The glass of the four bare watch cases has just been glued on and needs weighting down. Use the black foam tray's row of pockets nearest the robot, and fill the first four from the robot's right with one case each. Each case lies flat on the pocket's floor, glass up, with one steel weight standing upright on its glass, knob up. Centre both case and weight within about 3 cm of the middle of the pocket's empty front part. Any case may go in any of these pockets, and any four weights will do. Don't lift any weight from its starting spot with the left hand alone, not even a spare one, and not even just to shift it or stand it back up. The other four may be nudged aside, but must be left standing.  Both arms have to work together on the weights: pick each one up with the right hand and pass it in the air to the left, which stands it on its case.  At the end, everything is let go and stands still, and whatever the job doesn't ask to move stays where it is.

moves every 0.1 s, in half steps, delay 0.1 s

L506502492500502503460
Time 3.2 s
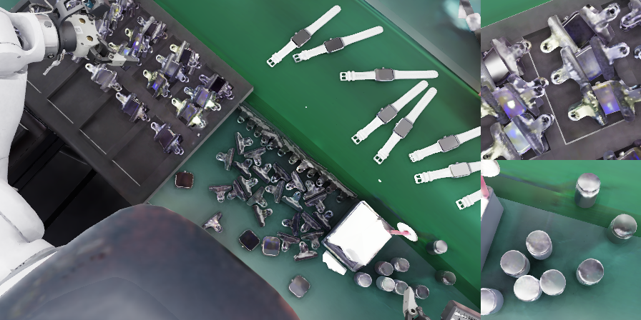C580 R597706220539556573589498455121e509696136 L447702350573558536543501410120e387688254

L511504485501504504460
L523510466501508507460e471482486
L532516452501512510472e464478481
L536520441499514514484
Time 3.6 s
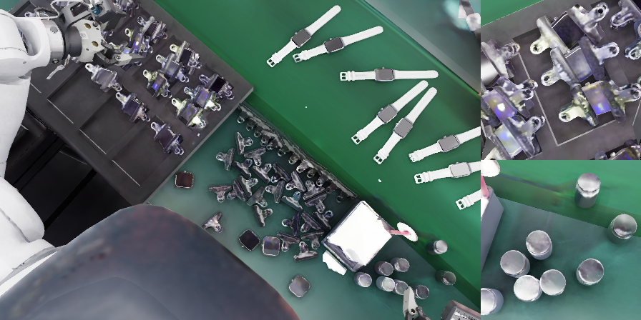C580 R597706220539556573589498455121e509696136 L450703346572560534540503408073e385687252

L538516441501514513494
L540516440501514513500
L541518438501514513500e471478491
L541516438501514513500e465472497
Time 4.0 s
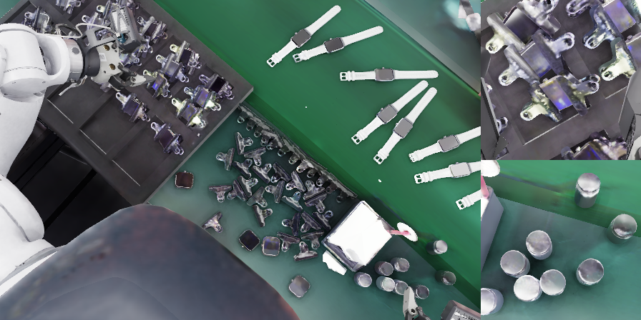C580 R597706220539556573589498455121e509696136 L458706335569567528531507405063e382685249

L537518437502516514500
L540518440501516513500
L541516438501516513500e485488508
L541516438501516513500e485486513
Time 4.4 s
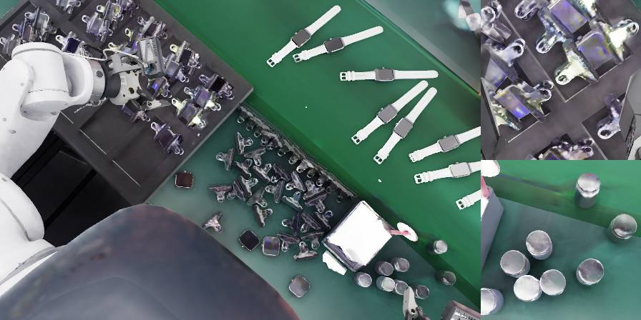C580 R597706220539556573589498455121e509696136 L466710323565573521520511403063e378682248

L541516438501516513500
L540516440501514513500
L543514440502516511500
L543514440502516511500
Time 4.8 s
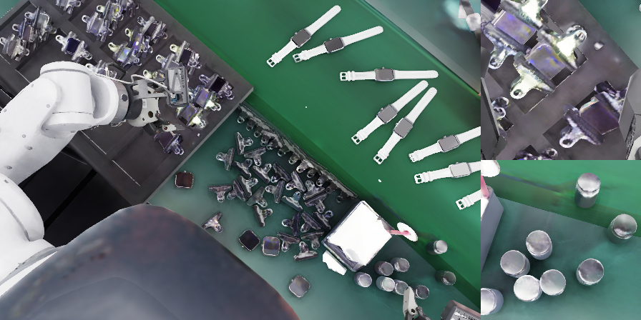C580 R597706220539556573589498455121e509696136 L474713311560578516509513401063e378681251

L541512441502514511500
L543512440502516511500e503498545
L543512440502516511500e506496557
L538514441502516514500
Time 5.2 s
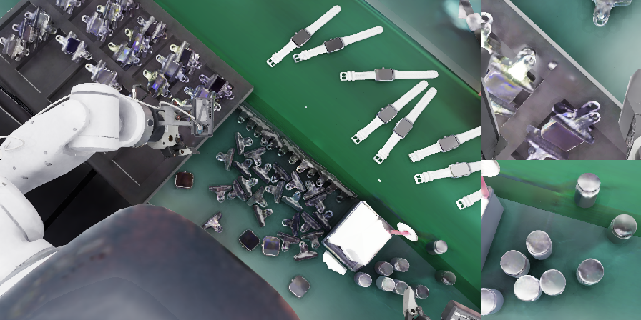C580 R597706220539556573589498455121e509696136 L482717299554583511499514401063e380683257

L541514438501516513500
L543512440501516510500e536512551
L543512440501516510500e540510556
L538516444504516513500
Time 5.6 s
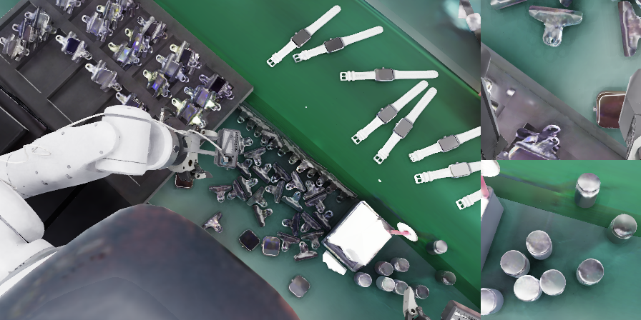C580 R597706220539556573589498455121e509696136 L490720287547588507487514402063e386685266

L543514443502516511500
L544512439499514511500e563504567
L543512440501514513500e564474615
L537514448506518513500
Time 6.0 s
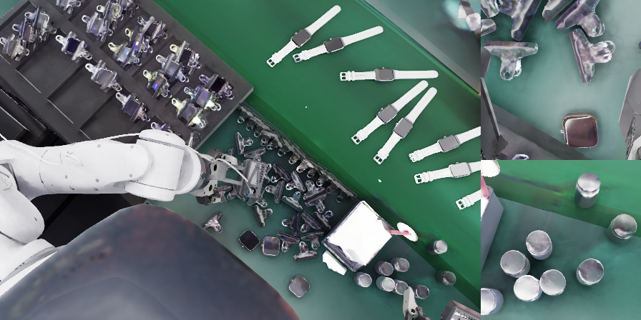C580 R597706220539556573589498455121e509696136 L498723275540592503478513403063e398687277

L539514448506518513500
L538516447504516513500e604452595
L541514453506518513500
L541512450505518512500
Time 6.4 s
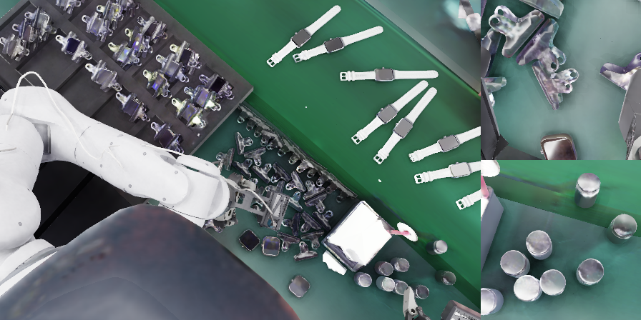C580 R597706220539556573589498455121e509696136 L505726263531595501466512407063e416679296

L541512447504516513500
L540514445504514513500e612462520
L541514447505516512500
L541514447505516512500
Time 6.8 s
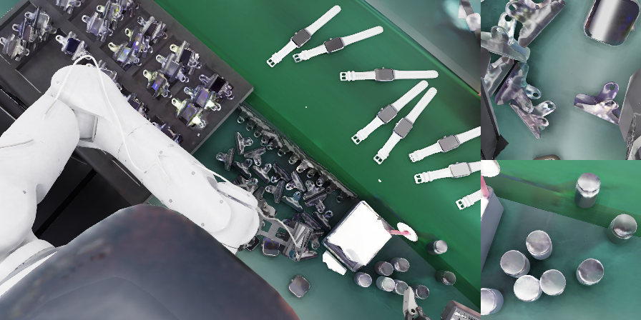C580 R597706220539556573589498455121e509696136 L513729252522598499456509411063e438673301

L540516445502514511500e596476481
L541514447502514511500
L539514448504514513500
L538514444502514514500
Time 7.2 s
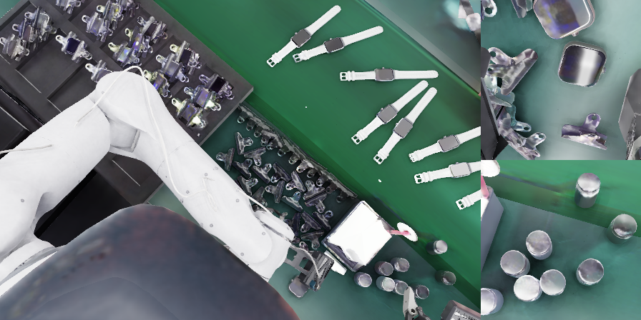C580 R597706220539556573589498455121e509696136 L521732241514599499446506416063e457669297

L540516443504514513500e582474453
L540516445502514511500e578470449
L539516448504514510500
L536524454502510509500
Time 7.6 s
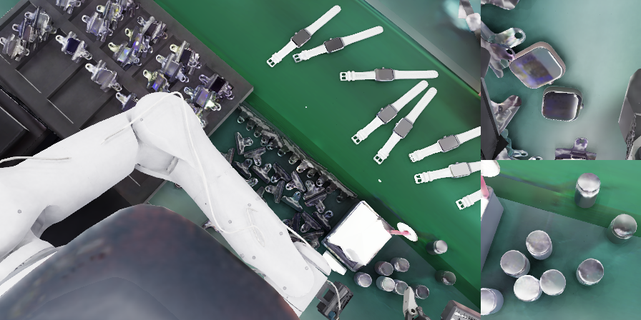C580 R597706220539556573589498455121e509696136 L529735229504600499438502422063e472666287

L528528459501508507500
L516524472501504504500e536474468
L511522479e531468480
L515522492
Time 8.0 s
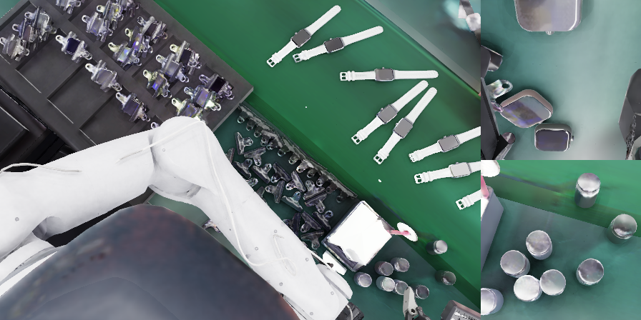C580 R597706220539556573589498455121e509696136 L534740221500600499434499425063e479664277

L510522491
L505518488
L505514490e515484487
L503512492e516480491
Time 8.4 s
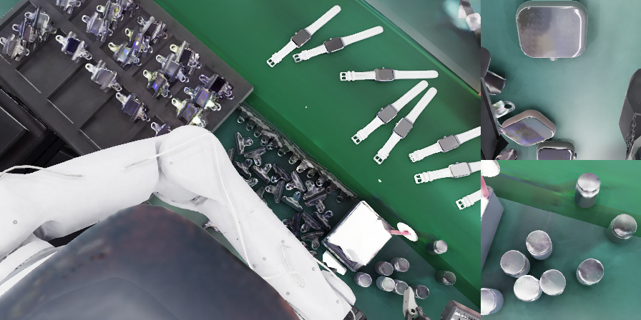C580 R597706220539556573589498455121e509696136 L536744219500600499434500425063e482662274

L506508500
L504510499
L505512493
L503512492
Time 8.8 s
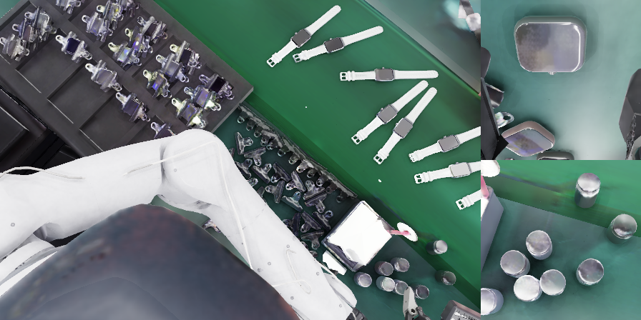C580 R597706220539556573589498455121e509696136 L537746218500600500434500425063e484660273

L500506494
Le506492497
Le506490497
hold
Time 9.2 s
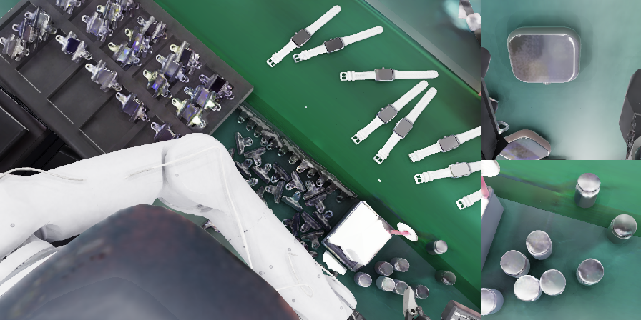C580 R597706220539556573589498455121e509696136 L537747217500600500434500425063e484660271

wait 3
L501502504
L502506509
L502508511
L502510514
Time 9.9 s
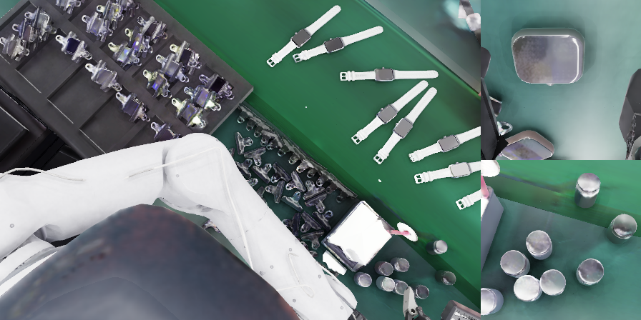C580 R597706220539556573589498455121e509696136 L537747218500600500434500425063e485660271

L502510514500502503500
L499508511
L500510506
L499514501
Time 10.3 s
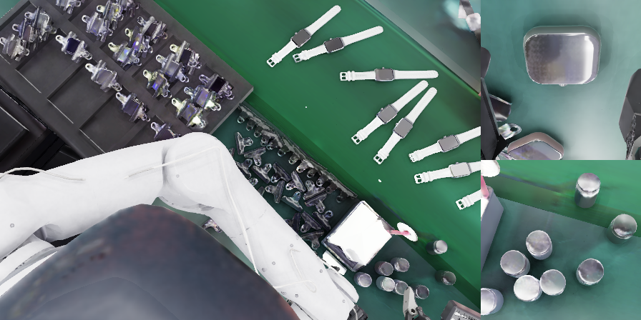C580 R597706220539556573589498455121e509696136 L538749220500600500433500426063e484660272

L499514501
L500512500
L500514500
L500514500
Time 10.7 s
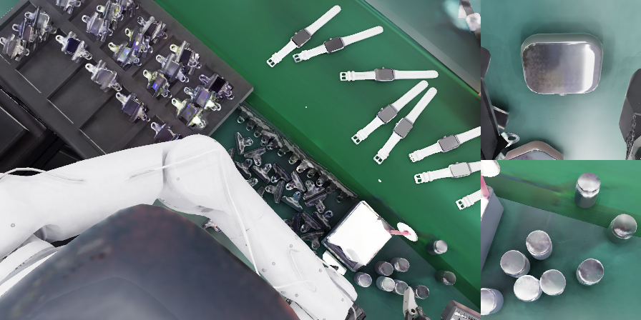C580 R597706220539556573589498455121e509696136 L538751220499600500433499425063e484661271

L500514500
L500514500
L500508500
L500506500
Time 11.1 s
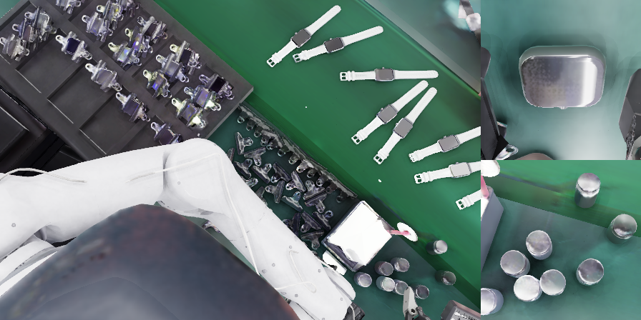C580 R597706220539556573589498455121e509696136 L538754220499600500433499425063e484662270

L500508500
L500510500
L500510500
L500510500
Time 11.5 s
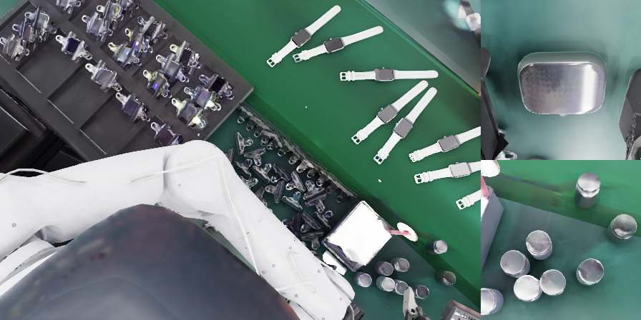C580 R597706220539556573589498455121e509696136 L538755220499600500433499425063e484662269

L497514500
L500500500
L500500500
L500510503
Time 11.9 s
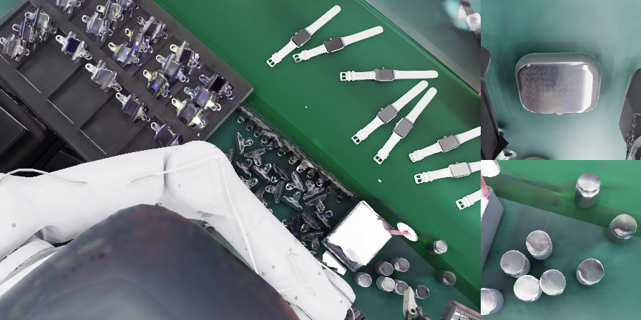C580 R597706220539556573589498455121e509696136 L538754219500600500433500426063e484662269

L499506501
L499502499500500500460
L500502500500500500460
L497496500499500501460
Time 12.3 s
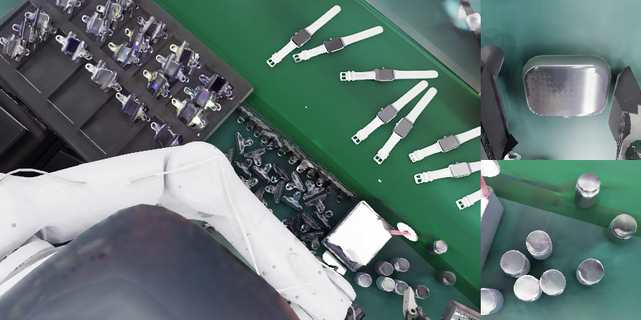C580 R597706220539556573589498455121e509696136 L538755220500600500433500425046e484662269

L499498501500500500460
L499494501500500500460
L500492503500500500460
L501468504
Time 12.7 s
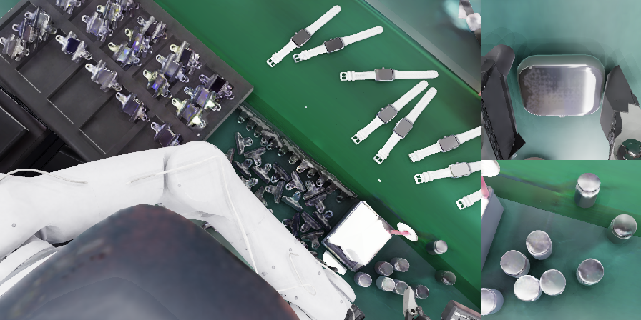C580 R597706220539556573589498455121e509696136 L538754219500600500433500426042e484662269

L501444504
L504432502
L503434503500498500490
L503462503
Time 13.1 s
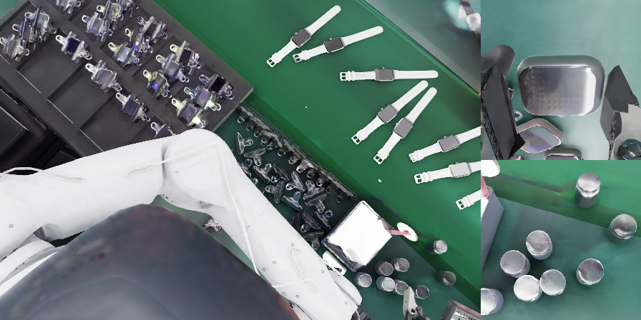C580 R597706220539556573589498455121e509696136 L538743220499600500433499425042e485658273

L503486503
hold
hold
hold
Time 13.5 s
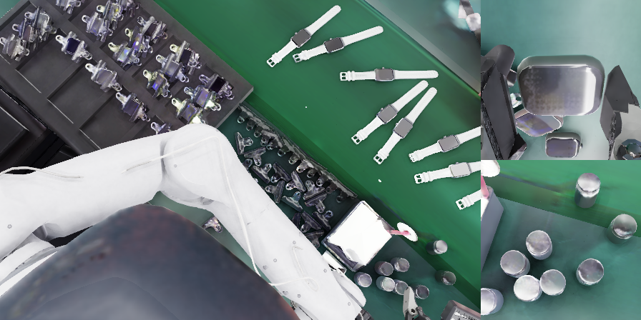C580 R597706220539556573589498455121e509696136 L538740220499600500434500425042e485656274

L492494510
L485488513
L469482525
L457478533e483468559
L450486543e478464563
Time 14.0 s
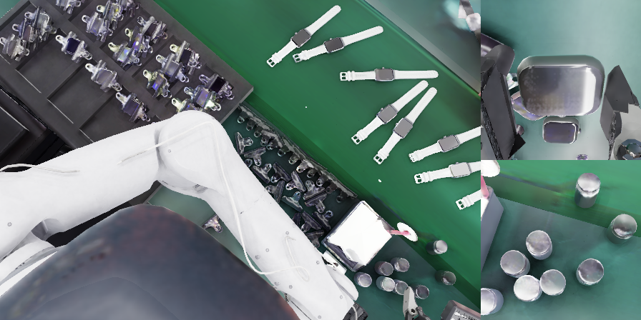C580 R597706220539556573589498455121e509696136 L533737223499600500434499425042e483655280

L449494548
L444500548
L445500544
L447502545e466468552
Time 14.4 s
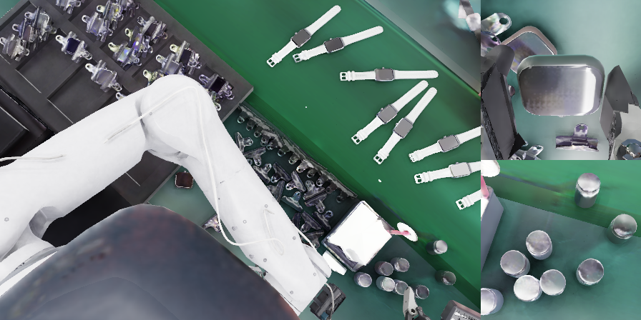C580 R597706220539556573589498455121e509696136 L523736232499600500434499425042e477650292

L445502547e466462549
L445500550
L442502547
L444502545
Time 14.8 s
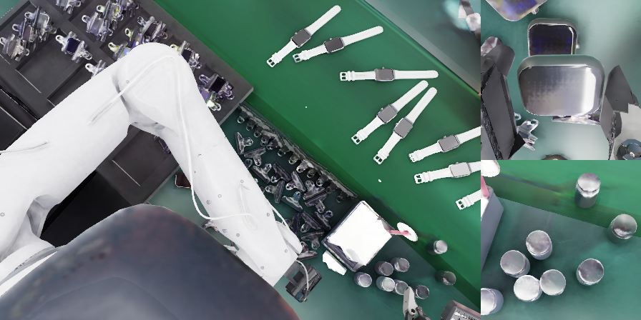C580 R597706220539556573589498455121e509696136 L512736241499600500434499425042e469645301

L444502545
L444502545499502499490
L444502545
L444502545e446476533
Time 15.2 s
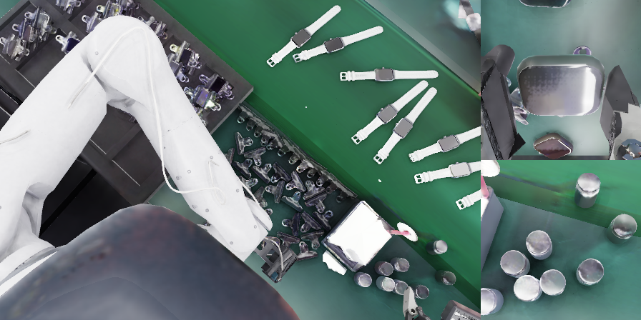C580 R597706220539556573589498455121e509696136 L500736250500600499433499425042e459642310

L444500545
L442500547
L443502544
L443502544
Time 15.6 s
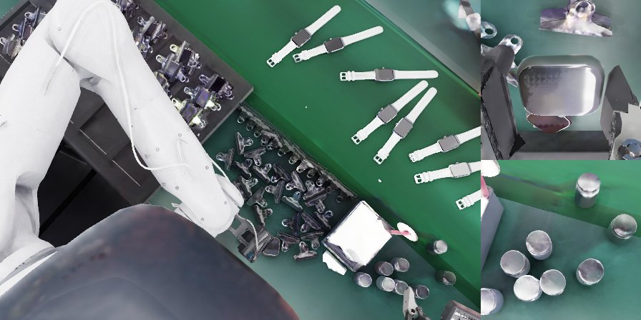C580 R597706220539556573589498455121e509696136 L489736259500600499433500426042e446637316

L443502544
L443500544e419492514
L443500544e415494510
L441502542
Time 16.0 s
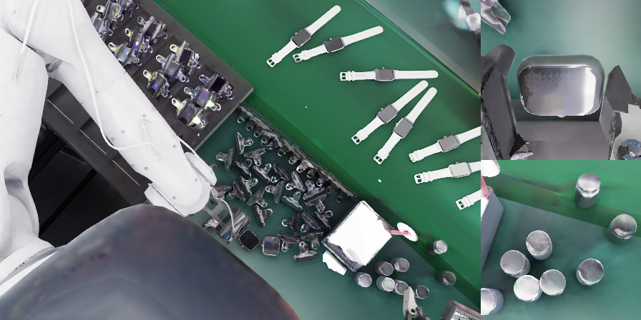C580 R597706220539556573589498455121e509696136 L478736268500600500433500426042e432634319

L443502541
L443502544
L443502544
L443500544
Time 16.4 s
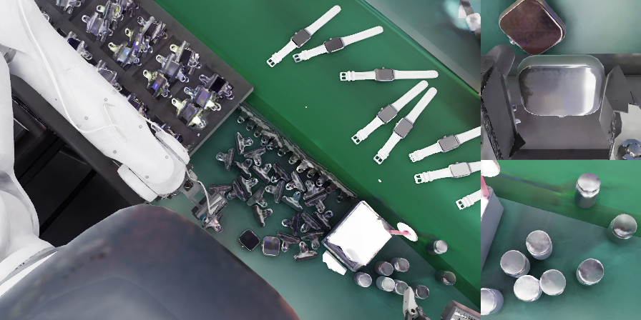C580 R597706220539556573589498455121e509696136 L467737277500600499433500426042e415631319

L444500542e405496475
L446504541e405500470
L444508540500498500490
L449522536
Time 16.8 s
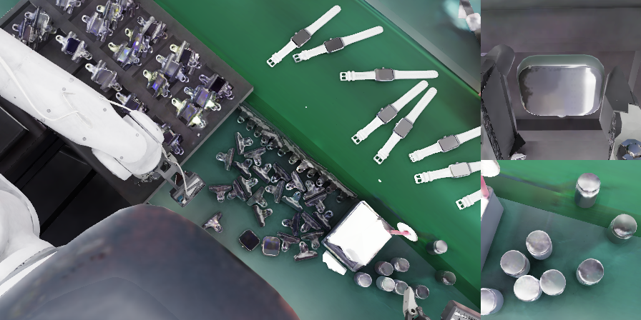C580 R597706220539556573589498455121e509696136 L455737286500600500432500426042e398629314

L453534537
L460544528
L466548520
L481542509
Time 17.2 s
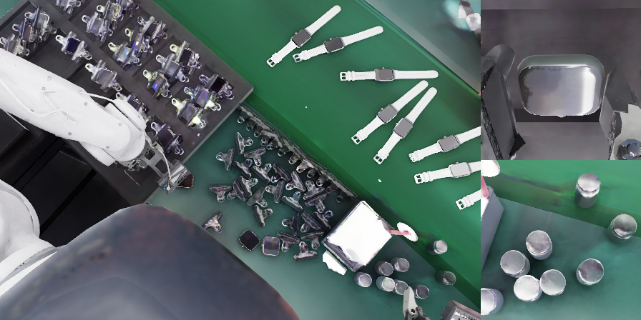C580 R597706220539556573589498455121e509696136 L448744292501600500433500426042e390630311

L491536502
L497522497e508514503
L494514497e500510500
L497506500500502500514
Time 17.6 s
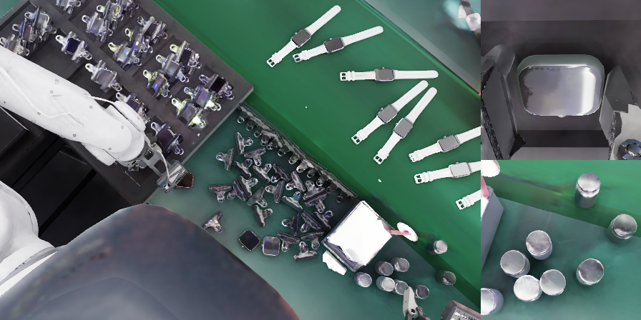C580 R597706220539556573589498455121e509696136 L446750293500600500433500426042e392632312

L499502501500502500510
L499496499500500500508
L499492499
L499462499
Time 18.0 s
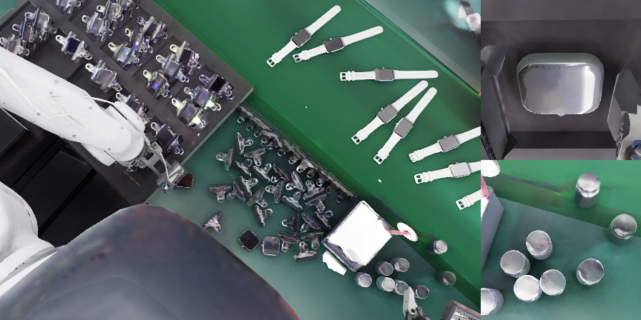C580 R597706220539556573589498455121e509696136 L446750293500600500433500426050e390631311

L500434500
L507454502
L507486502
hold
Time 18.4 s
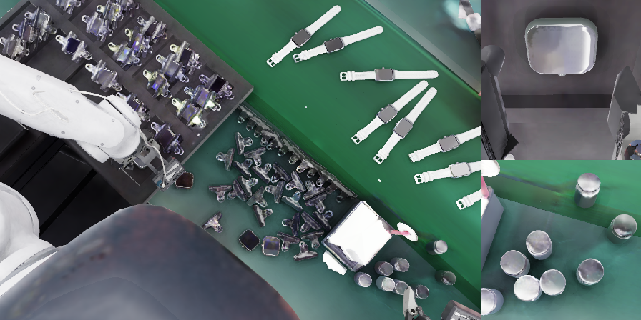C580 R597706220539556573589498455121e509696136 L446741293500600500433500426050e386629308

hold
L504496496500506500511
L509494492500512500511
L520488487500524500508
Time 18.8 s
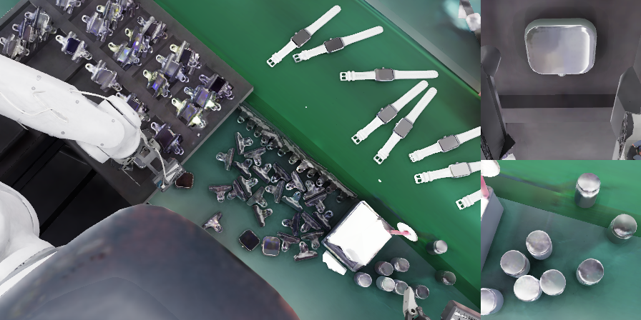C580 R597706220539556573589498455121e509696136 L446741293500600500431500428057e386629309

L528482483500532500500
L536478481500536500500
L538480479500538500500
L541486477500540497500
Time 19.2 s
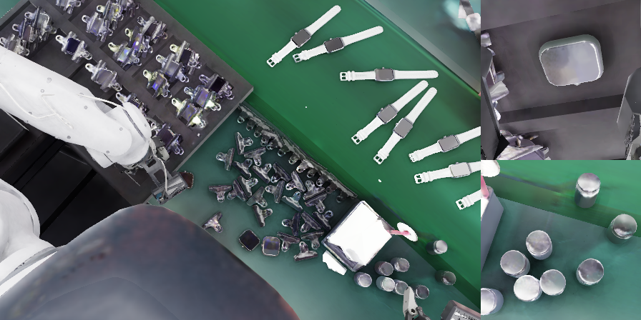C580 R597706220539556573589498455121e509696136 L452738289499600500417499445061e392629312

L540492475499540499500
L540496472500540500500
L542498475501540499500e554516518
L541500474500540500500e554516516
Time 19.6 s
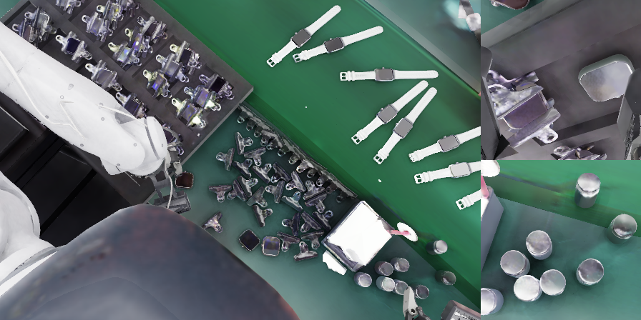C580 R597706220539556573589498455121e509696136 L460736284500600500404500471061e402629316

L540502472500538500500
L541502471500538500500
L540502472500538500500
L541502474500540500500
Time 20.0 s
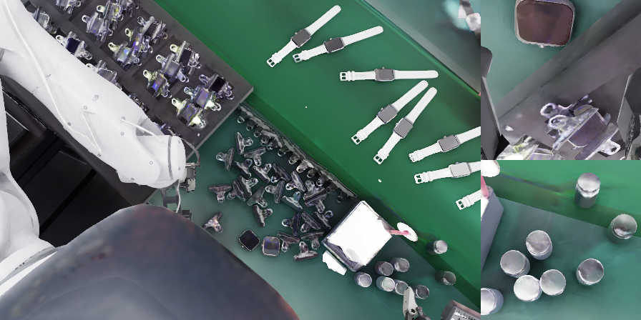C580 R597706220539556573589498455121e509696136 L468736279500600500400500498061e414631319

L540502472500540500500
L540502472500538500500e579482501
L540502472499538501500e585474499
L541500479500540500500
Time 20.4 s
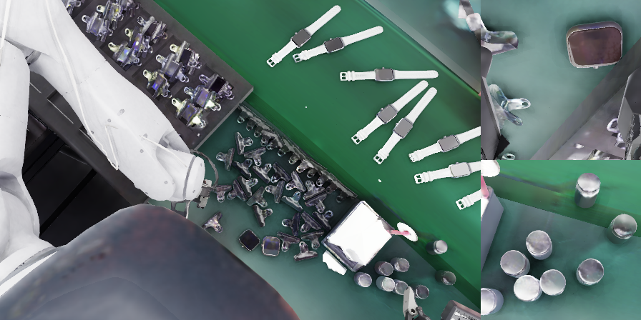C580 R597706220539556573589498455121e509696136 L476736272500600499403500526061e429630320

L539500481501540499500
L541500477501538499500e577476484
L541502474500538500500e586468479
L541502479503540500500
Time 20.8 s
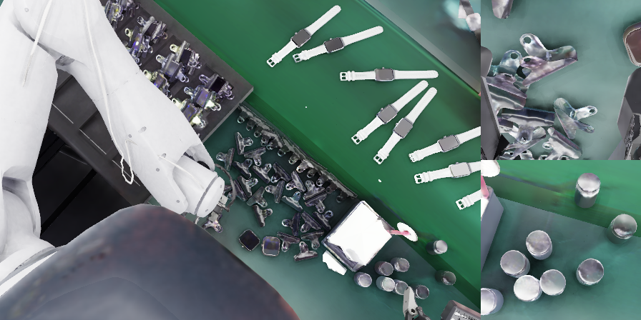C580 R597706220539556573589498455121e509696136 L484736267500600499414501552061e443627317

L538502479503540500500
L538500476501538501500e575466464
L541500477503538500500e580456455
L542500484504540499500
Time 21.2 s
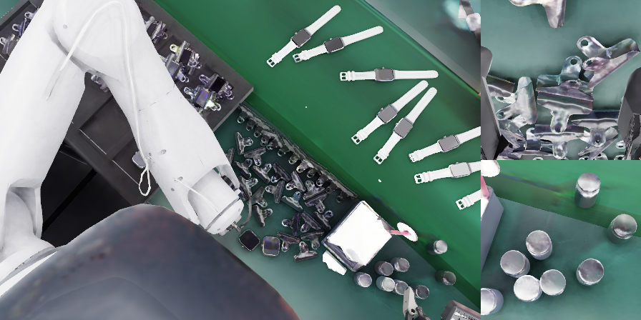C580 R597706220539556573589498455121e509696136 L492737261500600499432501574061e458621311

L539502481501540499500
L541502479501538499500e565460444
L539500478501538501500e566458435
L539500484504540502500
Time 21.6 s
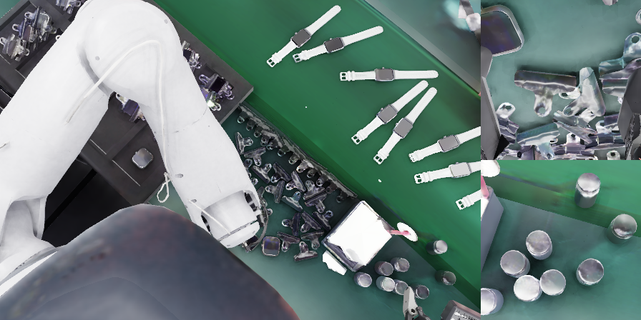C580 R597706220539556573589498455121e509696136 L500737256500600498456502590061e471615302

L541500482504538499500
L539502478501538499500
L541502477501538499500
L542502481503536500500
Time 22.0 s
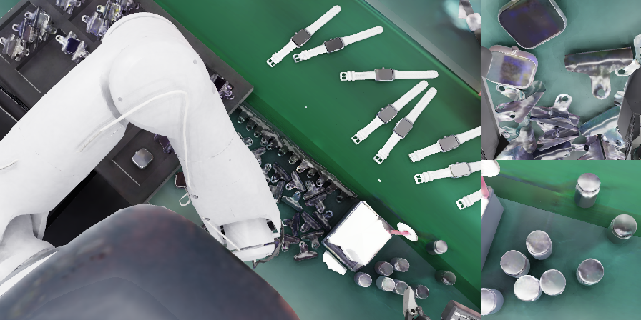C580 R597706220539556573589498455121e509696136 L508737251500600499483501598061e480611291

L541502479503536500500
L539514481501530499500e521522476
L535524482501520499500e516540491
L521520484500510500500
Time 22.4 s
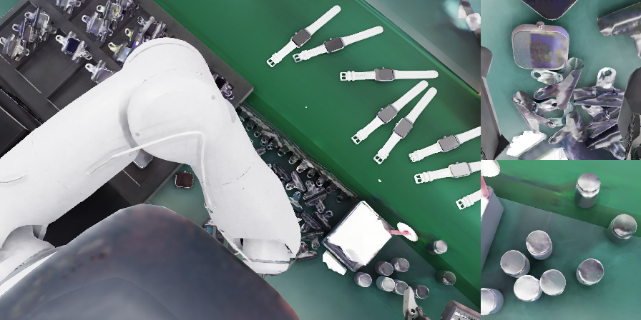C580 R597706220539556573589498455121e509696136 L516738247501600500506500600061e485612284

L514518485
L513522488
L510524491e501544510
L507520493e496544517
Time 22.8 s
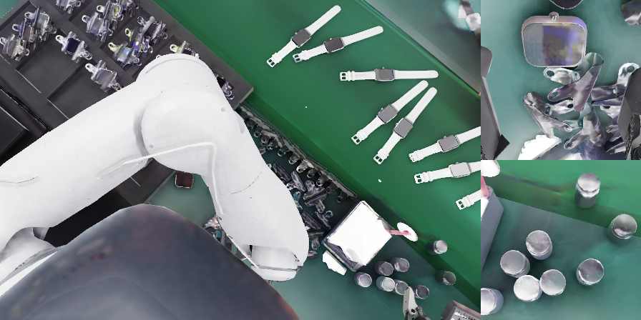C580 R597706220539556573589498455121e509696136 L519742244501600500509500600061e487617283

L508514490
L506510495
L506510497
L506512497e495530510
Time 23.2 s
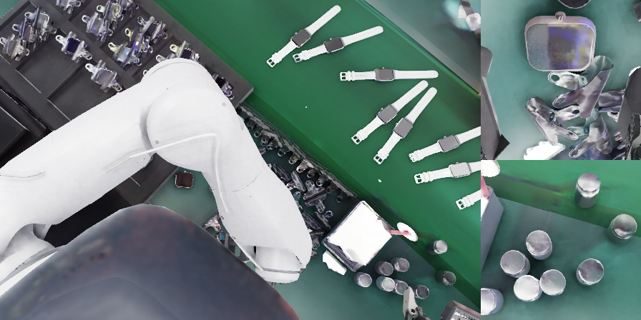C580 R597706220539556573589498455121e509696136 L521745243501600500509500600061e487623284

L506512497e494534514
L505510493
L502506496
hold
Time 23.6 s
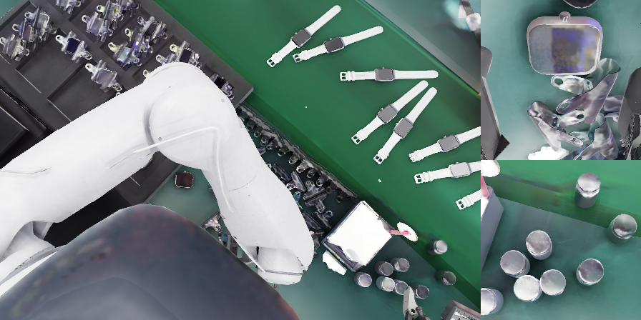C580 R597706220539556573589498455121e509696136 L522747242501600500509500600061e486627285

hold
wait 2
L501512501501502501500
L501522504501504501500
L498532504
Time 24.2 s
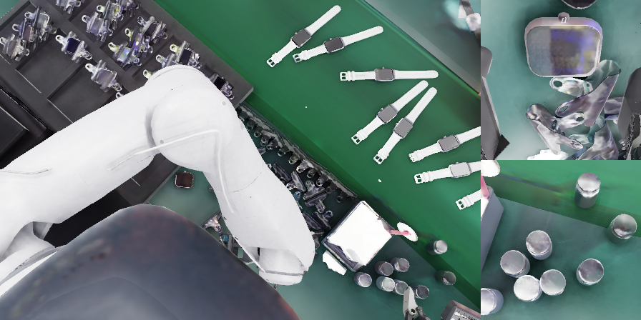C580 R597706220539556573589498455121e509696136 L522749242500600500510500600061e486629285

L497536503e493542507
L499526499e489540512
L497516497
L500506500497500500460
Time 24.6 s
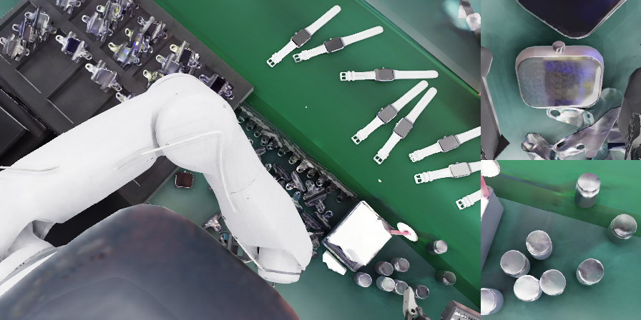C580 R597706220539556573589498455121e509696136 L522754242500600501511499599061e486634285

L500502503500500500460
L500500503500500500460
L500500500500500500460e494510508
L500496500500500500460e491510511
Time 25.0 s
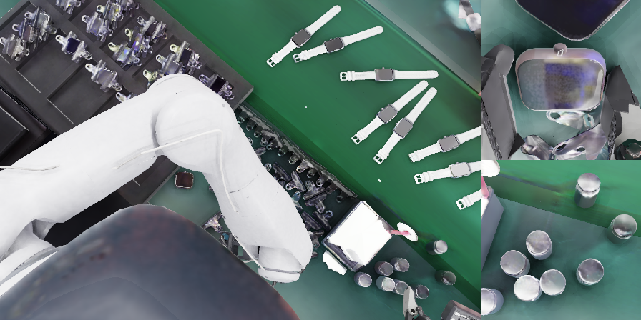C580 R597706220539556573589498455121e509696136 L522755243500600500512500599042e486635286

L499492499499498501460
L500466500500494500490
L500444503500488500490
L501432501499486499490
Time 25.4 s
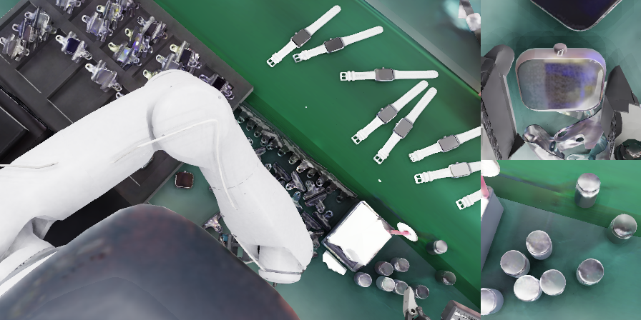C580 R597706220539556573589498455121e509696136 L521750242500600500508500600042e484634288

L504432502499486499490
L503460500500494500490
L503486500
hold
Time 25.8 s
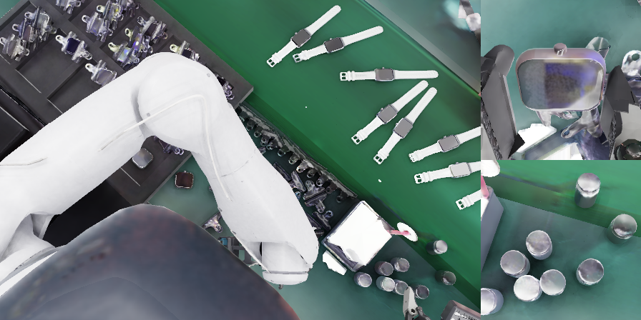C580 R597706220539556573589498455121e509696136 L522741242500600500501500600042e482629291

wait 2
L493492507500494500490
L487488512501486499490
L473482521500474500490
L462476526497468500490
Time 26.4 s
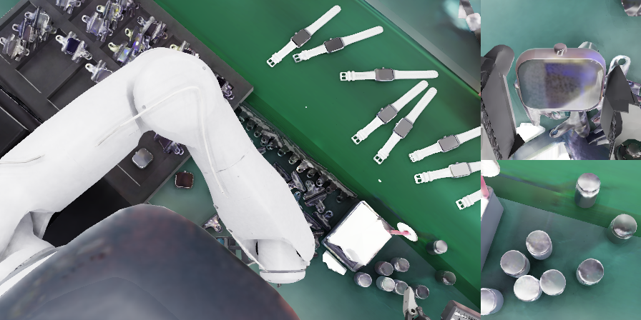C580 R597706220539556573589498455121e509696136 L520739244500600501494499600042e480628294

L453482532497464500490e454494547
L449492533499462499490e454498544
L448498538500464500490
L446500538499462501490
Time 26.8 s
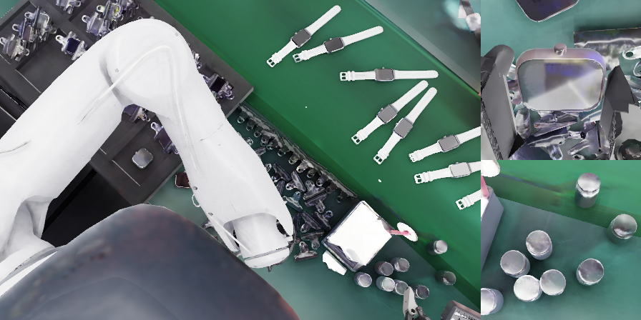C580 R597706220539556573589498455121e509696136 L510736251501600500468500595042e471628303

L447500534499462501490
L444502540501462501490e459480526
L446502541501462501490
L447500540500464500490
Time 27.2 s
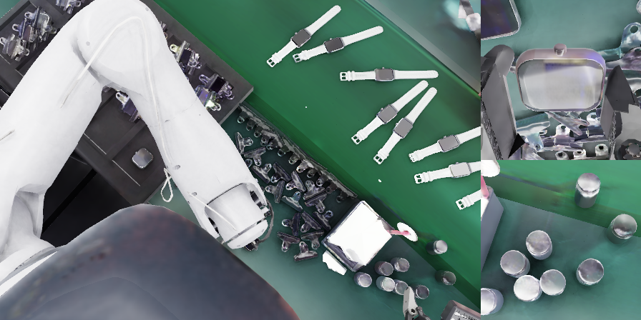C580 R597706220539556573589498455121e509696136 L500736258500600500443500582042e461627310

L444500537500462500490e438498529
L443502535499462501490e441490524
L446502538500462500490
L448500541500462500490
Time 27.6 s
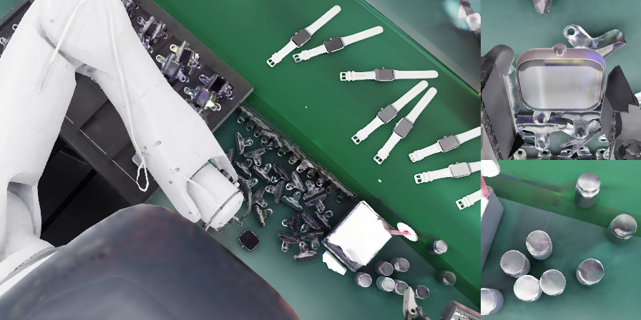C580 R597706220539556573589498455121e509696136 L489736266500600500423500563042e449627316

L444502537499462501490e443478514
L444502537500460500490e450470510
L444500542503462500490
L446500541500462500490
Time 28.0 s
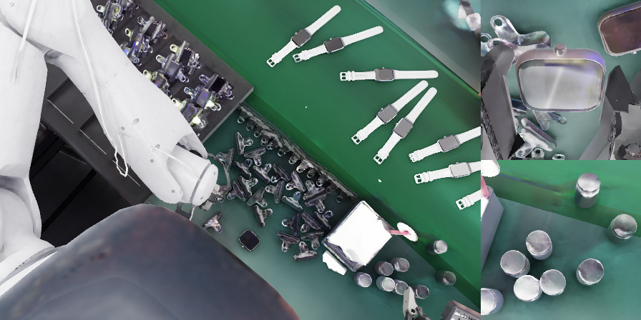C580 R597706220539556573589498455121e509696136 L479736274500600500408500540042e436624319

L446500538499462501490
L446500538500462500490e435482500
L447500537500460500490e434482495
L446500541501460501490
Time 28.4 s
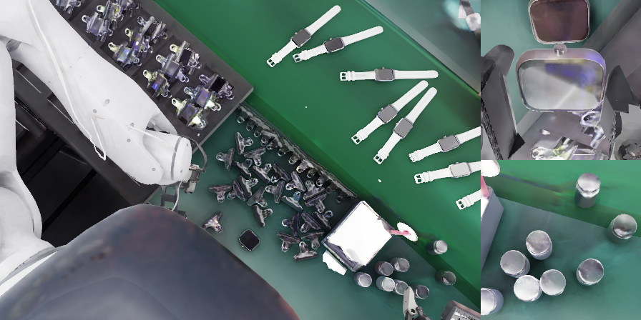C580 R597706220539556573589498455121e509696136 L468736281500600499401500513042e421621319

L447500540500460500490
L447500537500462500490
L447500537500462500490
L448502538500460500490
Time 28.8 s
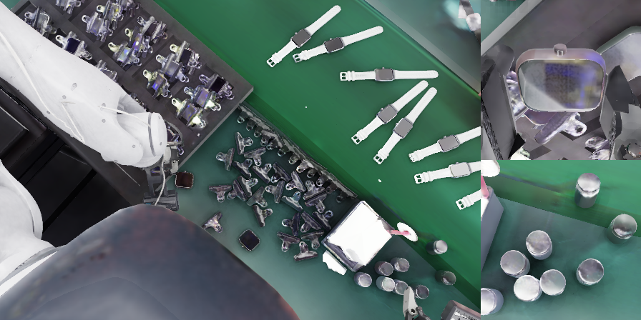C580 R597706220539556573589498455121e509696136 L457736289500600500401500486042e405620316

L448502538500460500490
L447500540501460499490
L447500540501460499490
L448502538500460500490
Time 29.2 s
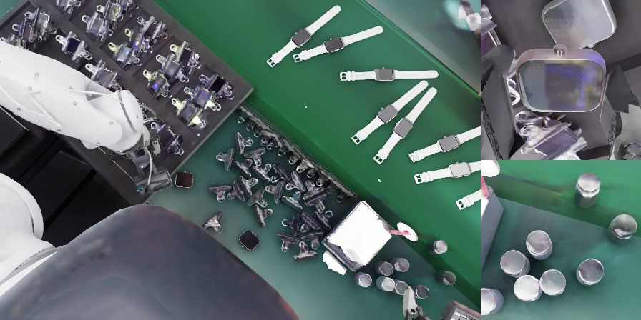C580 R597706220539556573589498455121e509696136 L446736297500600500409500459042e387623309

L448502538500460500490
L447500540500460500490
L448504538500462500490
L453508540501466499490
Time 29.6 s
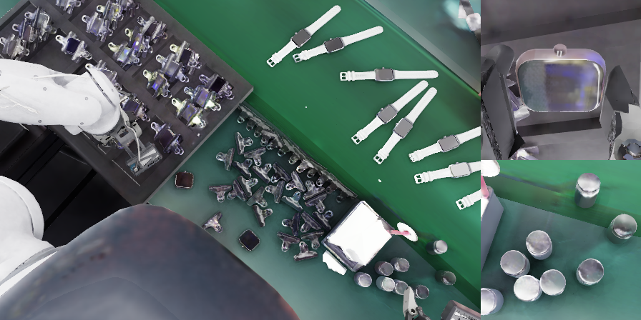C580 R597706220539556573589498455121e509696136 L435737304499600499423499436042e372628297

L454522539501478499490
L454534536501488499490e492494491
L460542525e511484515
L465546518
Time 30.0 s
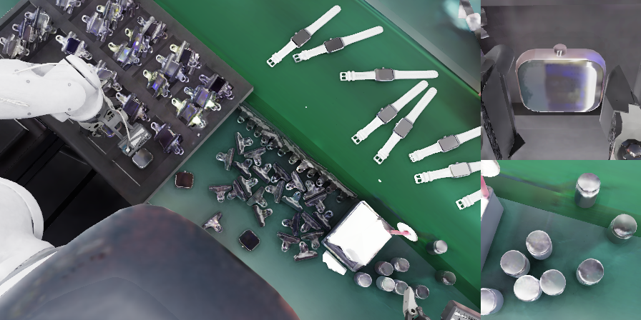C580 R597706220539556573589498455121e509696136 L427742312501600500433501426042e367631291

L478542509
L487536501
L494522497
L494512497
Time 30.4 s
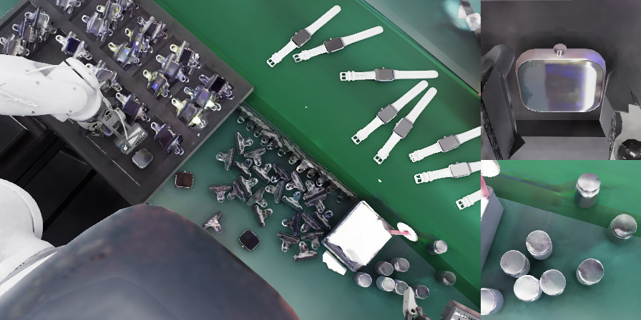C580 R597706220539556573589498455121e509696136 L424749314501600500433501426042e371629296

L497506500499500501514
L497502500500500500510
L497498500500500500508
L499494499
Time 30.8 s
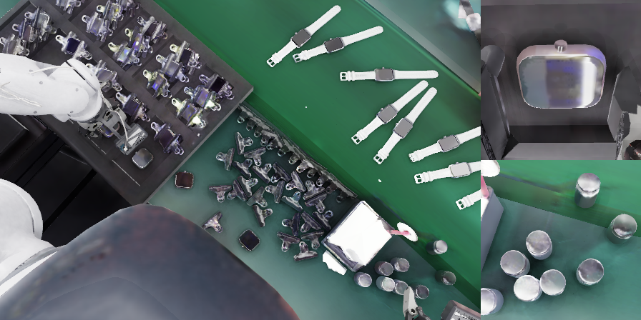C580 R597706220539556573589498455121e509696136 L424750313500600500433500426051e372628297

L501462501
L501434501
L508454506
L508484506e493498490
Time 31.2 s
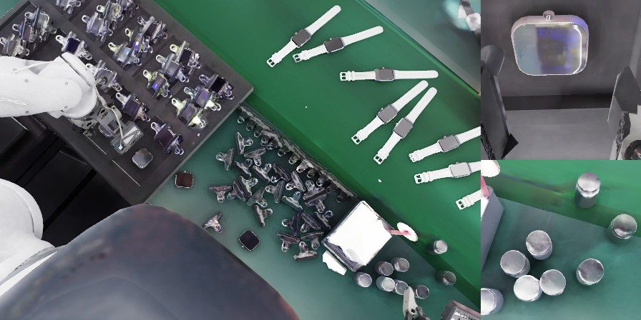C580 R597706220539556573589498455121e509696136 L423742313499600499432499427051e367631290

Le503492503
hold
hold
hold
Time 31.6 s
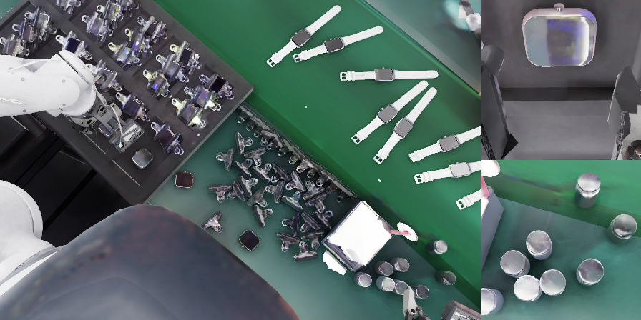C580 R597706220539556573589498455121e509696136 L424741313500600500433500426051e366630289

L506496495500504500511
L512492489500508500511
L525482480500518500507
L537476472501526501500
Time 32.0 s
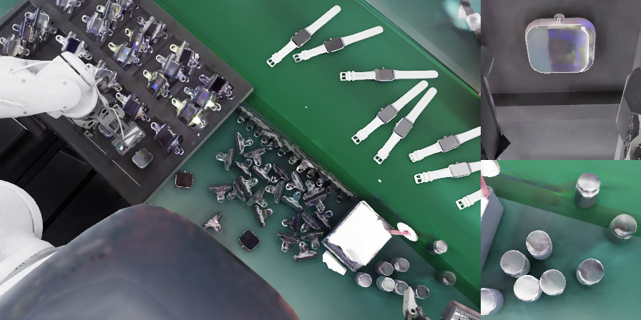C580 R597706220539556573589498455121e509696136 L426740311500600499430500429060e366630290

L548478467501530499500
L553482463500530500500
L553490460500532500500e543486550
L553498457500532500500
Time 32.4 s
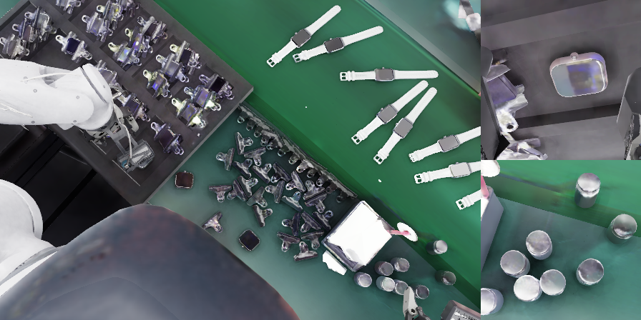C580 R597706220539556573589498455121e509696136 L435736305500600500417500445061e371629295

L550502454500532500500
L552502456500532500500
L553502457500532500500
L552502456499532501500
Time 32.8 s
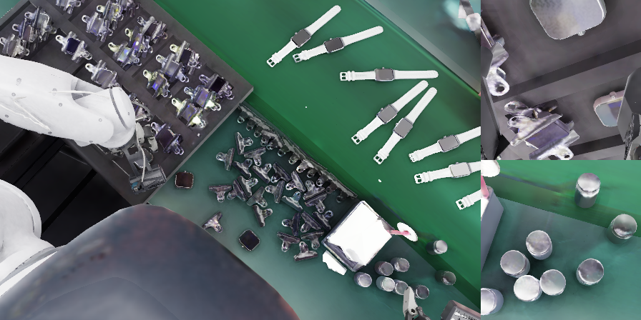C580 R597706220539556573589498455121e509696136 L446736296501600500406501465061e383627306

L553502455500532500500
L555502456500532500500
L553502455500532500500
L556502458500530500500
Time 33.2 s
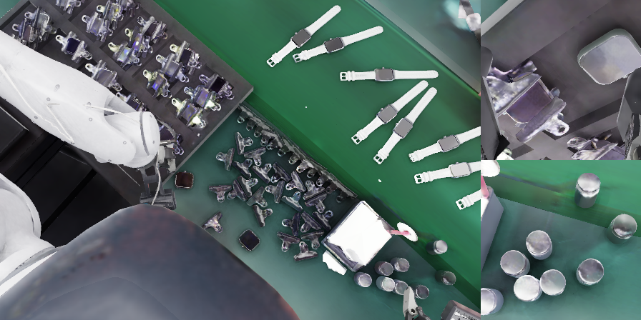C580 R597706220539556573589498455121e509696136 L457736287500600500401500486061e399627315

L555502456500530500500
L557502459500532500500
L556502458500532500500
L556502458500530500500
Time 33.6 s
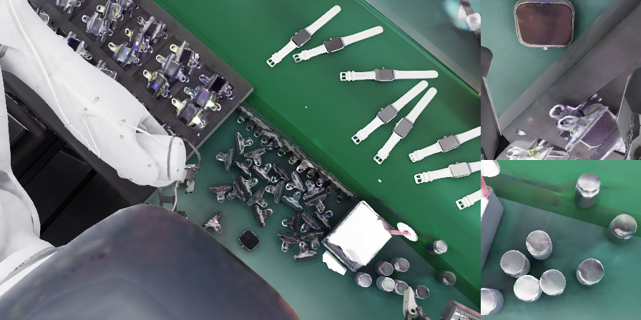C580 R597706220539556573589498455121e509696136 L468736278500600500400500508061e418628319

L555502456500530500500e601496498
L556500458501532499500e604490493
L557500459501532499500
L556502458500532500500
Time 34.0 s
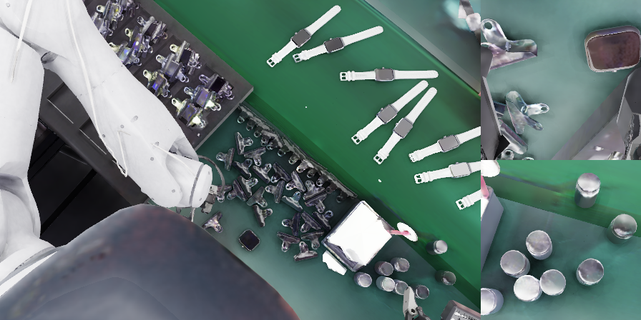C580 R597706220539556573589498455121e509696136 L479737270500600500405500530061e437628319

L557502456500530500500
L557502456500530500500e592482468
L559500455499530499500e594474461
L560500462503532497500
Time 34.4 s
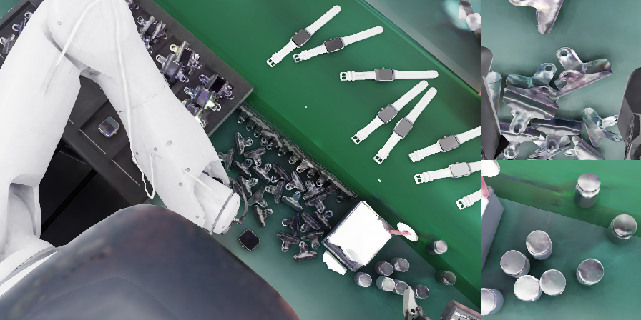C580 R597706220539556573589498455121e509696136 L490737260499600499413500550061e454628314

L556502460501530499500
L556504455499530499500
L550516460499522499500e568486450
L541522468500514500500e565482447
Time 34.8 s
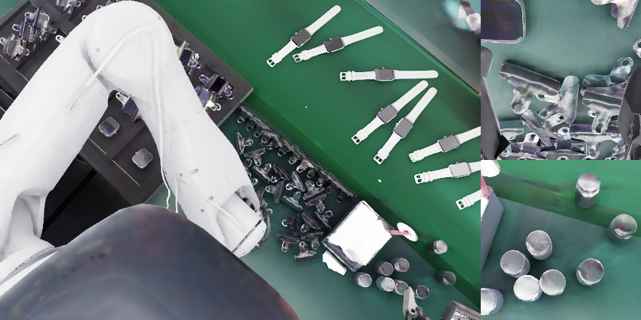C580 R597706220539556573589498455121e509696136 L501738252500600499426500567061e467626306

L526518487503510500500
L522520488
L515522487e531494466
L511522485e536486462
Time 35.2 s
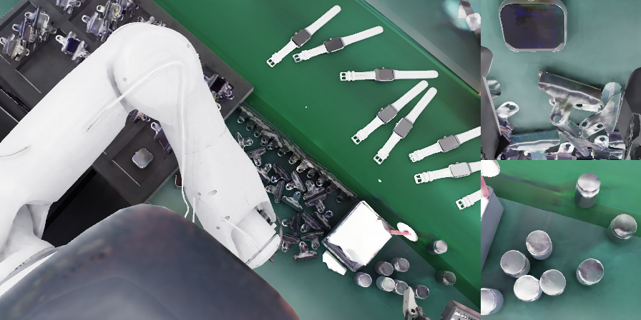C580 R597706220539556573589498455121e509696136 L506742248500600499429500571061e475625299

L510516496
L510514496
L507510493
L505510490e517496480
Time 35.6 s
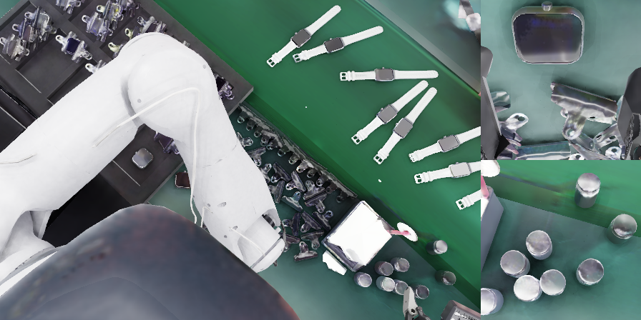C580 R597706220539556573589498455121e509696136 L508745247500600500430500571061e480624294

L506512492e518494478
L507512496
L507510496
L502504493
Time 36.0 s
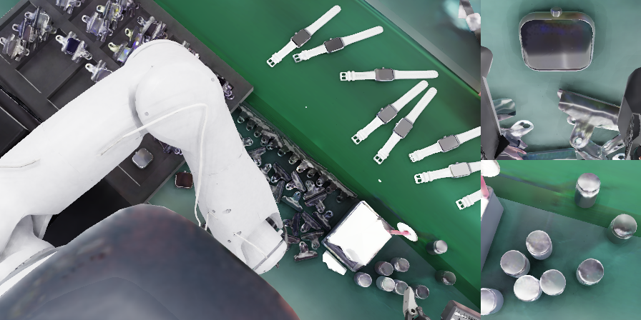C580 R597706220539556573589498455121e509696136 L509747247500600500430500571061e482624291

L500502494
L502502496
L502502496
L500500494
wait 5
L500512500
L497522500500502500500
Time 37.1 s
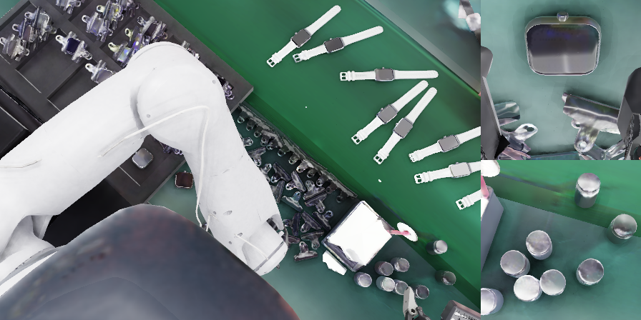C580 R597706220539556573589498455121e509696136 L509748246500600500430500571061e483625291

L497532503
L499536501
L499528501
L497516503
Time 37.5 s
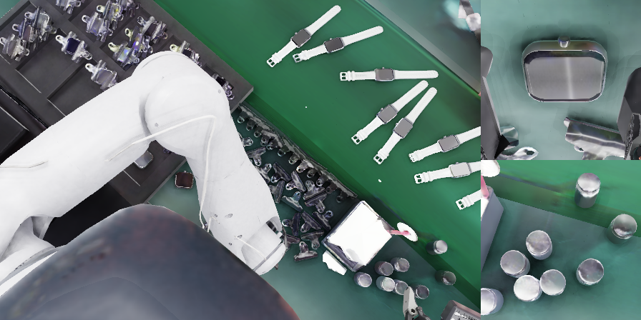C580 R597706220539556573589498455121e509696136 L509753245500600500430500572061e483629290

L500506503500500500460
L500502503500500500460
L500502503501500501460
L500502503501500501460
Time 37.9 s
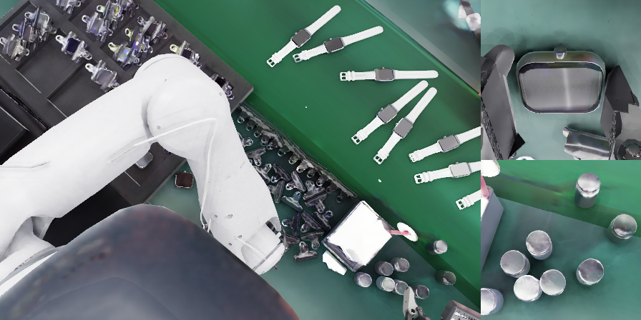C580 R597706220539556573589498455121e509696136 L509755245500600499430500572042e484630289

L500496503500500500460e494504508
L500492503500500500460e492502510
L499468501500494500490
L500444500501488499490
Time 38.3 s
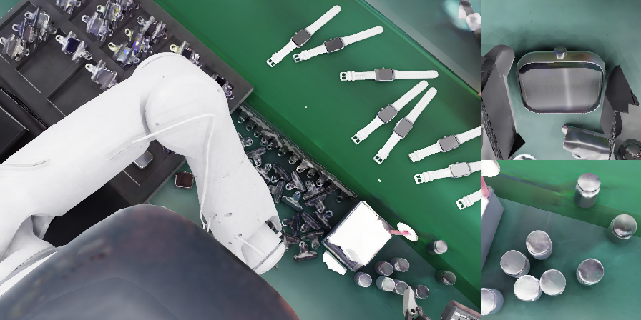C580 R597706220539556573589498455121e509696136 L509753246500600499430500571042e483629291

L504432502501486499490
L504432502500486500490
L504460502500492500490
L506486503e500482497
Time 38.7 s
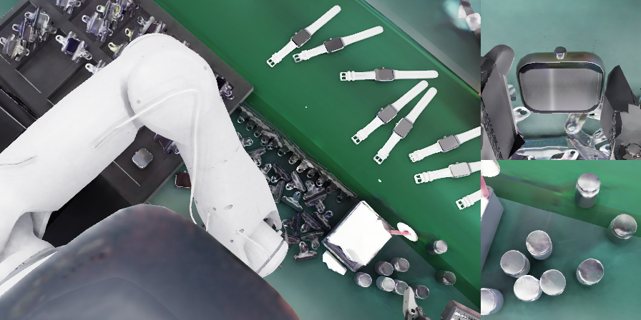C580 R597706220539556573589498455121e509696136 L509741245500600500424500564042e480622293

Le503490494
hold
hold
hold
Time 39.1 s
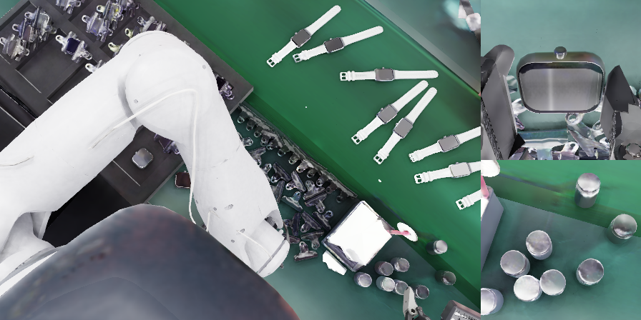C580 R597706220539556573589498455121e509696136 L509740246500600500423500564042e480620293

L493494507500496500490
L484488512500492500490
L470480527500486500490
L460476536500480500490e467464527
L451482544501478499490e462470532
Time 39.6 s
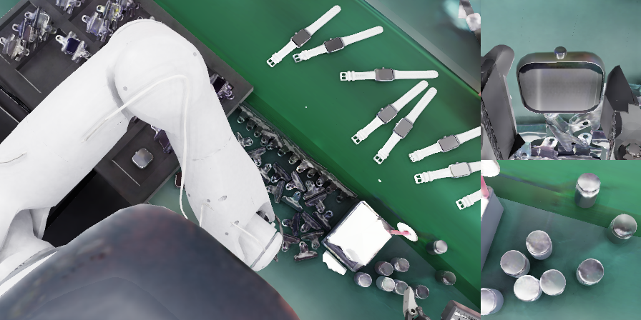C580 R597706220539556573589498455121e509696136 L505738249500600499419500558042e477618297

L447492545503478500490
L443498544501476501490
L444500545500476500490
L442500547500478500490
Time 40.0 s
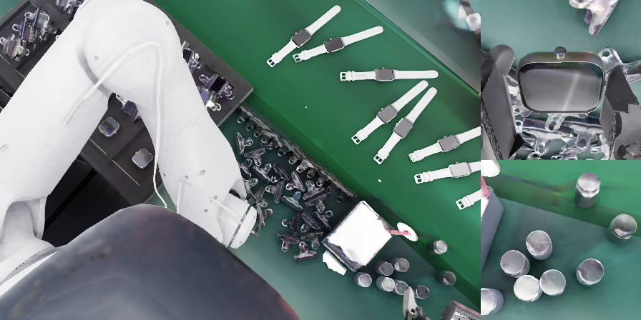C580 R597706220539556573589498455121e509696136 L494736257500600500410500544042e468614303

L442500547500478500490e434502543
L445500547500476500490e430504542
L444500542499476501490
L444500542501476501490
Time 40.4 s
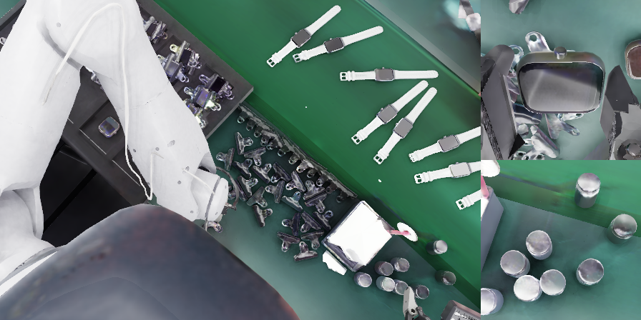C580 R597706220539556573589498455121e509696136 L483736266500600500404500528042e456613311

L447500545500476500490
L444500545500478500490e416500527
L444500545500476500490e411502524
L443500541500476500490
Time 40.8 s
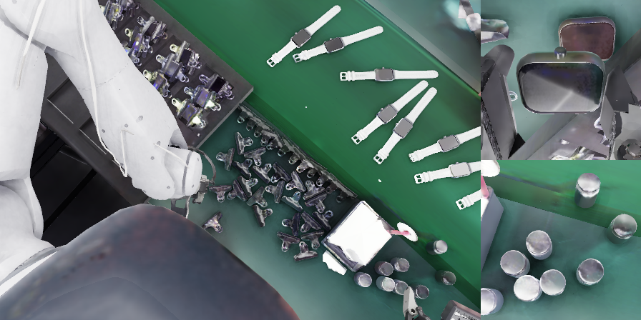C580 R597706220539556573589498455121e509696136 L472736276500600500401500512042e441612316

L445500544500476500490
L445500544500476500490
L445500544500476500490
L444500542500476500490e404500495
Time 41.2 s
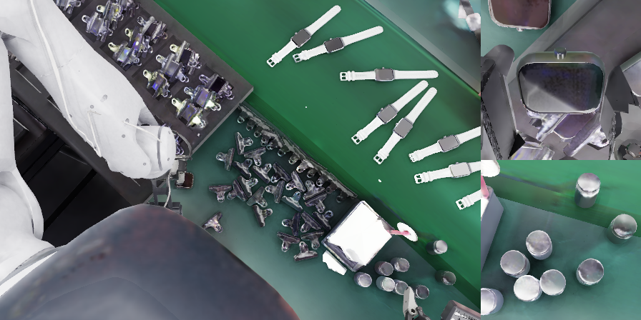C580 R597706220539556573589498455121e509696136 L461736284500600500400500496042e425611318

L445500544500476500490e401502489
L446500541500476500490
L447500545500476500490
L445500547500476500490
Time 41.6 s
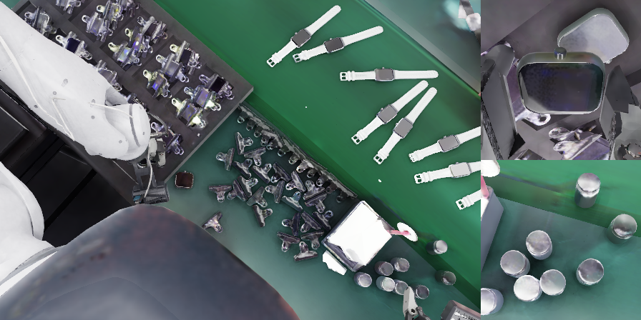C580 R597706220539556573589498455121e509696136 L450737293500600500402500479042e407611315

L447500548500476500490
L447500545500476500490e415506463
L447498548503476500490e425504462
L450500546501474499490
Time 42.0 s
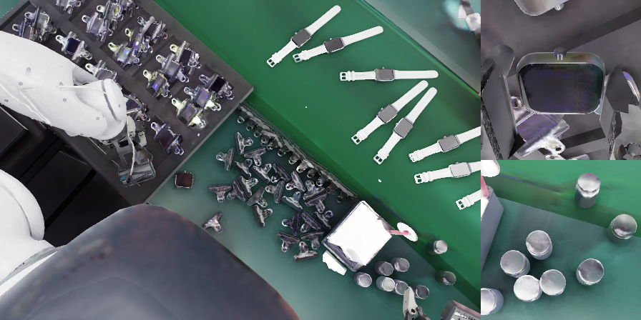C580 R597706220539556573589498455121e509696136 L438737302499600499407499464042e392610310

L448500547501476499490
L447500548501476499490
L444498548501476501490
L442498549501476501490
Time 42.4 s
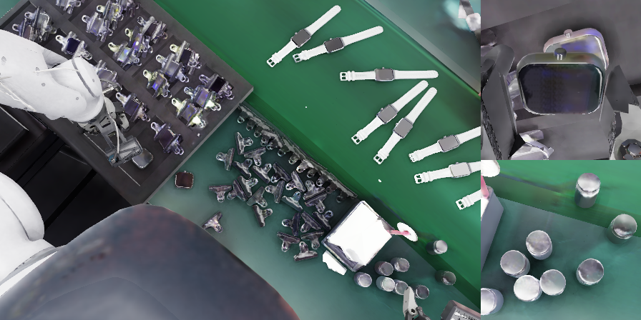C580 R597706220539556573589498455121e509696136 L428737310501600499415500448042e387606305

L444500548501478501490
L442500547501478501490e516476499
L442500547501478501490e517478501
L440504546501480504490
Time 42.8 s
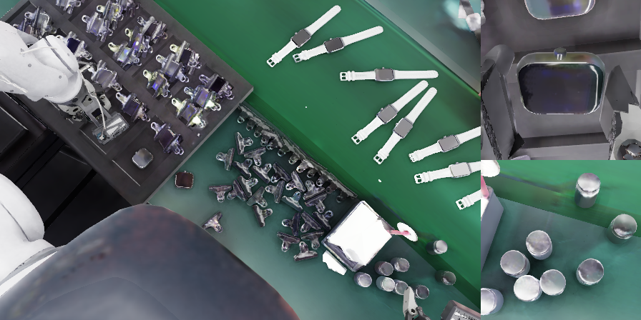C580 R597706220539556573589498455121e509696136 L417737320501600499425500434042e388602304

L443508544501480501490
L448522538500488500490
L453536534500494500490
L463544525
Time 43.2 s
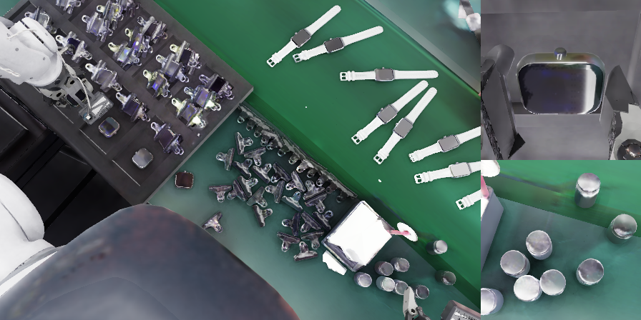C580 R597706220539556573589498455121e509696136 L407740328500600500432500427042e387603304

L474546518e490546509
L488540508e494540508
L494534503
L499522499
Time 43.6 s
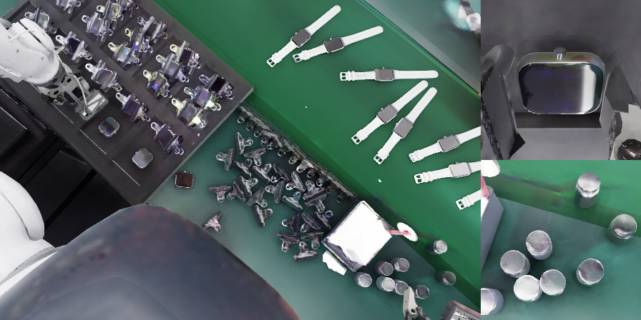C580 R597706220539556573589498455121e509696136 L402748332500600500432500426042e385611305

L500512500
L500506500501500501514
L497502500501500501510
L499496499500500500508
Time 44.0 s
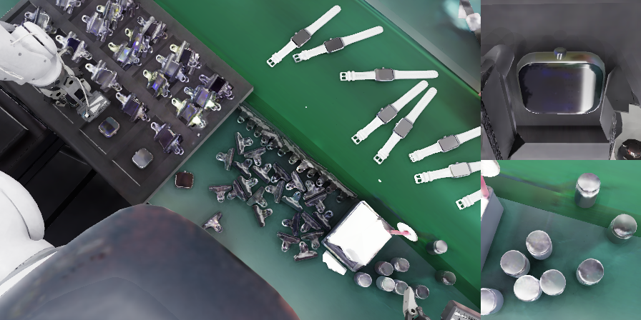C580 R597706220539556573589498455121e509696136 L402750332500600500433500426046e383614305

L500492497
L503462500
L501434499
L498452504
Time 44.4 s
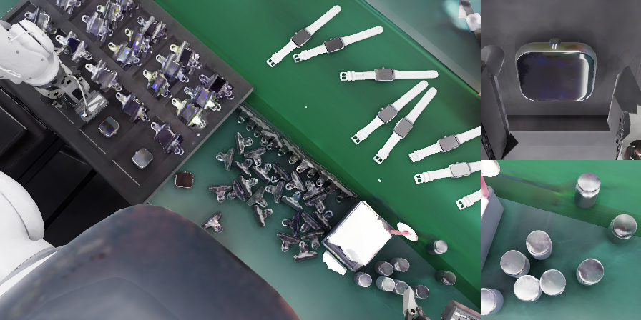C580 R597706220539556573589498455121e509696136 L402745331500600500433500426051e386610306

L497484503
hold
hold
hold
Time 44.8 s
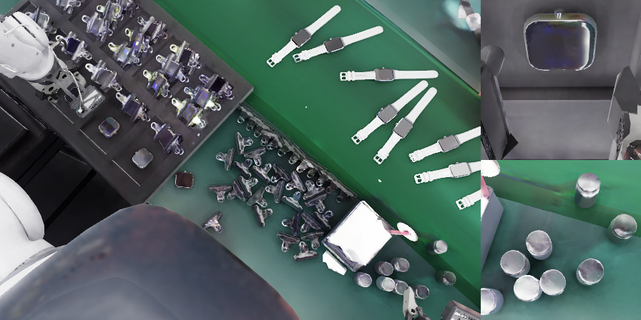C580 R597706220539556573589498455121e509696136 L402741332500600500433500426051e389604306

R497502500501500499460 L504498496500506500500
R497504500501500499460 L509494492500512500500
R490510498504498499460 L518486487500522500500
R486514499507496499460 L525482483500530500500
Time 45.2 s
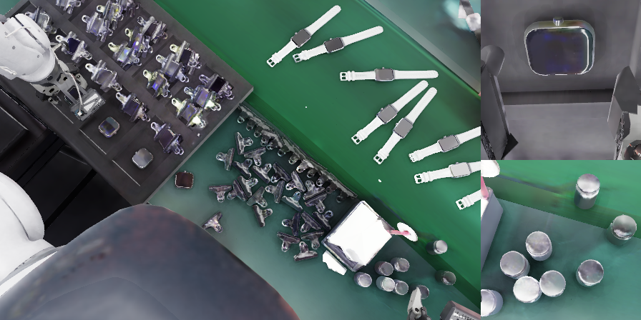C580 R597706220539555574589497455084e508695136 L403740330500600500428500431051e390603306

R485522495506498500468 L531482480500536500500
R485520495506498500482 L534482478499538501500
R485520495507496499494 L537486475500540500500e538476509
R485520495507496499500 L537490475500540500500e539480510
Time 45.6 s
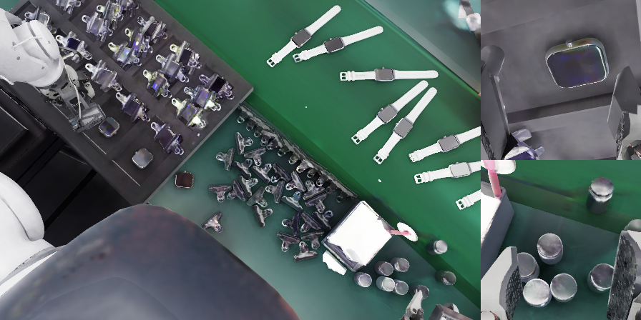C580 R594708220537550578591498458046e502694136 L410737326500600500413500451051e394598306

R483522493507498499500 L531496472499538501500
R485520495507498499500 L537500475500538500500
R485522495507498499500e481484482 L538502474500538500500
R485520495507498499500e487482474 L538500474500538500500
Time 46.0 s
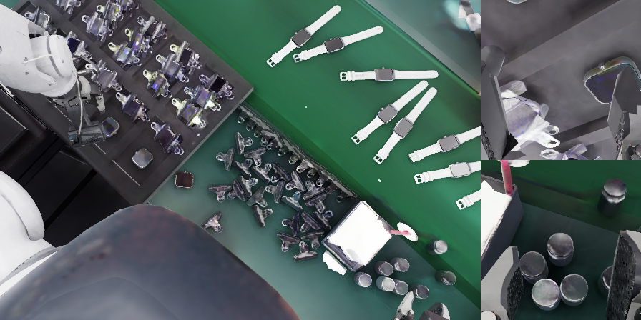C580 R591711220537544582592499460046e497693135 L417736321500600500403500477051e400596308

R482524495506496500500 L537500475500540500500
R480522496504496499500 L538502474500540500500
R482522498507496499500 L538502474500538500500e546498512
R482520498507496499500e497480470 L538502474500538500500e549496512
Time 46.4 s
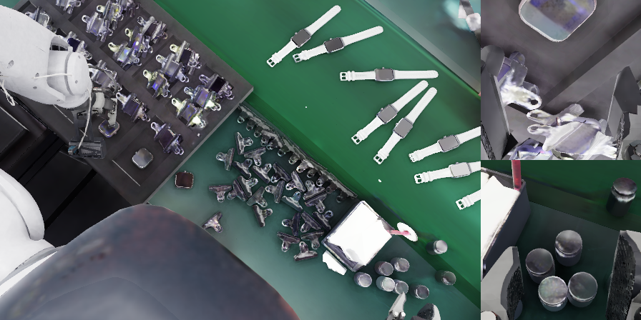C580 R588715219535539585593499462046e495690132 L424736316500600500400500505051e406595310

R483522496506498500500e503476462 L537502475500540500500
R480524496504494499500 L538502474500540500500
R482522498507496499500 L540500472500540500500
R482520498507496499500 L537500472500538500500
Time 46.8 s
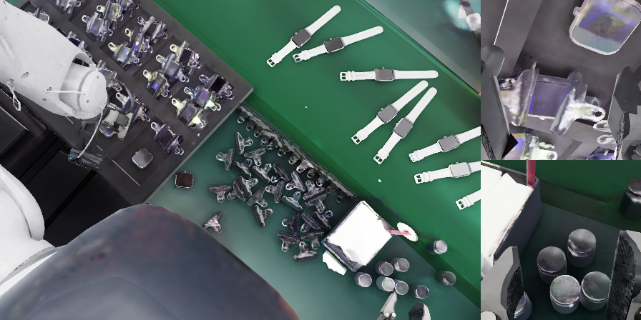C580 R585718219534534588593499464046e494687128 L432736310500600500406500533051e415595312

R482520498507496499500e509480471 L535502473500538500500
R483522496507496499500e515478463 L537502475500540500500
R478526496504494499500 L538502474500540500500
R480522496506496500500 L538502474500538500500
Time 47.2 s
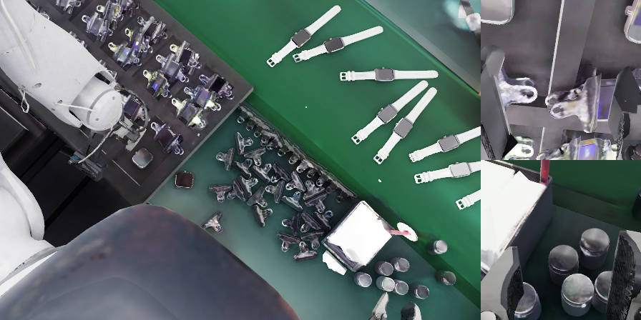C580 R582721219532527591594500467046e495684124 L439736305500600500418500558051e424595312

R482520498506496500500 L537502472500538500500
R482520498507496499500e514486479 L538502474500540500500
R482520498507496499500e518484475 L538502474500540500500
R480524496504496499500 L538502474501540501500
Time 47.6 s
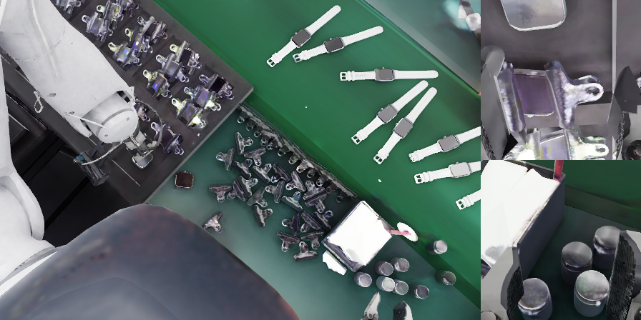C580 R579724218530522593595500469046e495683122 L447737300501600500438500578051e434596312

R483522496504496499500 L537502472500540500500
R485522498504496499500 L538500471499540501500
R487522498504498499500 L537500472499538501500
R489520499e515496489 L540502472500540500500
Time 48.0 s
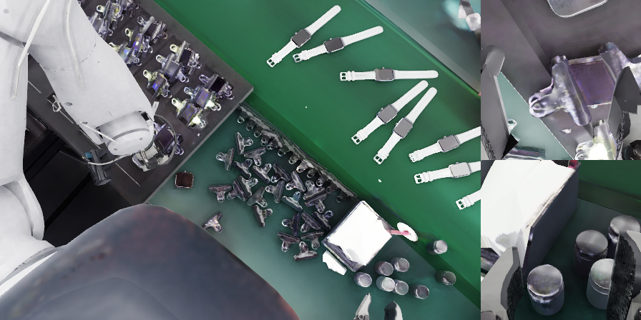C580 R576728218528518594596500472046e497682121 L454737295500600500462500592051e444596310

R492522500e515496489 L537502472500540500500
R489524499 L538502471500540500500
R490524498 L538502471500538500500
R493522501 L540504472499538499500
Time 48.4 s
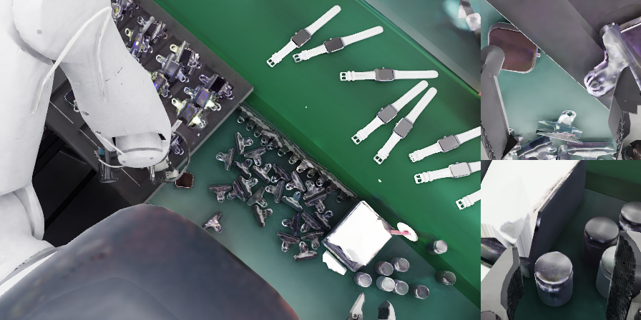C580 R574732217528517594596500472046e498682120 L462737289500600500489500599051e454596306

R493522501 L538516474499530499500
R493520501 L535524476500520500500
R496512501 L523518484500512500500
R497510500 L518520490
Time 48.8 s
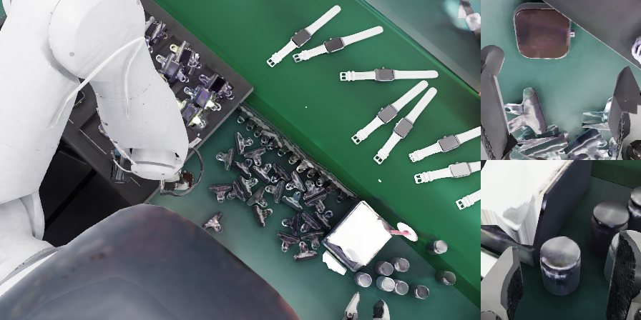C580 R573736217528517594596500472046e499683120 L468740284500600500507500600051e462599303

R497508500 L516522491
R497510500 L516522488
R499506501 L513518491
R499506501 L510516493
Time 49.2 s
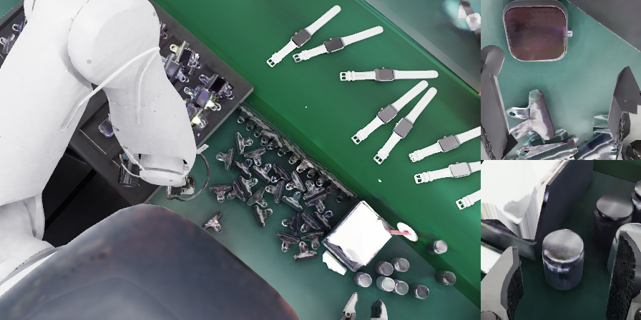C580 R572737217528517594596500472046e499683121 L471743283500600500509500600051e465603302

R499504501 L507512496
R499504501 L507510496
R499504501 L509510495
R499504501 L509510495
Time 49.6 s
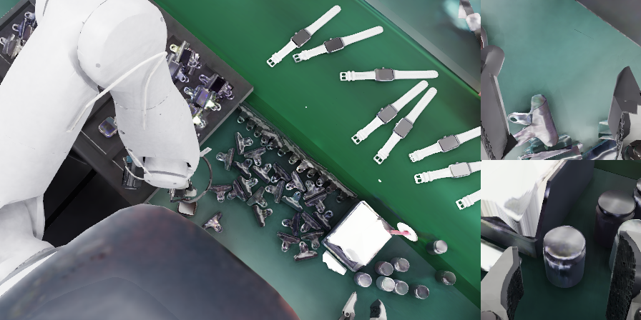C580 R572738217528517594596500472046e499683121 L472746282500600500509500600051e466606302

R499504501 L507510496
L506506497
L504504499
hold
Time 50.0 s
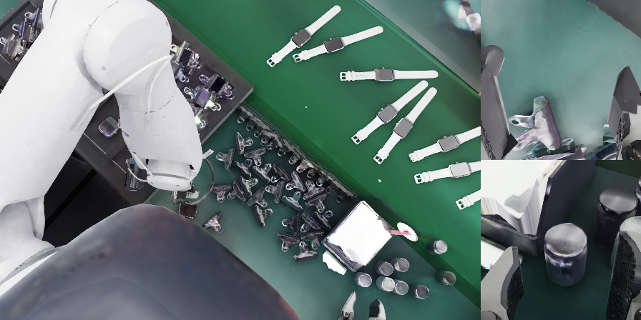C580 R572739217528517594596500472046e499683121 L473747281500600500509500600051e467607302

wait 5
L499498490500504500507
L498496480500506500507
L497496457500510500505
L498496448500510500500
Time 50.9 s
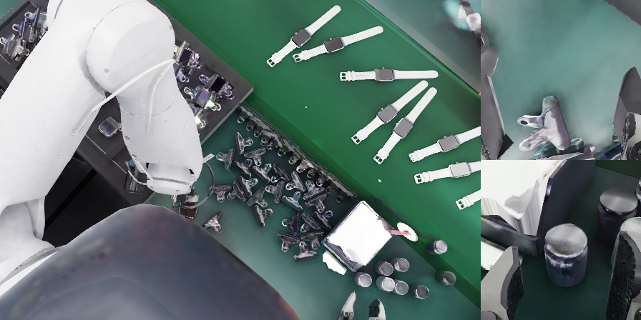C580 R572739217528517594596500472046e499683121 L473747279500600501512499599056e469608301

L497496455497508500500
L498500464497508500500
L497502470500508500500
L499502469499506499500
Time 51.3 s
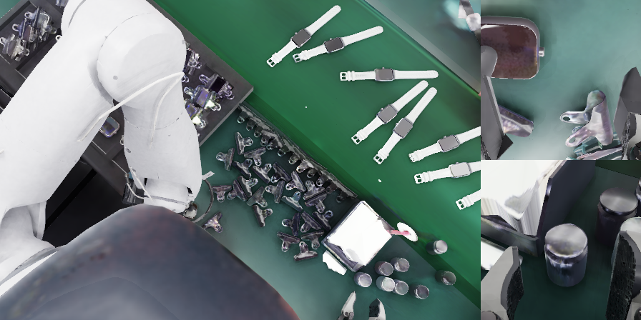C580 R572739217528517594596500472046e499683121 L473747270500600501518499598057e472609299

L497500473499504499500
L497500479500504500500
L498502483
L498502486499504501500
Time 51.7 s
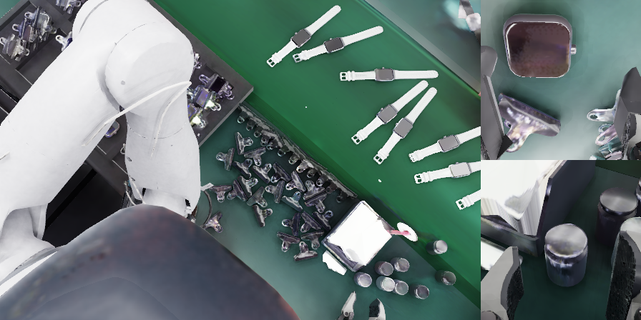C580 R572739217528517594596500472046e499683121 L473747266500600501520499598057e474611298

L498502486
L498502486
L499502487500502500500
L499500490
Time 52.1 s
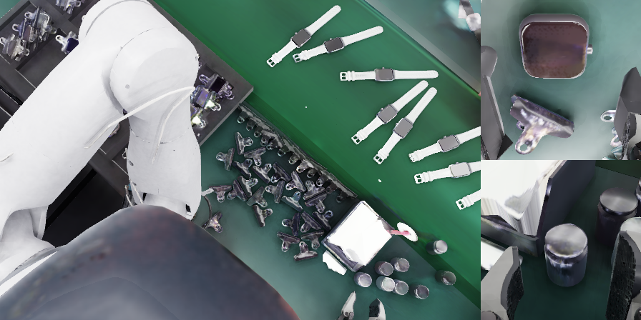C580 R572739217528517594596500472046e499683121 L473747264500600500522500598057e475612297

L499500496
hold
hold
R503508506 L499510499
R504518513 L499522499
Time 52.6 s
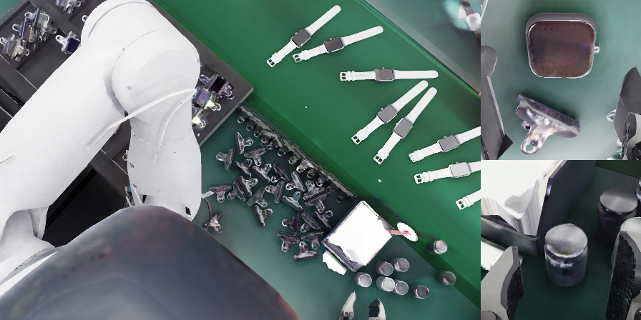C580 R572739217528517594596500472046e499684122 L473748263500600500522500597057e476613297

R507528520 L497532500
R509536525 L499536501
R510534526 L499526501
R509528525 L500514500
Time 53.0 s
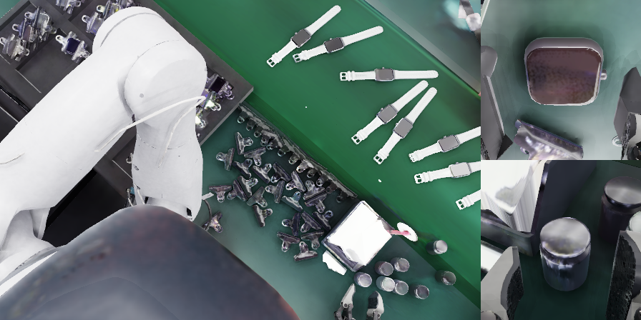C580 R573745221528517594596500471046e502687125 L472753263500600500522500597057e477618297

R506516519 L500506500
R504508513
R503502506501500501460 L501500501499500499460
R501500501501500501460 L501500501499500499460
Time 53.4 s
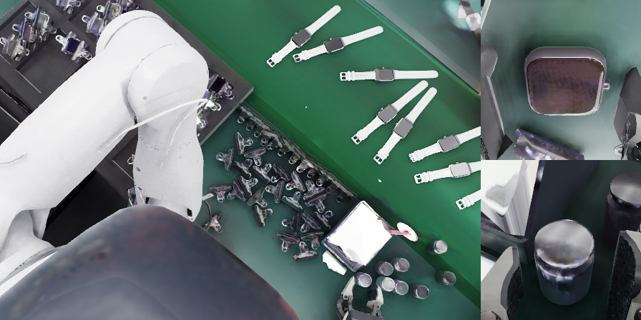C580 R574748225528517594596500471039e504690128 L472755263500600500523500597051e477620297

R500500500500498500467 L500500503500498500460
R500500500500500500472 L500500503500498500465
R500496500500500500472 L500496503500498500465
R500492500500500500472 L500492503500500500465
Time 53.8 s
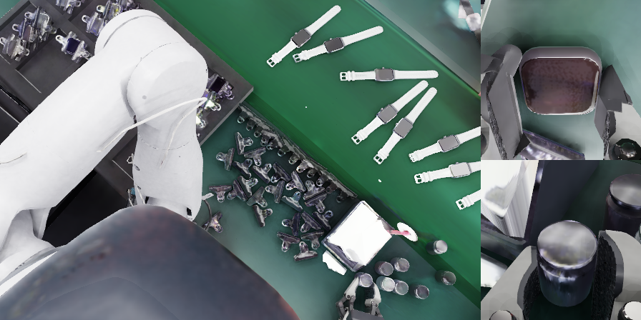C580 R574748225528517595596500472028e504690128 L472755263500600499522501598035e477619297

R499456496 L500466500500494500490
R499422490 L499442499500488500490
R498404489 L503432497500486500490
R498406489 L503432497500486500490
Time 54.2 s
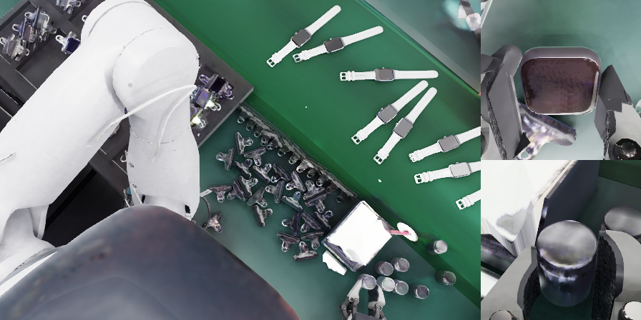C580 R574739224528517594596501472028e501687125 L472747263500600500517500599035e474613298

R499442493 L503460497499492499490
R499478496 L503486497
hold
L500498497
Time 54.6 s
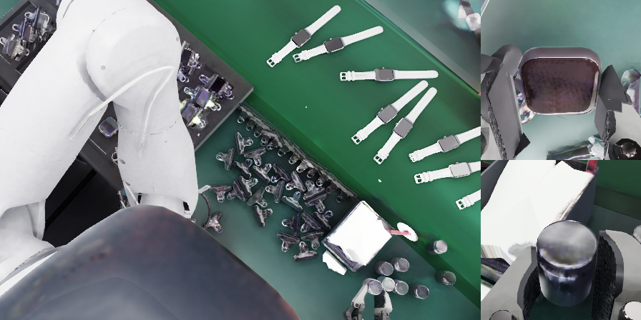C580 R574729223528517595596500472028e498684122 L472741264500600500512500599035e471606299

R500496500 L499498496
R500496500 L499498496
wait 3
L494494505500494500490
L488490511500488500490
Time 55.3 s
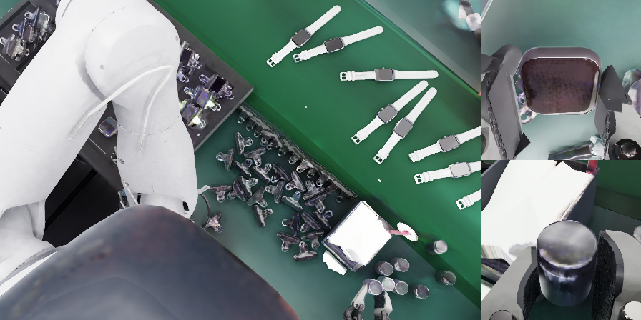C580 R574729223528517595596500472028e498684122 L472740263500600500511500599035e470606300

L475484526500476500490
L463478536501466501490
L455482543501462501490
L455490546501462499490
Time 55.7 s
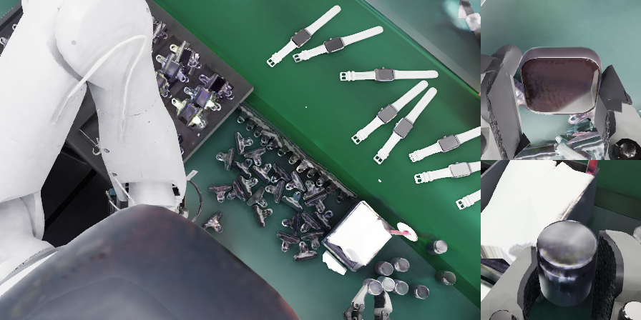C580 R574729223528517595596500472028e498684122 L467737268500600499493501600035e461603305

L451498547501462501490
L451500544500462503490
L452500546500460500490
L450500546500460500490
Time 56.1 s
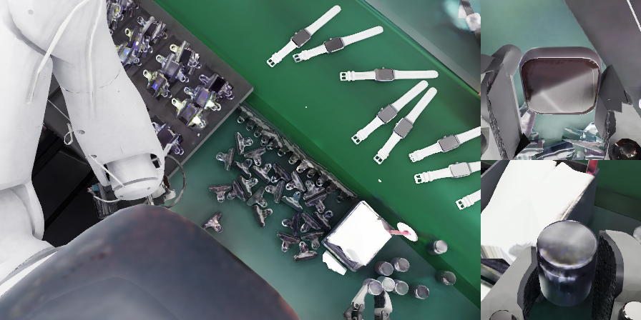C580 R574729223528517595596500472028e498684122 L458736277500600500466501594035e448601311

L450502546501462501490
L451502547501462501490
L451500547501460501490
L451500550501460501490
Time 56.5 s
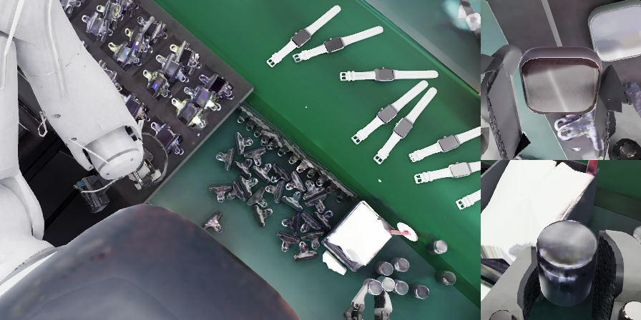C580 R574729223528517595596500472028e498684122 L448736286500600499442501581035e435599313

L452500549500462500490
L452502549501462501490
L451502550501460501490
L451500547501460501490
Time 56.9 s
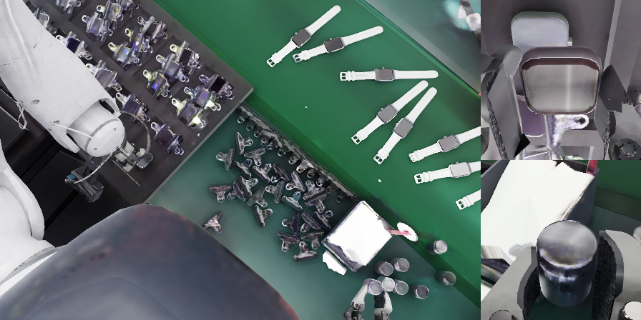C580 R574729223528517595596500472028e498684122 L439736295500600499422501562035e423597313

L449500548501462501490
L451500547501462501490
L451500550501460501490
L451500547500462500490
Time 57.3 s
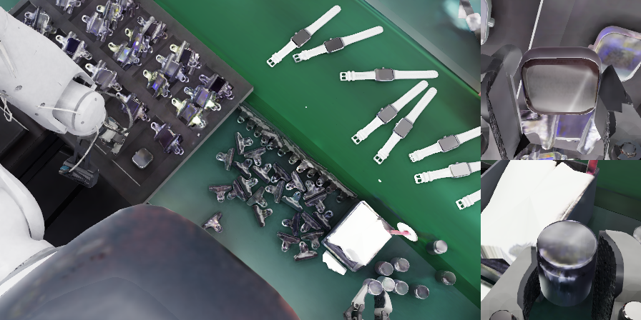C580 R574729223528517595596500472028e498684122 L430736304500600499408500538035e413595311

L449502548501462501490
L449502548501462501490
L452500549501462501490
L451500547501462501490
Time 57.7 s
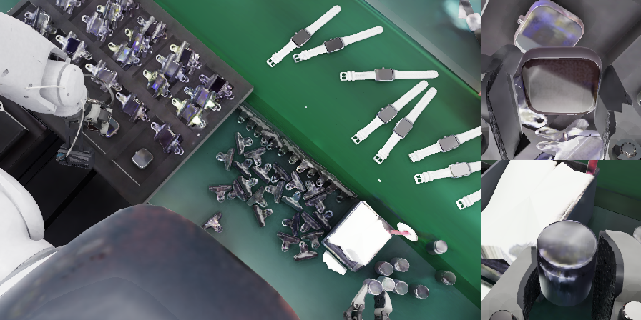C580 R574729223528517595596500472028e498684122 L420737313500600499401500512035e407595310

L451500547501462499490e488500495
L448500547501462501490e490502498
L447500548500462503490
L451500547501462501490
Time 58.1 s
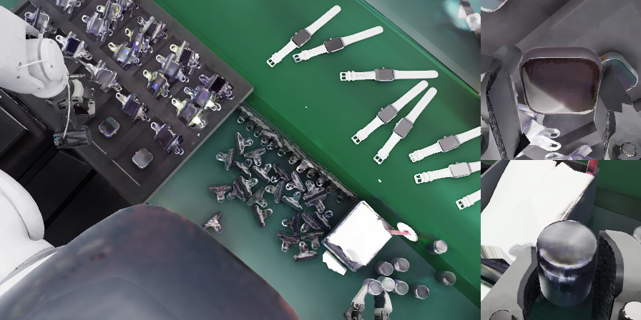C580 R574729223528517595596500472028e498684122 L410737323500600499402500481035e402595308

L448500547501462501490
L450500546501462501490
L448500547501462501490
L450500546500462500490e493514504
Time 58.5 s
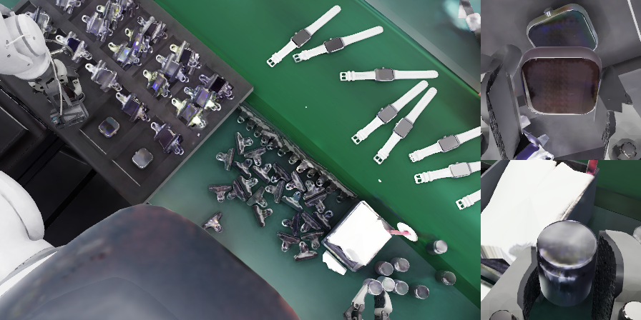C580 R574729223528517595596500472028e498684122 L402737331500600500409500458035e398597308

L450500546500462500490e494516505
L447502545500462503490
L447506543500466503490
L453510543500470500490
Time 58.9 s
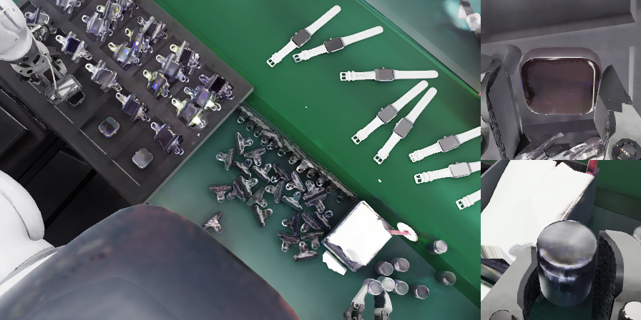C580 R574729223528517595596500472028e498684122 L392737341500600500424500435035e395601308

L455524540500482500490
L457534539501492501490
L466542528
L473546521
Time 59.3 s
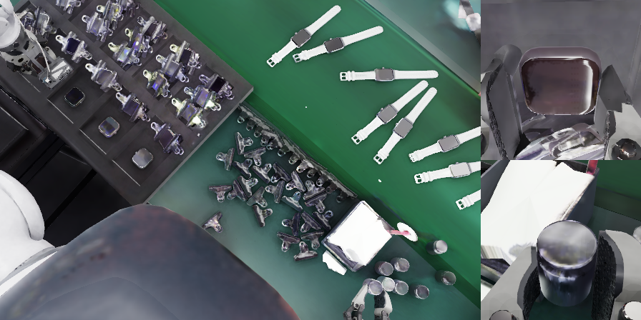C580 R574729223528517595596500472028e498684122 L384742349500600500432501427035e391610309

L487540509e497544508
L493534501e505532509
L496522498
L497512500
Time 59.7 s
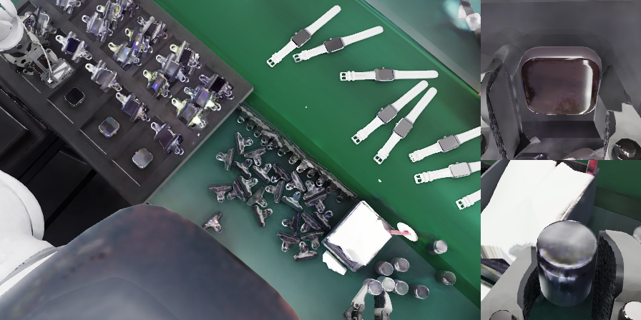C580 R574729223528517595596500472028e498684122 L382749351500600500432500427035e389618310

L497504500499498501514
L497500500500500500510
L497496500500500500509
L499492499
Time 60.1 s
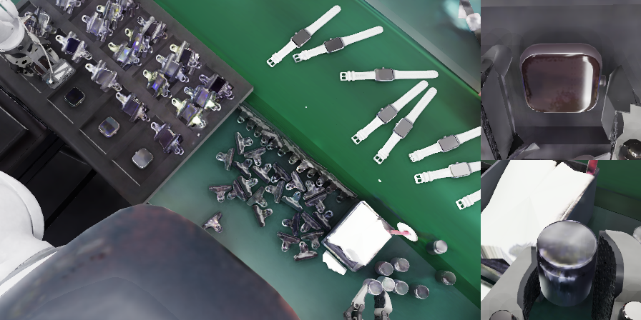C580 R574729223528517595596500472028e498684122 L381750351500600500432500426044e389618310

L499462499
L499434499
L501452504
L500482503
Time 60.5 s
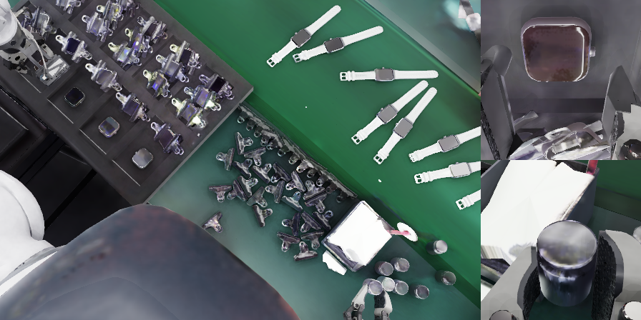C580 R574729223528517595596500472028e498684122 L381743351500600500432500426044e390613309

hold
hold
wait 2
R496498504 L504492499500498500500
R491498508500498500490 L510484496500496500500
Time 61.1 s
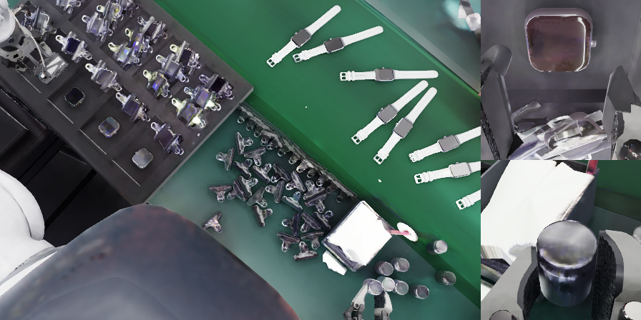C580 R573729223528517595596500472028e498684122 L381741350500600500433500426044e390610309

R484496518500494500490 L523470490500492500500
R476496524500492500490 L532460485499488501500
R472492531500492500490 L541456482499488501500
R471492534500492500490 L545458481500488500500
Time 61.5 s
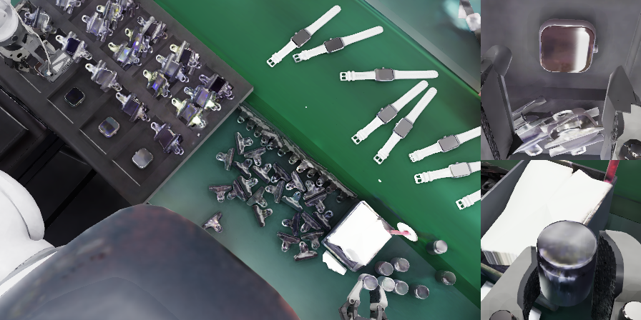C580 R570728226525517595597500475028e497684122 L387735348500600500438500422044e393604308

R471490534500492500490 L551470476500488500500
R471490534500492500490 L557482473500486500500
R470492535500492500490 L562490471500486500500
R471494534500490500490 L565492471500488500500e523480501
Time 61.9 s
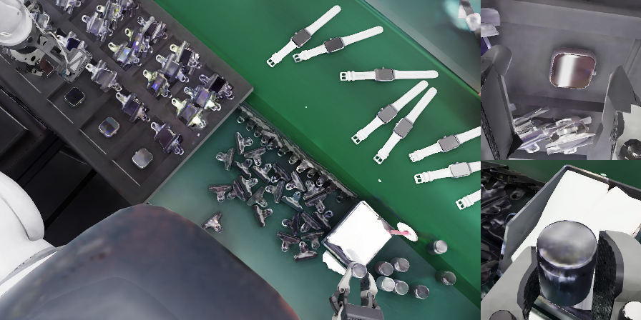C580 R564727232519517597598501480028e497684123 L397730343500600500447500415044e396596306

R471498534501490499490 L565494471499488499500e524482503
R470500535501492499490 L564496472500488500500
R470500535500492500490 L564496469499488501500
R471500534500492500490 L567494469499488499500
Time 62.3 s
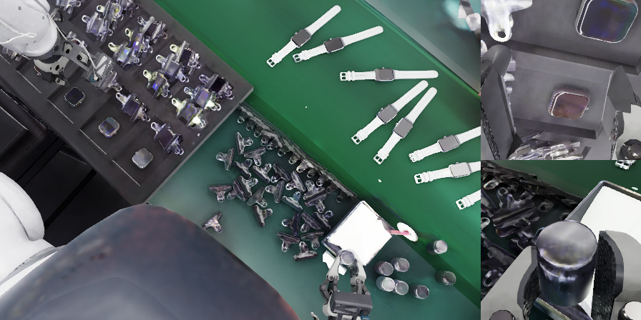C580 R558726239513517598599500487028e498686125 L410729338500600500456500410044e400593306

R471498534500492500490 L565494471499488499500
R470500535500492500490 L565496471500488500500
R470500535501492499490 L567496472500488500500
R471500534500492500490 L565496471499488499500
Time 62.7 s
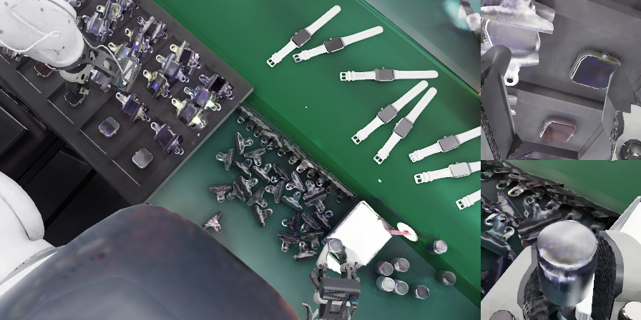C580 R552726245508517598600500492028e499688127 L423728332500600500465500406044e402592306

R471502534500492500490 L564494472500488500500
R470500535500492500490 L564494469500488500500
R469502534500492500490 L565496468499488499500
R470502532500492500490 L564496469497488500500
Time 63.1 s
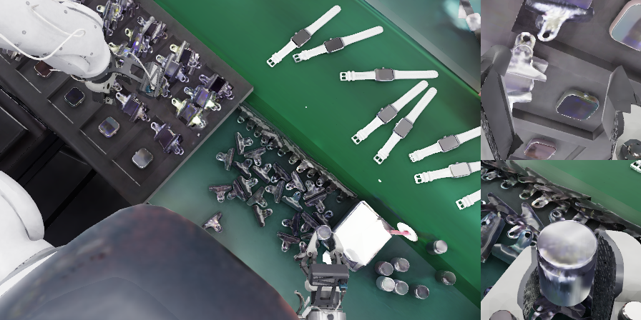C580 R547727252502517599600500498028e500690130 L436726326500600501475501403044e406592308

R471502534500492500490 L565496471499490501500
R470502535500492500490 L565496471500490500500
R469504534500490500490 L564496469500488500500
R469504534501490501490 L563496468500488500500
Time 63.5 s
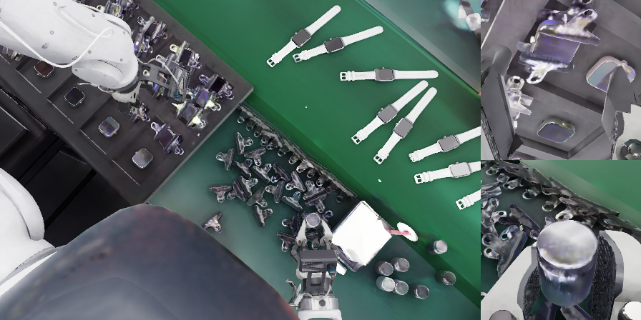C580 R541727258497517598600500503028e500692133 L449725321500600500485500401044e412593310

R471504534500492500490 L564496469499488499500
R469502534500492500490 L563496468497488500500
R469502534500492500490 L562496471499488501500
R469504534500492500490 L567496472500488500500
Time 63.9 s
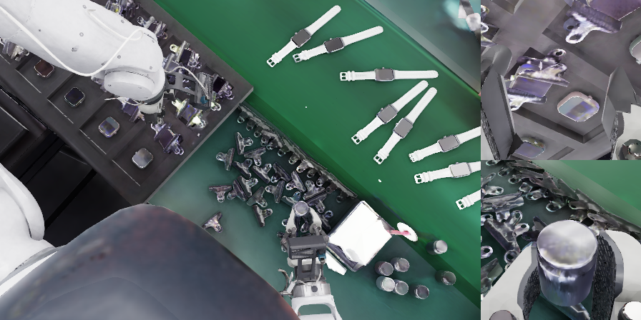C580 R535728264491517598600500509028e502695137 L462724315500600500496500400044e419594312

R470502535500492500490e516512518 L565496471500488500500e529520511
R469502534500490500490e517512519 L565496471500490500500e529522511
R470504532501490499490 L567496469499488499500
R470506532500492500490 L565496471499488499500
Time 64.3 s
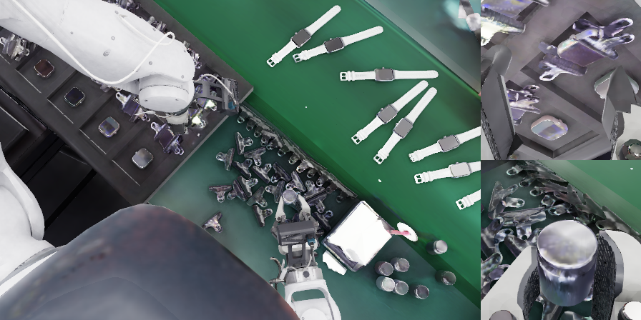C580 R529728271485517598599500515028e504697140 L474723309500600500506500400044e426597313

R469502534500492500490 L564496472500488500500
R467500535500490500490 L564496472500488500500
R470502535500490500490 L565496471499488499500
R470502535500492500490 L565496471499488499500e538526503
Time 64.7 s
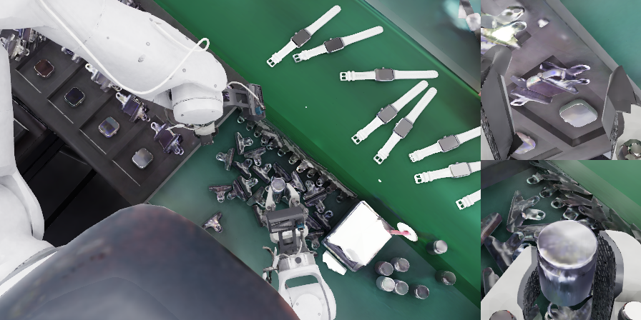C580 R523729277480517596598501521028e505699145 L487722304500600500516500401044e436599313

R469502534500492500490 L565496471500488500500e540528502
R469502534500492500490 L565498468500486500500
R470502532500492500490 L563498468499488499500
R473502530500492500490e516508521 L554498473499492499500
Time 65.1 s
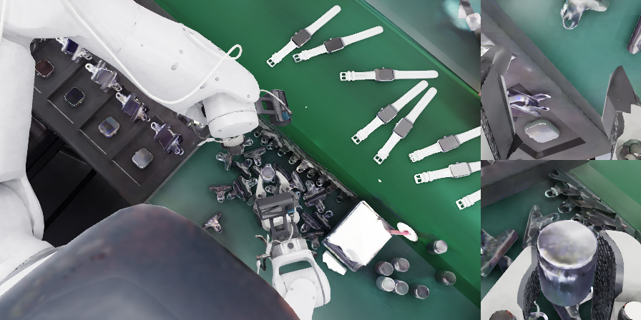C580 R517729283475517595597501526028e506701150 L500722298500600500526500403044e444603313

R479502522501494499490e518506516 L539498481500494500500
R485502516 L528498480499494501500
R486504515499496499490 L522500480
R486502515 L518500481e510516502
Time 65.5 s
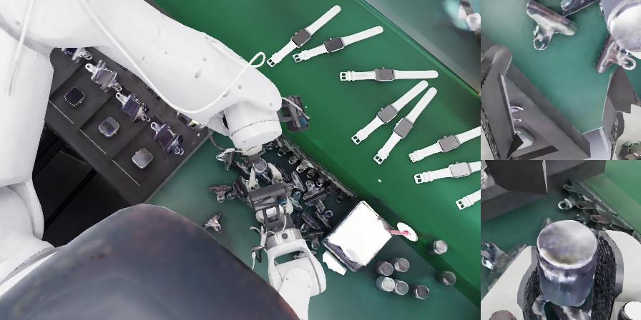C580 R513730287471517594596500529028e507702154 L508721294500600500531500405044e450606312

R489500512 L515500484500498500500e507514502
R490502509500496500490 L512500486
R494502508 L509500492
R494500508 L508500490
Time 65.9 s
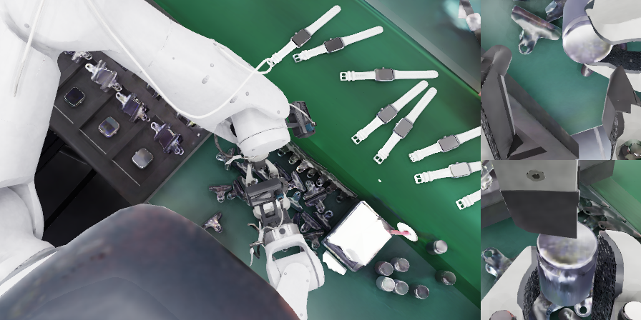C580 R512730289470517594595500531028e508702156 L510721291500600500531500405044e452607312

R493500507 L508500490
R491500508 L508502488
R494500508 L506502489
R497500506e513502502 L505500493
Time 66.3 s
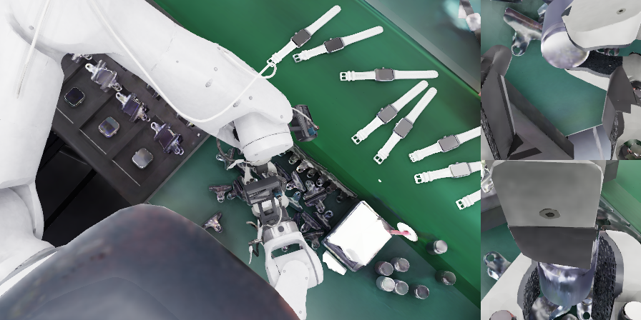C580 R511730290469517594595501531028e508702156 L511721289500600500532500405044e453608311

Re514502501 L503500497
R497504500
hold
hold
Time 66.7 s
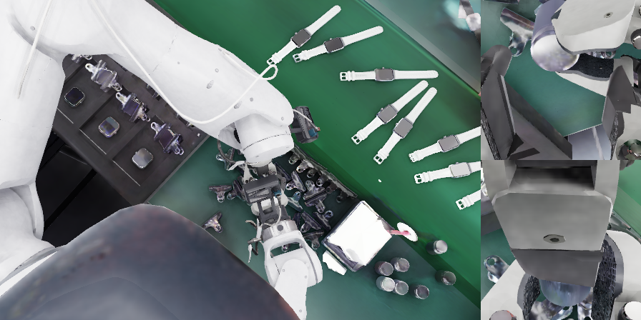C580 R510730290469516594595501531028e509702156 L511721289500600500531500405044e453608311

R499496501 L501504501
R501490501 L500510506
R501484501 L497514506
R500486500 L498514504
R499486499 L499514501
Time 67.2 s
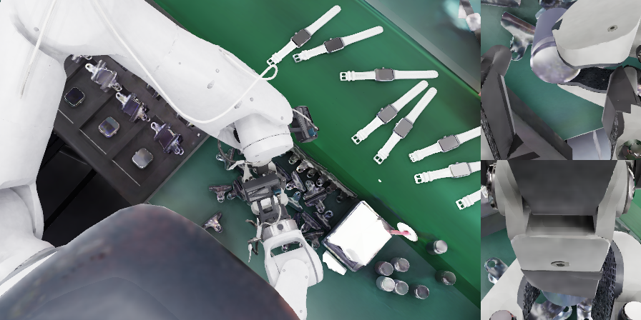C580 R511728291469517594595500531028e509702156 L511723289500600500532500405044e454609311

R499488499 L499514501
R500490500 L499510501
R500492500 L500508500
R500490500 L500510500
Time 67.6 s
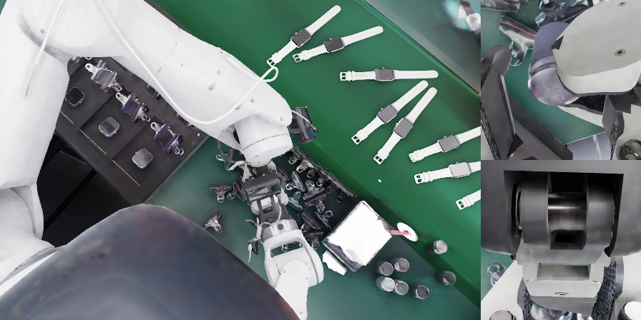C580 R510727291469517594595500531028e509702156 L511725290500600500532500405044e454610311

R499492499 L499510501
R500494500 L499506501500500500460
L500502500500500500460
Re509500498 L500500500500500500468
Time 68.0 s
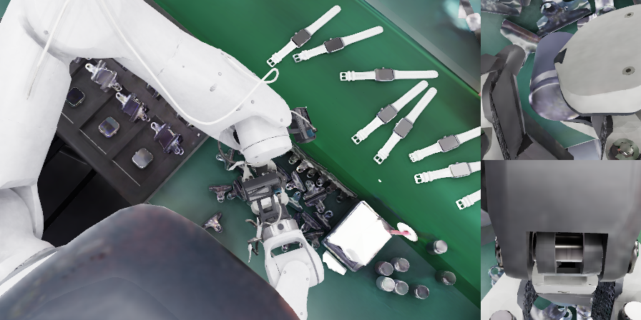C580 R510726291469517594595500531028e508702156 L511726290500600500532500405031e455611311

Re509500498 L500500497499500499470
L500500497499500499470
L500500497500500500470
hold
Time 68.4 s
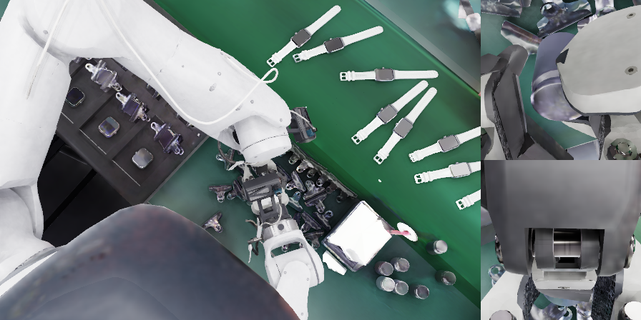C580 R511726290469517594595500531028e509702156 L511726290500600500532500405030e455611311

hold
R500498500500498500518
R500498500500498500518
R500498494500498500516 L497500506
R504508486 L496498514
R513508472 L490498528
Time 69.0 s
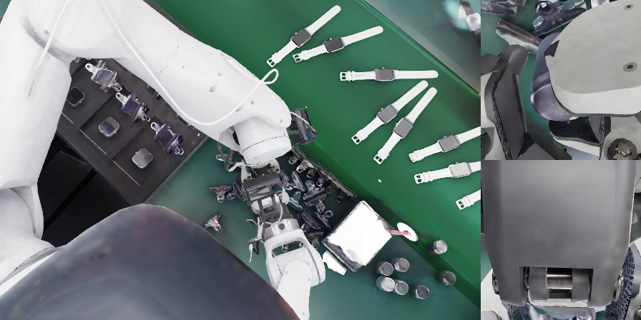C580 R510724290468516593595500532045e510702155 L511726289500600500532500405030e454611312

R520510460 L485498535
R534512454499504499495 L477500531
R543512453497506500495 L471500521
R555512450497506500500 L465502512
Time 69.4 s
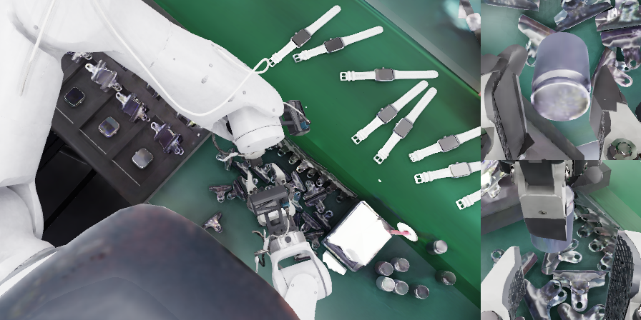C580 R515724284469515594595500531043e511701150 L507726294500600500532500405030e451610313

R559512449497506500500 L464502508
R561514448496506498500 L463500504
R559512449496506498500e531484456 L463500504
R561512451497506500500e533482456 L463500507e464504511
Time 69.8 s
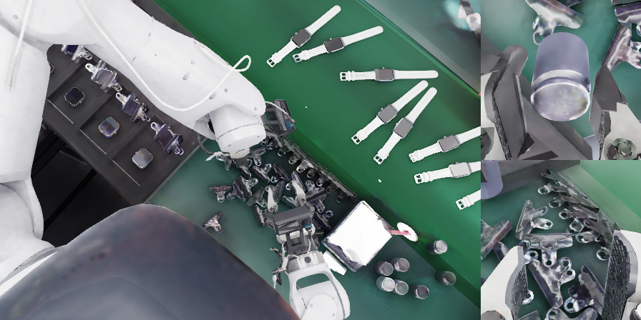C580 R526724275473515595596501527041e514699142 L500727294500600499532499405030e446609314

R562514449497506497500 L463502507e461504511
R561512448497508497500 L462502502
R559510449497508500500 L462502502
R558510451497506500500 L463502507
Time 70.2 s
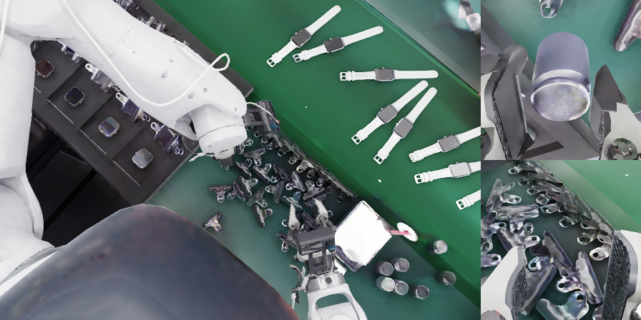C580 R537725266478515596597500522041e519695135 L493727294500600499532499405030e439610316

R561512451496506498500e533476465 L464502505
R561514448496506498500e536474462 L463502504
R562514447496506498500 L462500505
R561514448496506498500 L462500505
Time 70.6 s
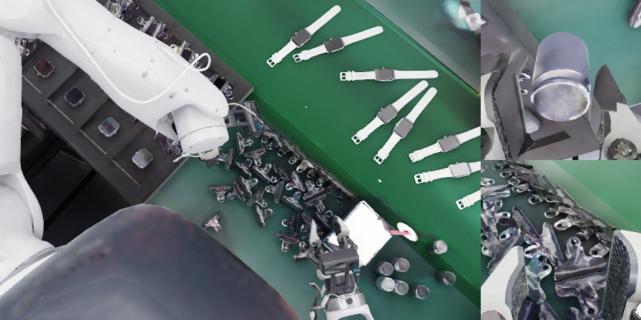C580 R549725257482515597598500518041e524692129 L485728293500600499532500405030e434609317

R559512449496506498500 L464502505
R562512449497506500500 L463502504
R562512449497508500500e534470472 L462502505e459504502
R562512449496508498500e537468469 L462502505e457504501
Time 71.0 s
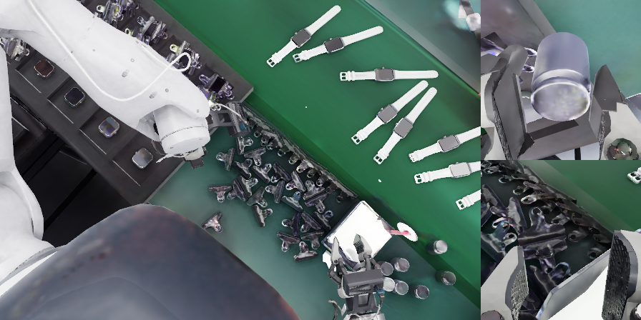C580 R560725248486515598599500514041e527688125 L478728294500600500532500405030e427608317

R558514448494506500500 L462502502
R561512448496506501500 L462502502
R561510448497506500500 L464502502
R562510449496506498500e532470482 L463502501
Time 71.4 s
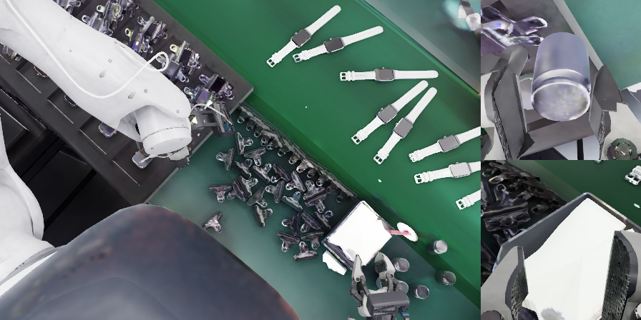C580 R572726239490515598600501510041e532683120 L471729293500600500532500405030e420609317

R562510449496506498500e536468481 L462502502
R561510448496506498500 L463502504
R561510448497508500500 L463500501
R562510449497508500500 L463500501
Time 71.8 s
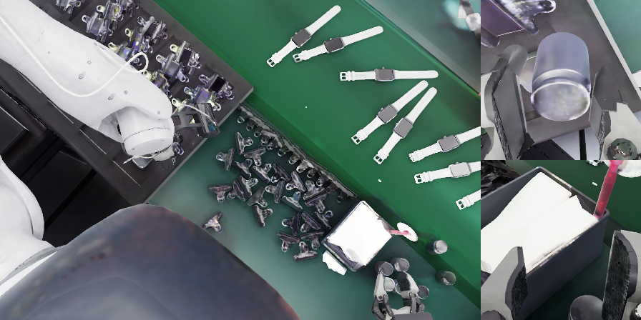C580 R583726230495515599600500505041e538678118 L463729293500600500532500405030e414608316

R562508449497506500500e534470490 L463502501e455504492
R563506451497506500500e540466491 L464502502e454506491
R562510449494506497500 L462502499
R552520456496506498500 L462508499
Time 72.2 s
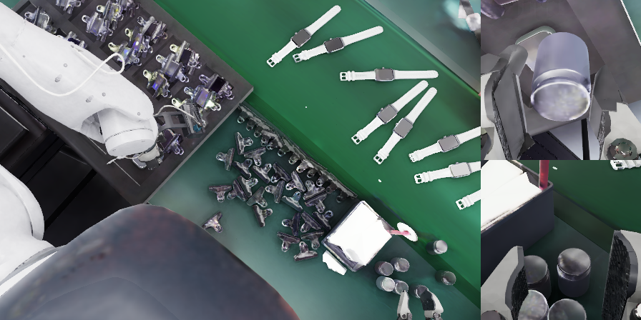C580 R595727220499515599600501501041e543674117 L456730293500600500532500405030e406608315

R546524464 L465514500
R531520478e529486506 L477512502
R522522486e528488507 L483516502
R513528488 L484520503
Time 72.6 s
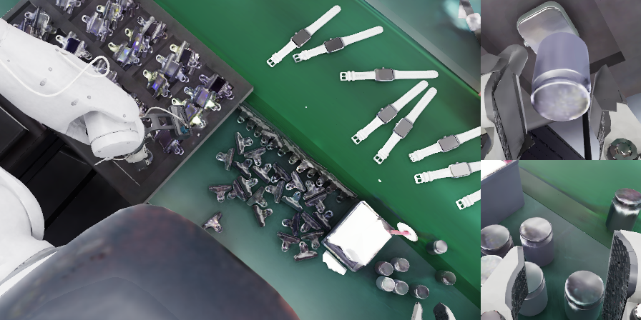C580 R602730215501515599600500498041e547673118 L450732293500600500532500405030e401609314

R512528489 L481520503
R512522492 L484518503
R510518493e515496508 L489514502
R507514493e517492504 L491510502
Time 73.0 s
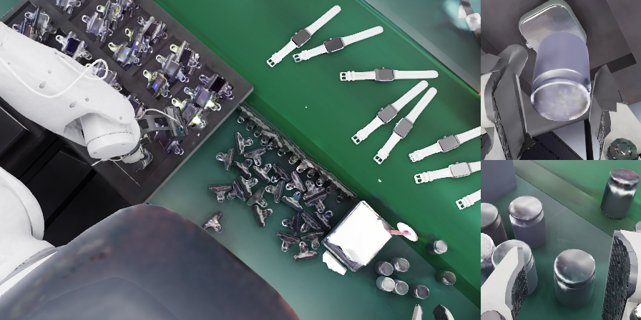C580 R604735213501516599600500499041e550674121 L448735293500600500532500405030e401611314

R507514493 L493510504
R509512495 L493512504
R509512495 L490512501
R506514495 L491510502
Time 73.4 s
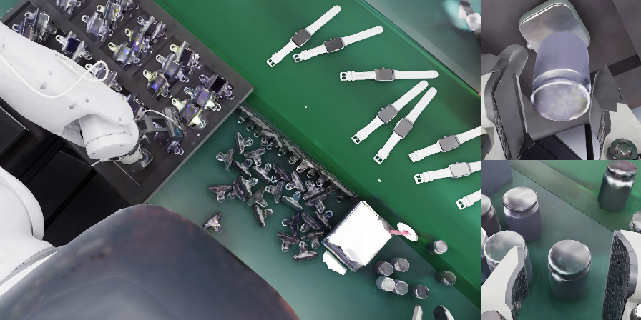C580 R604737213501516599600500499041e552674122 L446737293500600500532500405030e401612314

R504510496 L494508503
R503506497e510490499 L497504503
R502504496e509490498
R503504494 L498500504
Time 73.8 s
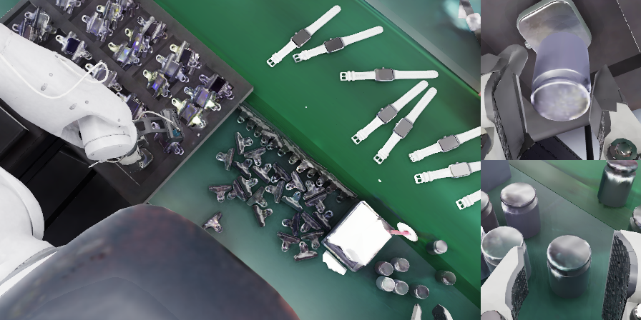C580 R604738213501516599600500499041e552674123 L445738293500600500532500405030e401612314

R504502496 L498500504
R504502496
R504502496
R503500497
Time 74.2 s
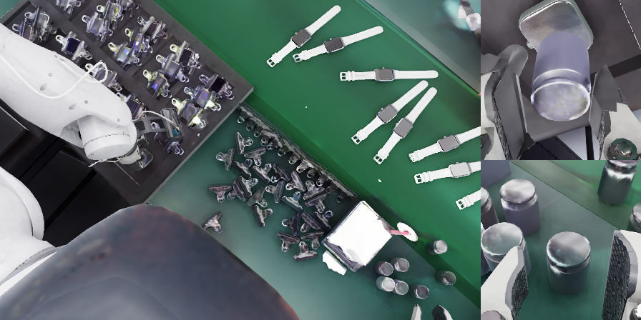C580 R605739212501516599600500499041e553674123 L445738293500600500532500405030e401612314

hold
hold
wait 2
R500508506 L499506501
R499518511 L499514501
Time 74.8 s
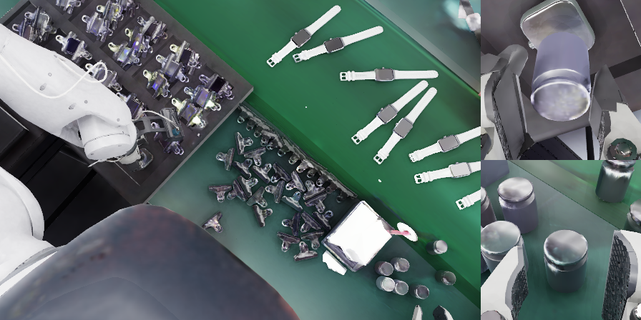C580 R605739212501517599600500499041e553674123 L445738293500600500532500405030e401613314

R498532521 L499518501
R499538528 L499516501
R500534530501502501500 L500512500
R500526527 L499508499
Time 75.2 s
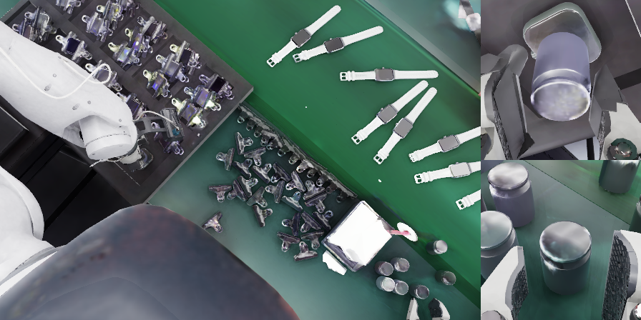C580 R605745216501517599600500499041e553679128 L445741294500600500532500405030e402614315

R499518520 L499504499
R498510515
R500504508500500500460e511496503 L501500499500500500516
R498502504500500500460e511492501 L501500499500500500516
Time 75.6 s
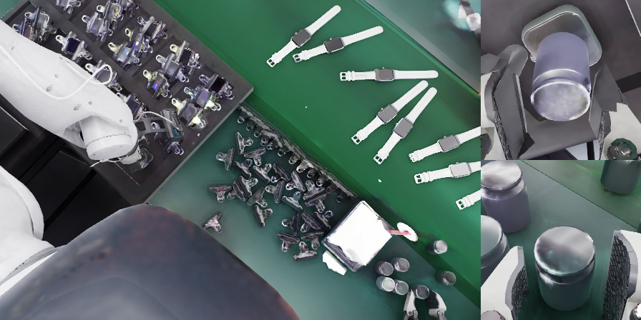C580 R605748219502516599600500498035e553682132 L445742294500600500532500405030e402615315

R500502500499500499471 L501500499500500500515
R500502500500500500471
R499498499500500500471 L500496500
R499494499 L500492500
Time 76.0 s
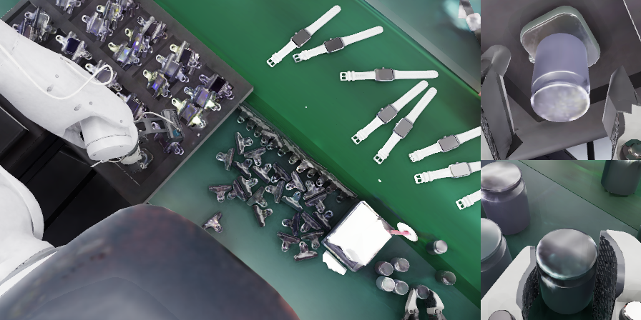C580 R605748220502517599600500498029e554680131 L445742294500600500532500405045e402614315

R499458496 L499470499
R502422493 L497452500
R501404489 L503444503
R496410487 L504444502
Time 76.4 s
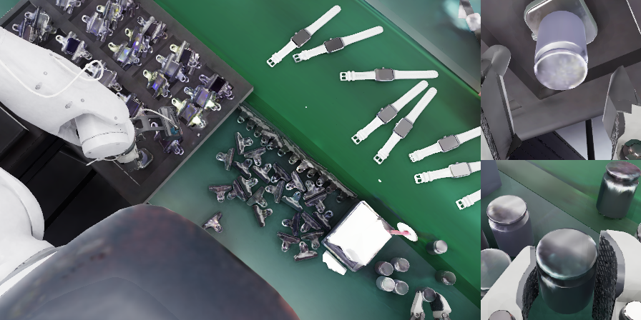C580 R605738219503516599600501497029e554674125 L444736294500600500532500405045e399611313

R495448491 L504466502e470486481
R496484496 L503488500e481502491
hold
hold
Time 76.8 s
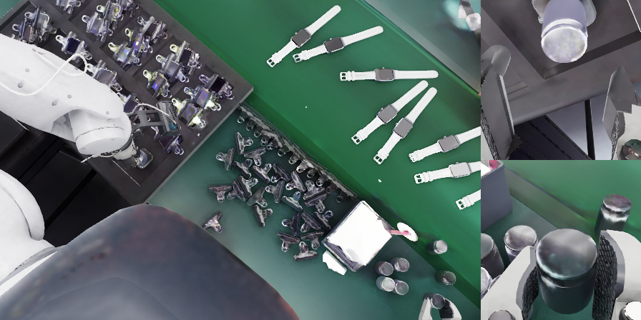C580 R605729217502517599600500498029e556666119 L445730294500600501532501405045e394608310

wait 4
R493496507 L506498500
R485494513 L511498501
R466492525500496500490 L524498500
R453490534500494500490 L532496503
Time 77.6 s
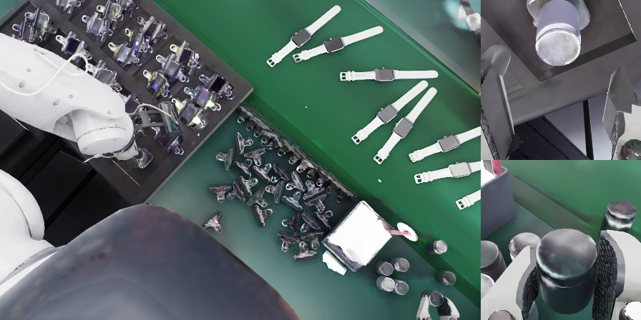C580 R603728219502517599600500498029e556665119 L447729294501600500532500405045e395608311

R446488541500492500490 L538496503
R444488542500492500490 L541496503
R443492544501494501490 L542496502
R440498544500494503490 L542494502
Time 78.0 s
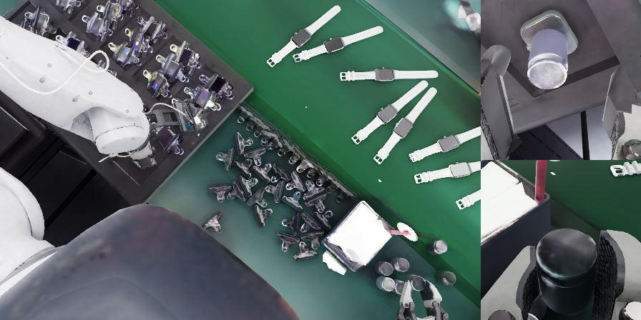C580 R593726228498517599600499502029e555665118 L454728294500600500533500405045e402609313

R437502544500494503490 L542494502
R440498546501494501490 L542496502
R440498546501492501490 L541496503
R441498548503492500490e477534510 L541496503
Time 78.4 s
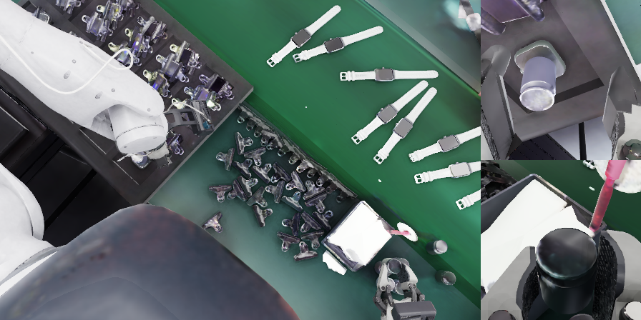C580 R581726236494518598600500506029e553668118 L463727294500600500532500405045e410609316

R441498548501494499490e475536511 L542496502
R441498548501496501490 L542496502
R441496548501494501490 L542494502
R441498548501494501490 L542494502e529512506
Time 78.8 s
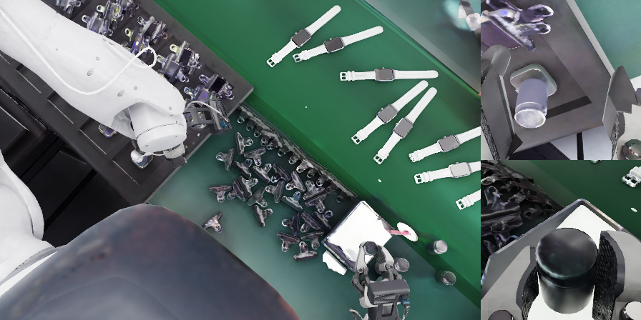C580 R570727245490518598599500511029e549674121 L471726294500600500532500405045e417609317

R439496549503494500490 L544496501e529512506
R438496548503492500490 L544496501
R439496549501492501490 L544494501
R442498549501494501490 L544494504
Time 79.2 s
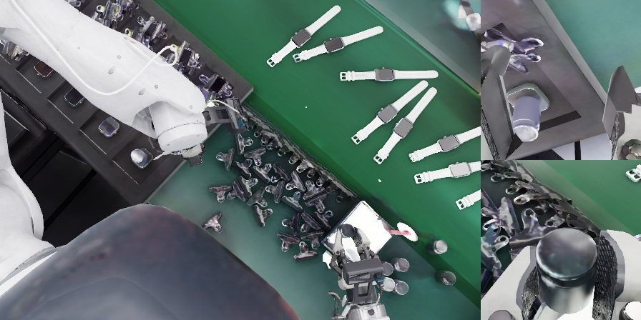C580 R558727254485518597599500515029e546680125 L479725294500600500532500405045e423610318

R439496549503494500490e474538528 L542496502
R438498548501494501490 L544496501
R439498549503494503490 L543496499
R439498549503494500490 L544494501
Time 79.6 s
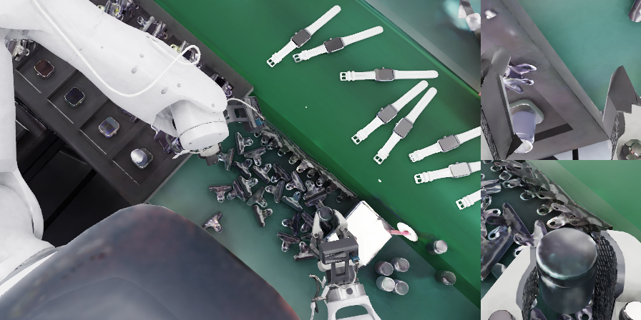C580 R547728263481518597598500519029e542687130 L488724295500600500532500405045e430611318

R441502548501494501490 L544496501
R439502549501494501490 L545496499
R439502549500494500490 L544496498e528514499
R439500549501492501490 L544494498e527514497
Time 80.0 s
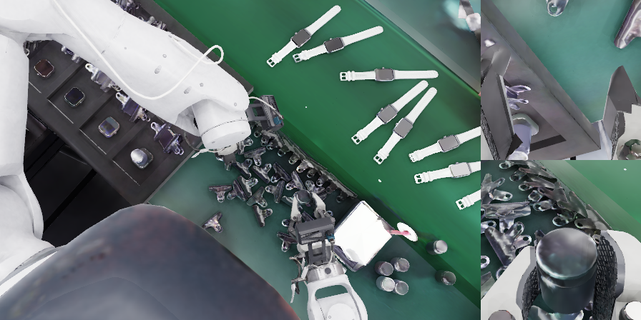C580 R535728272477518596597500523029e539692137 L496723295500600500532500405045e437611317

R439500549501492501490 L543494499
R439502549501494501490e469526544 L543494499
R438500548501494501490e467526544 L543496497
R438500548501494501490 L541496492
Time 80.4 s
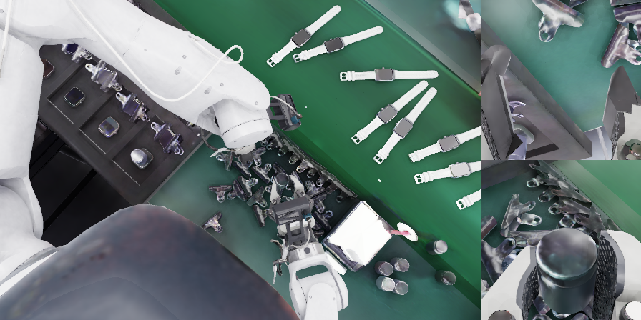C580 R524729281473517595596500527029e534697144 L504722295500600501532501405045e442613316

R460498531 L523498493
R465498527500496500490 L515500487
R466502528500496500490 L512502481
R460498531 L514502479
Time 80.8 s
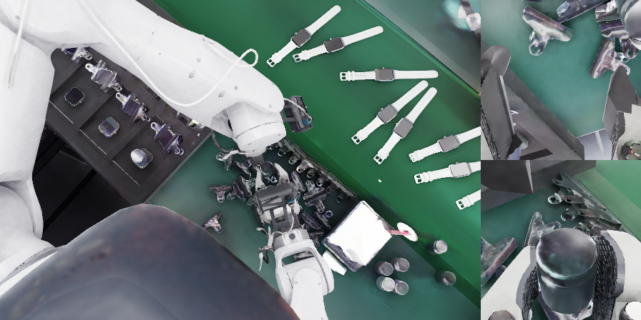C580 R516730287471517594596500530029e531700150 L509721293500600500532500405045e447614315

R469496525501496499490 L512504484
R472494520 L511506485
R481494515 L506506489
R488492508 L503508494
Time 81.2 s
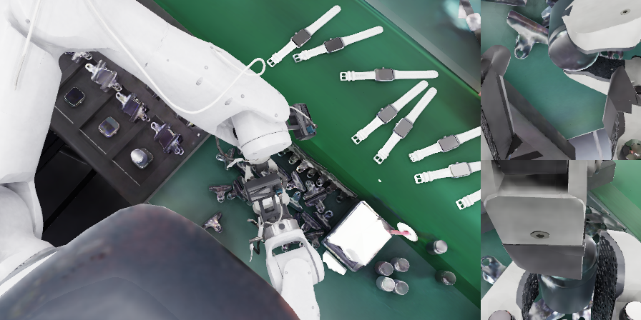C580 R511729291469517594595500531029e529701154 L510722290500600500532500405045e449615314

R496488504 L503512497
R496484504 L503514497
R497484503 L501514499
R499490501 L500508500
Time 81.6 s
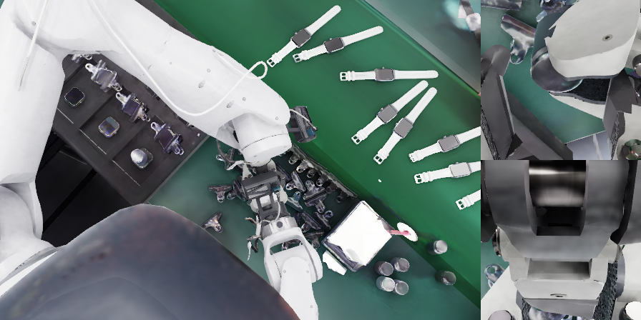C580 R510728292469517593595500532029e529701155 L511724290500600500532500405045e450616314

R499490501 L500508500
R497490500 L503510500
R497490500 L500512500e500516503
R500494500 L500508500e499514501
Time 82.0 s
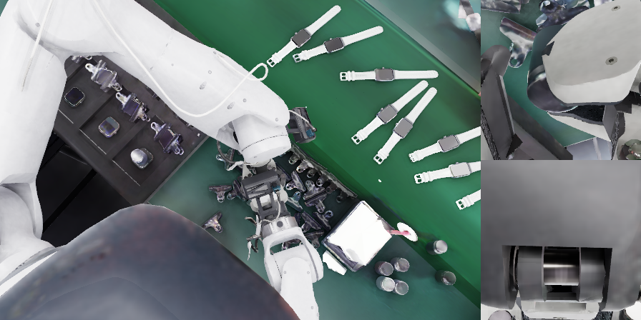C580 R510726292469517593595500532029e529701155 L511726290500600500532500405045e450617314

R500496500
hold
L503500500499500501460
L501500501499500501460
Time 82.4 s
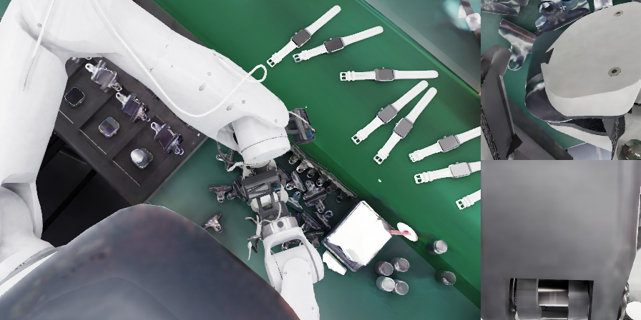C580 R510725292469517594595500532029e529701154 L511727290500600500532500405039e450618315

L503500500500500500467
L503500497500500500470
L501500499500500500470
L501500499499500499470
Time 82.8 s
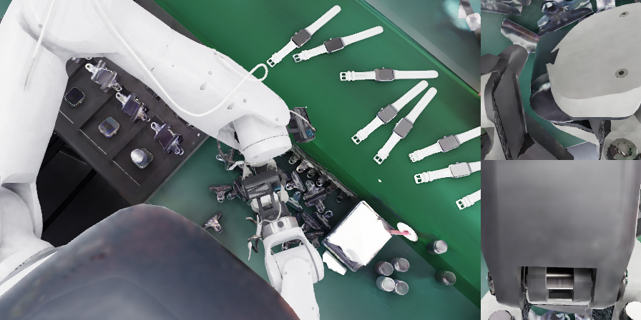C580 R510725292469517594595500532029e529701154 L511727290499600500532500405030e450619315

hold
R497498500501498501517
R497498500501498501517
R500500494500500500515 L498498504
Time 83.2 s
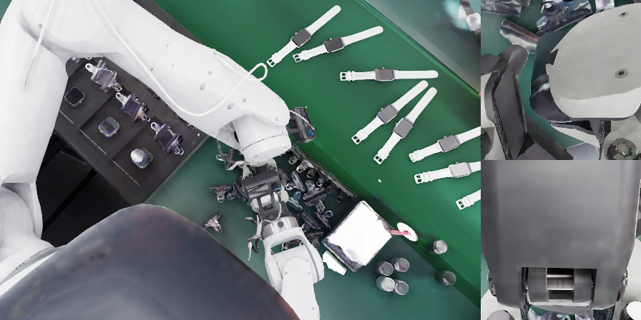C580 R510725292469516593595500532036e529701154 L511727290500600500532500405030e450619315

R505504490 L495500512
R513506475 L487500525
R522506464 L481500536
R538508458497504500506 L470500532
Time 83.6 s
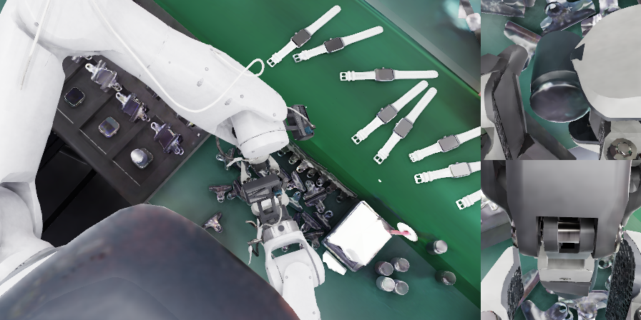C580 R511724289469516594595500532045e530700152 L510727292501600499532499405030e448618315

R547508457497506500506 L462502526
R559510458499510499500 L454502517
R564510458499510499500 L452502516
R566510457497510500500 L450502513
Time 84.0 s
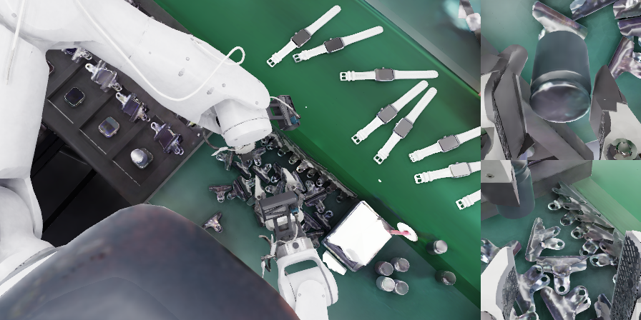C580 R520724281473516595596500527051e532697144 L502727296500600499532499405030e441617317

R566508457499510499500 L450502513
R564508458499510499500 L451500512
R564510458499512499500 L451500512e449506506
R567508458499512499500e500482467 L450502513e446508506
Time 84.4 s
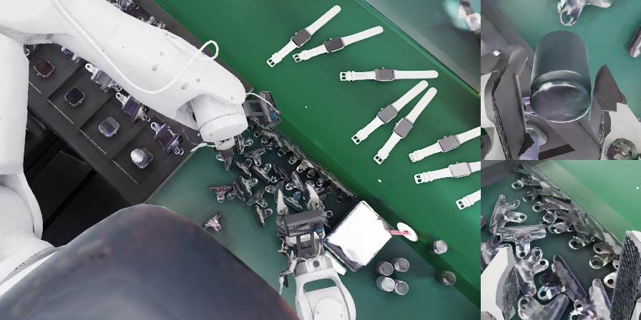C580 R533725273480516597598500520051e535693137 L493727299500600500532499405030e433616318

R566508457497510500500 L450504510
R566506457499510501500 L450502510
R564508458499510499500 L451500512
R564510458499510499500 L451502512
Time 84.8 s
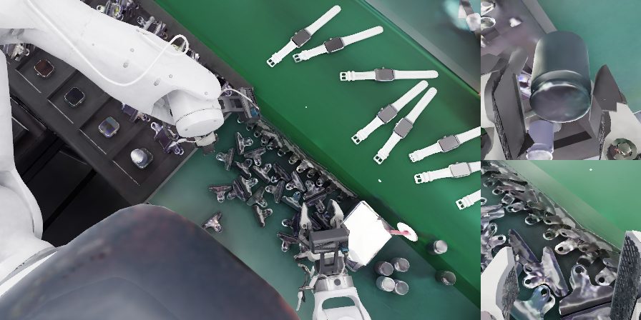C580 R545725266487516598599501513051e536690131 L483728300500600499532499405030e423616319

R566510457497510500500 L450502510
R566510457497510500500 L448502512
R566510457499510499500 L451502512
R566510457497512500500 L451502512e442510490
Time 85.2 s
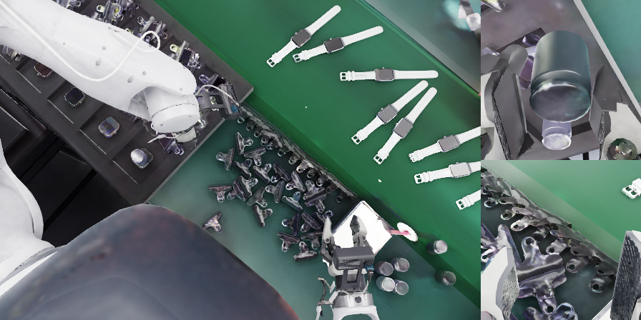C580 R558725258494515599600501506051e538686126 L474728303501600499532499405030e413615318

R566510457497512500500 L450502510e440512487
R566508457499510499500 L449502509
R565510455497510500500e498488486 L449502509
R566508457497510500500e496490487 L450502510
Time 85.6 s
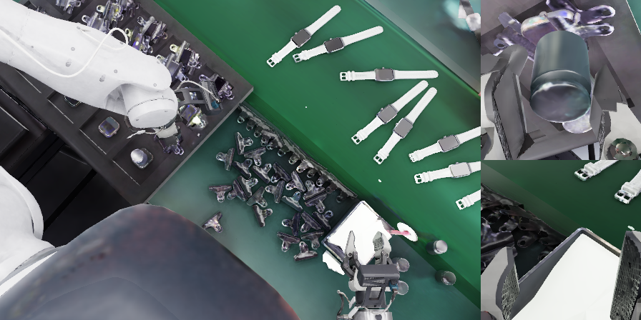C580 R570726250502516599600501498051e539682123 L464728305501600500532499405030e402617315

R566506457499512499500 L450502507
R566506457499512499500 L451502509
R566508457497510500500 L451502509
R566508457497510500500 L450502510
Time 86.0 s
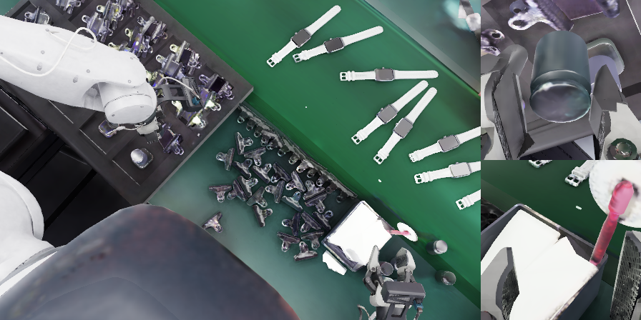C580 R583726242509516598600501491051e539680121 L455729307500600500532500405030e391618311

R566506457499510499500 L450502507
R566506457499510499500 L451502509
R567506458497512500500 L453500508
R567504458499512501500 L454500509
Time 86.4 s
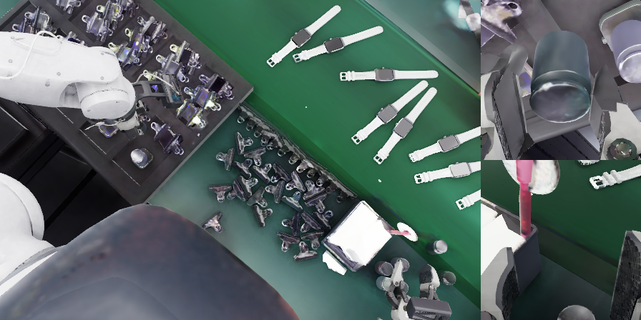C580 R595727235516516597599500484051e541679120 L445729309500600500532500405030e379624302

R566504457500510500500 L456502508
R567504455499510499500e503502503 L456502508
R570502458499512499500e503504506 L454502509e462524446
R563512462499510499500 L454510509e472508458
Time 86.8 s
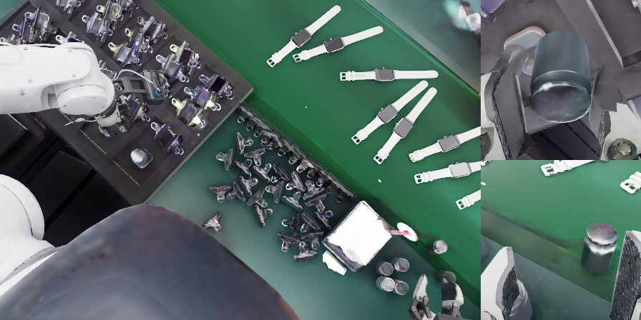C580 R608728227523517596597501477051e542678120 L436729311500600500532499405030e367633290

R548520470500508500500 L456516508
R534516480 L469512504
R519520488 L480516505
R515526492 L481520506
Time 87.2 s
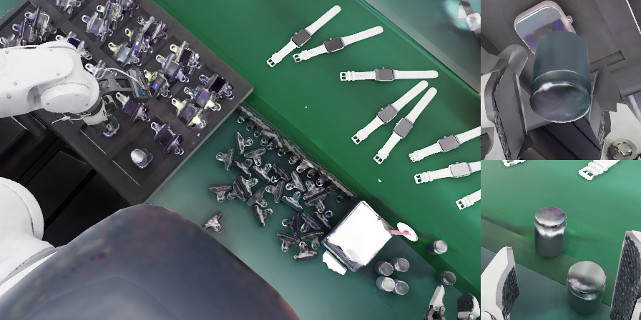C580 R616731222527516595596501472051e543679122 L429732312501600500532499405030e363634284

R512526492 L480522502
R510520493 L484518501
R509516495 L486516499
R507512496 L489512499
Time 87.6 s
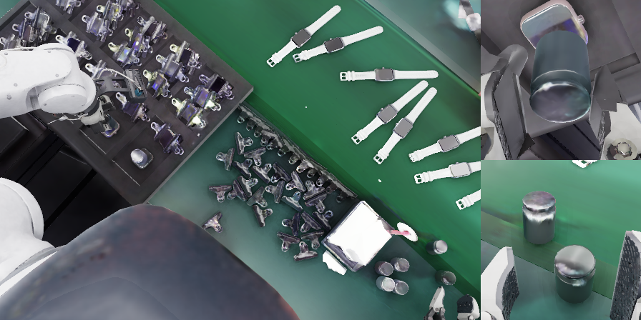C580 R618735220527516595596500472051e544681124 L426735313501600500532500405030e363634284

R506512497 L490510501
R504512496 L490510501
R504514496 L490512501
R506514497 L490512501
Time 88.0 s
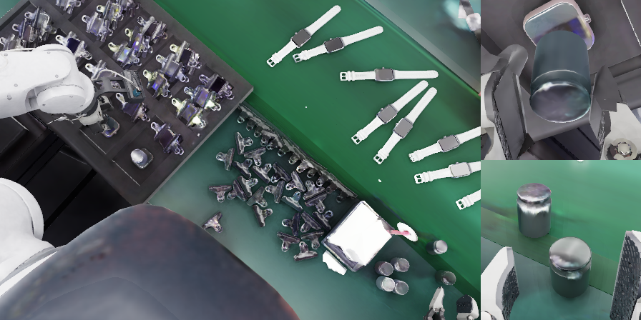C580 R618737220527516595596500472051e545682126 L425737313501600500532500405030e363634284

R506508497 L492508500
R503504497 L494504500
hold
hold
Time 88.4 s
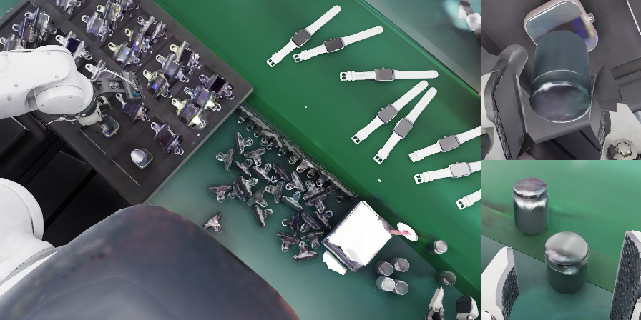C580 R619738220527516595596500472051e545683127 L424738313500600500533499405030e363634284

hold
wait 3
R503508506 L499508499
R502516511 L496514498
R505528520 L493518498
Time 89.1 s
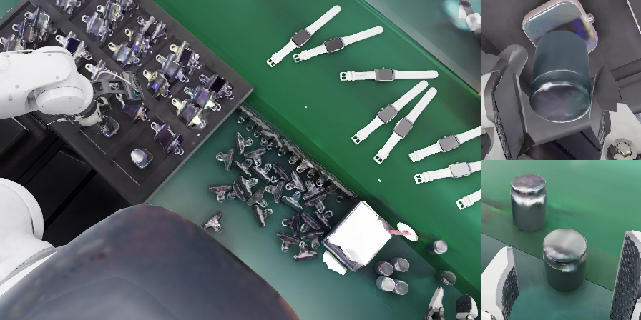C580 R619740220527517595596500472051e546683128 L424739313500600499532499405030e363634284

R506538524 L493520498
R507534526 L496516498
R507526526 L500510500
R506514519
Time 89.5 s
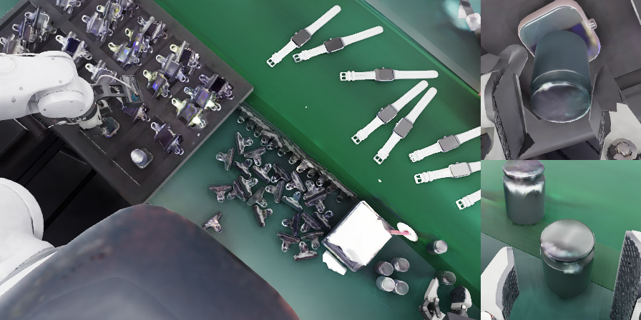C580 R620747225527517595596500472051e547687134 L423743313500600499532499405030e364633286

R504508513
R503502506500502500460 L501500501500500500516
R500500503500500500460 L501500501500500500516
R500498500500500500461 L500500500500500500514
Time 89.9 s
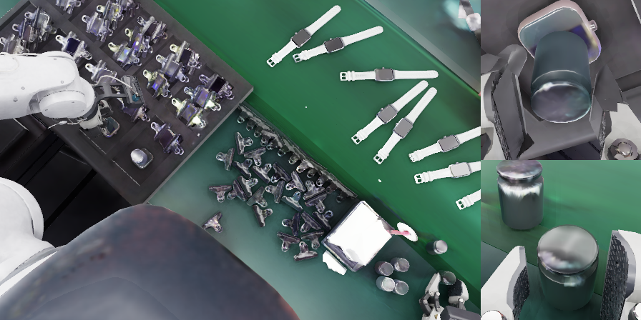C580 R621748227527517595596500472034e548688138 L423743313500600499532500405036e365633287

R501500499500500500472
R501496499500500500472 L500496500
R501492499500500500472 L500492500
R499456496 L501470499
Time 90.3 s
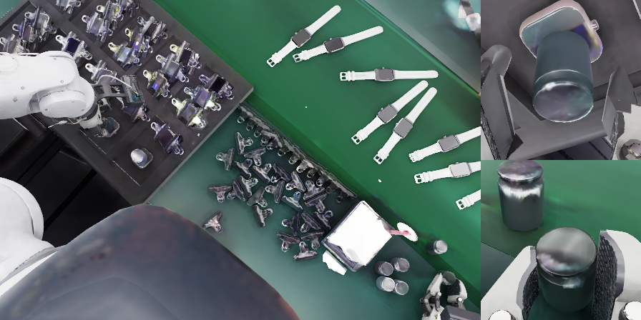C580 R621748227527517595596501472029e548688136 L423743313500600499532500405045e364633286

R500422492 L501450499
R502402487 L503444503
R499406487 L503444503
R498444491 L501466501e491492484
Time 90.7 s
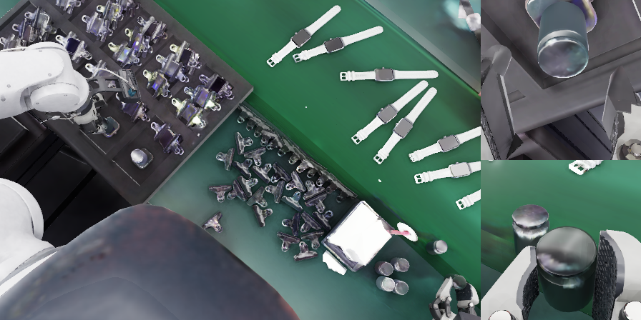C580 R620734226527517595596501472029e546683128 L423733313499600499532499405045e361635280

R499478496 L501488501e497488497
hold
R504494499
R504494499
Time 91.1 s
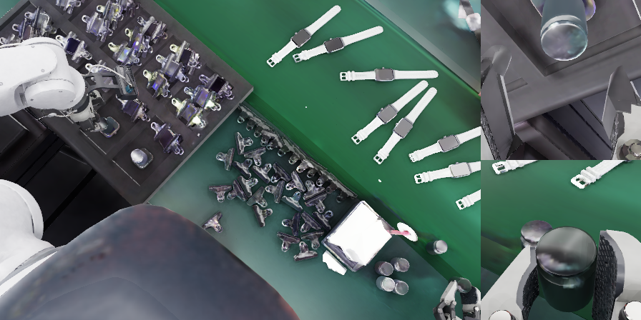C580 R620730225527517595596501473029e546681125 L423730313500600499532500405045e360634278

R504494499
R503496500
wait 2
R492496500 L507500499
R482496500 L513498496
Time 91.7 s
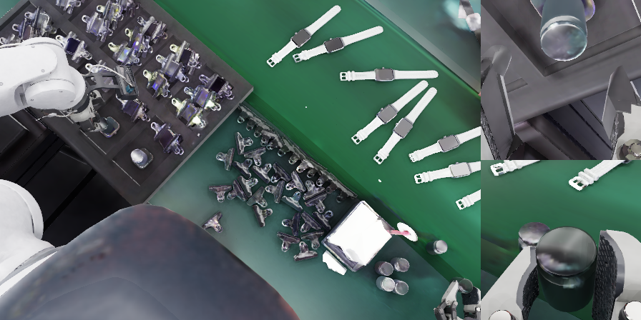C580 R620729225527517595596501472029e545680124 L423730313500600499532500405045e360634279

R459496499500494500490 L529498493
R441496497499492501490 L540496491
R431494495499490501490 L547494490
R428494495500490500490 L547496490
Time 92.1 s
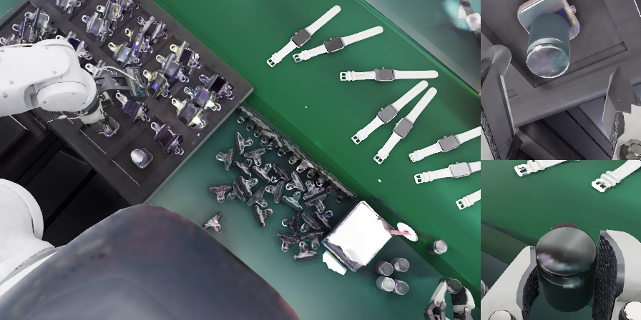C580 R612727225524516596597500476029e542678120 L429730312499600499533500406045e363633285

R430496504500490500490 L549496491
R431496511499490501490 L547494490
R435498524499490501490 L547494490
R439502534500490500490 L549496488
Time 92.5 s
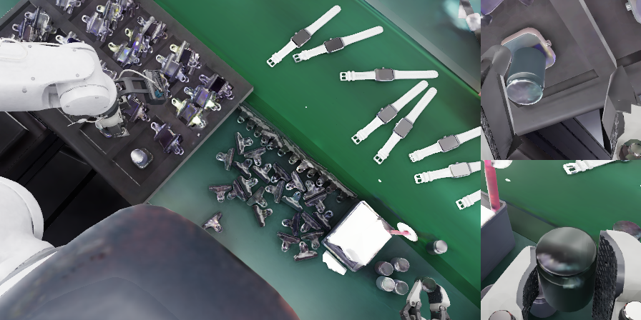C580 R598726226517517597598500482029e538676116 L439729309500600499533499406045e371629295

R437504541500490500490 L549496491
R437504544500492500490e481520509 L547496490
R440500546501490501490e481522512 L546496491
R441500545501490501490 L547494492e546496534
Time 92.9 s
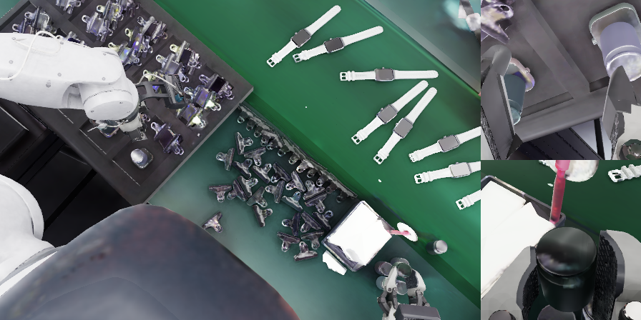C580 R586726234511517598599500489029e536678117 L449728307500600499532499405045e381624305

R442498547501490501490 L548494494e545502529
R440498546501490501490 L547498490
R440498546501490501490 L547498490
R440500546501492501490 L549496491
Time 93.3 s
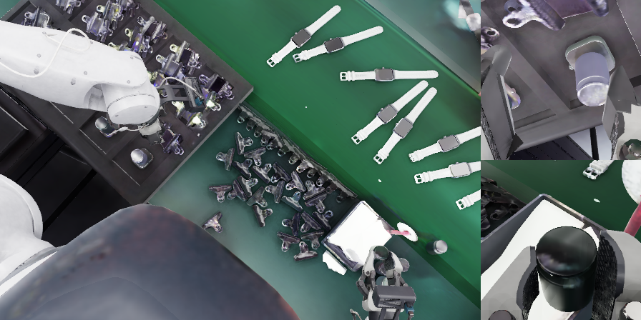C580 R575726242504517598600500496029e534681119 L459727305500600499532499405045e391623311

R441500548500492500490 L550494493
R440498546500490500490 L548494494
R440496546503490500490 L548496494
R440498546503490500490 L550496493
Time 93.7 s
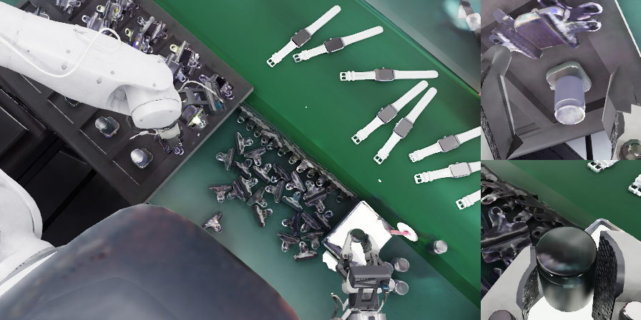C580 R564727251498518598600500502029e533685123 L468725303500600499532499405045e402622316

R440500546501490501490 L550496493
R441498548501490501490 L550496493e543512512
R441498548501490501490 L550496493e543514509
R441498548501490501490 L550496490
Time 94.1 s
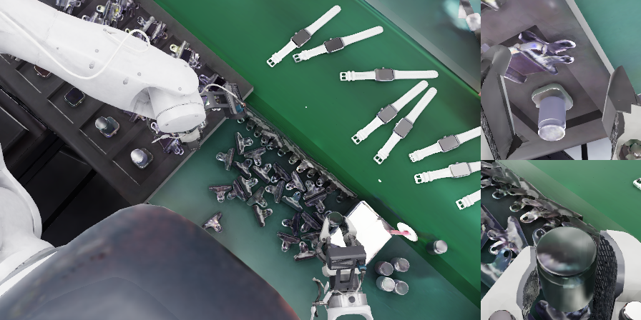C580 R552727260492517598600500508029e531689128 L478724301500600499532500405045e412622318

R440500546500490500490e480526534 L550494490
R440502546500490500490e478526536 L549494491
R440502546501490501490 L549496491
R440502546501490501490 L549496491
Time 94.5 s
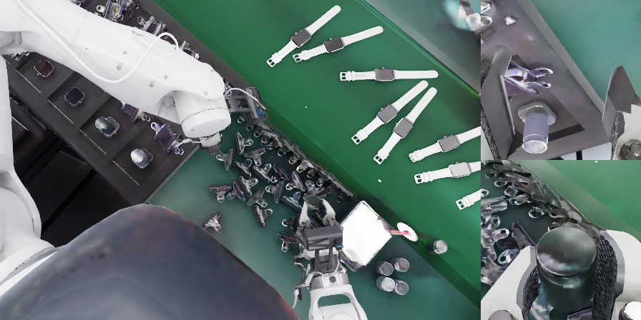C580 R541728269485518597599500515029e528694134 L488723299500600499532499405045e421624320

R440504546501490501490 L549496491
R438504545501490501490 L549494491
R438504545500490500490 L549494491e541516498
R438502548500490500490 L550496493e540518496
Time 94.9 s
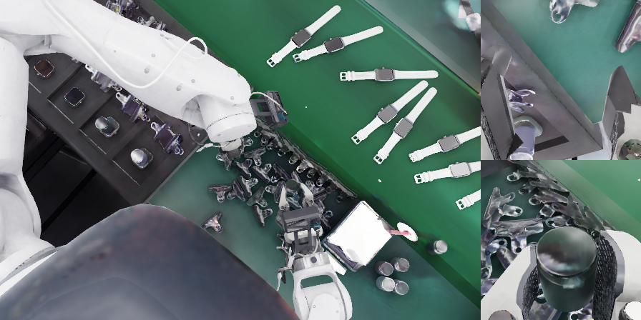C580 R529729277479517596598500521029e526697141 L498722297500600499532499405045e431625320

R438500548501490501490 L547498490
R441500545501490501490 L543496488
R462500529501494501490 L526498493
R466500525500494500490 L519500488
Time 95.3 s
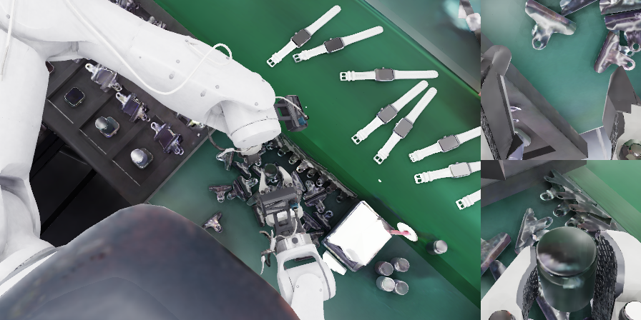C580 R519729285473517595596501527029e524700149 L507722294500600499532499405045e438627319

R463502528500494500490 L515500484
R460498528501494501490 L517500480
R469496522500494500490 L512504484
R475494517 L506508486
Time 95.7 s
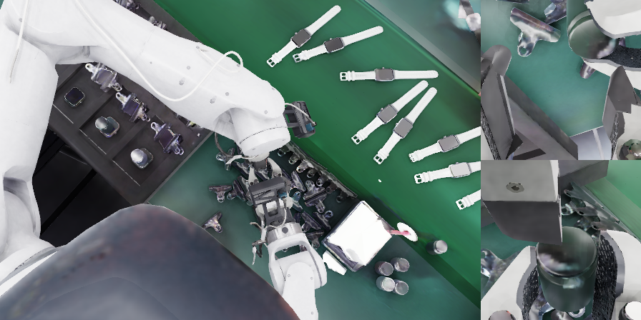C580 R513730290470517594595501530029e523702153 L510722291500600499532500405045e442628318

R482494513 L503506492
R487492506 L503508497
R494488503 L503510500
R494484503 L501512501
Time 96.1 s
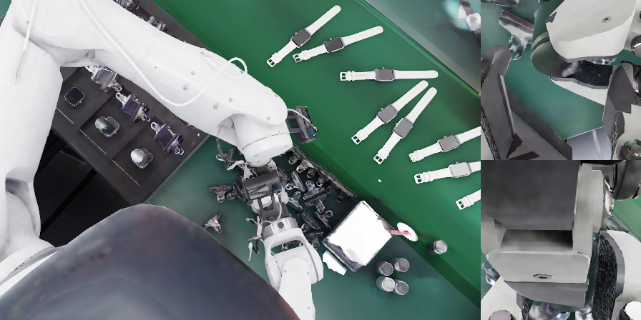C580 R511729291469518593595500531029e522702155 L511723289500600499532499405045e444629317

R496486501 L500514503
R496492501 L500510503
R497492500 L500508503
R497490500 L500510503
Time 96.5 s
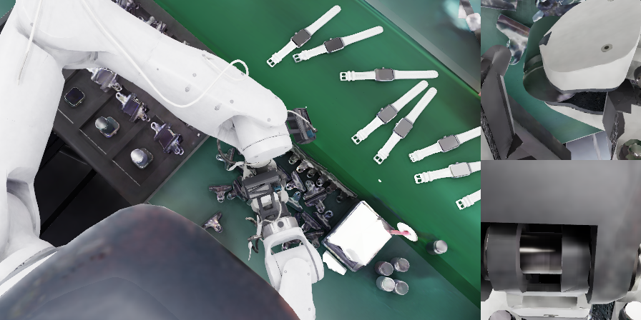C580 R510726292469517593595500531029e522702155 L511725289500600499532499405045e444630317

R497490500 L500510503
R497494500 L500508503
R497498500 L500504503
R497500500
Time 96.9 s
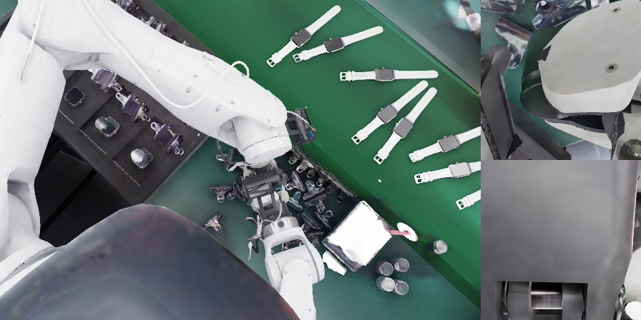C580 R511725292469517594595500531029e522702154 L511726289500600499532499405045e444631317

R494500500 L500502503501500499460
R494500500 L500502503501500499460
R496500501 L500500497500502500467
R496498501 L500500494500502500470
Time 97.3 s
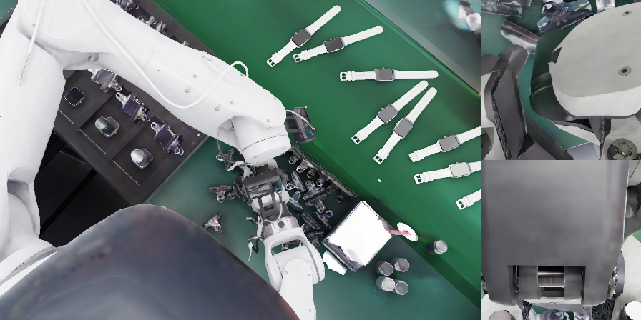C580 R511725292469517594595500531029e522702154 L511727290500600500532500405030e444631317

R496498501 L502500496500502500470
R496498501 L500500497500500500470
R496498501 L502498496
R496498501 L502498496
R496498501
R496498501
R496498501503498500517
R496498501503498500517
R499498496500500500515 L499498501
R505504488 L498500515
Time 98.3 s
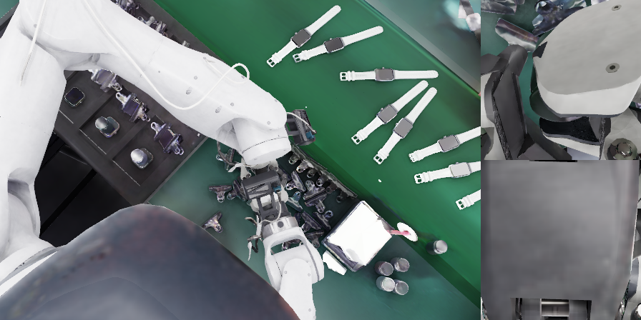C580 R510724292468516593595500532043e522702154 L511727289500600500532500405030e444631317

R513504475 L490500528
R523506466 L482500540
R539506462500504500506 L467500541
R549508461500506500506 L454500536
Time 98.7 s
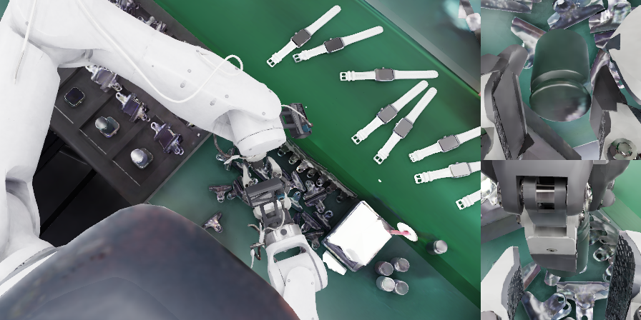C580 R512724287469516594595500531046e523701150 L508727293500600499532499405030e440630318

R559508463499506499500 L442502531
R564508464499506499500 L439502531
R568508465499508499500 L436502528
R568508465499508499500 L436500528
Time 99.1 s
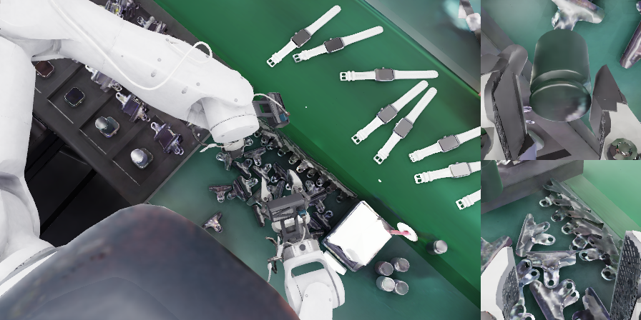C580 R524724281473516595596501527051e526699144 L497727298500600500532500405030e429628320

R568506465499508499500 L435500529e426502499
R568508465499510499500 L435502529e425506495
R568508465499508499500 L435504524
R568508465499508499500 L434502522
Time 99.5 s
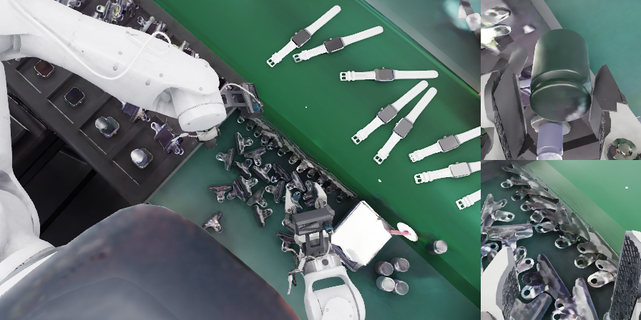C580 R536725274479516596598500522051e529696139 L484727303500600500531500405030e415628319

R571508465499510499500e507488481 L434502525
R567510464499508499500 L433502528
R567508464500508500500 L433502528
R570508464497508500500 L432502526
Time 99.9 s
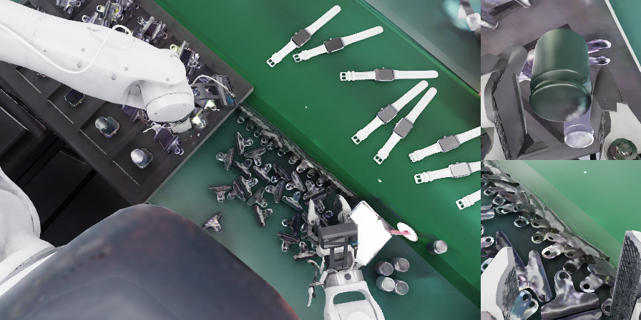C580 R549725268484516597599500516051e532694135 L471728308500600500531500405030e402627316

R570510464497508500500 L434502525
R570508464499510499500 L434500525
R570508464499510499500 L435500526e434508463
R568508465499508499500 L435502526e437510460
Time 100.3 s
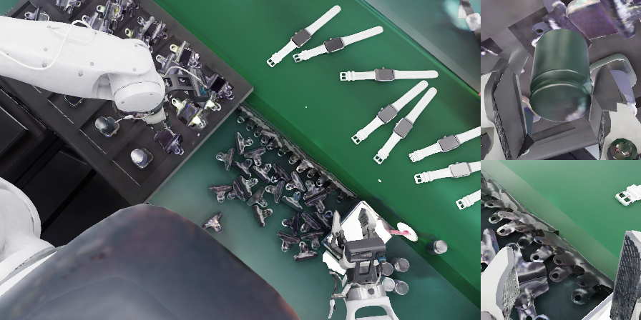C580 R562726262490516598599500510051e534691133 L458728312500600500531500405030e389626310

R570508464499508499500 L434504525
R570506464499508499500 L432502523
R571506465499510499500 L431502525
R571506465500510500500e510494496 L432504523
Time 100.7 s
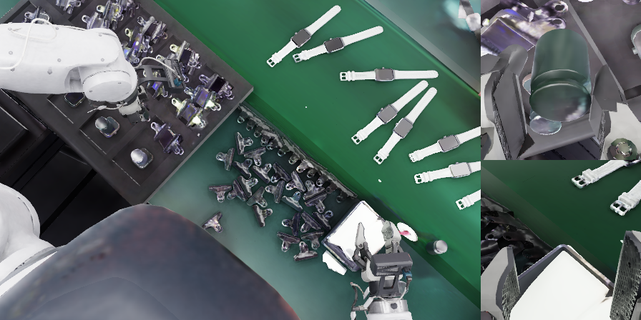C580 R575726255495516599600500505051e537689131 L445729317500600500531500405030e377627302

R568504465500508500500 L432502526
R574502466499510499500 L432502526
R574502466499510499500 L432502526
R574502466499508499500 L432504526
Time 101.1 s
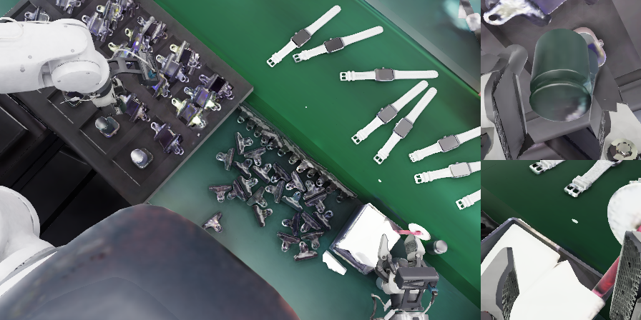C580 R588727249500516599600501499051e540688130 L432729321500600500531500405030e369627294

R572502467499508499500 L431504528
R574500466500510497500 L431502528
R571500465501510499500 L432502526e483486472
R571502465500508500500e533482500 L432502526e487484477
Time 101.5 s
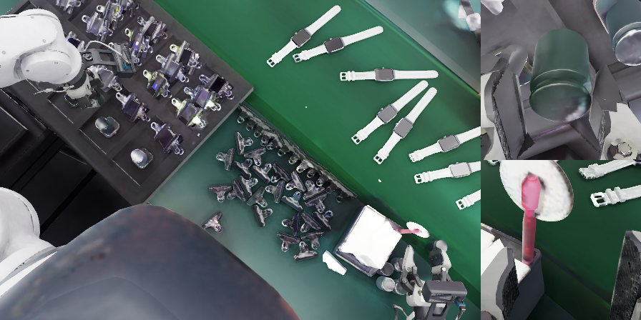C580 R601728243506516598600501494051e544686131 L419730325501600500531499405030e364626286

R564510469499508499500e535484503 L432510523
R551520476497506497500 L441514521
R532520485 L461512514
R522522488 L471518510
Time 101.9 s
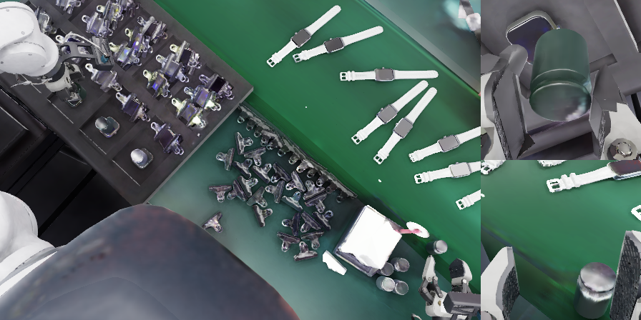C580 R612730238511517598599500489051e548685132 L409731330500600500531500405030e362624283

R516524491 L477522507
R513526494e519494509 L476522506
R510520496e519492507 L483516505
R510516493 L486514505
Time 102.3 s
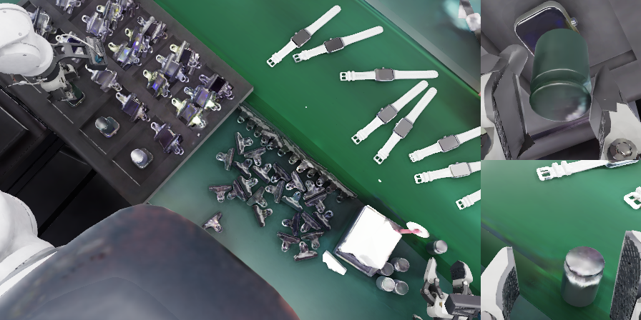C580 R614734237511516598599501489051e551685134 L405735331500600500532500405030e362624283

R512510495 L490510504
R509510495 L489510502
R507510496 L490510504
R506512497 L487510504
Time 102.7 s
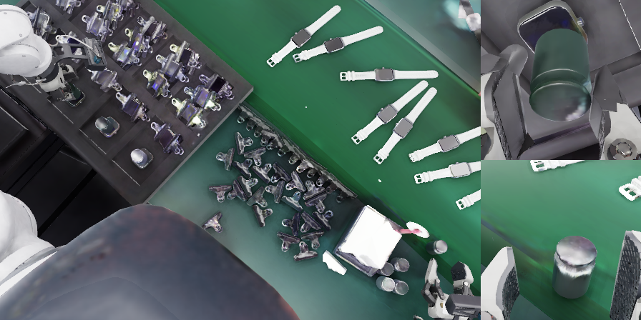C580 R615737236511517598599500489051e552684136 L404737331500600500532500405030e363625284

R506512497e514494504 L488510505
R504508496e513492502 L491508502
R506504495 L496504501
R507498496 L496502501
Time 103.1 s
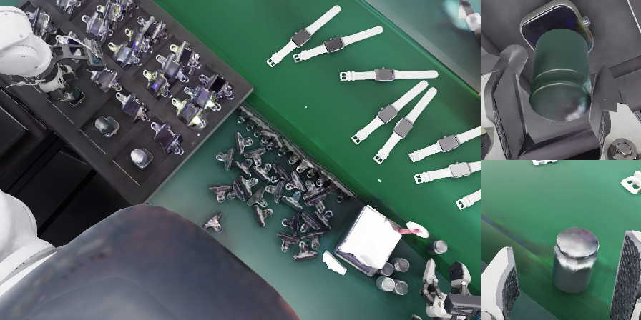C580 R615739236511517598599500489051e554684137 L403738332500600500532500405030e363625285

R504500496 L496500501
R504500496 L494500503
R504500496 L496500501
R503500497
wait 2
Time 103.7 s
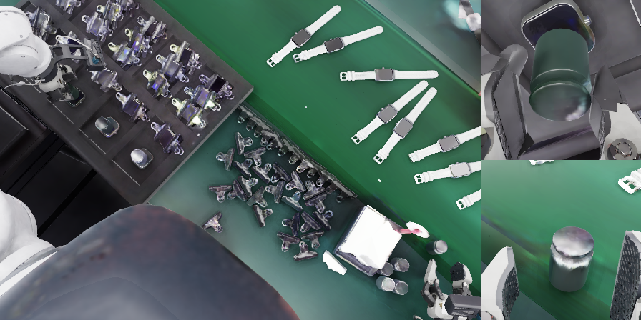C580 R616738236511517598599500489051e554684137 L402738332500600500532500405030e363625285

hold
R503508506496500504500 L497508500
R504518513493500507500 L493514498
R504526526488500511500 L493518498
R504534534484500515500 L494518500
R504528534489500512500 L497514500
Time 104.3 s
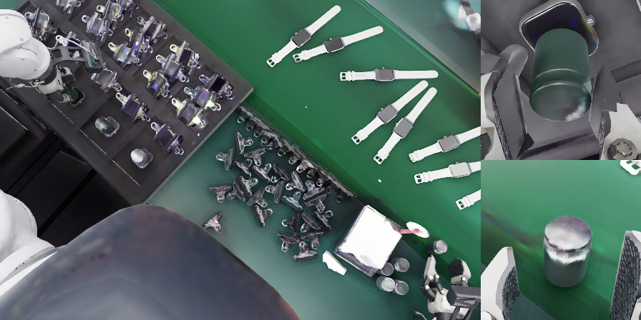C580 R617743238510525596599505488051e555685140 L401741332500600500532500405030e364625286

R503522530492500510500 L499510499
R500516521497500506500e516496521 L501504499
R499506517e516494512 L501502501
R500506506497498500460 L501500501500502500516
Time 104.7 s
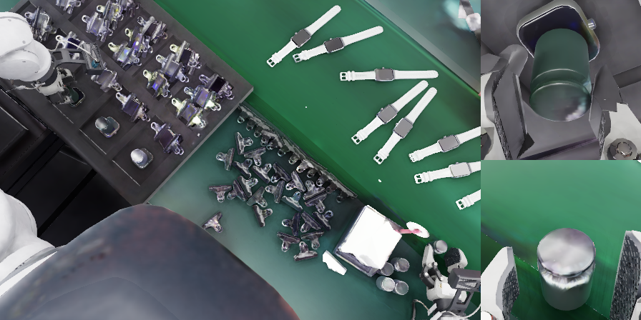C580 R617747244509530595599510488051e557686145 L400743331500600500532500405030e364625287

R500500503500500500460 L501500501500502500516
R500498500500500500461 L503500500499500499514
R499500501500500500472
R499494501500500500472 L500496500
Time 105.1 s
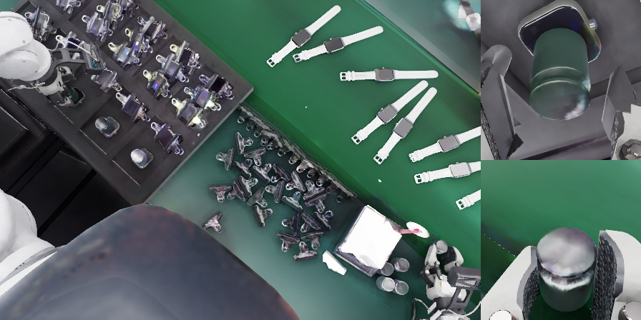C580 R618748244509531595599509488028e558685145 L400743332500600500532500405045e364625287

R499490501500500500472 L501492499
R499454493509500495490 L500470500
R501418486518500487490 L500452500
R501404480518500484490 L503442503
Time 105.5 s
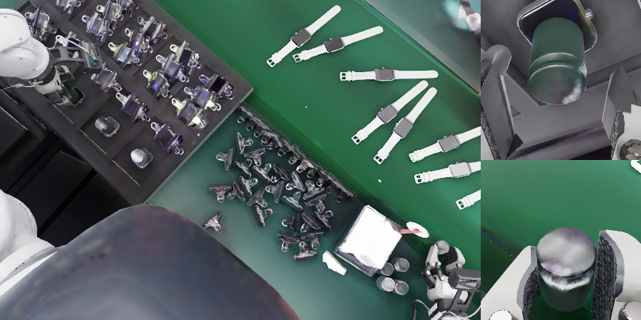C580 R617742243509527596599507488028e558684142 L400739331500600499532499405045e363625285

R498406480516500485490e504462445 L503442503
R498444489510498491490e506474468 L503466503
R497484494 L503488503
hold
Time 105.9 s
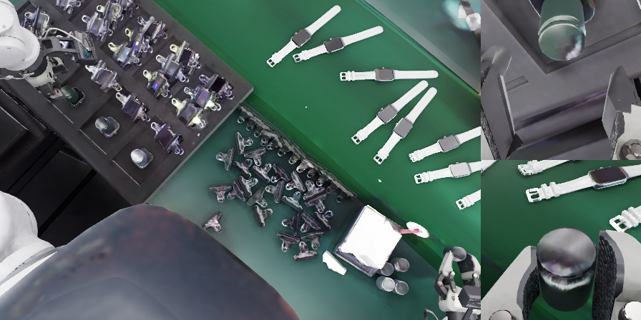C580 R617728241511517598599500489028e558678133 L401730332500600500532500405045e360624280

hold
hold
R490498495 L507498496
R483496491 L516498494
R467492481500496500490 L536498489
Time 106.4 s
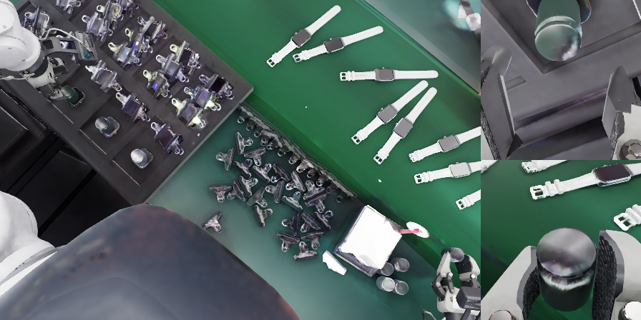C580 R616728240510517598599500489028e558678132 L401730331500600500532500405045e360624280

R453490472 L550496484
R445492466500494500490 L560494480
R440492463500492500490 L560494480
R439492466500494500490 L565496479
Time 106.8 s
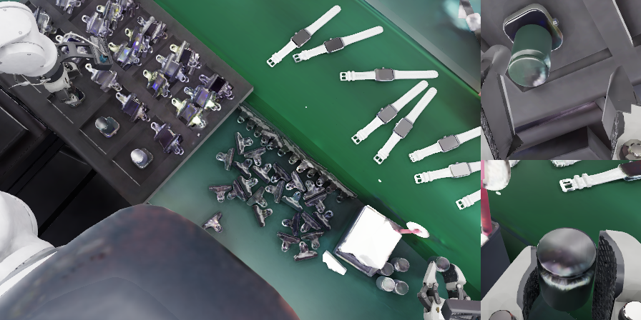C580 R606727235507517598600500493028e556673125 L411729328500600500533500406045e362624283

R438492470500494500490 L565496479
R436496485499492501490 L563496478
R436498498499492501490 L562494479
R437496517500492500490e479504489 L562494479
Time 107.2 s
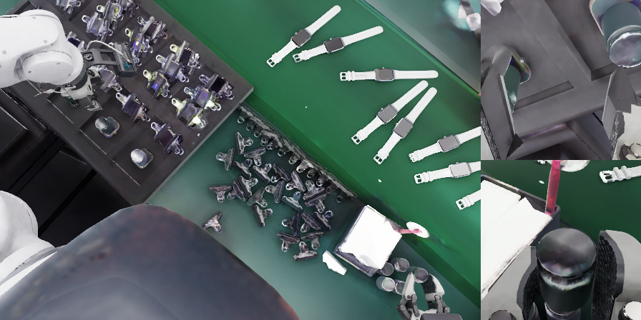C580 R594725230502517598600500498028e554667118 L423729324500600500533500406045e365625288

R436498525500494500490e478514493 L563494481
R439494534503496500490 L563496478
R437496535503494500490 L563496478
R437498541501492501490 L563494478
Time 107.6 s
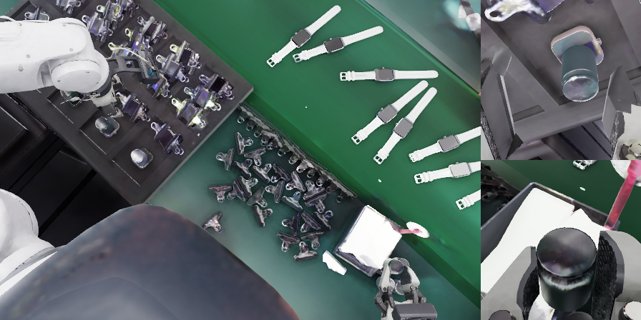C580 R582726235498518598600500502028e550668117 L436728320500600500533500406045e371627295

R442496547501494501490 L562494479
R447494548503494500490 L562494479
R444494548503494500490 L562494479
R445494547503494500490 L562494479
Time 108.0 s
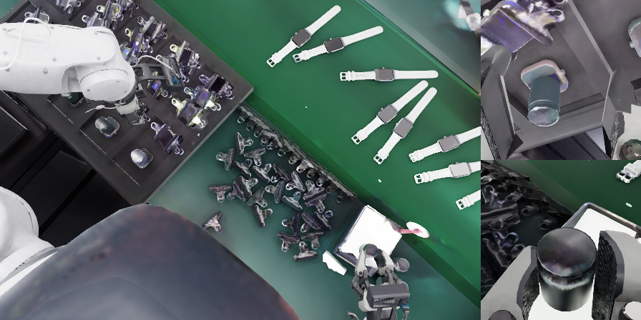C580 R570726243493518598600500507028e548673119 L448726315500600500533500406045e378628303

R444494548503494500490 L562496479
R445496550503494500490e478538523 L562496479e548526532
R445494550504494502490e476538524 L562494479e550528528
R444492548503494503490 L562498476
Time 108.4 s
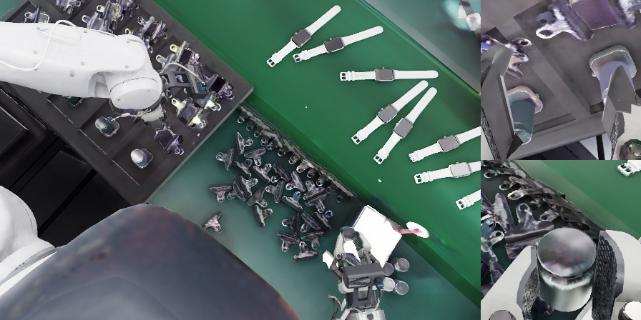C580 R559727252489518598599500512028e545679123 L460725311500600500532500405045e388630309

R444492548501494501490 L561498478
R445492550503494500490 L562496479
R445494550503494500490 L562496479
R445496550503494500490 L562494479
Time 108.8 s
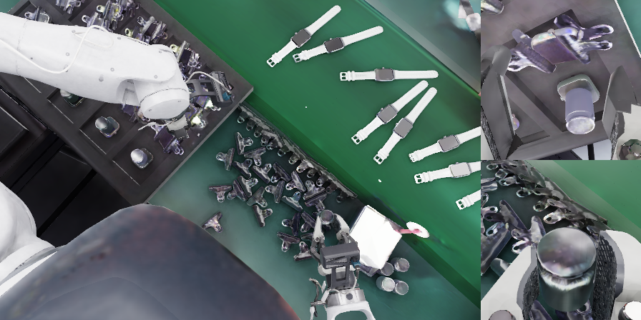C580 R548727261484518597599500516028e542685128 L473725307500600500532500405045e399634315

R445496550503494500490 L560494480
R445498550501494501490 L563494481
R445498550501494501490 L563496481
R445498550503494500490e472532541 L562496479
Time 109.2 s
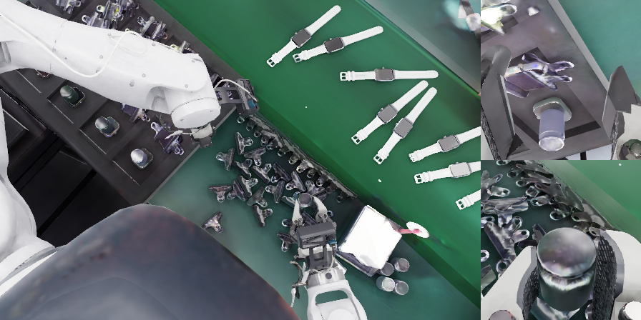C580 R536728270479518596598500521028e539691134 L485724303500600500532500405045e411636318

R445498550503494500490e471530542 L562494479
R445496550503494503490 L562494479
R445496550501492501490 L563494481
R444498548501492501490 L560496480
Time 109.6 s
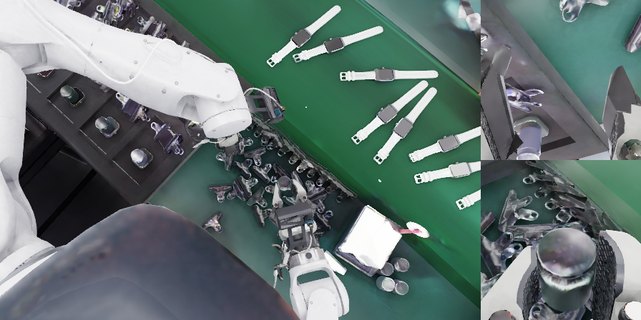C580 R525729279475518595597500526028e534696142 L497723298500600500532500405045e424637319

R445496547501494501490 L559496479e567492496
R466496531 L535498485e544484498
R472494528503498500490 L525498486
R472498528501496499490 L521502481
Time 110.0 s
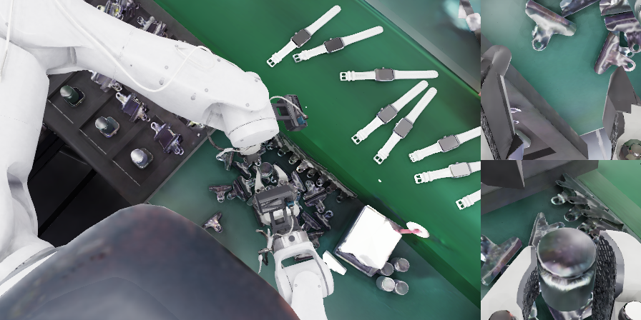C580 R517729286471517594596500529028e531699149 L507722294501600499532499405045e434637319

R467496529 L524500476
R482494519 L513500488
R485492513 L508504488
R486492515500498500490 L505508485e519492497
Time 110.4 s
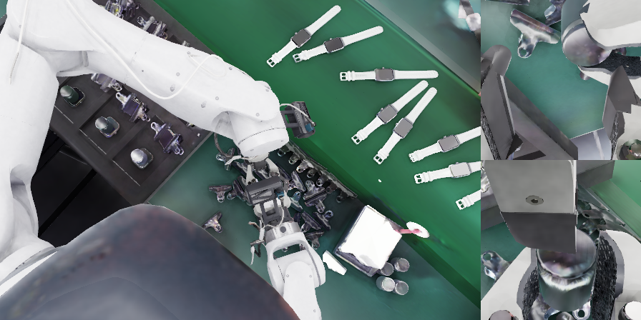C580 R512729290469517594595500531028e530701153 L510722291501600500532500405045e438637318

R488490514 L506508486e519488497
R494488508 L501508499
R497486503 L501512501
R497480503 L500514500
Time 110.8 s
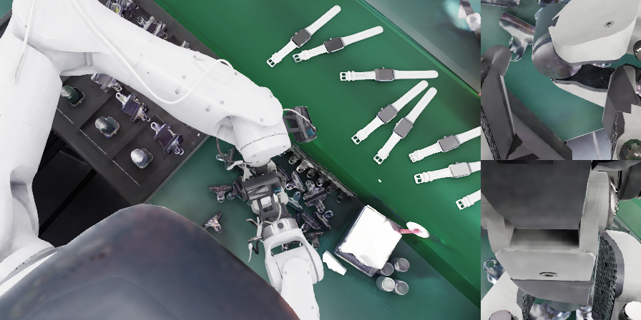C580 R510729291469518593595500532028e530701154 L511723289501600500532499405045e440636318

R500482503 L499514499
R501488501 L500510500
R501488501e490502498 L500510500
R501486501e490502498 L500512500
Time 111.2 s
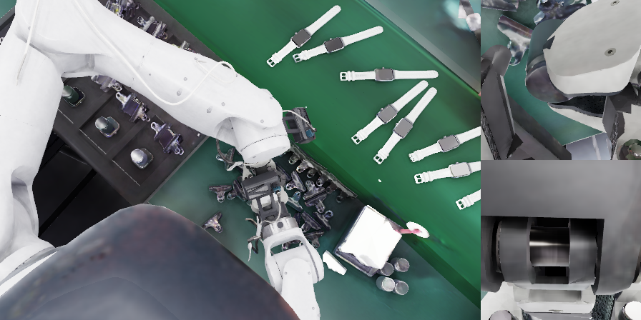C580 R510726291468518593595500532028e530701154 L511725289501600500532499405045e441637317

R500486503 L500512500
R500488503 L500508500e509494498
R499492501 L500504500e507492499
R499494501
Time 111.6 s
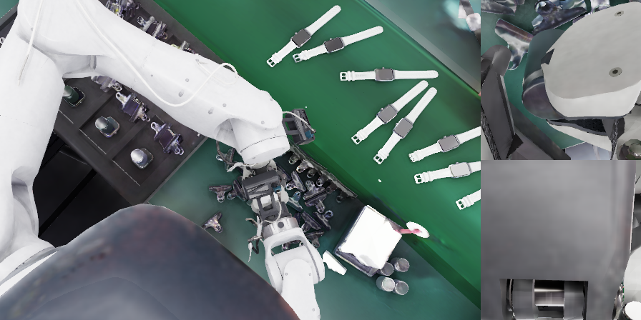C580 R510725291468518593595500532028e529701154 L510727289500600499532499405045e441637317

R500496500 L501502501501502501460
R501494501 L500502500501502501460
R500494503 L500500497500500500467
R499494501 L500500497499500501470
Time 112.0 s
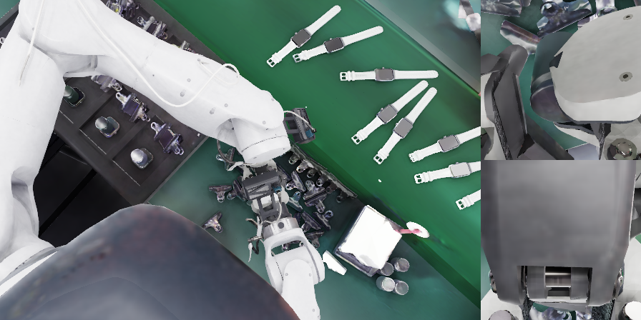C580 R510725291469518593595500532028e529701154 L511727290500600500532500405030e442636317

R499494501 L500500497499500501470
R500494503 L500500497500500500470
R500496503
R499496501
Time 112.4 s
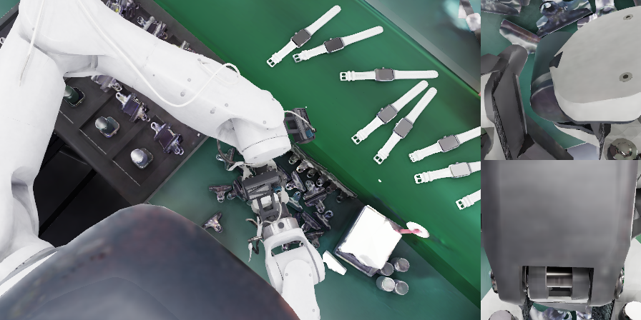C580 R510725291469518593595500532028e529701154 L511727290500600500532500405030e442636317

R500496503
R500496503
R500494503501500501518
R500494503501500501518
R500496497501500501515 L498500504
R505506488 L498500513
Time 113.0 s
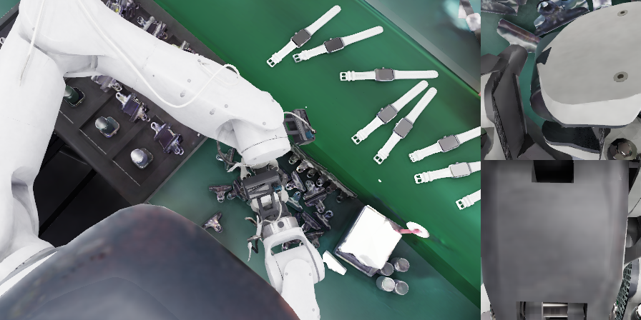C580 R510723292468516593595501532043e528701154 L511727289500600500532500405030e441636317

R511508474497500497500 L489500526
R513508464499498496500 L483500537
R519510461498490489500 L468500542
R523510463494484481500 L456500537
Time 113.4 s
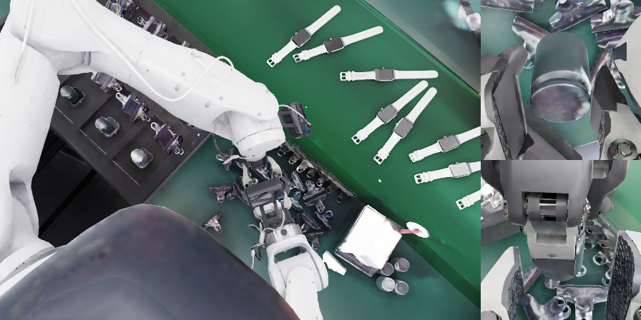C580 R511723287467516593594499534045e531700150 L508727293500600500532500405030e438635318

R531506466494482476500 L441500537
R533502471496480471500 L437500535
R533506471496478469500 L436500534
R534504472496478471500 L436500534
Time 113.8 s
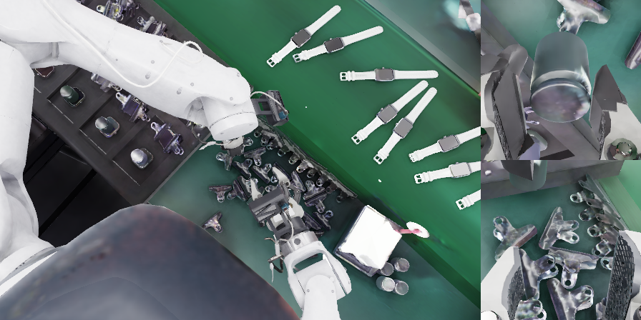C580 R515723280457525587587485547045e540696147 L496727300500600500532500405030e426634319

R535504471496478471500 L434500535
R535504471496478469500 L434500535e425502492
R534502472494476470500 L435500532e426502486
R534502472496476471500 L435502529
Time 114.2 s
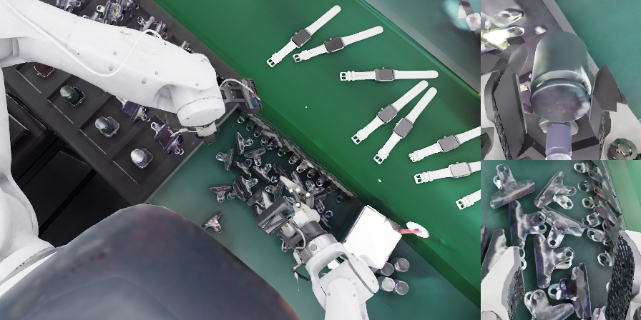C580 R521723275449536578573470562045e550691147 L483727306500600500531500405030e412632318

R537504475497478470540 L433502531
R535506473494478470540 L433500533
R534502475494478470540e563452507 L433500533
R537502478496478471540e568444509 L435500532
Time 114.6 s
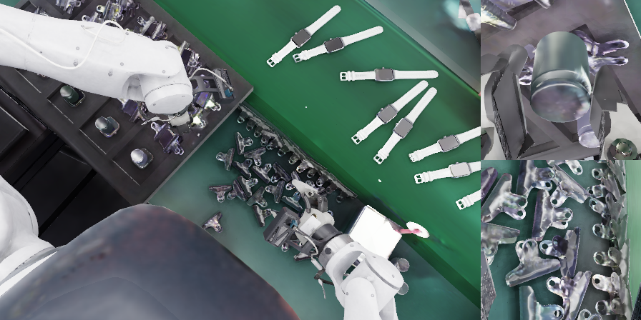C580 R526723270445549568554459573082e558686148 L470728311500600500531500405030e399631315

R541504474496476469532 L435500532
R541506474496476469518 L435500532
R538504476496478471505 L433500533
R538502476496478471500e545448511 L433502533
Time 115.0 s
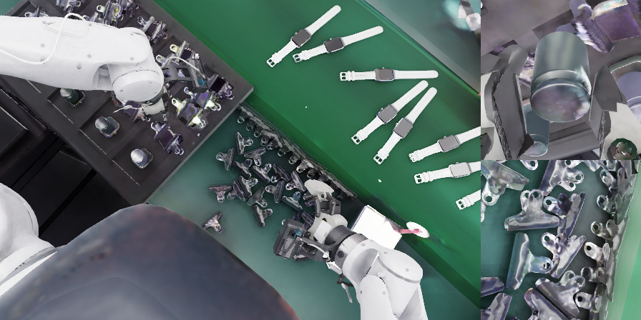C580 R533724265445561557531452582119e569677150 L457728317500600500531500405030e387629309

R538500476496478471500e546442509 L433502533
R542502475496478469500 L433500533
R540502475496478471500 L433500533
R537500475496478471500 L433500533
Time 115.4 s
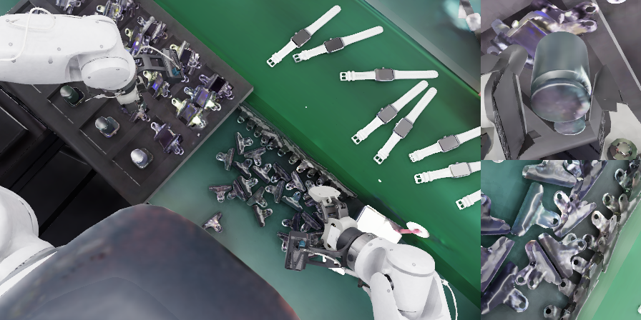C580 R539724260450573546507450586120e576668152 L444728322500600500531500405030e378628302

R538500476496478471500e529446509 L432502535
R538500476496478471500e531444510 L432502535
R544500477497478470500 L430502533
R540500475497478470500 L429502532
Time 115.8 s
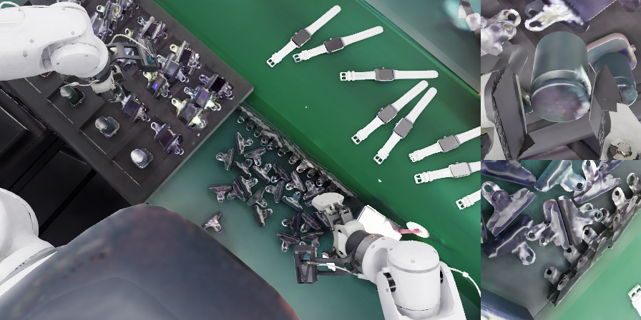C580 R545724255458583536483453587120e581660154 L431729328500600500531500405030e371627296

R538500476496478471500 L429502532
R538500476496478471500 L429502532e485484481
R542502481496478471500 L429502532e488482484
R540504485497478473500 L425502530
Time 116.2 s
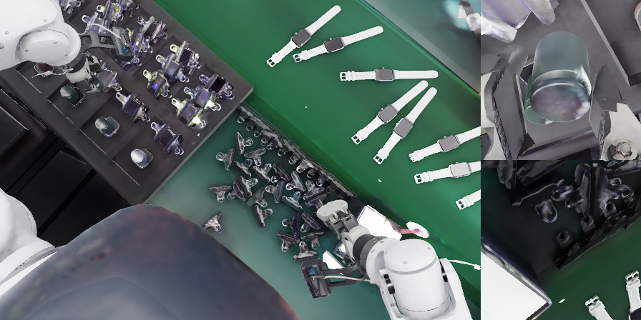C580 R552724250470591528459461583120e584652156 L419729334501600500531499405030e367625290

R542504487497478473500 L426502532
R537504488497478473500e511460515 L429500535
R539504489497478473500e512458516 L428500533
R543504491497476470500 L426502532
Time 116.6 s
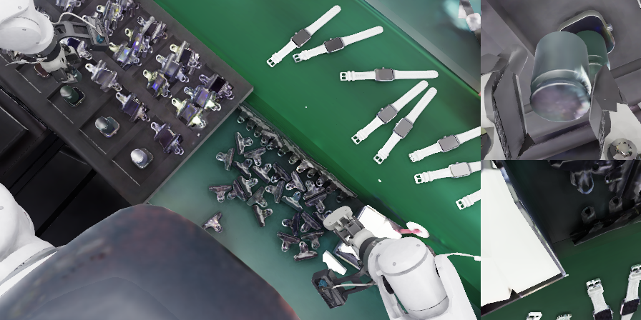C580 R559725247484596522440473575120e586646158 L405729340501600500531500405030e365623288

R542504489496476471500 L426502532
R537504488497476473500 L426500532
R536506489498480474500 L432508529
R532508490497482479500 L441514524
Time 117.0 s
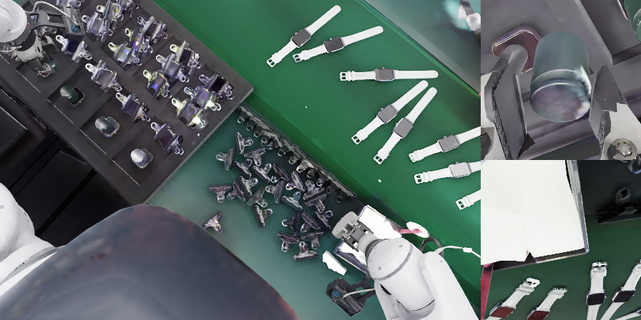C580 R567726245501598518424489564120e587640161 L392730346501600500531500405030e364623287

R523508493498488486500e503464516 L458512513
R519512494499494493500e503464516 L471516510
R523512496499494493500 L478520509e513498518
R521514497499496493500 L480520507e513498518
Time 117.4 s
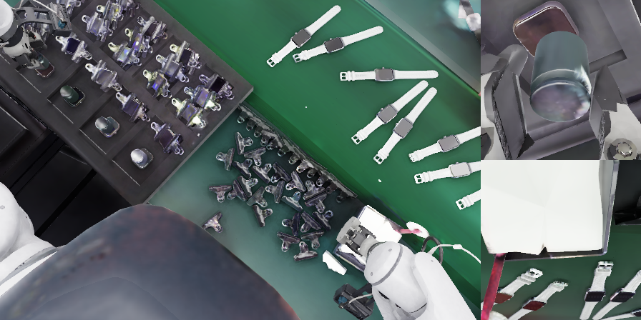C580 R571728244508598517418496557120e588635163 L385733349501600500532500405030e365623288

R517512498 L480516507
R511512498e501482510 L484512506
R511510498500500497500e501478513 L487508504
R514506498 L489508502
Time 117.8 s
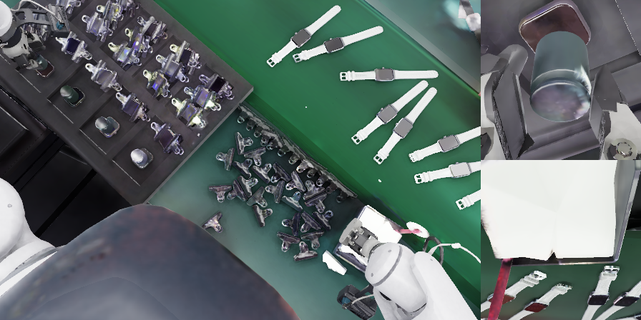C580 R573730243509598517417498556120e588633164 L383736350501600500532500405030e367623290

R511508501 L487508504
R510512499 L487510504
R510514496 L488510505
R507510496e500486508 L491506502
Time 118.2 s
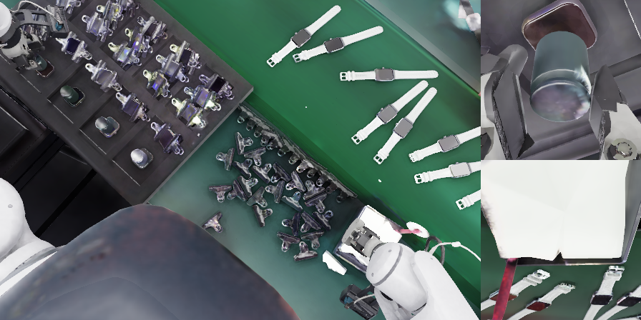C580 R575732244511598517417499556120e588632166 L382738350501600500532500405030e368624291

R506506497e500484508 L493502501
R508500500 L494500500
R506500500 L496500501
R504500499 L494500503
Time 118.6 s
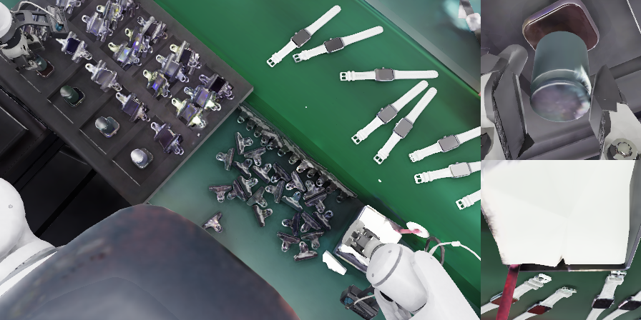C580 R575733243510598517417499556120e588630167 L382739351500600500532500405030e368624292

R506500500 L494500503
R503502500 L496500501
hold
hold
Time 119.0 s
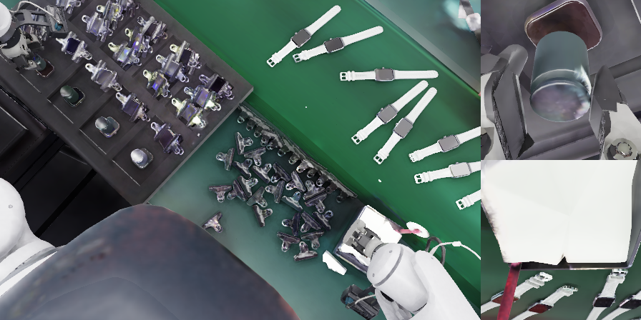C580 R575733243511598517417499556120e588630167 L381739351500600500532500405030e368624292

hold
R501510501 L499506499
R501520504 L499512499
R498530507 L500518500
R498536510 L499518501
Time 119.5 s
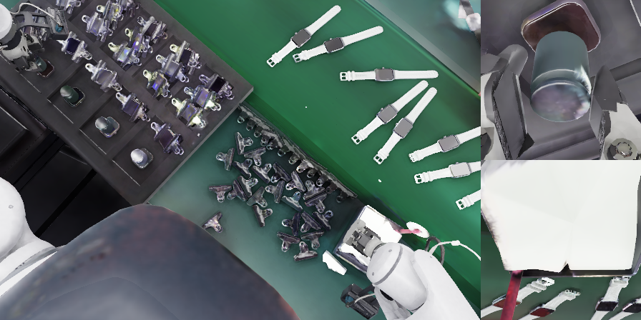C580 R576735244511598517417500556120e588632168 L381740350500600500532500405030e368624292

R498534510 L499514501
R500530508 L499508501
R498526507e499504523 L500504500500500500516
R500524506e499502523 L500500500500500500516
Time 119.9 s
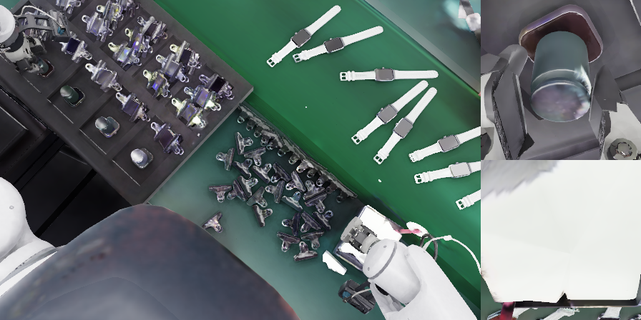C580 R576742245511598517417499556120e588635171 L381742350500600500532500405031e369625294

R501520504 L499496501500500500514
R503516506 L499492501
R499510501500498500473 L500470503
R499502501500498500473 L501450501
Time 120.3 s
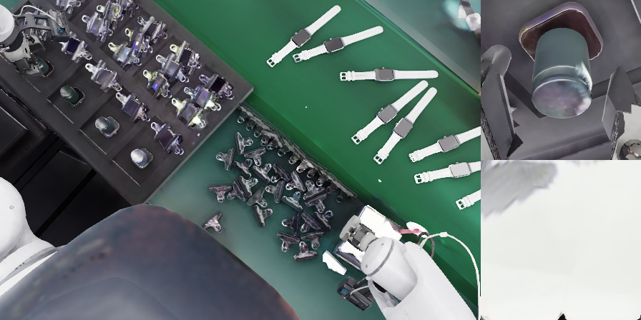C580 R577745246511598517417499556115e588635174 L380741350500600499532500405045e369625293

R499500501500498500482 L504442504
R499500501500500500484 L504442504
R499500501500500500484 L504464504
R499500501500500500484 L511472506
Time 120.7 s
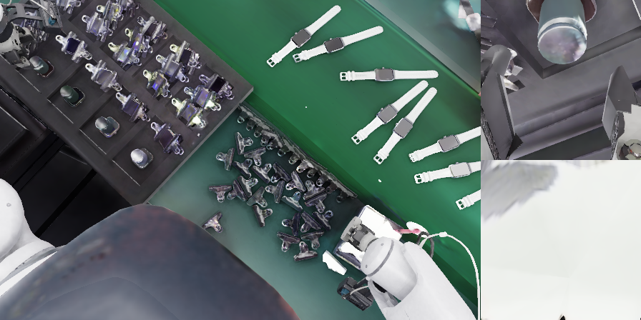C580 R577746246511598517417499556109e587635174 L380731350500600500532500405045e366622288

Re499490511 L517470504
Re499488511 L518468508
L514474506
L508484503
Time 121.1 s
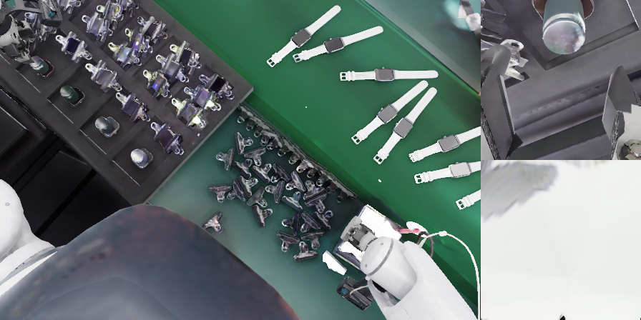C580 R577746246511598517417499556109e587634175 L383726351500600500532500405045e365621287

L510488502
L511488503e503490503
L512488505e504490504
L508492503
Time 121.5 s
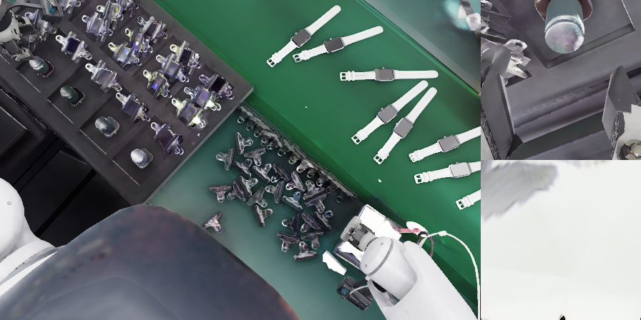C580 R577746246511598517417499556109e587634175 L385723352500600500532500405045e365620287

L510492502
L511492503
Re500488508 L510492502
Re500488508 L507496502
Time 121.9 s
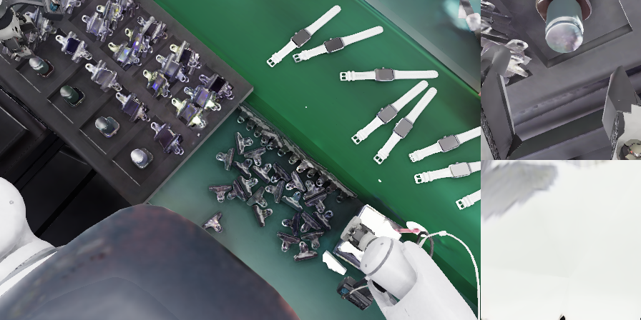C580 R577746246511598517417499556109e587634176 L386722352500600500532500405045e365620287

L504498502
hold
hold
hold
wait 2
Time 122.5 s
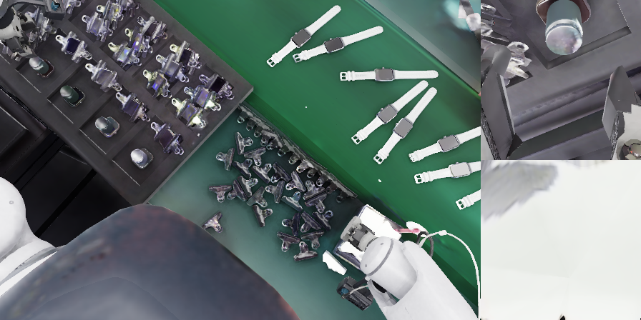C580 R576746246511598517417499556109e587633176 L386721352500600500532500405045e365620287

hold
R500498500
R500496500
R496494501500504500490
R491492505500508500490
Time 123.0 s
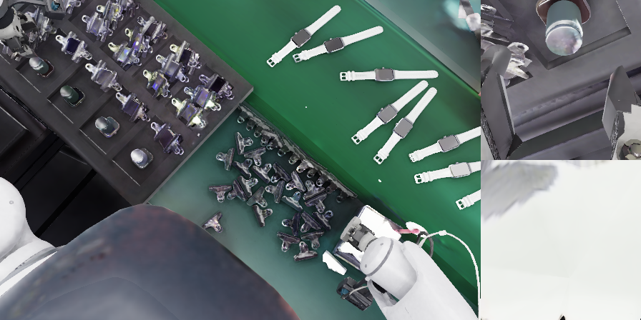C580 R576745245511598517417499556109e587633177 L386721352500600500532500405045e365620287

R485492511501512499490
R481496512503514500490
R477498513501514501490e498504518
R478498512500514500490e496502522
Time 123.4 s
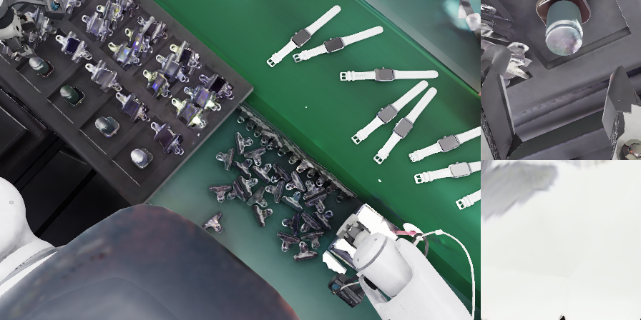C580 R573745246512598516423499564109e587634177 L386721352500600500532500405045e365620287

R488500511501508499490
R491502508501506499490
R496504504
R497502506e498484518
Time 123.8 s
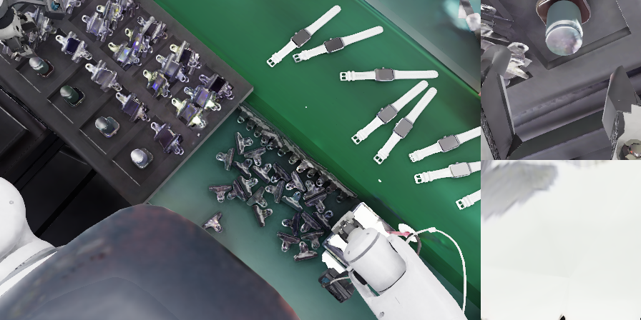C580 R571745247514598515427500569109e587635180 L386721352500600500532500405045e365620287

R501500504501500501514e498476521
R503498506500498500512
R503498503500498500509
R503498503
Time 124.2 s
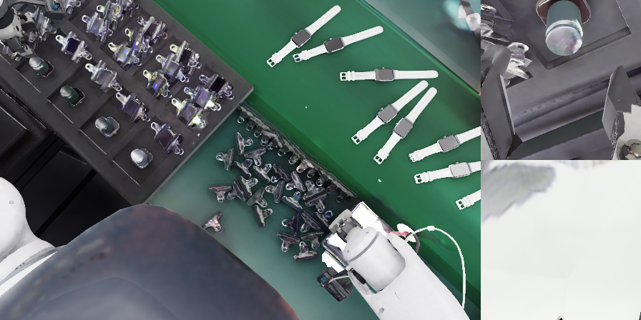C580 R570746248513598515427499569119e586633182 L386721352500600500532500405045e365620287

R503490500
R500482500
R497464497
R493452493e497450497
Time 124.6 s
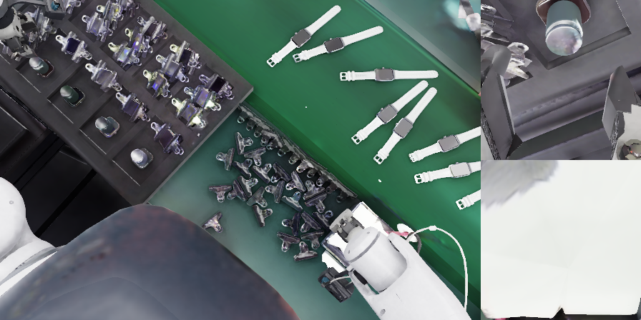C580 R570743247513598515427499569120e586631182 L386721352500600500532500405045e365620287

R499446487e498440491
R508446482
R517452468
R525460456
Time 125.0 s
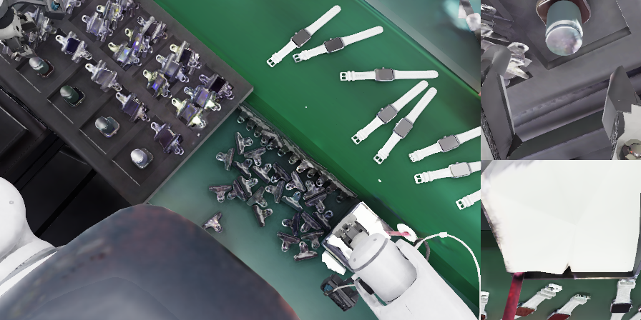C580 R570734244513598515427499568120e586621178 L386721352500600500532500405045e365620287

R529466449e493450450
R531468448e490448450
R538472450
R536480457
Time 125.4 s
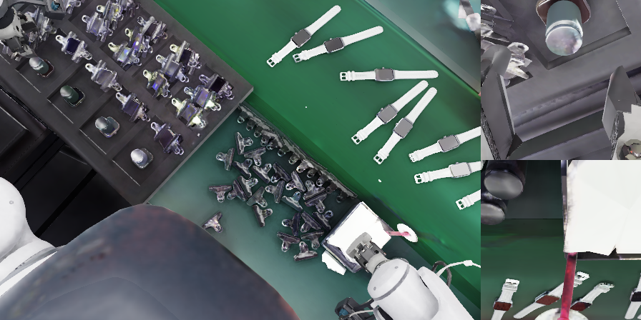C580 R576727234513598515427499568120e585613168 L386721352500600500532500405045e365620287

R526486469
R521490476
R519492480e492478485
R518494481e492478491
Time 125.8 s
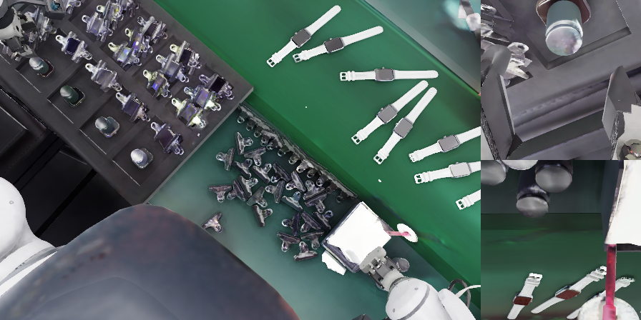C580 R581725227513598515427499569120e584610160 L386721352500600500532500405045e365620287

R516494485
R511496488
R508496490
R506496492
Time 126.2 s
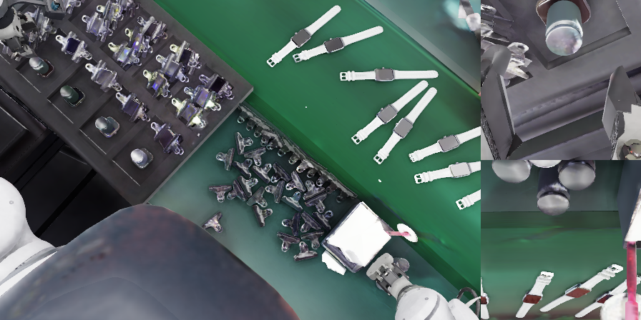C580 R584724224513598515427499569120e583607158 L386721352500600500532500405045e365620287

R506496492
R508498490
R506498492
R503498494
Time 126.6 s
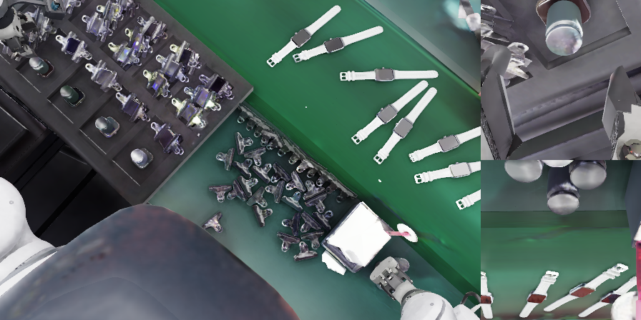C580 R586724223513598515427499569120e582607156 L386721352500600500532500405045e365620287

hold
hold
hold
hold
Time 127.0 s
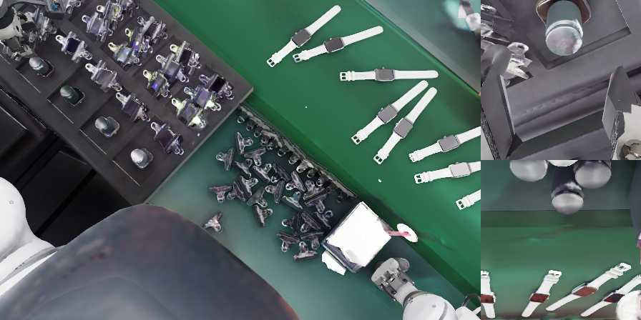C580 R586724222513598515427499569120e582607156 L386721352500600500532500405045e365620287

hold
hold
hold
hold
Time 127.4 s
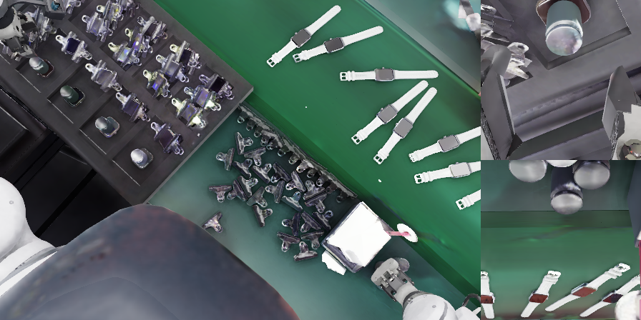C580 R586724222513598515427499569120e582607156 L386721352500600500532500405045e365620287

hold
hold
hold
hold
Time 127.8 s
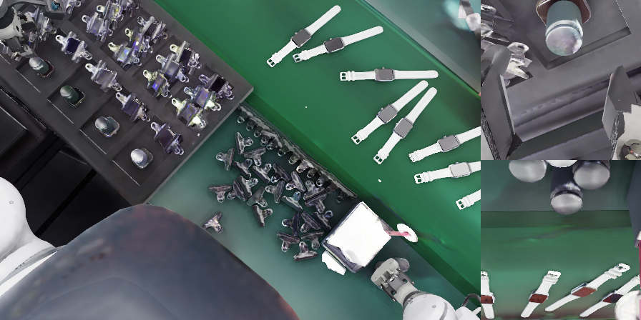C580 R586724222513598515427499569120e582607156 L386721352500600500532500405045e365620287

hold
hold
hold
hold
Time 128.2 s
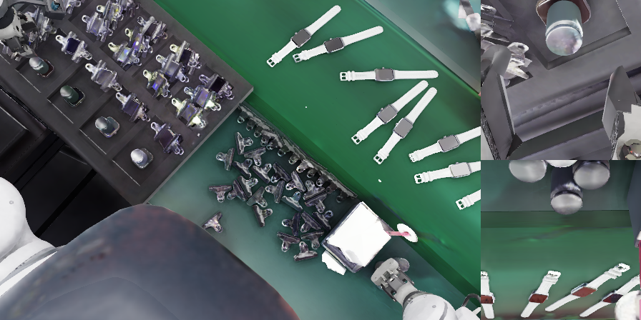C580 R586724222513598515427499569120e582607156 L386721352500600500532500405045e365620287

done
